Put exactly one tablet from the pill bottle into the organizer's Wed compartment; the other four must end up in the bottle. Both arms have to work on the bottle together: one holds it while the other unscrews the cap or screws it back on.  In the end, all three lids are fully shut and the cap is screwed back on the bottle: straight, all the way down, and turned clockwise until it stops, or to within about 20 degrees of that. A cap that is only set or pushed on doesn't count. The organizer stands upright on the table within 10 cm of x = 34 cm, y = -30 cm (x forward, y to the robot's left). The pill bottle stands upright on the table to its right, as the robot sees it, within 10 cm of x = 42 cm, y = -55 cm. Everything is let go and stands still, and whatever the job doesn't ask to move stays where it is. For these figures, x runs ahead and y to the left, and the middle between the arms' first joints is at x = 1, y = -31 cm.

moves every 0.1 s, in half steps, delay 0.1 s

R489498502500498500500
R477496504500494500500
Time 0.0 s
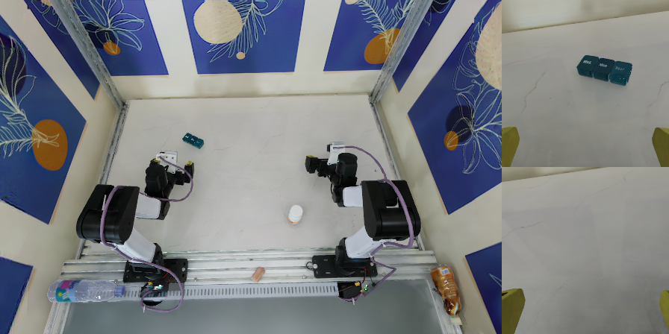C560 R565726391480540590597519513093 L426722390510536593599502489093

R444490511501488498500
R416484519501480496500
R383476532504474495500
R368472542504472495500
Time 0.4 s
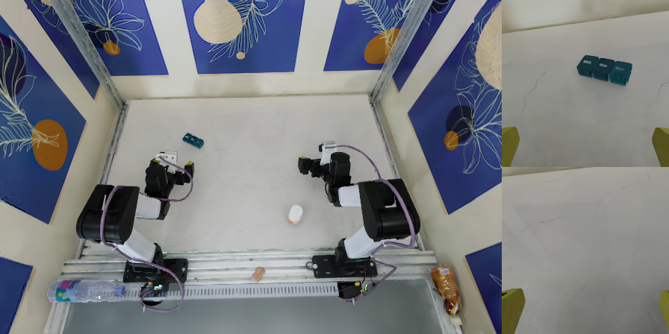C560 R555726392472540587596519522093 L426722390510536593599502489093

R360478541502472494500
R359484538501472492500
R359492538501470492500
R357498537501470492500
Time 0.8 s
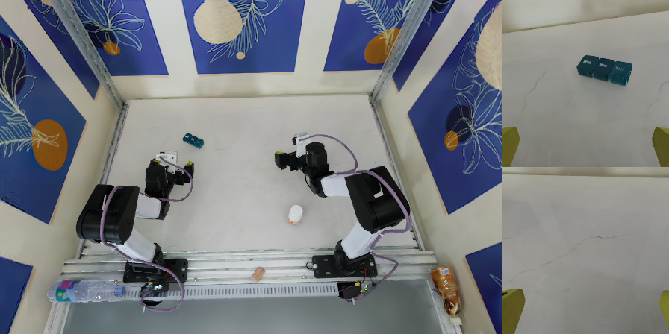C560 R532722398457539581590517540093 L426722390510536593599502489093

R357502537502470490500
R353502536502468490500
R352502535504466489500
R350504533504464489500
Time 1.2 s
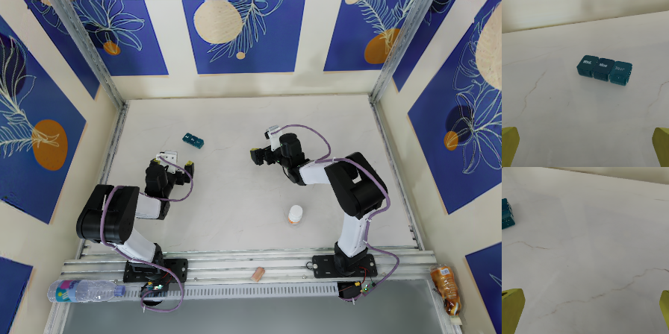C560 R511722403446540574583514553093 L426722390510536593599502489093

R348510527502464488500
R345512524500460489500
R342518521500458489500
R344526517500456489500
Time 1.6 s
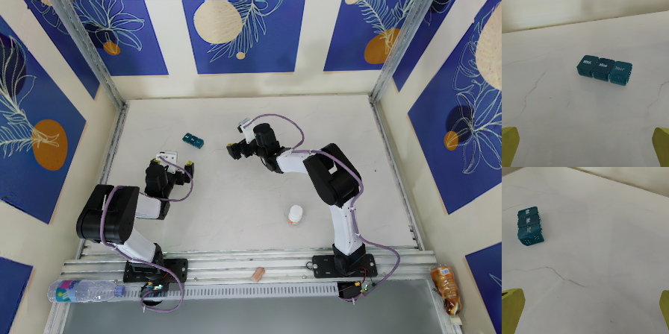C560 R484721412435540565573509568093 L426722390510536593599502489093

R355538511498458489500
R365546506496460488500
R387546498495466490494
R405542496495470490494
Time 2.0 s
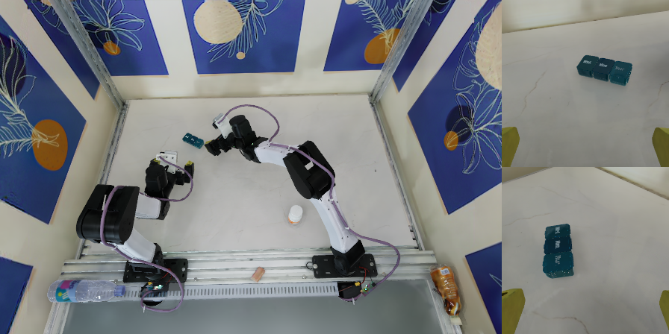C560 R462723418426541553560506580092 L426722390510536593599502489093

R433538489495476492500
R450530490497480492500
R472526485496484494500
R480522486497488497500
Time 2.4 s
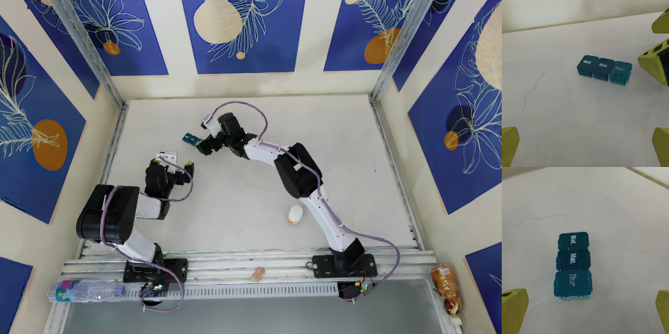C560 R453726419423544547554505584088 L426722390510536593599502489093

R482518485499490497500
R482516487498490499500
R481516488498490499500
R481514488498490499500
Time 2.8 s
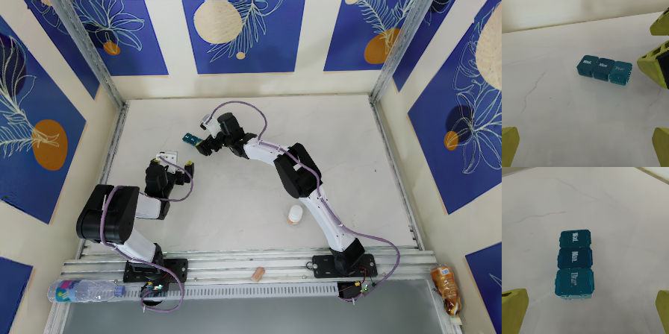C560 R453727419423545545553505585088 L426722390510536593599502489093

R485514488500492500500
R491508490
R493502495
hold
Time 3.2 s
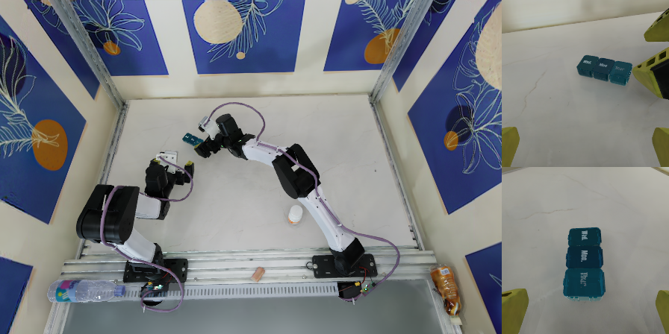C560 R451729417422545542550505587088 L426722390510536593599502489093

hold
hold
R501496503
R501496503
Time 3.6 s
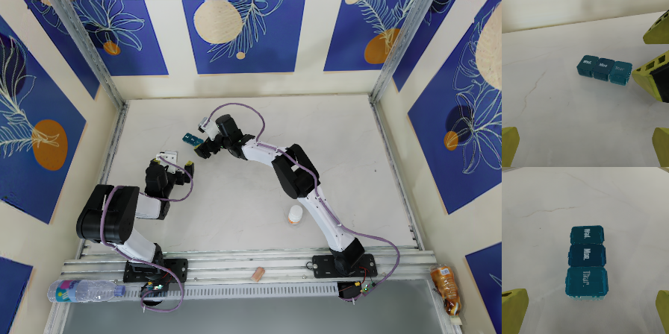C560 R451729417421545542549505587088 L426722390510536593599502489093

R501496503
R501496503
R501496503
R501496503
R501496503
R501496503
R501496503
R501496503
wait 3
R495506502
R490512505
R478524507498502499492
R467534509500502500492
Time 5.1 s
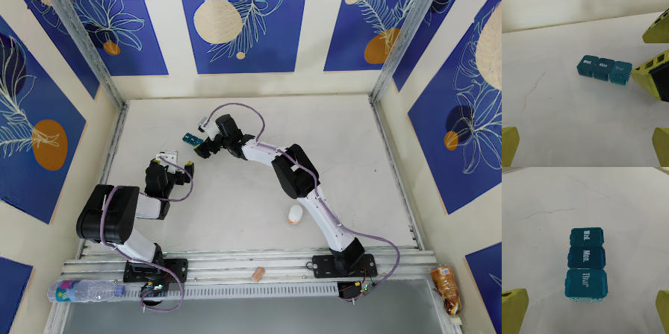C560 R450729418421545542549505587086 L426722390510536593599502489093

R466538506499502497491
R471538504499502497495
R477532504499502497492
R485530507497504497494
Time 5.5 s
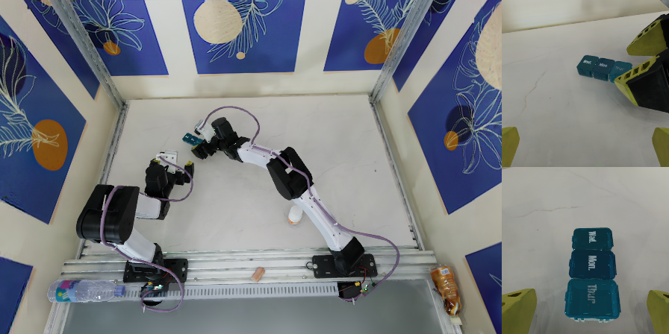C560 R445735418420544541547505588074 L426722390510536593599502489093

R488528508497504497494
R489528506497504497500
R493524502495504496500
R496522499495504496500
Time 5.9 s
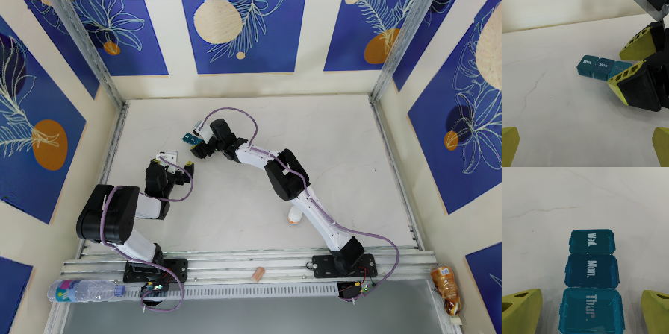C560 R443737420419543541547504588068 L426722390510536593599502489093

R499516497495504496500
R499514497495504496500
R499512497495504496500
R499514497495504496500
R499514497495504496500
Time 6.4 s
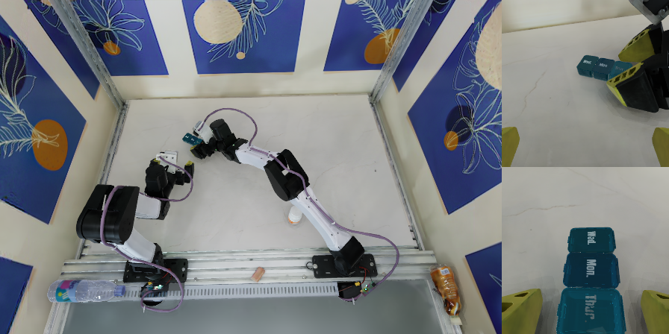C560 R443737420420543541548504588068 L426722390510536593599502489093

R501514496495502496500
R503512497495502496500
R503506499
hold
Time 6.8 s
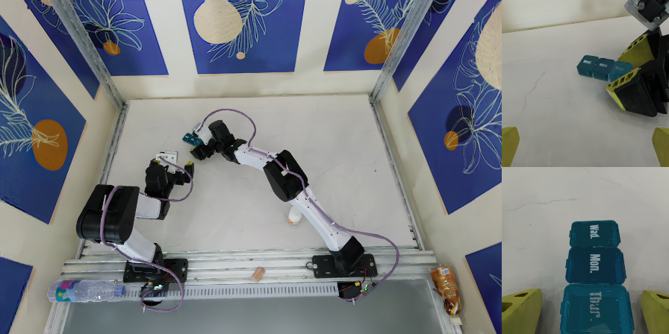C560 R443739419421545541549505587068 L426722390510536593599502489093

hold
hold
hold
hold
R499498502502500501464
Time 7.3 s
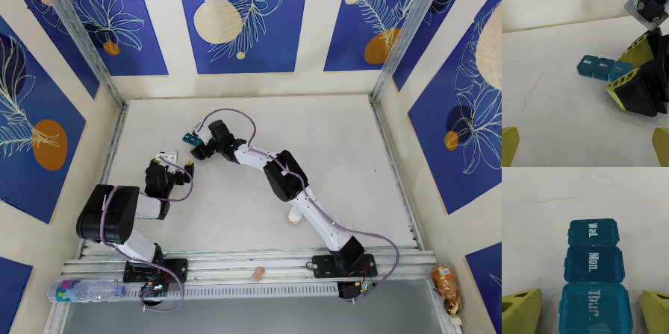C560 R443739419421546541549505587068 L426722390510536593599502489093

R500498500502500501464
R500498500502500501482
R500500500500500500494
R500500500500500500493
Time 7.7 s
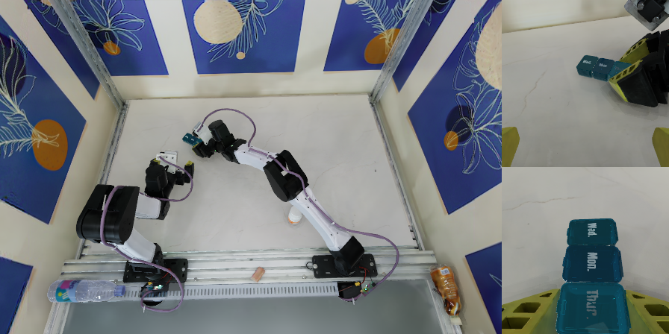C560 R443739420421546542549505587039 L426722390510536593599502489093

R500500500500500500493
R503486497500500500504
R507474494
R518446481500502500490
R529416468
R553410445500514500504
R569406432503526503500
R586408415508542507490
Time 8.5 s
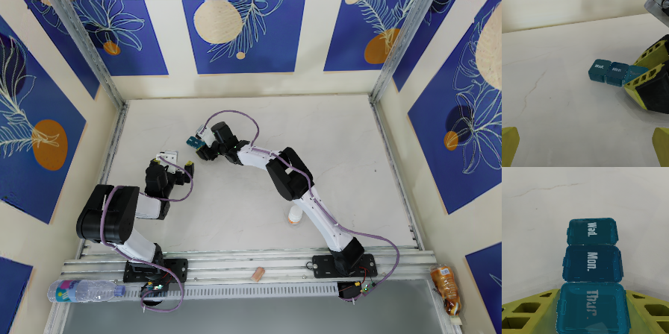C560 R448739415424550541551506586039 L426722390510536593599502489093

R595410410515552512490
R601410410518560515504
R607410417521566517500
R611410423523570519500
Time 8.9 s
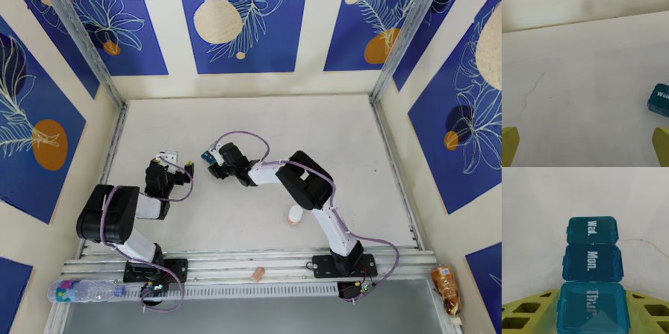C560 R466738391439557556569503572037 L426722390510536593599502489093

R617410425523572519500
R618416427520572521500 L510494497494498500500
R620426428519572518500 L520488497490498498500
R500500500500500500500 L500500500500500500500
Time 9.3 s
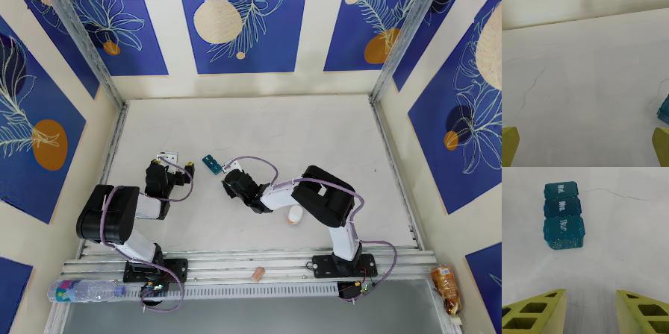C560 R480734375455553572585500553032 L426722390510537592599502488093

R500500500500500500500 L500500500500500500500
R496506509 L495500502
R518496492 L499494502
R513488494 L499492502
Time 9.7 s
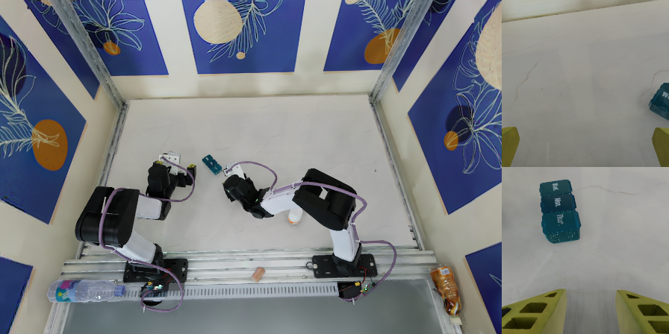C560 R482733372460552575588500547032 L428724388511541591599502487093

R512488496 L499492502
R512488496 L499492502
R512488496 L505486504497496497493
R510484497 L509480505491492495493
R495476507505496504514 L518460513476482491500
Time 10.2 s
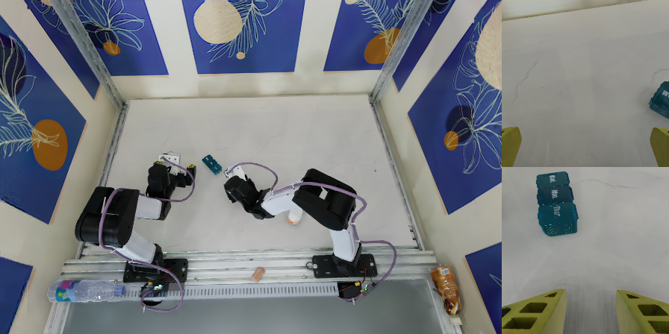C560 R483735371460553575588499547032 L428724388511542590599501487088

R484472515506492507509 L527438523465470485500
R466476528507482509523 L535440526444456479500
R449476538506474511518 L532468512423444477500
R437474547508470514529 L526516495404438476500
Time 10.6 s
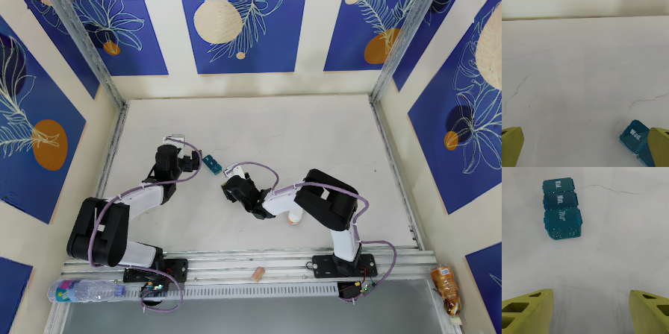C560 R482733372457552574586500550056 L437709396508551586599490496086

R431478553509468514519 L521556480393434478500
R439496541507470509516 L518576464386434478500
R451508528505474504507 L523566457388434479500
R465508519503480503500 L524560454399440478500
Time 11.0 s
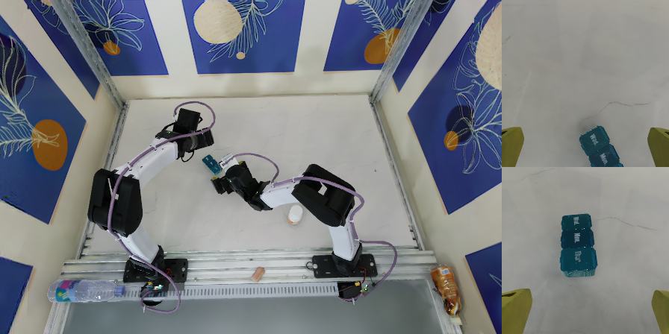C560 R475729378446546571581503559084 L446709403499581558594480529086

R473506515501486503500 L532562450405446479500
R479506516501490503500 L527572440415454480500
R483508517501494503500 L523570440423460483500
R485510516 L515554439438470489500
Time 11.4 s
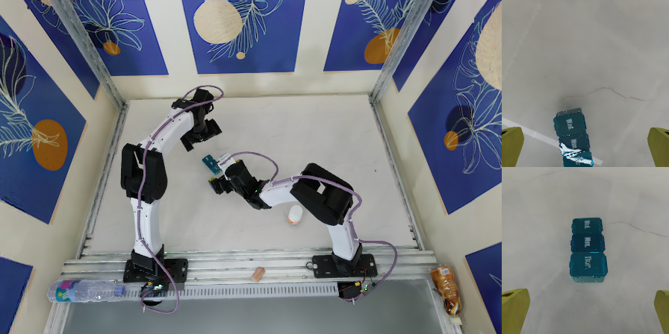C560 R472728378442545568577503563086 L453717405500597526581485557086

R487510517 L511534449452478492500
R491508514 L501518453465486495500
R493504508 L496508460475490499500
R494498504 L492506465478494500500
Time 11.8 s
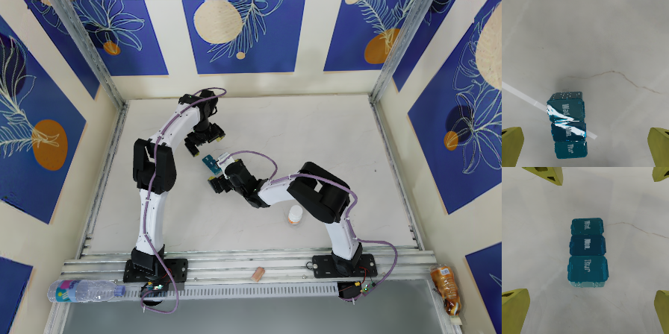C560 R471730380442545567577503564086 L455722402502600510575492566086

R496498500 L492506471482494502500
L492506476485496501500
L492508476485496501500
L492508477487496501500
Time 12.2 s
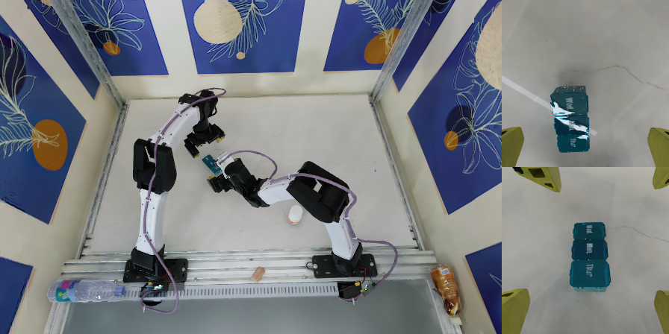C560 R470729381440544567576504565086 L455721401503600507574493567086

L492508482489498502500
L494504487493498502500
L498500493
L499500497
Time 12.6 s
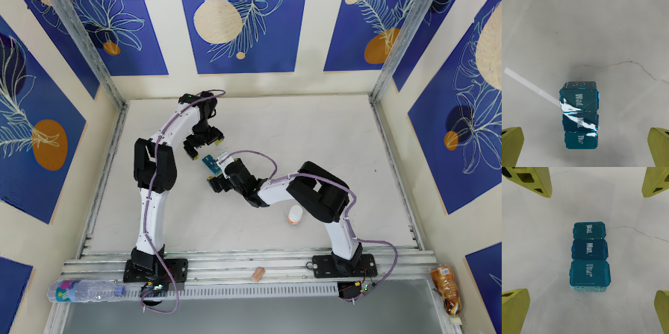C560 R471730381441544567576504565086 L454722398502600502573497568086

hold
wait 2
R496508505 L500508500
R492514510 L498516499
R482522519500500500494 L496534499500500500493
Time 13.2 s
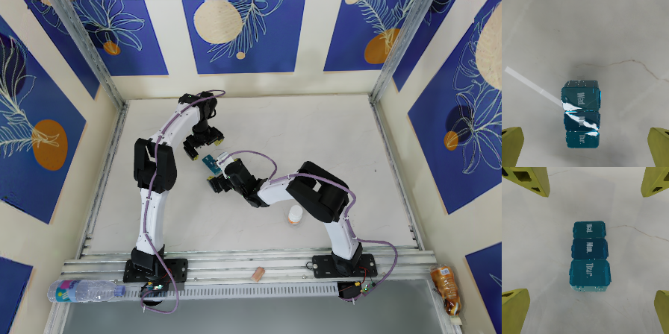C560 R470730381441545567576504565086 L454723398502600501573498568086

R477526527500500500494 L496548499500498500493
R478522530502500501492 L499548504504498500492
R481518527501500503495 L503542510507498498495
R485514522501498503492 L503536514508500497492
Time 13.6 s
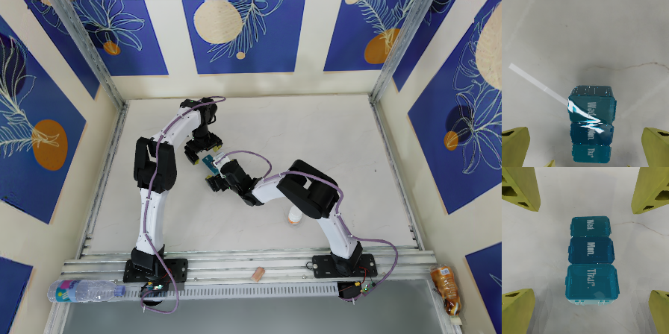C560 R467736384442546567576503564077 L453729396501600498573501569077

R483510521503498503494 L504532517510500497494
R485508518501498503493 L505530515508500497493
R485506516 L504530512507500498500
R490502509 L505522510505500498500
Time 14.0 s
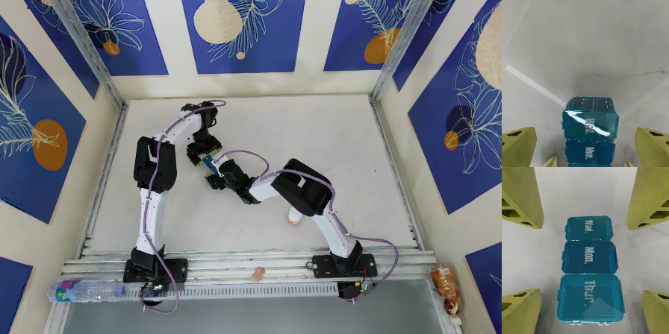C560 R465739387441545567576503564068 L453733396502600499572499569067

R495498507 L502518507
L502516507
L500514504
L501514503
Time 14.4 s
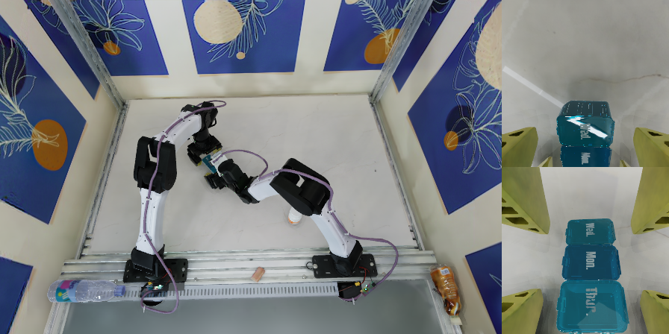C560 R464739388441545567576504565067 L454733397502600500572498569066

L501516503
L501512503
L500508504
L501504503
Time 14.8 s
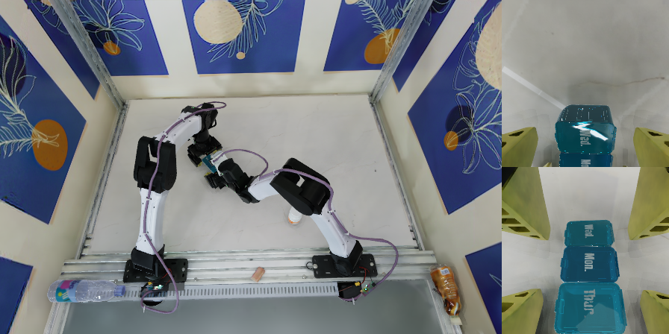C560 R464739388441545567576504565067 L454735397502600501572498569066

hold
hold
hold
hold
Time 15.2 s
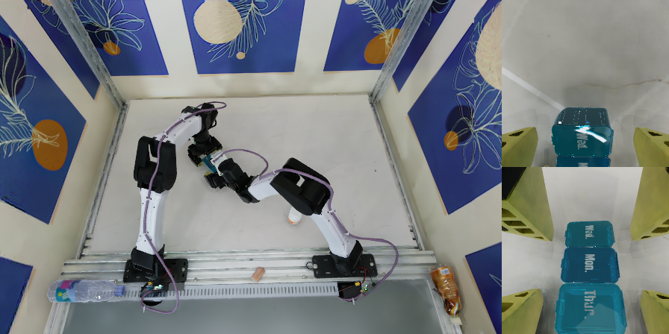C560 R464739388441545567576504565067 L454735398503600502572497569066

hold
R500502500502500501465 L500500500499500502467
R500500500502500501465 L500500500499500502467
R500500500500500500482 L500500500500500500483
R501500498500500500493 L500498500500500500494
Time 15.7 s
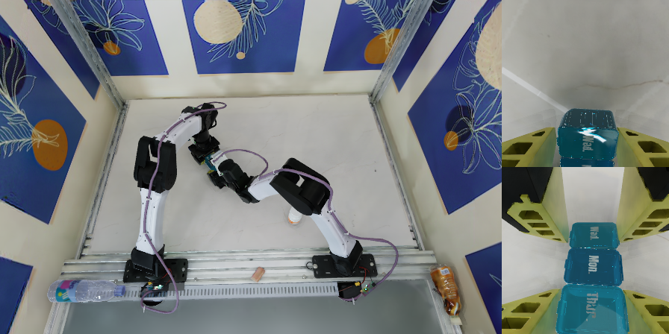C560 R464739388440545567576504565039 L454736398503600501572497569040

R501500498500500500493 L500498500500500500494
R501502498500500500493 L500498500500500500494
R503500499504500495490 L500496500498500506504
R502500501508500490490 L498494499495500509500
R502498501511500487490 L499492497488500515500
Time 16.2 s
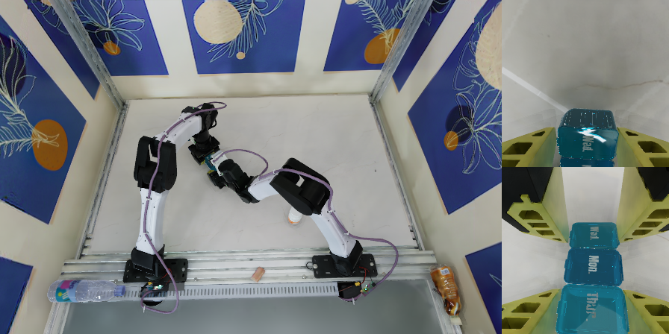C560 R464739388440545567576504565039 L454736398502600501572498569040

R503498499512500485490 L499488497483500521500
R504498501512500485490 L496488494483500521500
R499498497509500488490 L488488491487498523500
R496498494509498488490 L485490488493498519490
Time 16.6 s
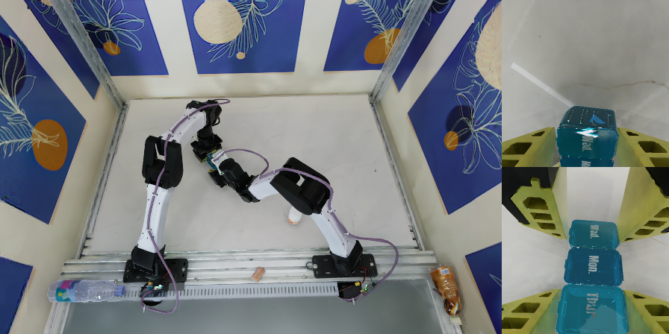C560 R465739390442544568577501564039 L455735399499600495573504568040

R496498494508498490490 L485492488495498518490
R496500494508498490490 L485492488497498514514
R496500494505498491490 L485492488497498514508
R498500495504500495490 L486494491497500514500
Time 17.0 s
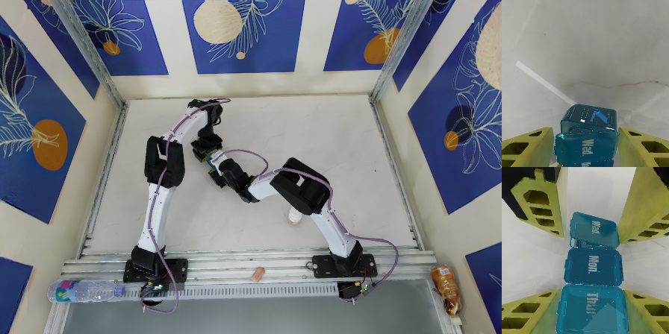C560 R465738390442544569575496566039 L454735398496600492572508569047

L491494495498500510500
R504502501 L497492497
R504502501495504502490 L500494500
R502502501495504502490 L500494500
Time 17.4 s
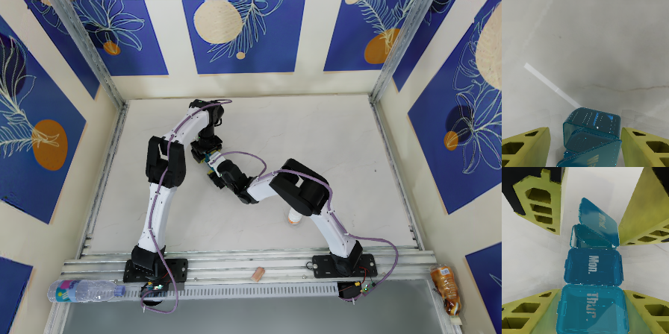C560 R465738389443544569575493566039 L453735397491599491571513569048

R502502501491502507490 L502490501505502493500
R503504499488502510490 L504488501509502488500
R501504496487502512490 L506482502516502480500
R502498501488502515490 L512468509523502473500
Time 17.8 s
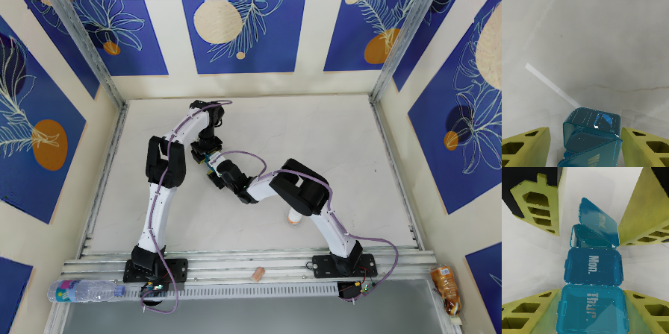C560 R464738389442545568575496566039 L453736397491599491571513569048

R502498501491500512490 L521452517529502464500
R502498501492500510490 L526442527535502458500
R504498501495500507490 L534438539539502455500
R504498501495500507490 L542436548541504454500
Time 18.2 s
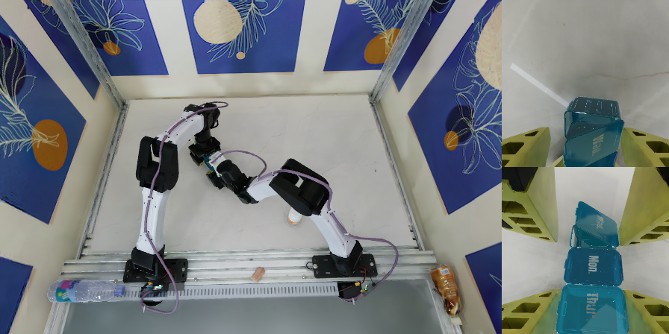C560 R463739388441545567576500566039 L454733395500600499571501570048

R504498501496500505490 L555444562540504457500
R506498502496500505490 L565452570536506462500
R504498501 L561460564529506468500
L558460561526504471500
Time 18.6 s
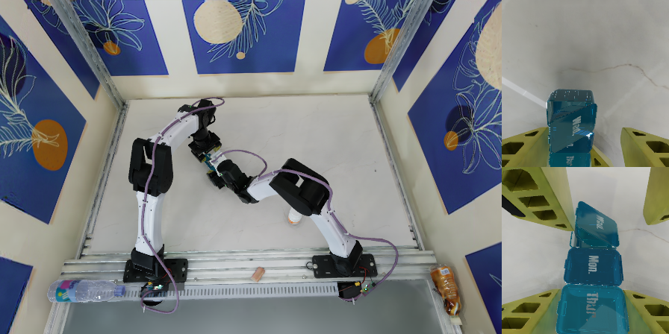C560 R464739389442545568577502564039 L457729399511599509570486570048

R500498496 L546468552522504476500
R500498496 L538478540518504481500
R501498496 L532488529513504483500
L530490527513504483500
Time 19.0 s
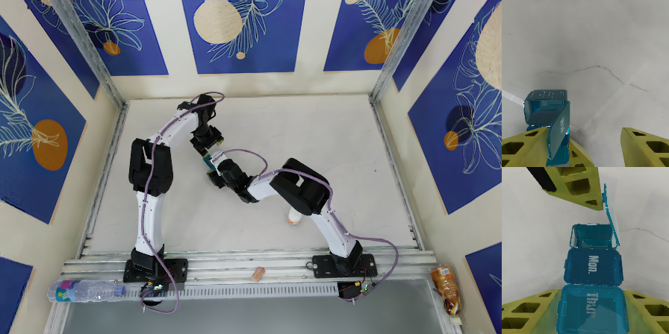C560 R464739389441545567576503565039 L460726403515598514570479569048

L528490528513502483500
L528490528513504483500
L525492525509502486500
L517494517508502490500
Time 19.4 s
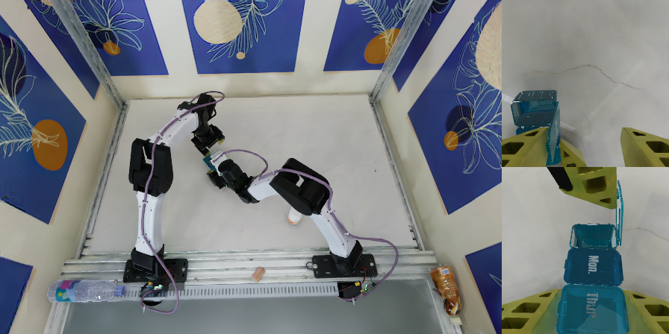C560 R464739388441544567576503565039 L462725405519597516569475568048

L510496512507502494500
L505498508
hold
hold
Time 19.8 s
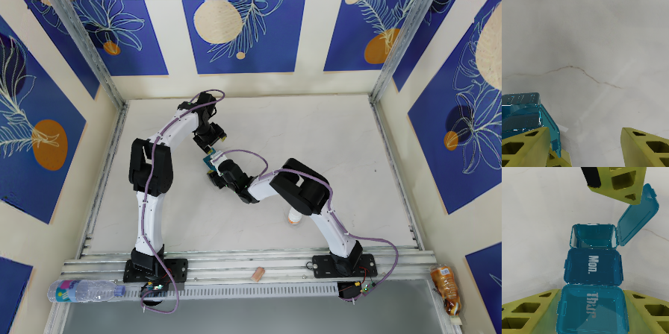C560 R464739388441544567576503565039 L464725407523595520568470567048

L498502495
L496502494
L496502494
L496502494
L498502495
L497502497
hold
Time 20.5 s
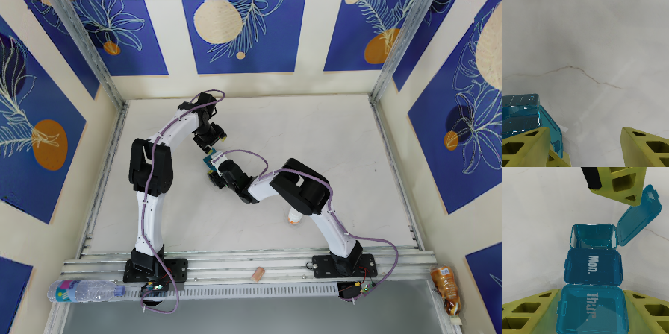C560 R464739388441544567576503565039 L464725407523595519568470567048

hold
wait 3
L492492499497500507500
L488484498492502514500
L473464498486506531510
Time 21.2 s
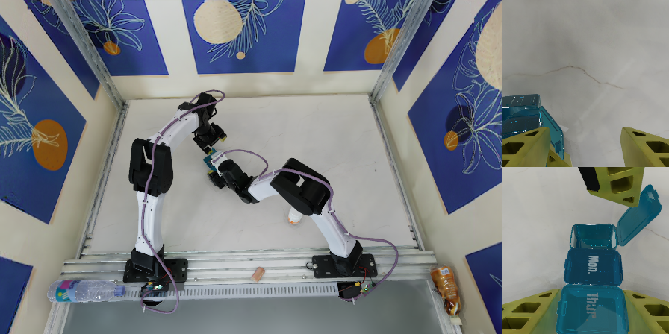C560 R464739388441545567576503565039 L464725407522596519568471567048

R499500502500500500504 L456454496480510548510
R503488497500500500490 L422460468484516554519
R507476494500500500493 L390470430487522555514
R522450483500502500493 L373474406499528547520
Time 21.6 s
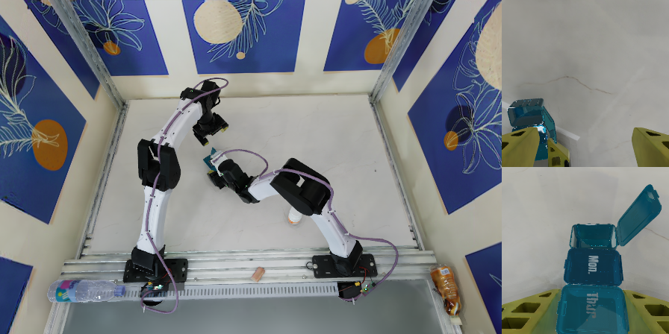C560 R465739388441545567576503565039 L461718409509598517575482563067

R531426475501504503493 L379444419519536535514
R548430463503516503490 L408420450549550519508
R558446454504528506490 L438420476568564507500
R576480448503540503490 L476438484578578498500
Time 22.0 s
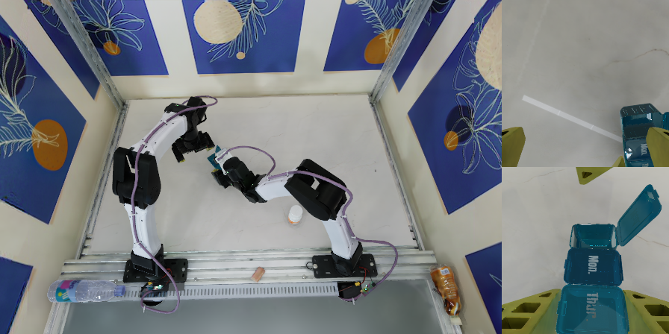C560 R471729384443546568578504563039 L444716389498599516588494547085

R581502439502548501490 L501446492582588493500
R586504439502552501490 L518444498585594485500
R590494444505556504504 L530436499589600481500
R588490455507556505490 L538430495590604479500
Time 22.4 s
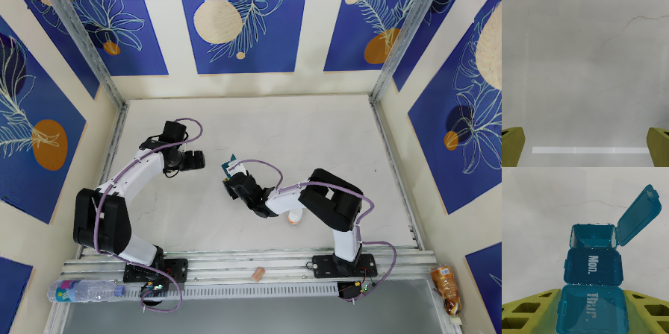C560 R484729372457548577588502548039 L440714378514589542598482506085

R585494458509554505493 L546426487591606479500
R564518473507544503493 L549422484589604481500
R547538484506532500493 L550422476587602480500
R530548494506522500490 L547424477579590483500
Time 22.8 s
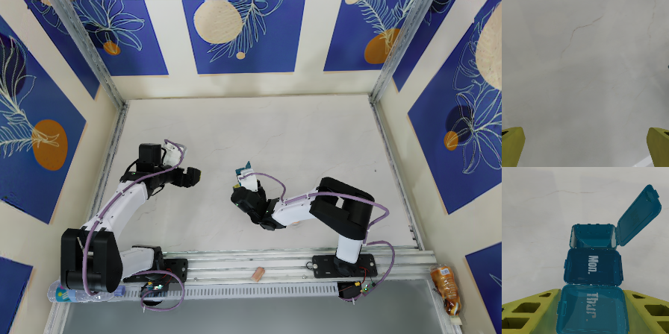C560 R494729364472546584595504530039 L442712372546570555587477457085

R518556498505516498490 L543430476570580484500
R507556498505510498490 L538436480558562488500
R500544500506508500504 L529444485547548490500
R498526499507506503500 L521454491535532492500
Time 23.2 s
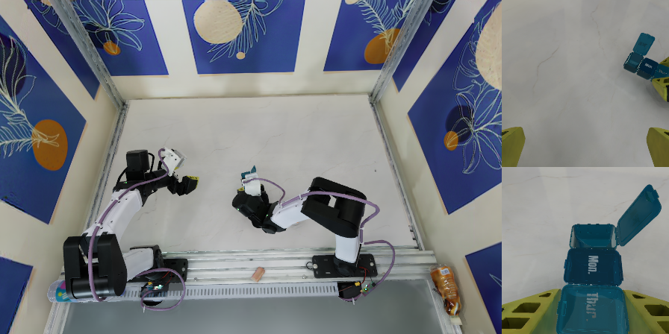C560 R497736364477547585597503524039 L446707369568552551566486427085

R496516500508506501490 L514462497526522493500
R498514499508506501490 L509470499519514495500
R498516499507506498490 L506474500515510495500
R501516498507506498490 L506476502513506494500
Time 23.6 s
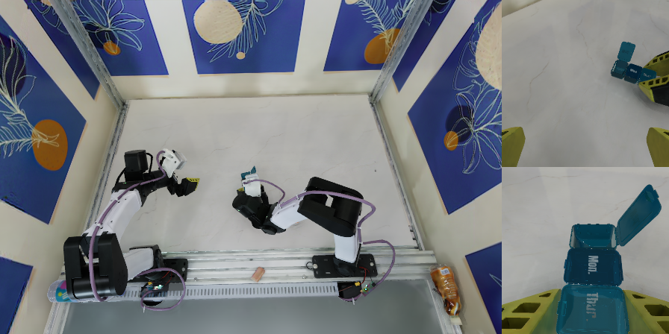C560 R496736364477546586597504524039 L448705368573547549559490420085

R501518498505506498504 L503476503512506496500
R501514498505504498500 L503480503510504495500
R500506500504504500490 L501484503507502498500
L502488501507502498500
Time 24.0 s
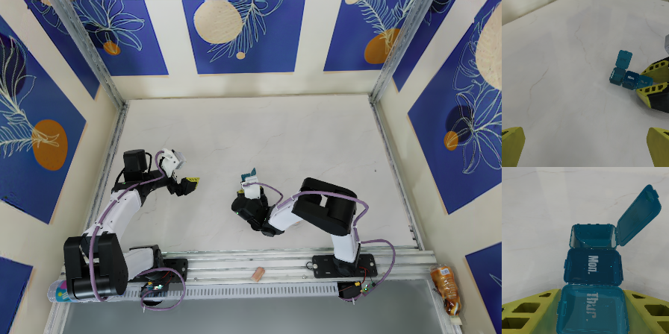C560 R496739364479545587597503522039 L449703368575544549557492418085

L500492500
R500500500500500500504
hold
R498502499498498499490
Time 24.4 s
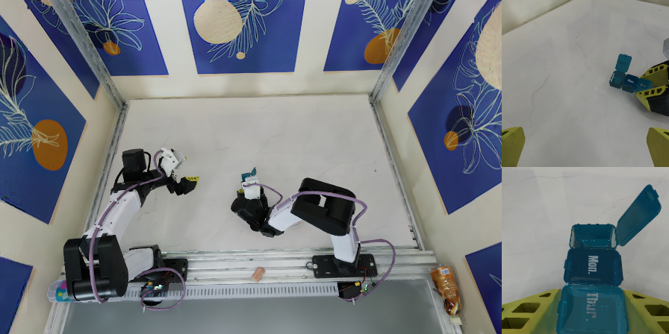C560 R496738364480543588598503521039 L449701368576542549556494418085

hold
hold
R500502500498498499504
hold
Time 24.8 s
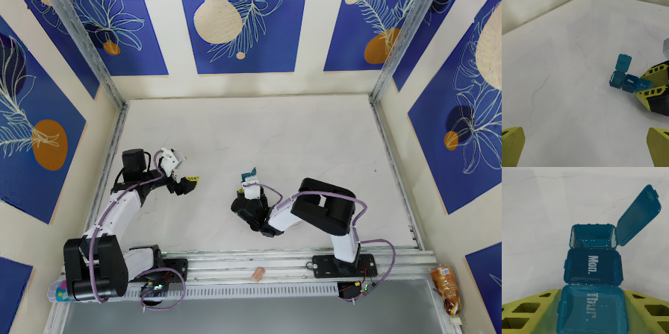C560 R496738364480543588598503521039 L449701368576542549556494418085

R501502498498498499490
R500504500
R501508498
R499510497498498499504
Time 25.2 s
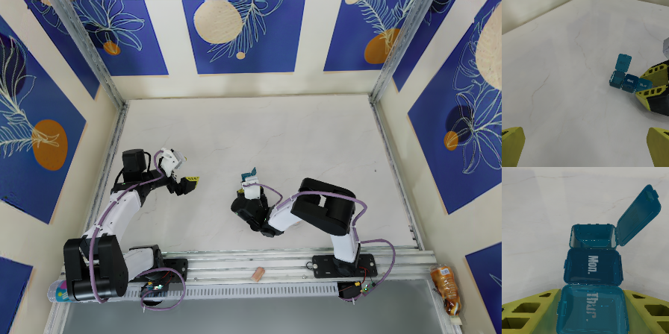C560 R496738364480543588598503521039 L449702368576542549556494418085

R500512500
R500510500498498499528
R498506499500498500528
R500506500498500499517
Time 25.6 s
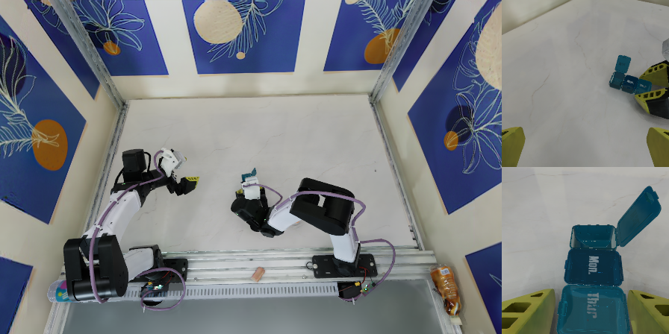C560 R496739364480543588598503521057 L449702368576542549556494418085

R500506500
R501506498
R501506498
R501492498
R501480496
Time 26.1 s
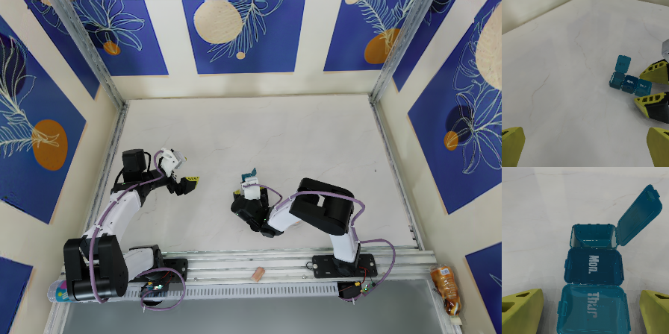C560 R496739364480543588598503521066 L449702368576542549556494418085

R502442490498500499511
R501404487499500502511
R510370478484504502509
R522360472467508502500
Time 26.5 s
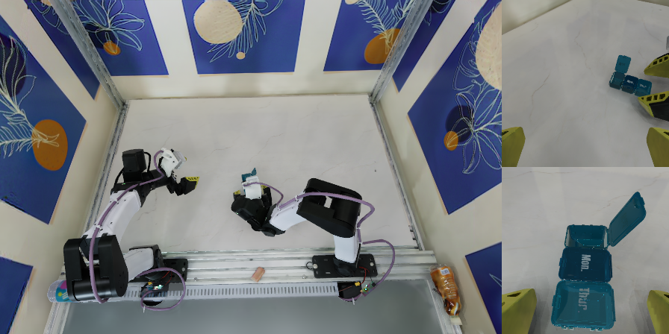C560 R498734363481546587598501521077 L449702368576542549556494418085

R550384459440514494500
R584422444417518483500
R615464430402520475500
R635484415397520471500
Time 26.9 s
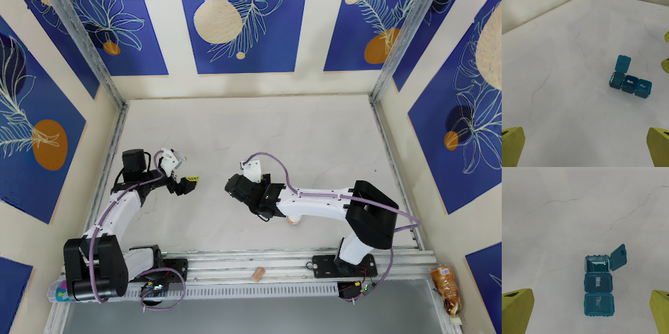C560 R497711360481563576598511515080 L449702368576542549556494418085

R644496399402520477500
R639494388410518485500
R636498385418518490500
R630496385427518495500
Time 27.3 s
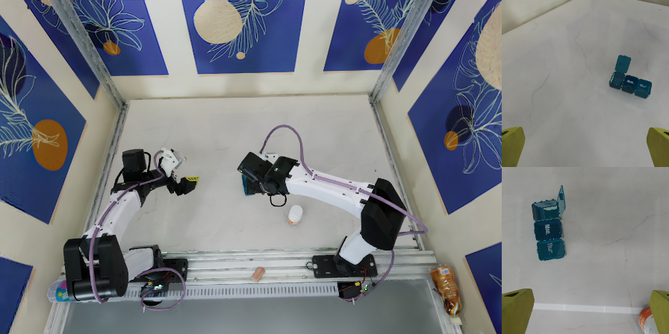C560 R514710350495590542600505501080 L449702368576542549556494418085

R613496395438516500500
R602500402444512500500
R579502417456506498500
R559498430467502498500
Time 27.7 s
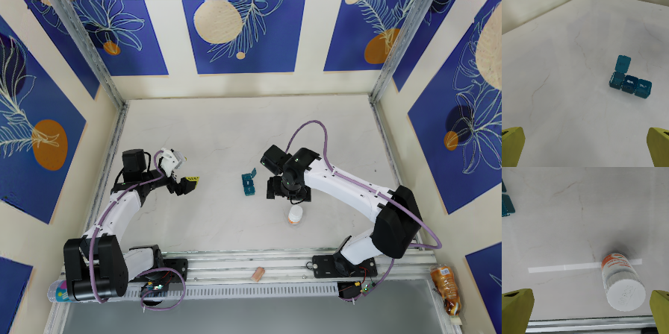C560 R529710339497599517599504488080 L449702368576542549556494418085

R538492446477498498500
R529488458485496499500
R526488467490496498500
R526488471490498498500
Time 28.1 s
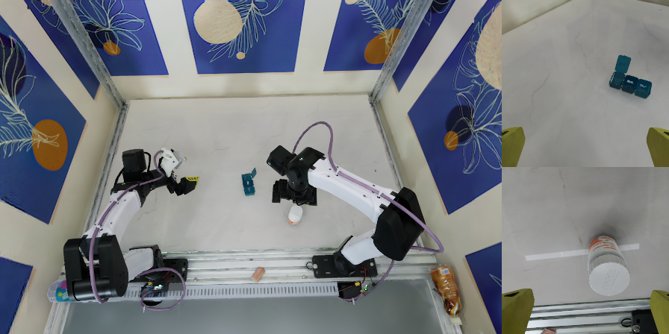C560 R532710336498600509599503487080 L449702368576542549556494418085

R526488471493498497500
R526488471493498497500
R523488474493498497500
R516494480493498497500
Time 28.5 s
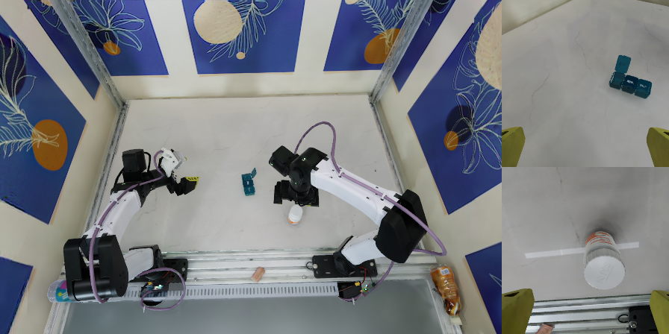C560 R533709334497600507599504488080 L449702368576542549556494418085

R511500489495500496500
R504500495
hold
hold
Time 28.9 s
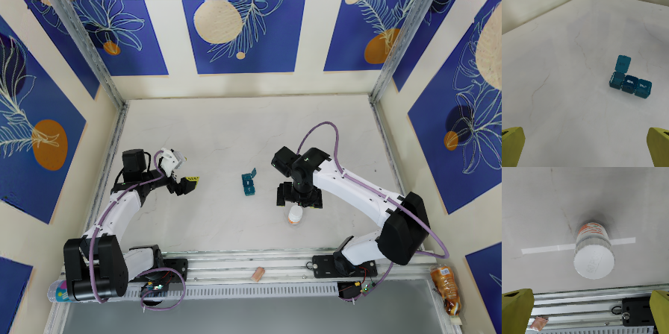C560 R535708332499600505599502488080 L449702368576542549556494418085

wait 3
R499510502
R499518502
R501536503500500500492
R497546507503500503492
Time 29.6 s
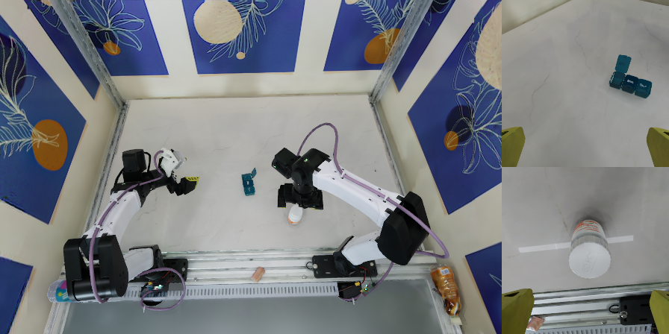C560 R536710331501600503599500488078 L449702368576542549557494418085

R491546514506500507491
R488540519508500507495
R485534522510500508492
R485532522508500507494
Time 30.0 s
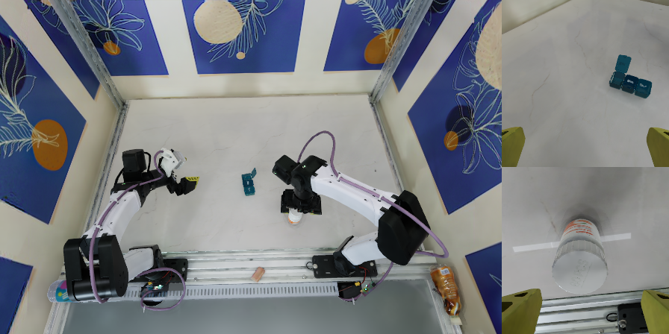C560 R538717329502600501599498488067 L449702368576542549557494418085

R486528520508500507493
R486526520506500507500
R487520518506500507500
R487512517505500504500
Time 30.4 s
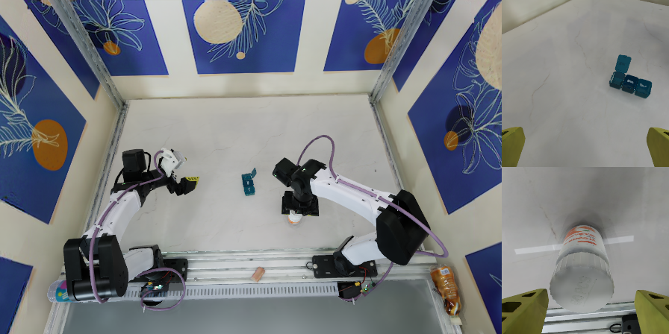C560 R537720330501600503599500488059 L449702368576542549557494418085

R488510515
R490508515
R491508514
R491508514
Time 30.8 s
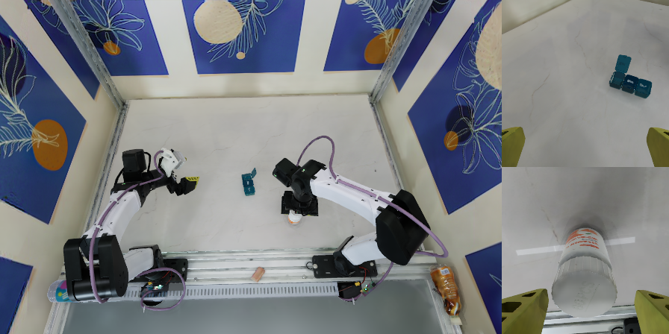C560 R537721330500600504599501488059 L449702368576542549557494418085

R491508512
R495506507
R498502506
R499500502
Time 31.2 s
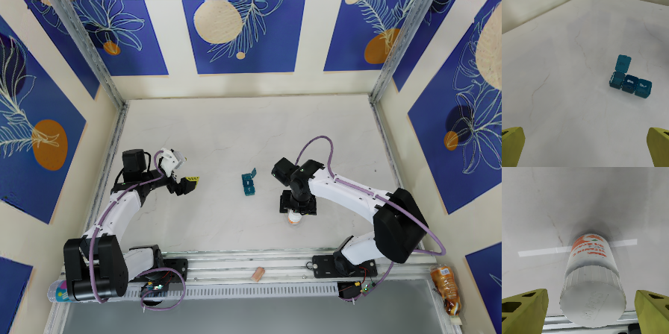C560 R536722332499600505599502488059 L449702368576542549557494418085

hold
hold
hold
R501500498500500500474
R501500498500500500474
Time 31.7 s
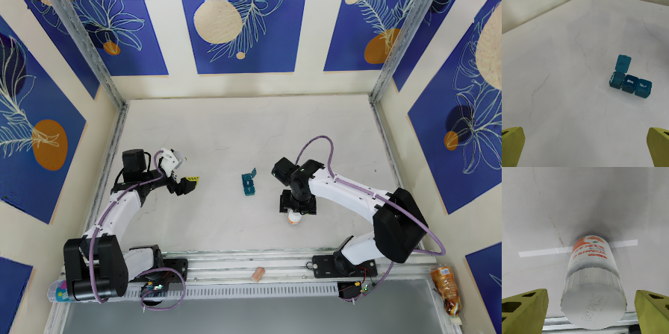C560 R536722332499600505599502488052 L449702368576542549557494418085

R500500500500500500487
R501500498500500500493
R500500500500500500493
R501500498500500500493
R501488498
R501474498
R497440501499502502490 L511502498501504498500
R495406502499504504490 L521502495502508494500
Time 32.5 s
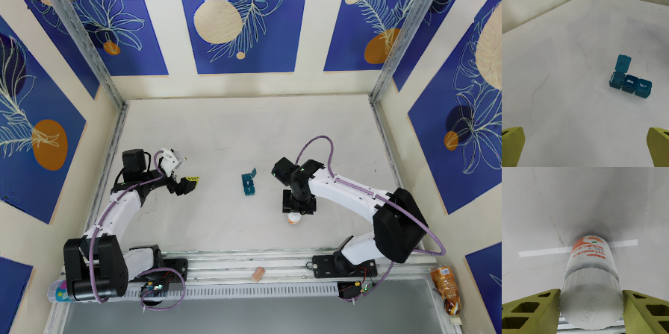C560 R536721332499600505599502488040 L449702368576542549557494418085

R473392520493524512490 L553504486506522485500
R461400530485544518504 L579500479512534475500
R435420548471572530500 L617496470519552462500
R411438560460594538490 L637488467524562454500
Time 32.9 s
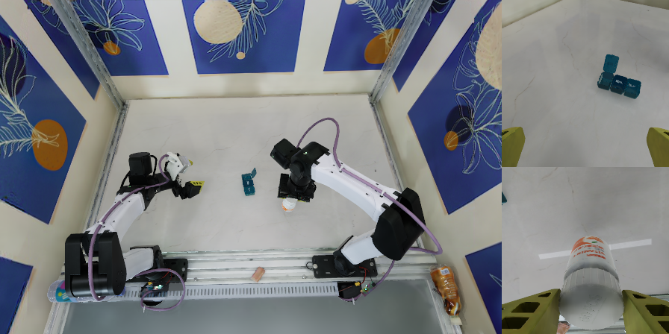C560 R529706339490599506597511477040 L455706365582539542549491413085

R398442564458602544490 L640472476528560451500
R395440562459604546504 L634456487530554449500
R406444550465590542500 L610440497531542454500
R416448545470580538490 L599440499529536458500
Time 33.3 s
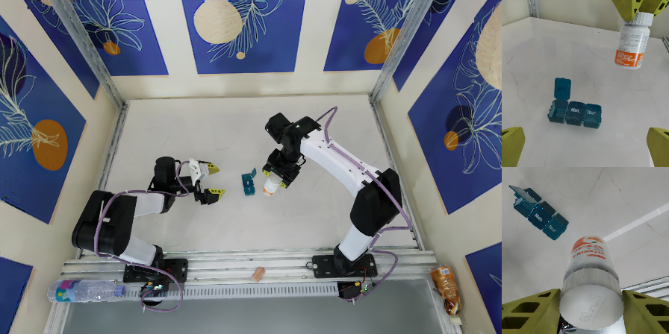C560 R513698351472596499572520434040 L475711361596521520523486404085

R434460537478560530490 L573440500526528465500
R449466532484546524504 L550434504526520471500
R465474523491530518500 L528438504523514479500
R476478519495520513490 L520456499518510486500
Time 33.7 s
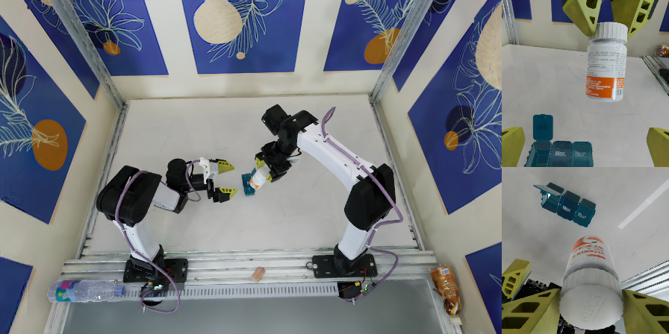C560 R504694356462592498549519415040 L486707362599507511511489401085

R482480514498512510490 L515472495512510492500
R484482513499508508504 L515482495508508495500
R484482513501506509500 L512488496506508496500
R486484514501506509490 L512488496506508496500
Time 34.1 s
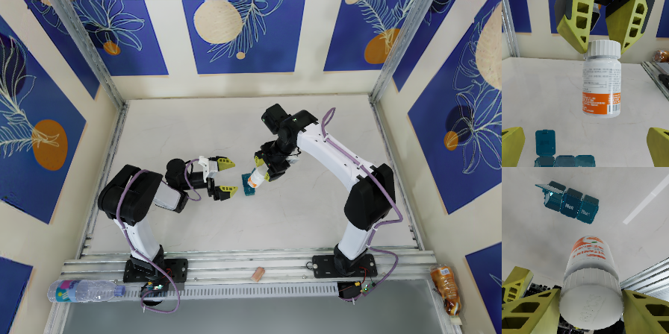C560 R503693357460592498545518412040 L486704362599503510510493401085

R489486511502504507490 L509490499503506497500
R493492508500502504504 L507494498
R495496502 L503498499
R497500501499500502490
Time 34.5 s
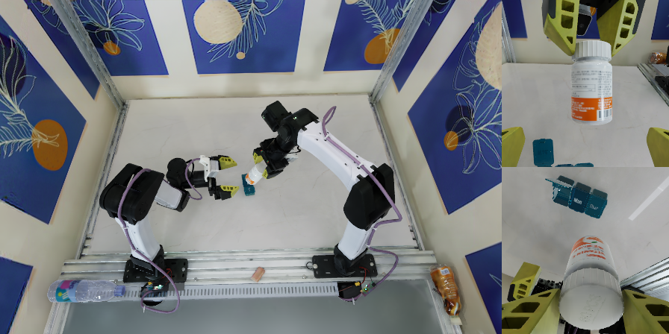C560 R501691358457590500542520411040 L488703361600501507507495400085

hold
R500500500500500500504
hold
R501502498501500498490
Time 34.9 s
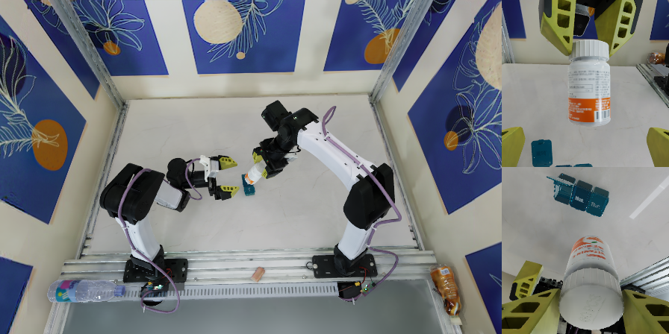C560 R501691358456590499542520411040 L488703361600501506506495400085

L512500502
R501502498501500498504 L523500500
L542498501500500500495
R503502499501500498490 L552500503497496501495
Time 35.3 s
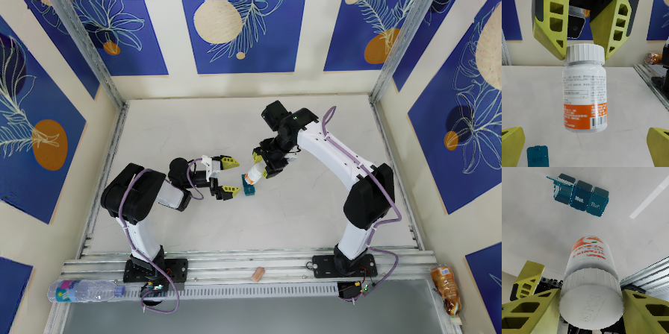C560 R501691358456590499542520411040 L490702360600501503503496400084

L553502514497492501493
R503502499501500498504 L549506519495488502500
L540510524494486504492
R502502501500500500490 L536512524492486503493
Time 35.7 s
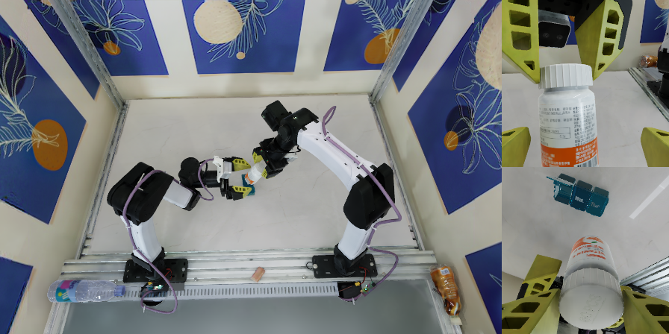C560 R501691358456590499542520411040 L499701358600500500500498400075

L527512523494486504492
R502502501500500500504 L523514524494486504495
L514514520494488504500
R501502498501500498490 L506512517497490503500
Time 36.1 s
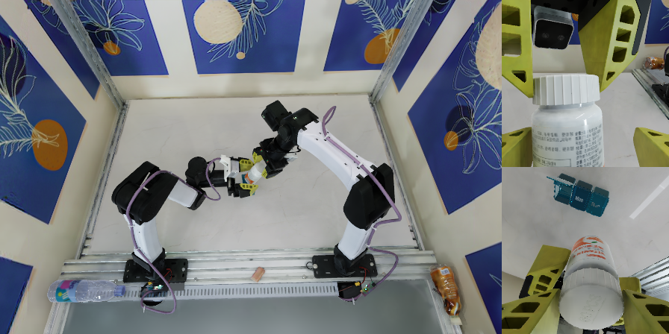C560 R501691358456590499542520411040 L504701359600500501501496400066

L502512518497490503500
R503502499500500500504 L500510517497490503500
L501508515497490503500
R503502499500500500490 L499508515497490503500
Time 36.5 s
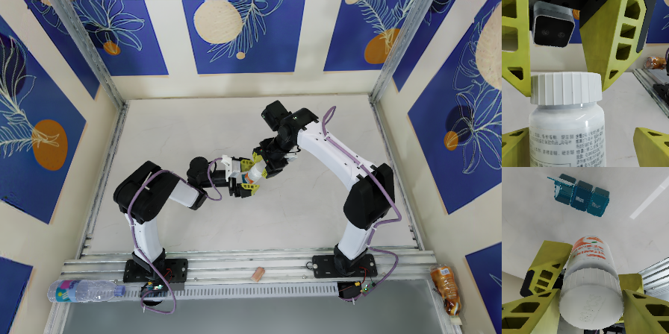C560 R501691359456590500541520411040 L505701360600500502502496400066

L499506513499492504500
R501498498500500500504 L499504508
hold
R501498498500500500490
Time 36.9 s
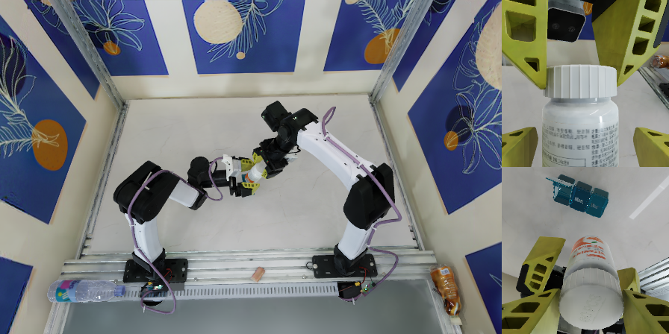C560 R501692358456590499542520411040 L505703361600502506506494400066

L501494498
R501498498500500500504 L501492498
L501492498
R501498498500500500490 L501492498
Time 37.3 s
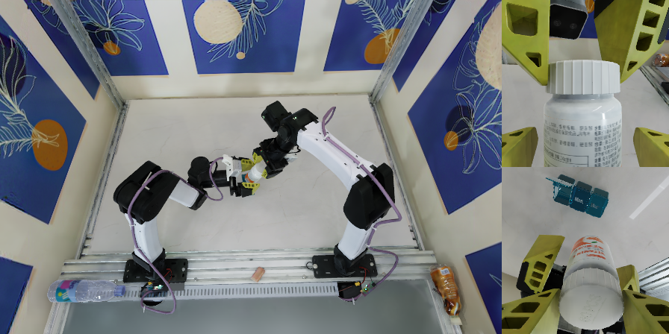C560 R501692358456590499542520411040 L505703362600503506507494400066

L501492498
R500498500500500500504 L499494497
L499492497
R500498500500500500490 L499494497
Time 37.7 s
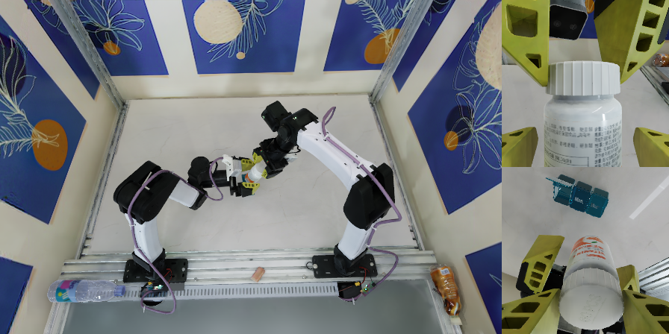C560 R501692358456590499542520411040 L505703362600503506507494400066

L499494497
R500498500500500500504 L501494498
hold
R500498500500500500490
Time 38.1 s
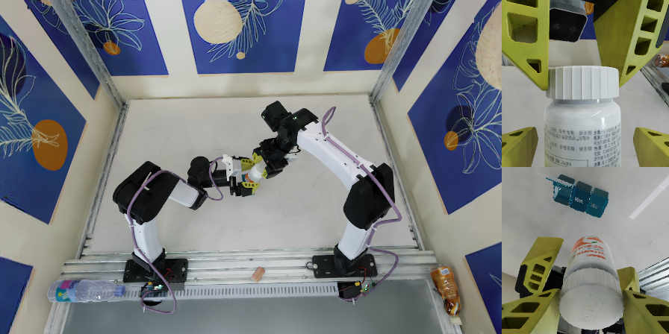C560 R501692358456590499542520411040 L505703362600502506506495400066

hold
R500498500500500500504
hold
R500498500500500500490 L501502498498500499467
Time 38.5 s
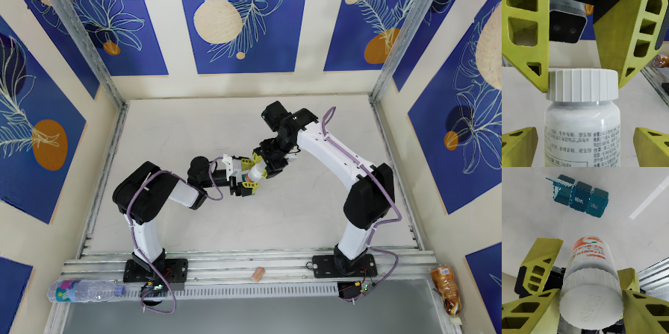C560 R501692358456590499542520411040 L505702362600502506506495400066

L501500498498500499467
R499498502502500501504 L500500500500500500484
L499500497500502500491
R499498502502500501490 L499500497500502500491
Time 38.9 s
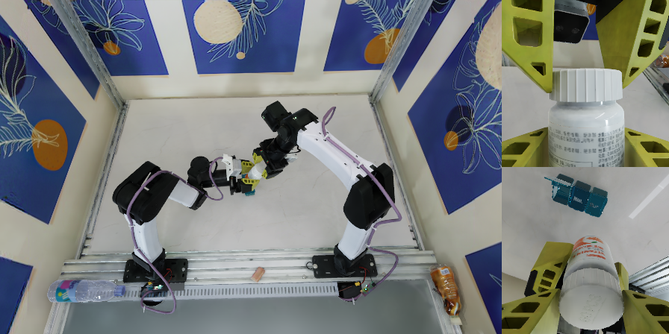C560 R501691358456590499542519411040 L505702362600502507507495400042

L499500497500502500491
R499498502506492500504
R499498502511484500500
R500498500523460502490
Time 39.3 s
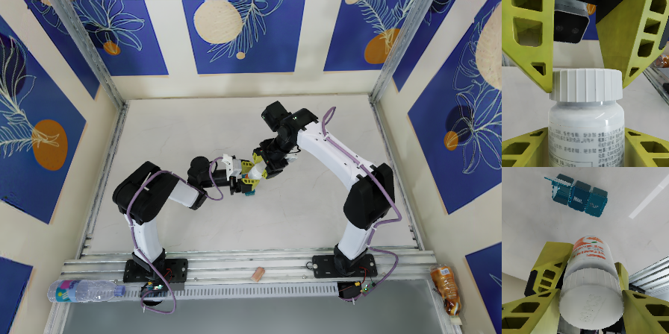C560 R501692358456590499542519411040 L505702362600502507507495400042

R501498503533436502490
R501498503550408504504
R500498500561388504500
R499498502567376504490
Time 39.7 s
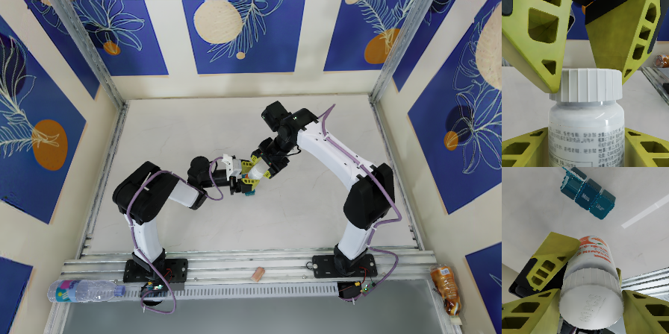C560 R502692357455589500564532430040 L505702362600502507507495400042

R499498502569370505490
R501498503567374504504
R499498502564380505500
R501496503556396504490
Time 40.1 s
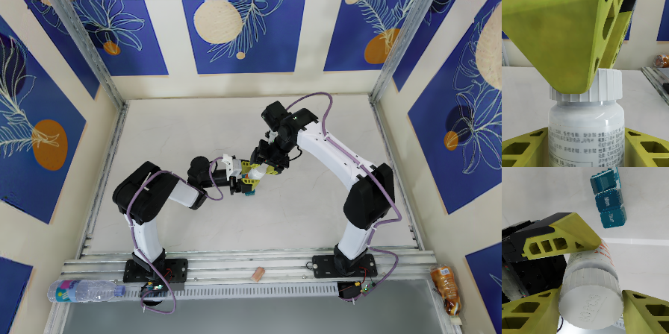C560 R505694357452588499587547489040 L505702362600502507507495400042

R501494503548410503490
R506488502535436503504
R507480503525456501500
R515468506516474502490
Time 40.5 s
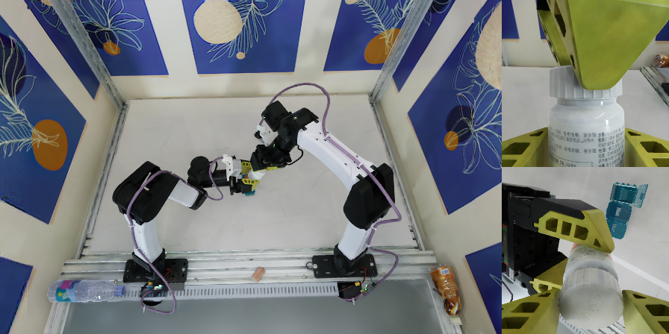C560 R507694358451587497582547532040 L505703362600502506506495400042

R521456508510484502490
R521456508507490503504
R518464505504492501500 L500500504
R514486492498494499490 L500500506
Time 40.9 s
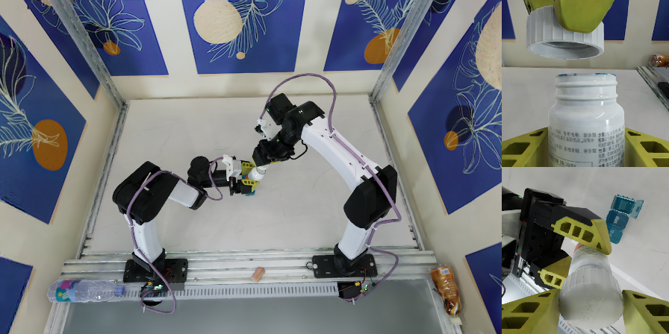C560 R510688360450587501579545541040 L505703361600502504504495400042

R510496491496494499490 L500500506
R507500494 L500500506
R506500496498496499504 L500500506
R503498497 L500500506
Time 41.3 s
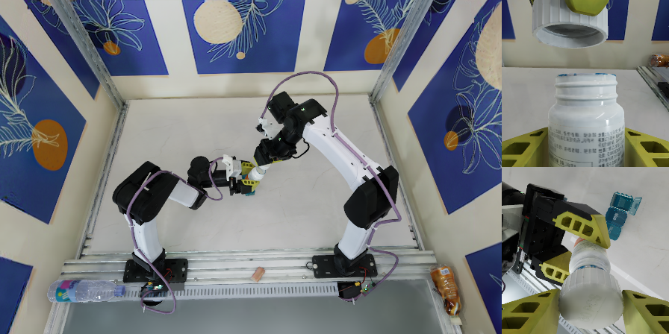C560 R511687359451587500579545542040 L505702361600502504504495400042

R503498499500496500490 L500500504
L500500504
L500500504
R500500500499498502504 L500500504
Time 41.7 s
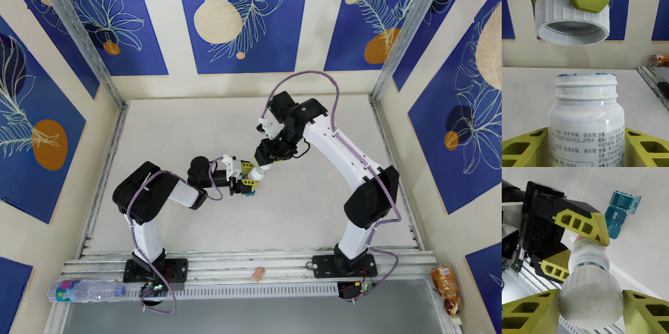C560 R511687359451587499579545543040 L505702361600502504504495400042

L500500504
R498502499497500501490 L499500504
R496502499
R496502499
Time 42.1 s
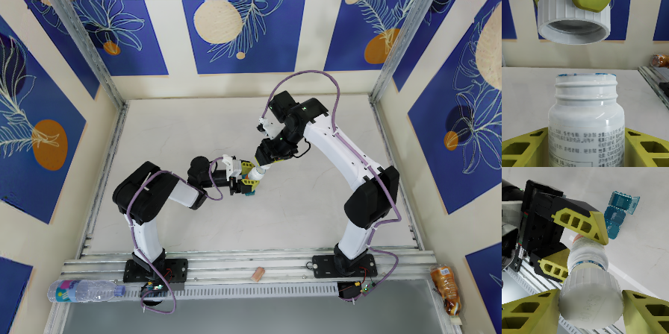C560 R512687360451587499578545543040 L505702361600502505505495400042

R496502499497500501504
R496502499
R496502499497500501490
R496502499
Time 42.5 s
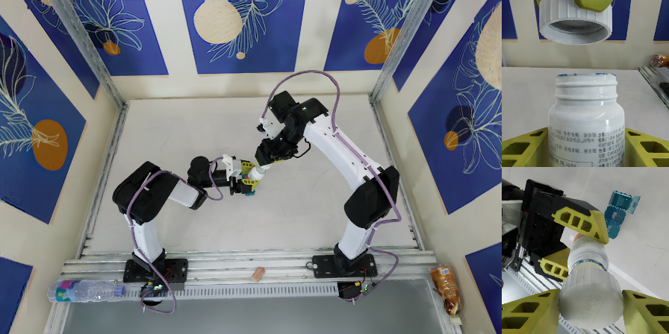C560 R512686359451587499578545543040 L505702361600502505505495400042

hold
hold
hold
hold
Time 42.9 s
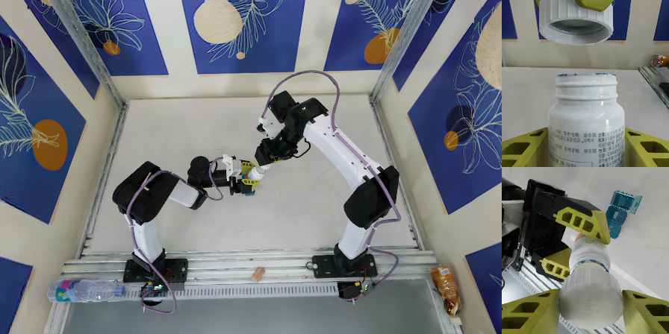C560 R511687359450587498578545543040 L505702361600502505505495400042

hold
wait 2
L490506503499498504490
L480512507498498510490
R503504499498502506504 L453528516496498528490
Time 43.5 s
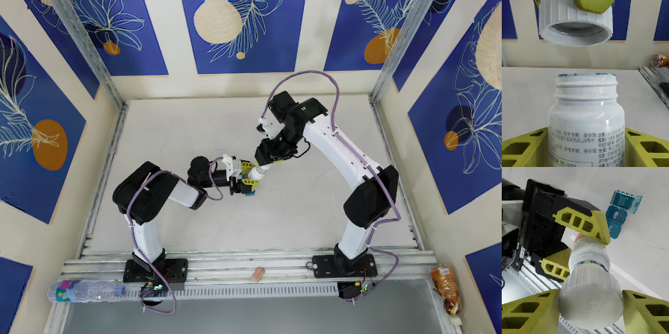C560 R511687359451587498578545543040 L505703361600502506506495400042

R503510499494504510490 L423544526493496547490
R510524497486508525493 L393566532488496566490
R514536497481512540493 L380590527480500580490
R515540499478518558493 L375612512472504585490
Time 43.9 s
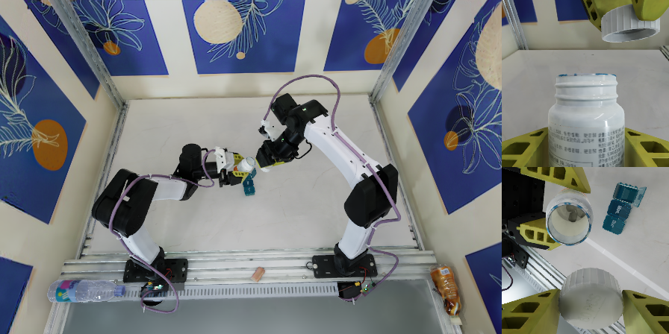C560 R512689358448585494577550539040 L495702369598516515515500401042

R508528501480522574490 L366624502466504590490
R494522504487518572490 L383616492466502588490
R480522507494514566490 L408608484467504586490
R467528507501508552490 L449608465466506577490
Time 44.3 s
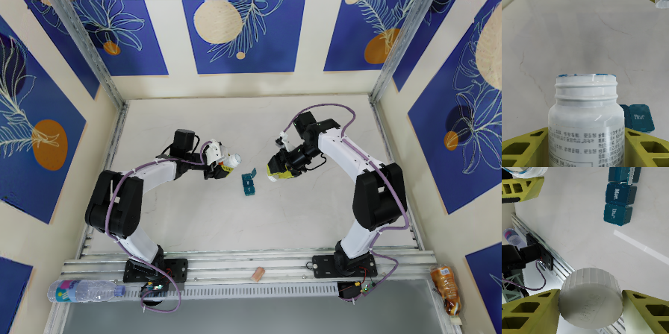C560 R517703356426566487565575513040 L479712379584551519519504402042

R464536505505506543490 L482608452463506567490
R460548508510504530490 L495590451467504552490
R458562510511502521504 L498564461473504537490
R460566510511500515490 L489542472481500523490
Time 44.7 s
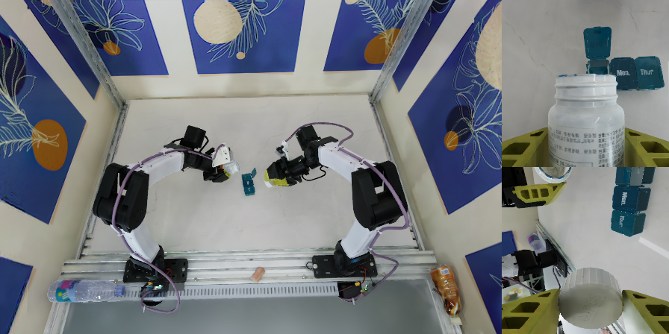C560 R513711355416554488553584508040 L477722377566574513518501402042

R458566503509498510493 L487530478482500514490
R467546502509498510493 L492526477482502508490
R473530503510500508493 L494522476483502506490
R482514502508500507490 L497522475483504504490
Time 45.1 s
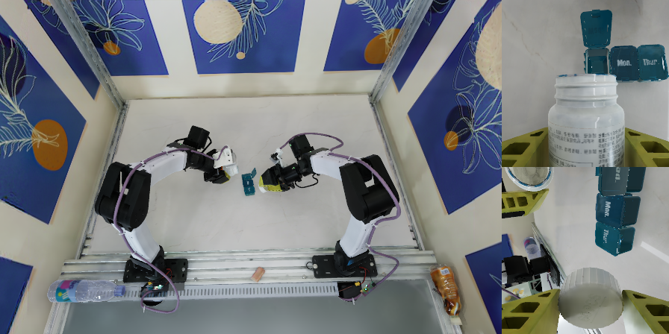C560 R508722356415551489550586508040 L476724377560579512518501402042

R488508498506500507490 L497522475483504504490
R491506495505498504490 L495518479486502503490
R495508492 L498510484489502500490
R495508490503498503504 L500504489494502500490
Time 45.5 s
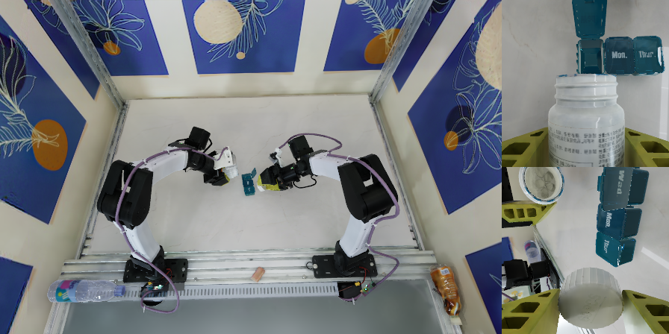C560 R507723357414550492549587510040 L475727375558581508518496402042

R495508490 L502500494
R495506490501498503490 L506498496
R496500494 L505498498
R496498499 L504498500
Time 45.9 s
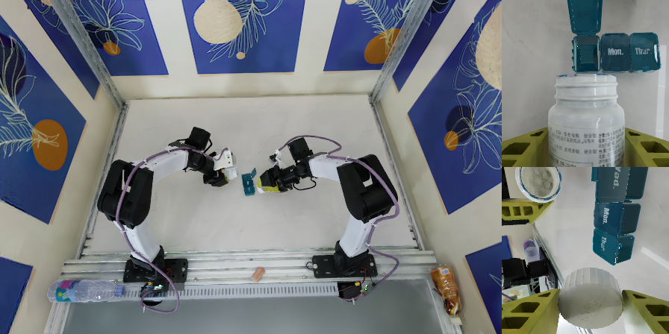C560 R507724356413549491548587510040 L475727374557582506518495402042

hold
hold
hold
hold
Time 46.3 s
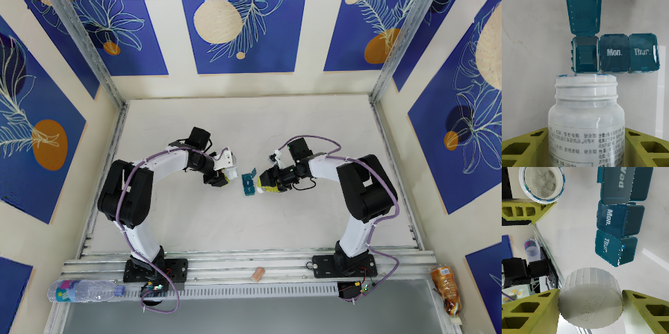C560 R506724356413549491548587511040 L475727374558581506518495402042

hold
hold
hold
L502500501500500506490
L506500502498500512490
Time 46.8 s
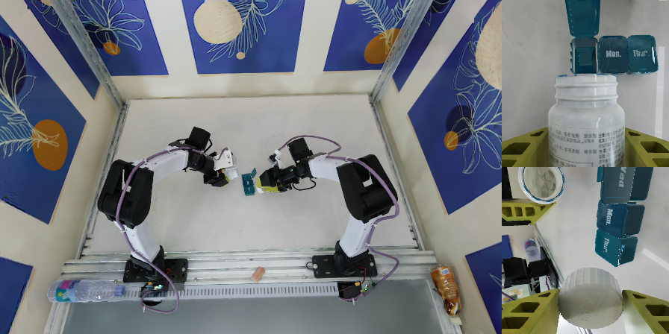C560 R506724356413548491548587511040 L475727374558581506517495402042

L509502504498498521490
L507508503497498531490
L499514502494494538490
L495518502492492544490
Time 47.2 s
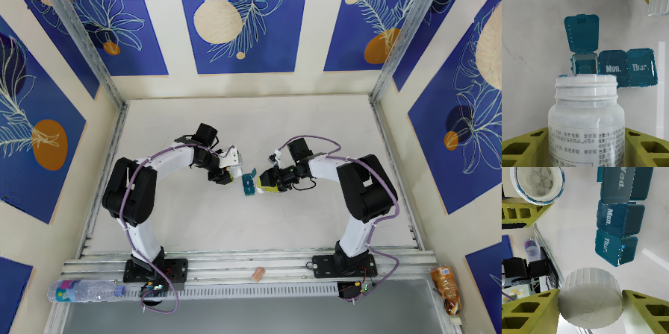C560 R506724356413548491548587511040 L479725375554584504514496401042

R501500498500500500504 L485518501493490540490
L480518497495490536490
R501500498500500500490 L504506500496490528490
L534494507497490520490
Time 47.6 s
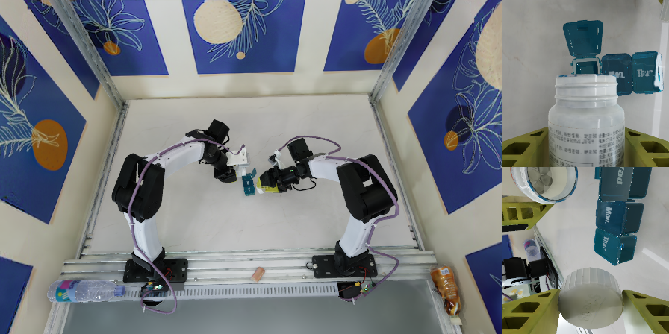C560 R506724356413549491548587511040 L482726376542591502515495401042

L501504503499492515490
L449522493499492513490
L431530489497490520490
L442520495499492525490
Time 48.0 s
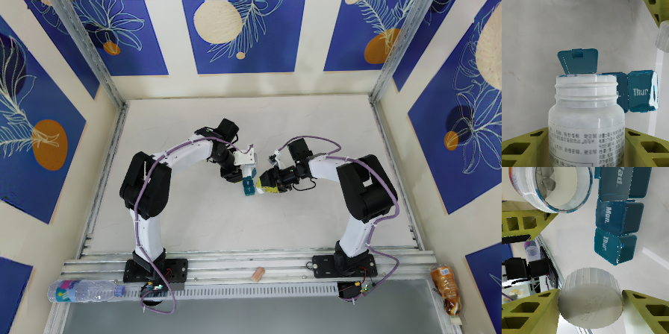C560 R506724356413549491548587511040 L484727375539592499515493401042

L499486508505496519490
L535472514507496515490
L506490507506498513490
L452522492501494513490
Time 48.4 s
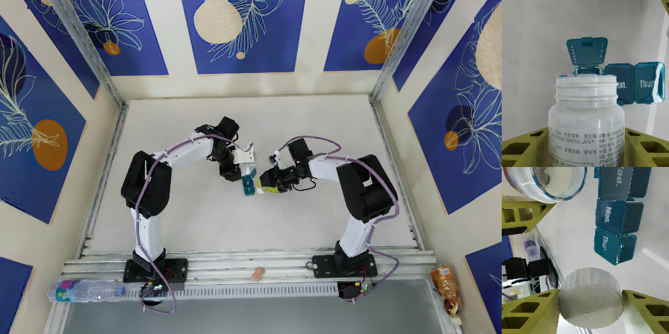C560 R506724356413549491548587511040 L486724377535594501516495401042

L430536486496492522490
L439522496499492525490
L498486512508496518490
L535472515507498515490
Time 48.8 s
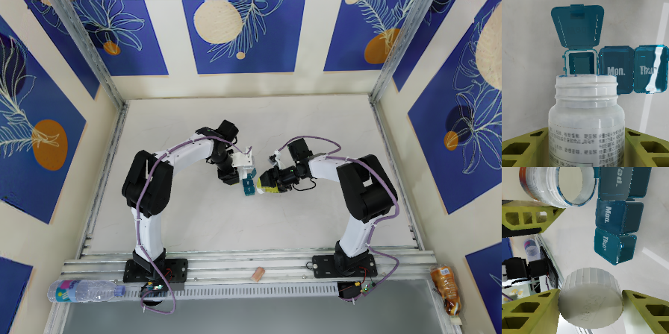C560 R506724356413549491548587511040 L481728375530595498518492402042

L503490508506498513490
L452522492501496513490
L429534484496492516490
L439518496502492511490
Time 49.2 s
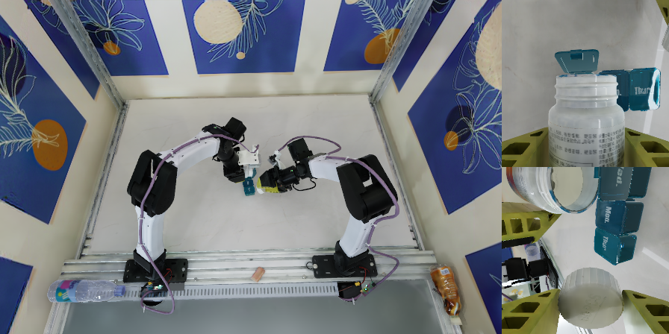C560 R506724356413549491548587511040 L484727375528596497516492402042

L499478515510496506490
L537464514510500506490
L506474513513498505490
L461504500508496507490
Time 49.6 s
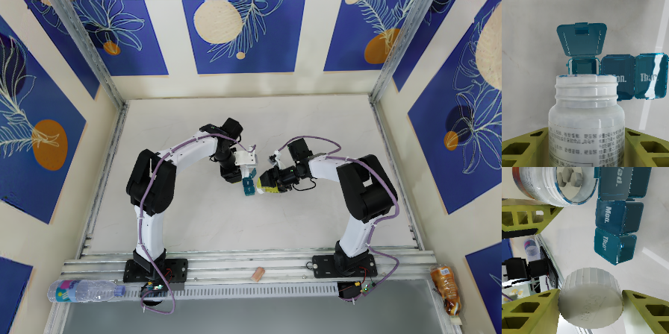C560 R506724356413549491548587511040 L483727375527596497518492402042

L436528488500494511490
L446510501505494510490
L473484513511498504490
L484480509514500503490
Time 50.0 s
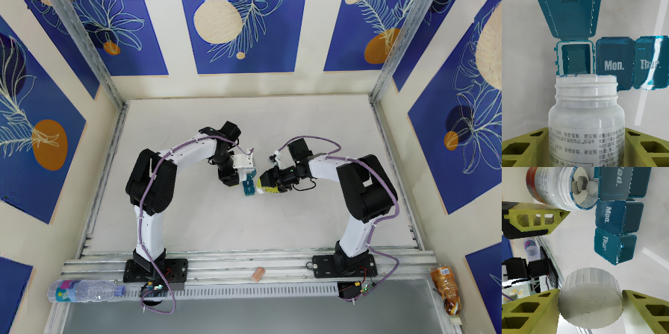C560 R506724356413549491548587511040 L480730373525597495519490402042

L486480509514500503490
R499498502500500500504 L486480509514498503490
R499498502500500500490 L486484509511498504490
R499498502500500500493 L487494506507498505490
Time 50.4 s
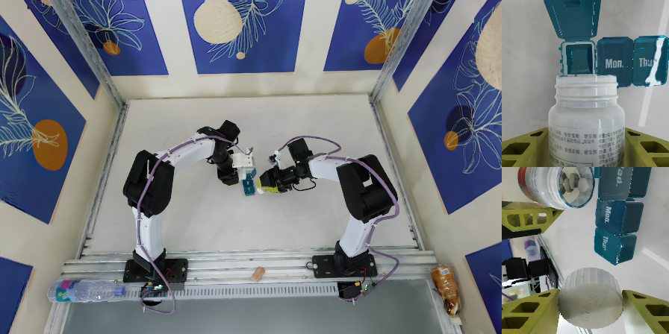C560 R506724356413549491548587511040 L480728374526597498518493402042

R499498502500500500493 L490504503
R499498502500500500493 L493508502
L497504501
hold
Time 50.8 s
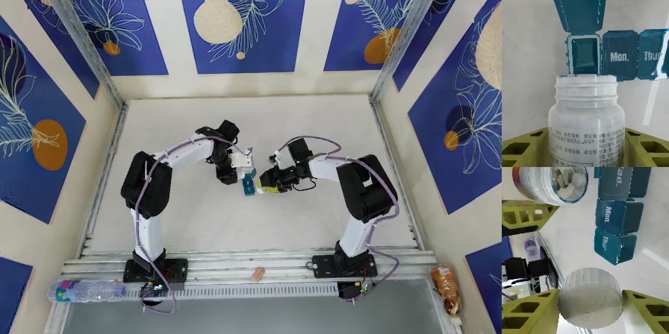C560 R506724356413549491548587511040 L479727375524597500519496402042

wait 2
L525494503
L547484507
L522494504
L487514495
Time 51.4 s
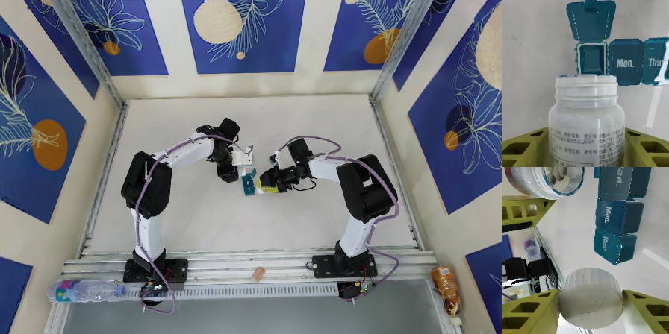C560 R506724356413549491548587511040 L481725377525597504519499402042

L472530483490498503490
L480522486492498503490
hold
L507496498
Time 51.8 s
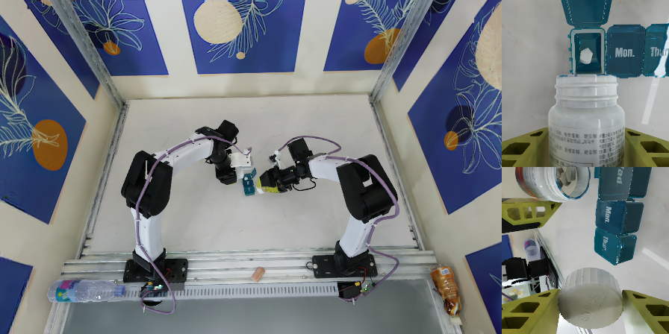C560 R506724356413549491548587511040 L478728375523597500520496402042

L507496498
L507496498
L507496498
L505496498
L505496498
L504496500
L504496500
L502496501
L502496501
L502496501
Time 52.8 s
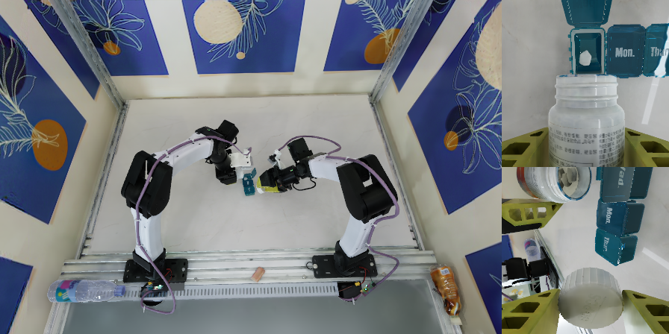C560 R506724356413549491548587511040 L478728375523597500520496402042

L504496500
L503496499
L502496501
L502496501
L502496501
L504496501
L504496501
L504496501
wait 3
R504490500 L500496500501500492490
R508480501 L498492499503500486490
R523452502 L495490496504502478490
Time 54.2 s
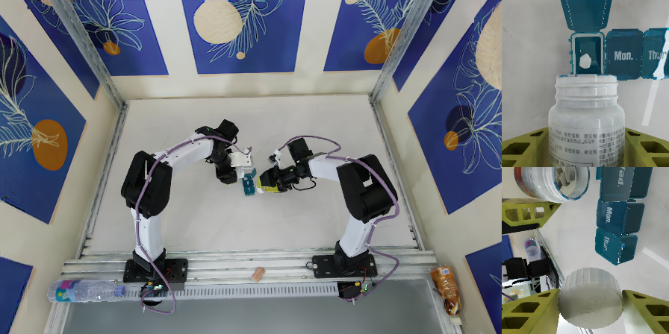C560 R506724356413549491548587510040 L479727375525597501519496402042

R535424503 L488496493501502475490
R547394507508496495490 L485496494502500462490
R557380509511494489490 L489490496504502450490
R553388514517488468490 L490476494509504433490
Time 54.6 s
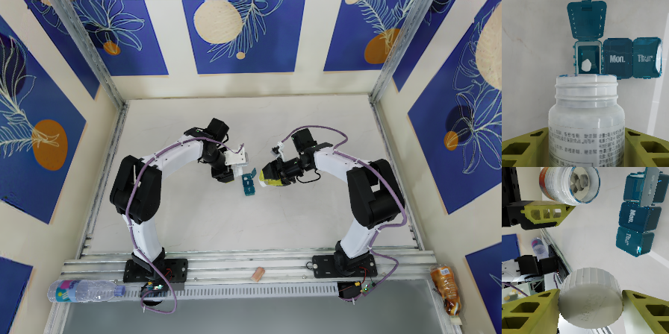C560 R508714357413549491548587511040 L478724375537593503519496402042

R551406513520484448490 L496460499514504418490
R549432512522482431504 L515452499517506412490
R551458513520482424500 L535448498517510410490
R547498507510484424490 L577446495517514412490
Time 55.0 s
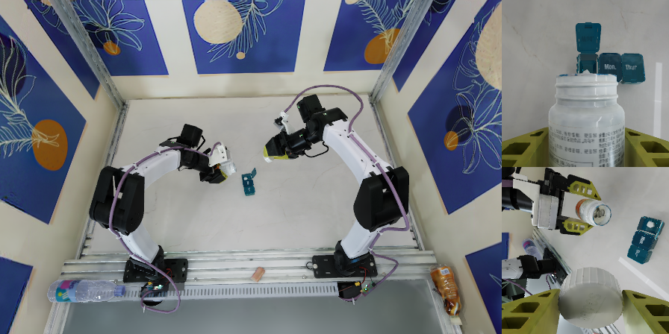C560 R513686367422562499559574533040 L475719374569572509520493402042

R547522507504488429490 L604446491514514413490
R546534503500492440504 L621442491513512415490
R542534503499494452500 L633442489513512415490
R530542501496496466490 L619452492508510424490
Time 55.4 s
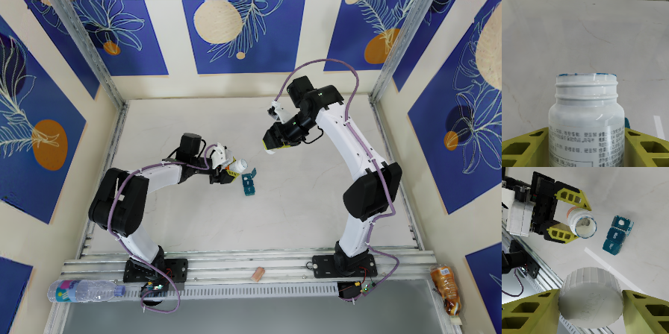C560 R516680369439580501573555542040 L489712373592539510513495401042

R515552501495496474490 L605460493506508429490
R500560504495498479490 L583464491505506442490
R490566505496498483490 L561468487505504453490
R491570507495500485490 L530474490504502467490
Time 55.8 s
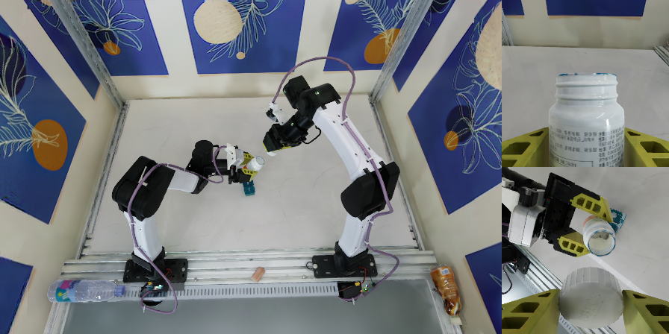C560 R516681367445584499575550543040 L505708372599513506507494400042

R492566514497502486504 L507482498502496479490
R496552522501504487500 L497498501500496489490
R501544524502504490490 L496516500495496496490
R505542521500504489490 L496526500494494500490
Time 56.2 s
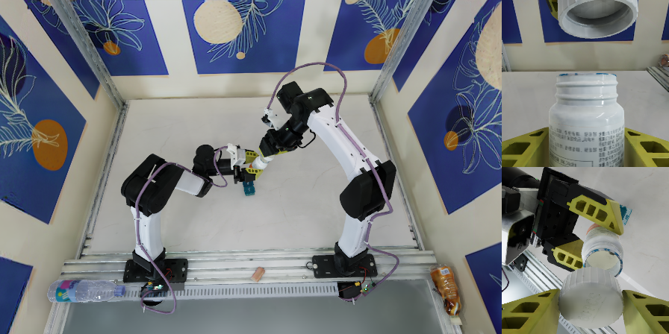C560 R514684366446584497575549544040 L508702371600501504504498400042

R507542520500504489490 L496530500492496499490
R508542518498504489490 L496528500493496502490
R508542518498504489490 L497522503493496502490
R507536515500502489504 L497508501
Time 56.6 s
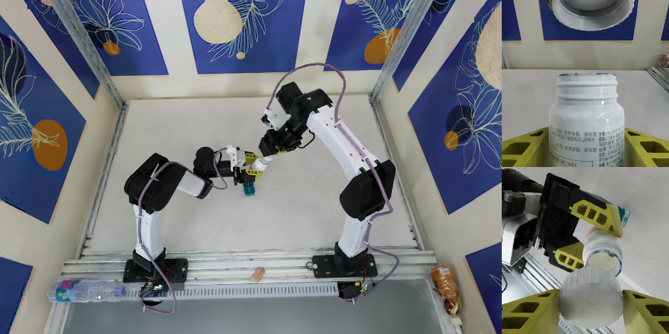C560 R514686367447585498576548543040 L508704371600501504504495400042

R506524513500502494500
R503510508501502496490 L499504504
R503502503 L500502504
L500502504
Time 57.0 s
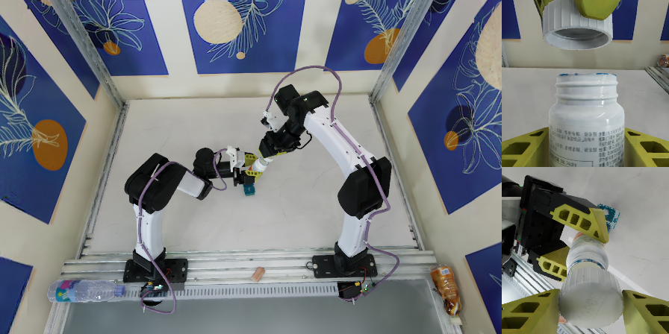C560 R515689368451587498578545542040 L508705370600501504504495400042

R501500498498500499504 L500502504
R501498498498500499490
R501498498498500499493
R501498498498500499493
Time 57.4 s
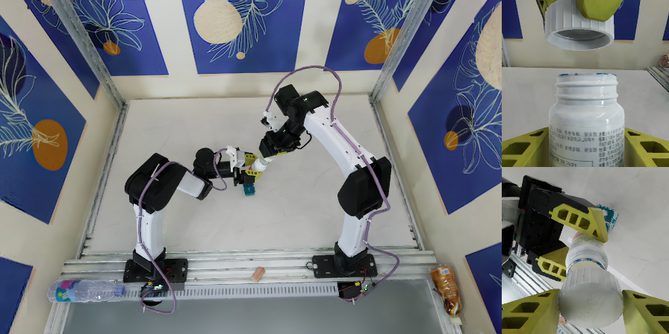C560 R515690368451587499579545542040 L507705371600501505505495400042

R501498498500500500493
R501496498
R501496498
R498500495
R494506493
R490510492
R488514491
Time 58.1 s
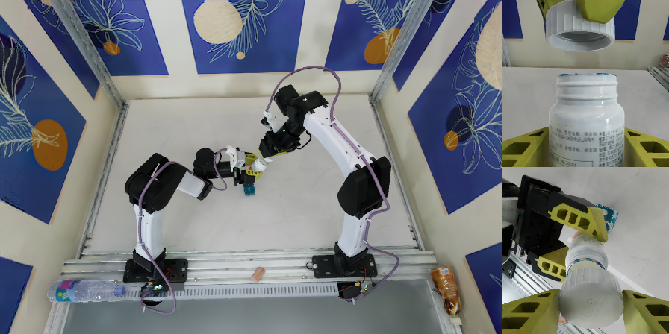C560 R515690368451587498579545542040 L507705371600501505505495400042

R488510493
R488508498
R487508499
R489504500505500504490
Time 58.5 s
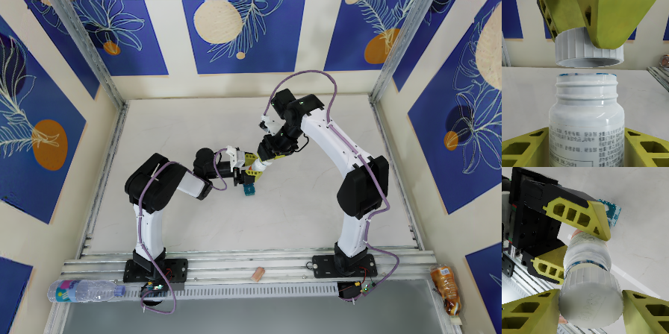C560 R513693367452588496579545541040 L507705371600501505505495400042

R487506499505498504490
R487506499505498504490
R488506498505498504490
R487508495504498501504
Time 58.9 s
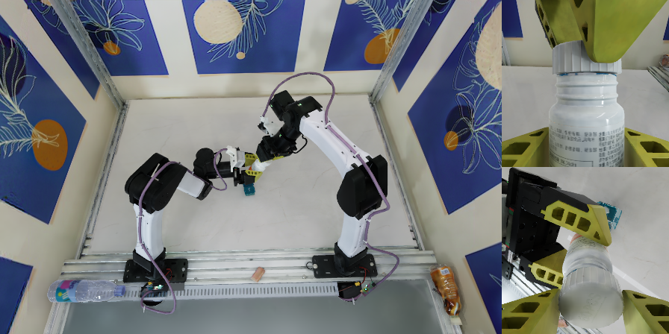C560 R512695367452587497579545541040 L507705371600502505505494400042

R487510495 L500496500
R491510496504500501490 L500494500
R491512496 L500494500
R491512496 L500494500
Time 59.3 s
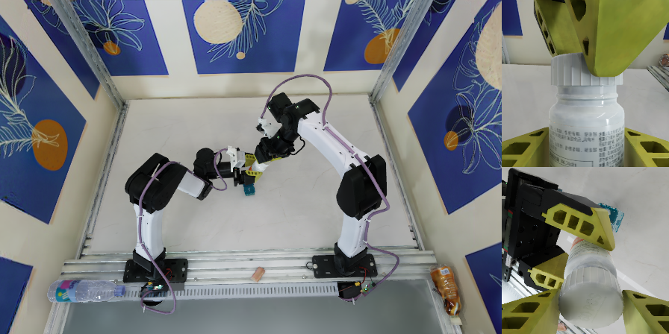C560 R511697367452588497579545541040 L507706371600502505505493400042

R493506495503498503504 L500494500
R495502496503498503490 L500494500
R497500497503498503493 L500494500
R497500497503498503493 L500494500
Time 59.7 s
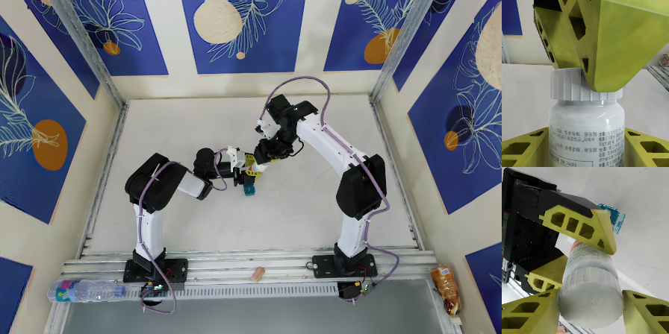C560 R510698367452587497579545541040 L507706371600502505505493400042

R495498496503498503493 L500494500
R498496495 L500492500
R500500500500500500490 L500490500
L500490500
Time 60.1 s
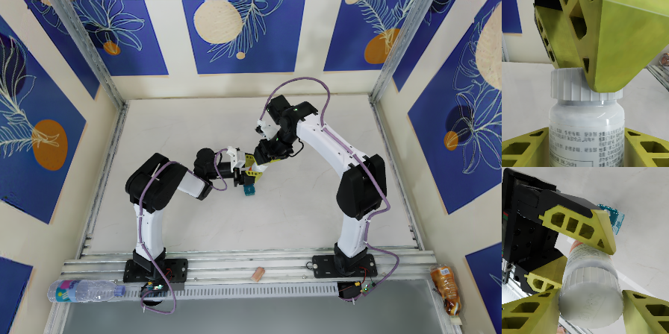C560 R510699367452587498579545541040 L507706371600503505505492400042

L500490500
L500490500
R500500500477542498490 L500490500
R500500500456584496490 L500490500
R500500500438620495504 L500492500
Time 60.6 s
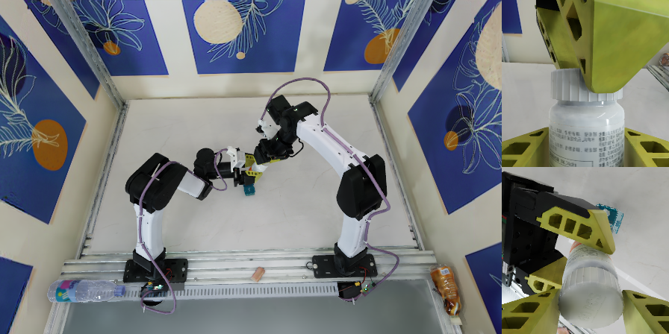C560 R510698367452588498583546532040 L507706371600503505505493400042

R500500500427638494500 L500492500
R500500500426644493490 L500492500
R503498499424644492490 L501492498
R504498500434626494490 L501494498
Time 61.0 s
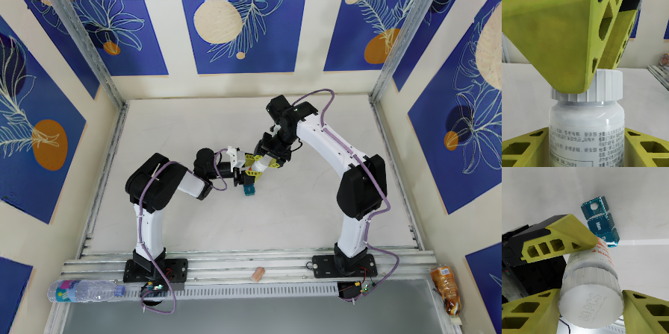C560 R507697366454589500585545473040 L507706371600502505505493400042

R504496500442608495504 L501494498
R504496500455584495500 L500494500
R506496500465566495490 L500494500
R506496500472552496490 L500496500
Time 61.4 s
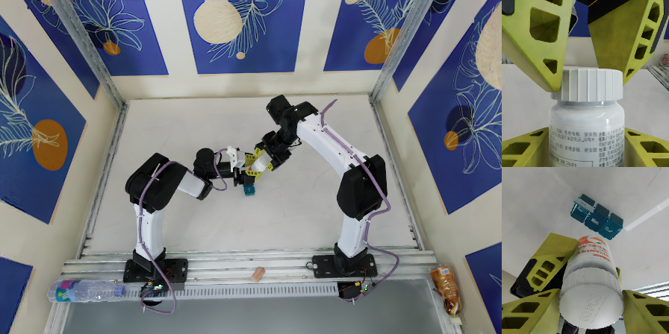C560 R505695367456590500557528422040 L507706371600502505505493400042

R506496500475546497490 L501496498
R506496500477542498504 L501496498
R506494500480540497500 L500496500
R500500500500500500490
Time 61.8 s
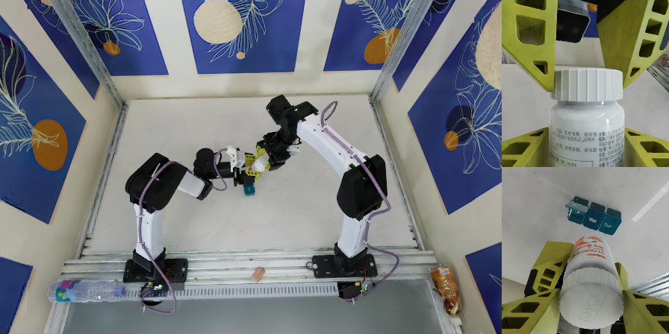C560 R504695367457590499540518410040 L507706371600502504505492400042

R500500500500500500490 L500496504
L500496504506496500490
L500496504504496500490
R500500500500502500504 L500496506504496500529
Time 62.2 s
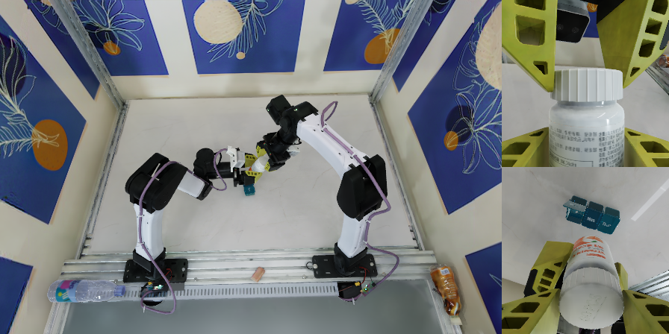C560 R504695367457590499540518410040 L507706370600502504504492400042

R500500500500502500490 L499496504504496500529
R500500500498502499493 L499502502500498500518
R500496500500502500493 L500518500490500505500
R500496500500500500493 L501528498485502507500
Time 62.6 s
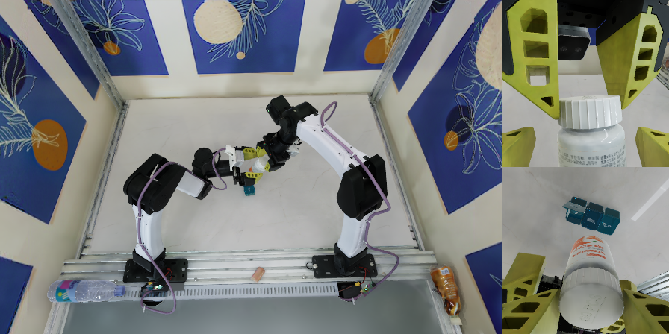C560 R504695367457590499539517410040 L507702372600498506506501400069

L501528498485502507500
L488528498485502505500
L474524496487502506500
L442522489490500505513
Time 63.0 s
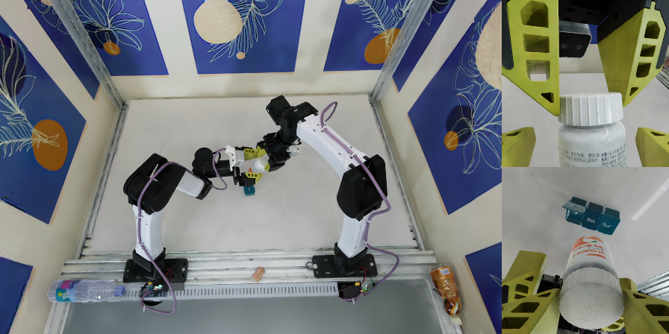C560 R504695367457590499539517409040 L507702372600499507507499400069

L410524483489498506512
R509498505502498494490 L415524472486482509508
R517500511505498487490 L438514461487470512500
R542506520508494467490 L470522456484448520500
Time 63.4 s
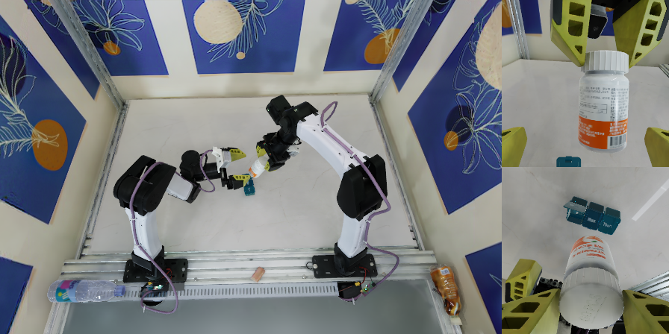C560 R504694367457590500539518410040 L495705372599503516516494402083

R567518526512492447490 L485536466477428526500
R596534535512486425504 L490554477473412530500
R621544536513482411500 L480566490470400533500
R639552538511466416490 L463576501467390537500
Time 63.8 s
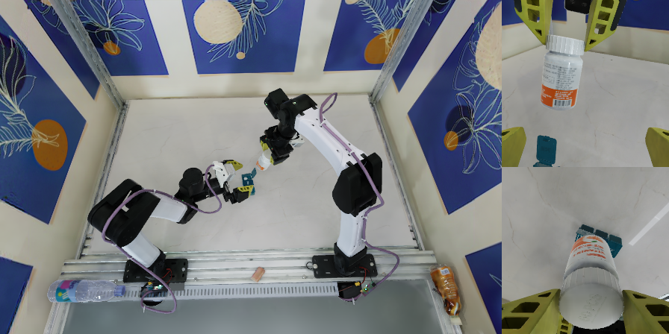C560 R508694372471595507543519412040 L496704362592511537538492408083

R651556541507450426490 L451580505464384538500
R656560545500428451490 L441578509467386535500
R662572552490412470490 L440564516473390530500
R644580544485408484504 L449548521479400522500
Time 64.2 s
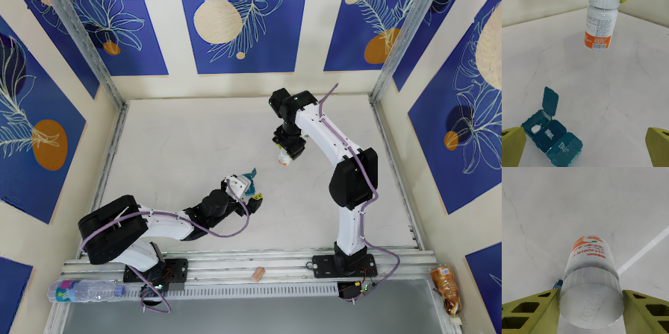C560 R525700379499599513563510423040 L497713357565533568574491434083

R610576542484408496500 L457554518482408519500
R561580525487426499490 L465564512484414515500
R529584513489448500490 L470564506484420513500
R508576501491466501490 L473558503488426510500
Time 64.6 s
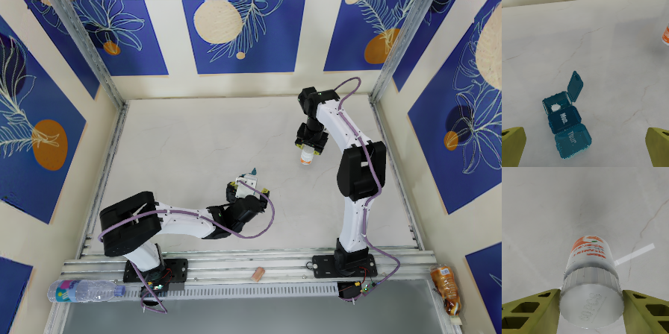C560 R549711386501600506588502452040 L498717360526544586597492475083

R504564501495480502504 L473552498489430511500
R503554503497488503500 L465546495491444512500
R504548501496494500490 L459542491494456515500
R502538501496496500490 L450532490496470516500
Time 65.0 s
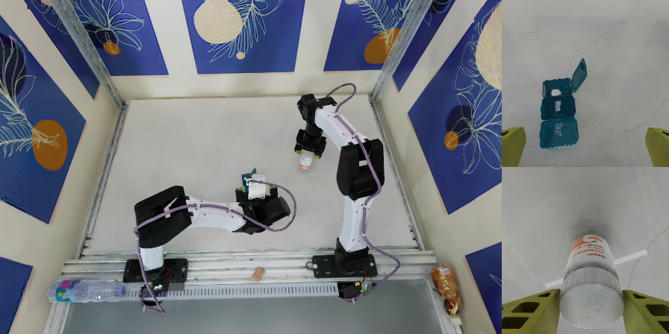C560 R549717386500600506592502461040 L501722361501550587599489505083

R503532499496496500490 L458524492500482517500
R506530496494498500490 L466520493501488515500
R507530492492498499504 L474518494501492513500
R507528492492498499500 L478516496501494513500
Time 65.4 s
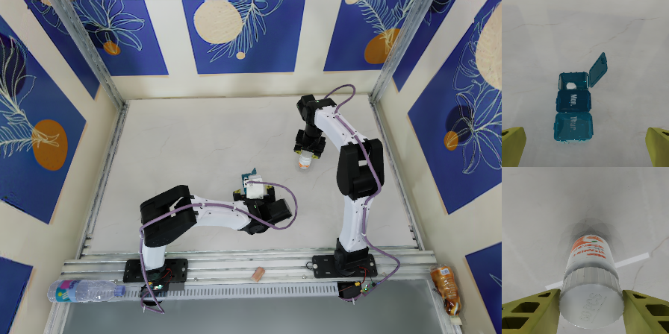C560 R549718387500600507592503461040 L498723360494551586599490513083

R505528491492498499490 L482516497503496514500
R505524491492498499490 L484514496501498513500
R504516495 L490508498501498509500
R503506497 L494502500
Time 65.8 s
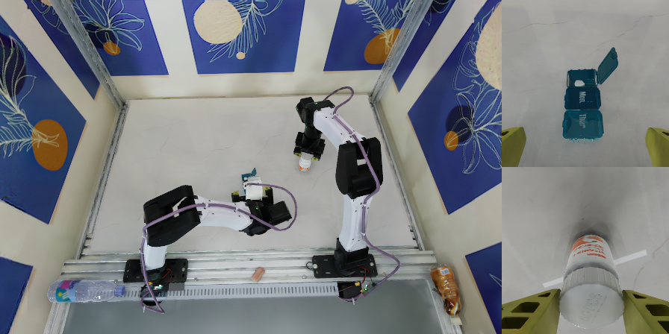C560 R549721386500600504593501462040 L496725360490551586599495515083

R504500500
R504500500500500500504
R503500499500500500490
R503498499500500500493
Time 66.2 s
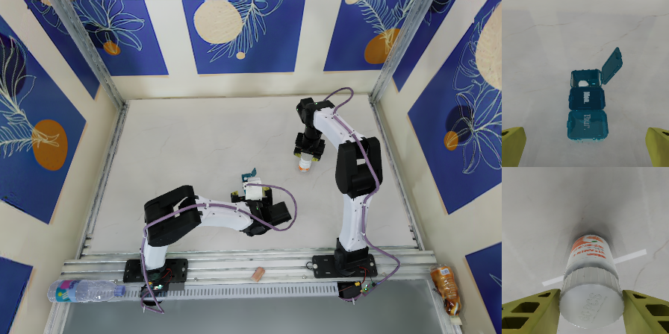C560 R549722386500600503593502463040 L495725360489550586599496516083

R503500499500500500493
R503500499500500500493
hold
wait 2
R503498499501500498535 L500508504
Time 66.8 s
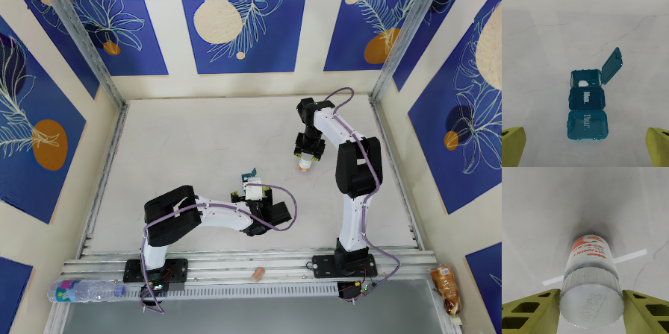C560 R549722386499600503593502463040 L495725360489550586599496516083

R503498499500500500535 L500514511
R500496500500500500520 L498528521500500500495
R498492506 L500538528501500498495
R496482505 L497542531501500498493
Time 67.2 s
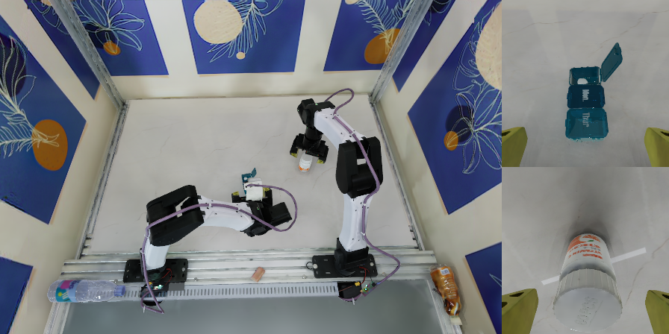C560 R550722385500600502593501463074 L496726360488550586599497515082

R496470505 L493542529
R496442505 L493538523498502499492
R496420500 L495536519498502499494
R476426489497490503500 L494534517496502499494
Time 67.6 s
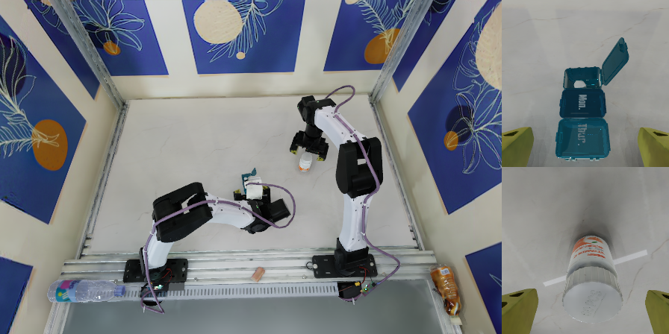C560 R549718387499600505593503463074 L495732365487549586599497516071

R459442473493480506500 L492534514
R422468457489462513500 L493528508
R384482451488446521500 L494522504
R356488451487436527493 L496518500
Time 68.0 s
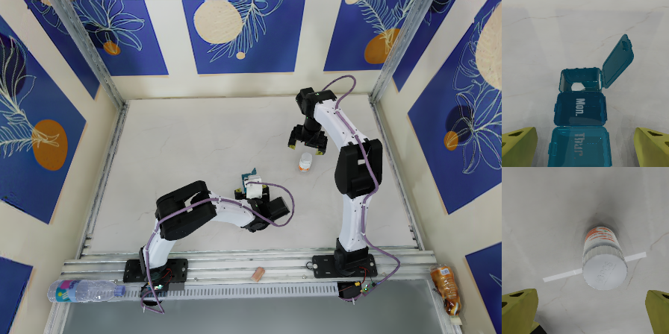C560 R545711386496600505596506471074 L495734367487548587599497517067

R346494454489432530493 L494518500
R364508459488444525495 L492518499
R381518459488456519500 L492518499
R396524464489472513500 L494516500
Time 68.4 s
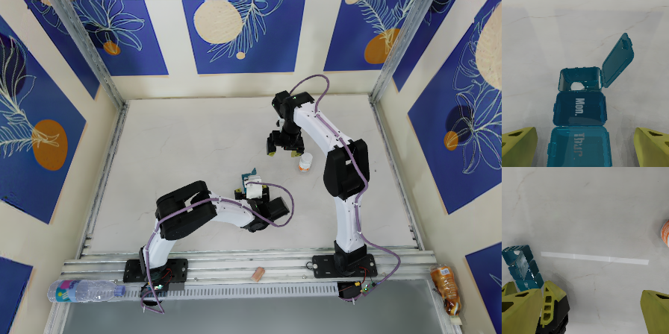C560 R525711381483599498599517502067 L495735367487549586599497516067

R402528471494482510500 L500510500
R408528478497490507500 L503504499
R412530483498496506500
R429526490
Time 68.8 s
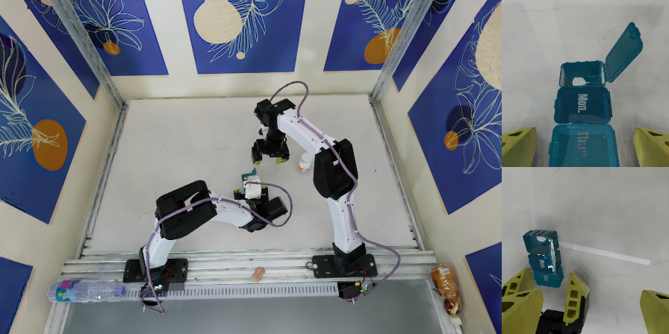C560 R513716376481598493597520513067 L495736367488550586599497516067

R442520495498504506500
R460508499500506506500
R469500503502506507500
R473498503502504505500
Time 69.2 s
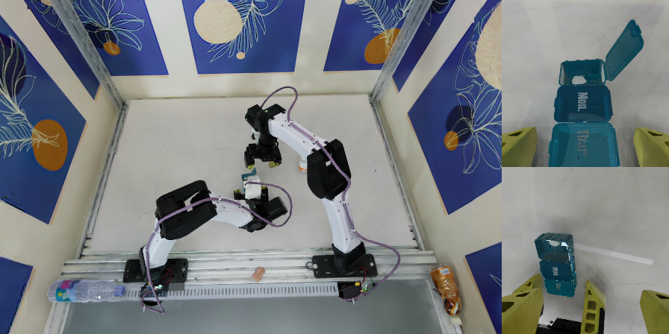C560 R508719375481598492597520513067 L495736367488551585599497515067

R475498499
R477498498
R478498496
R480498497
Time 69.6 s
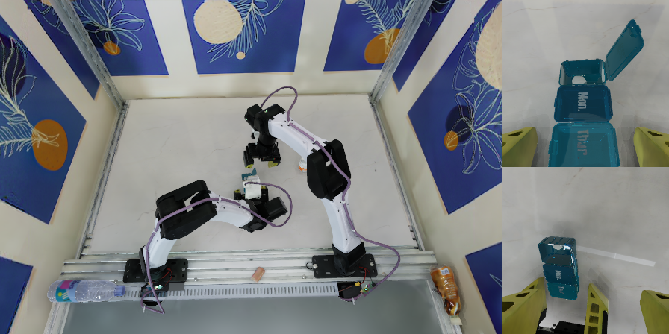C560 R507719375480598493597520512067 L495736367488551585599497515067

R485498499
R491500501
hold
hold
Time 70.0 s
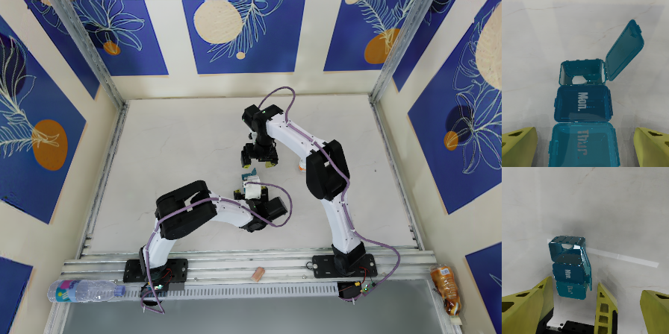C560 R504719375479597493597522511067 L495736367488551585599497515067

hold
hold
hold
hold
L500498500502500501464
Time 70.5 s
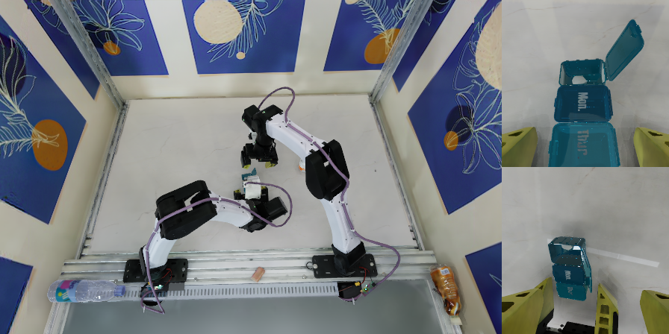C560 R504719375479597493597522511067 L495736367488551585599497515067

L500498500502500501464
L500498500503500499483
L499500502502500501492
L499500502502500501492
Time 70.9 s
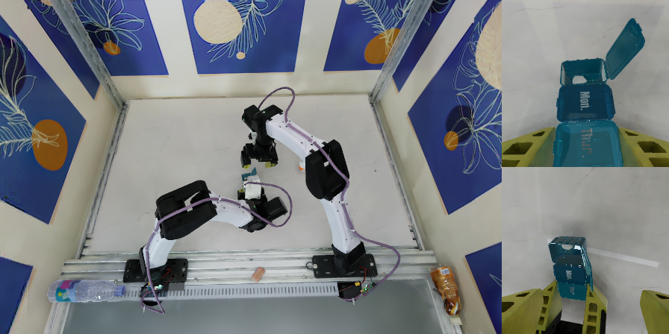C560 R504719375479597493597522511067 L495736367488551585599496515039

L500498500500500500492
R490506498
R482514497500498500500
R461526491500496500500
R445534487
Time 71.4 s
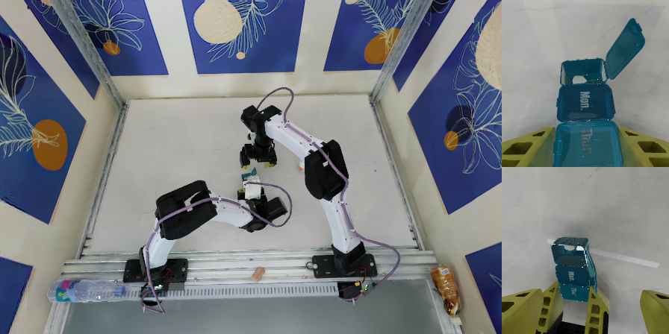C560 R503720375479597493597522512067 L495736367488551586599496515039

R437520486
R433502489
R440496494
R451502488
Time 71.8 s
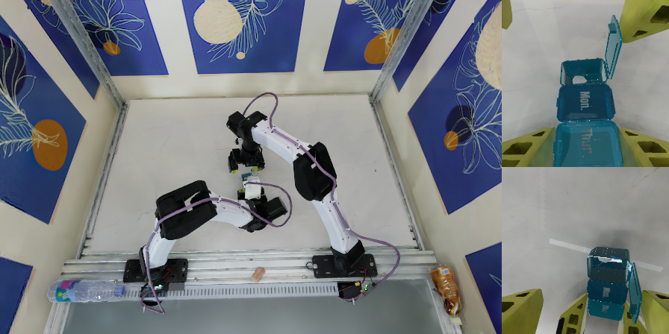C560 R491723374477597494596523516067 L495736367488551586599496515039

R471518480494504493500
R480530479490504492500
R496534483490504492500
R505534487492504493500
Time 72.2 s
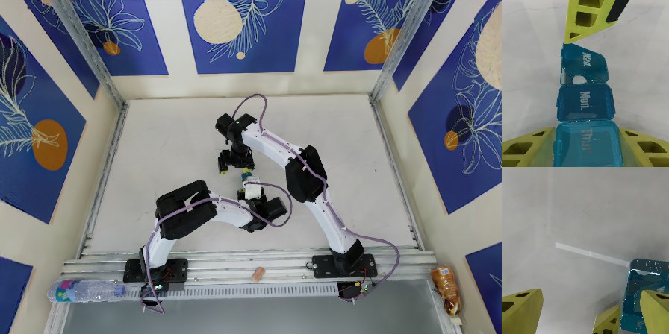C560 R483725373476597495596524516067 L495736367488551586599496515039

R512534490494502493500
R512542490494502493500
R515548489494502493500
R517550489494502493500
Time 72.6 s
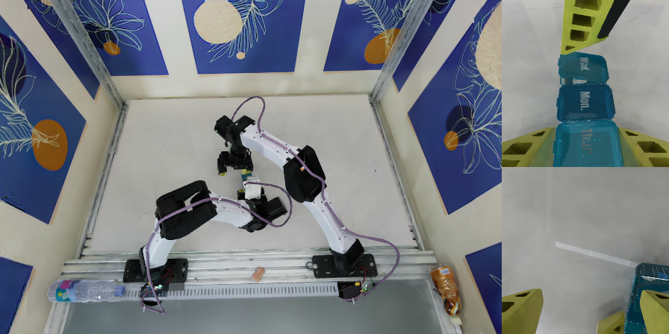C560 R482726373476597494596525515066 L495736367488551586599496515039

R517540489495502492500
R514526492496502494500
R516526491496502494500
R516526491496502494500
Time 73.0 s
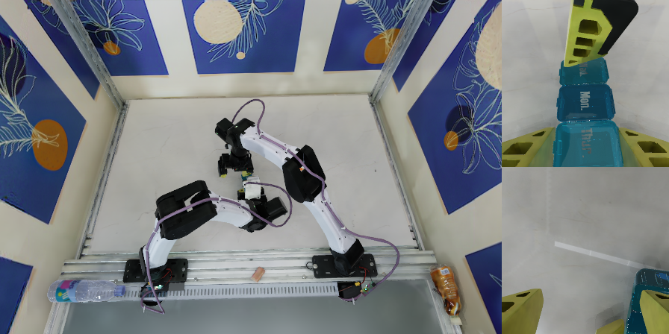C560 R483729372476597494596524515066 L495736367488551586599496515039

R516526491496502494500
R516526491496502494500
R516526491495502492500
R516526491495502492500
R516526491495502492500
R516526491496502494500
R515514493496502494500 L500500500500500500531
R516502491495502492500 L500500500500500500531
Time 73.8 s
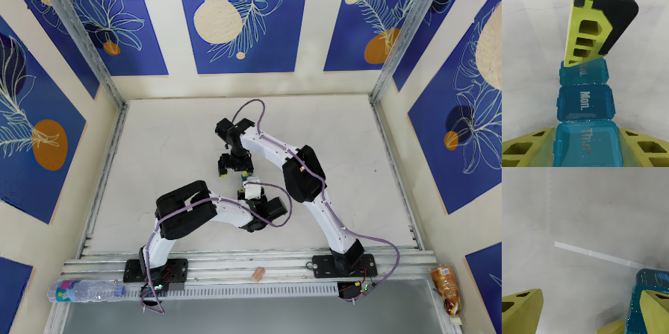C560 R483729372476597494596524515066 L495736367488551586599496516039

R523476492497502492500 L500500500500500500519
R529450496498502493500
R564442501500504494500 L502488494
R596442507504504495500 L503478486
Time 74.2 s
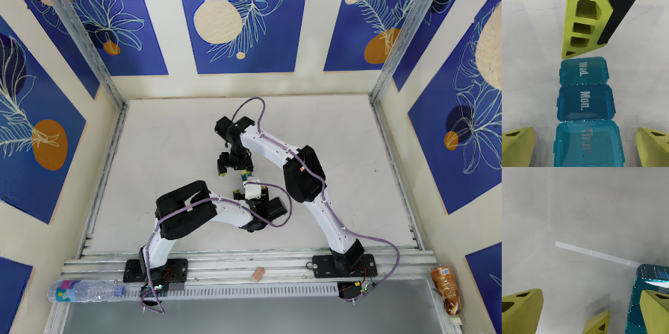C560 R483727372476597494596525515066 L494736367488551586599496515070

R639438511510504495500 L506448468
R662420526519504501500 L510420450
R657414539526502504500 L514406446504498495500
R641422541530498505500 L509404448504496495500
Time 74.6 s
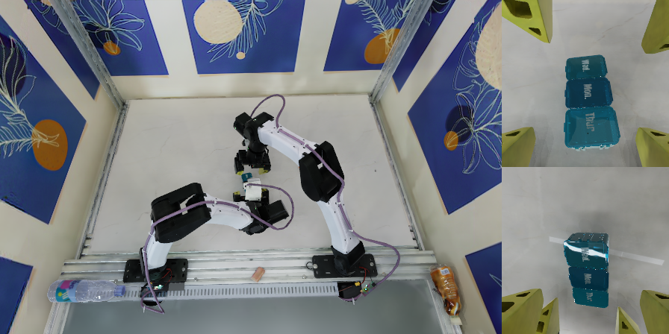C560 R501721372478597493597523510066 L496731361490552585599498514070

R616442532527496502500 L497430464504494500500
R599460521522494500500 L488452476503492503500
R574468513518494498500 L487470489503494503500
R558470511516494498500 L491476495504494501500
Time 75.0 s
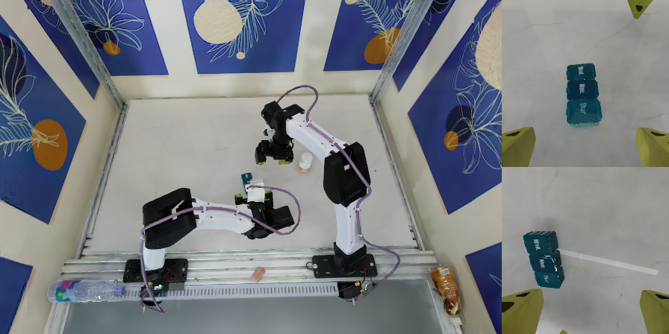C560 R517715376475597501596525510066 L497722355490552585599497514070

R540472507514496497500 L496478499505496498500
R531474503511496498500 L500478500506496496500
R527478502511498498500 L504478501506496496500
R525478501510498497500 L504478501506498496500
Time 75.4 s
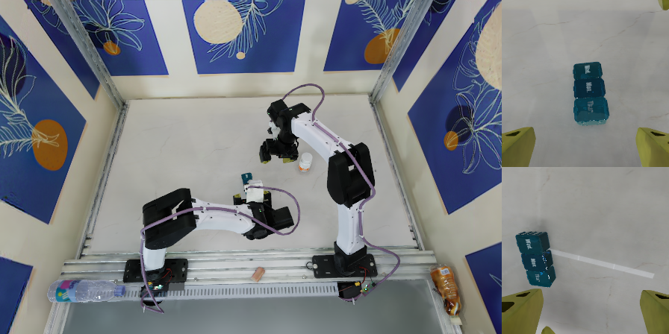C560 R520714377475597502596525512066 L496722355488552585599498515070

R525478501510500497500 L504480501506498496500
R527476502510500497500 L502486501
R523478502510500497500 L502492501
R515484501508500497500
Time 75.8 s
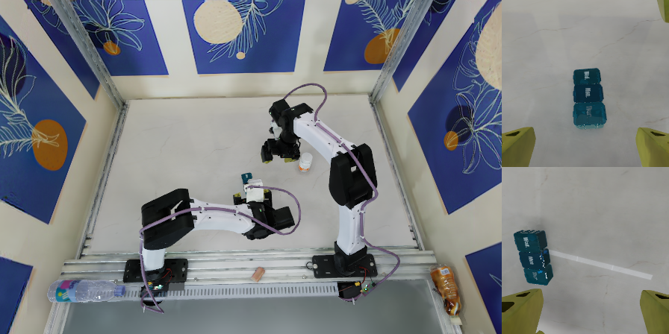C560 R522713377475597504596525513066 L496719355488550586599496516070

R506496500
R501506498
R498508499
R498504499
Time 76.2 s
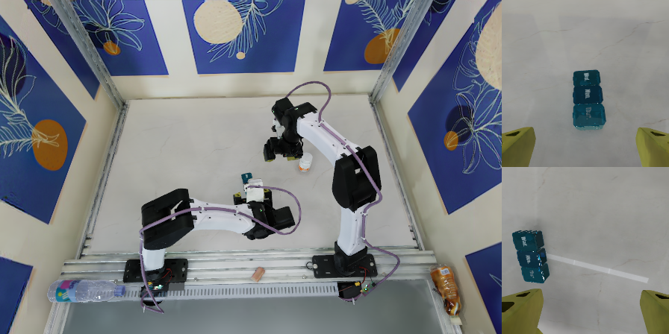C560 R524711377476597507596523514066 L496719355488549586599496516070

R496504500
R496504499
hold
hold
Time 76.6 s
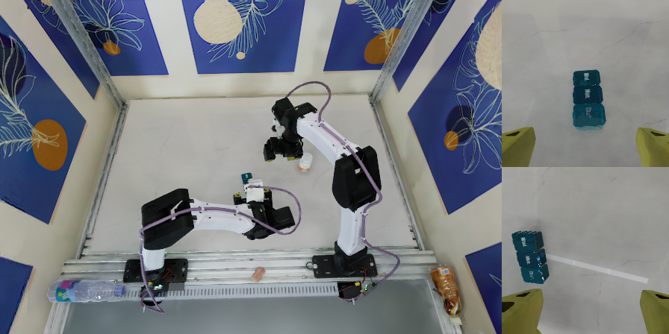C560 R524711378476597507596523514066 L496719355488549586599496516070

hold
hold
hold
hold
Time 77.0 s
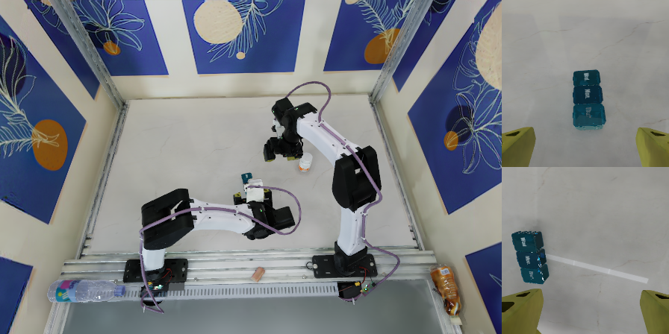C560 R524711378476597507596523514066 L496719355488549586599496516070

hold
hold
hold
hold
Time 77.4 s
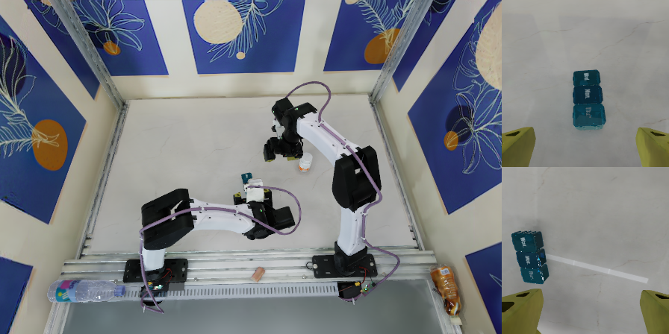C560 R524711378476597507596523514066 L496719355488549586599496516070

done
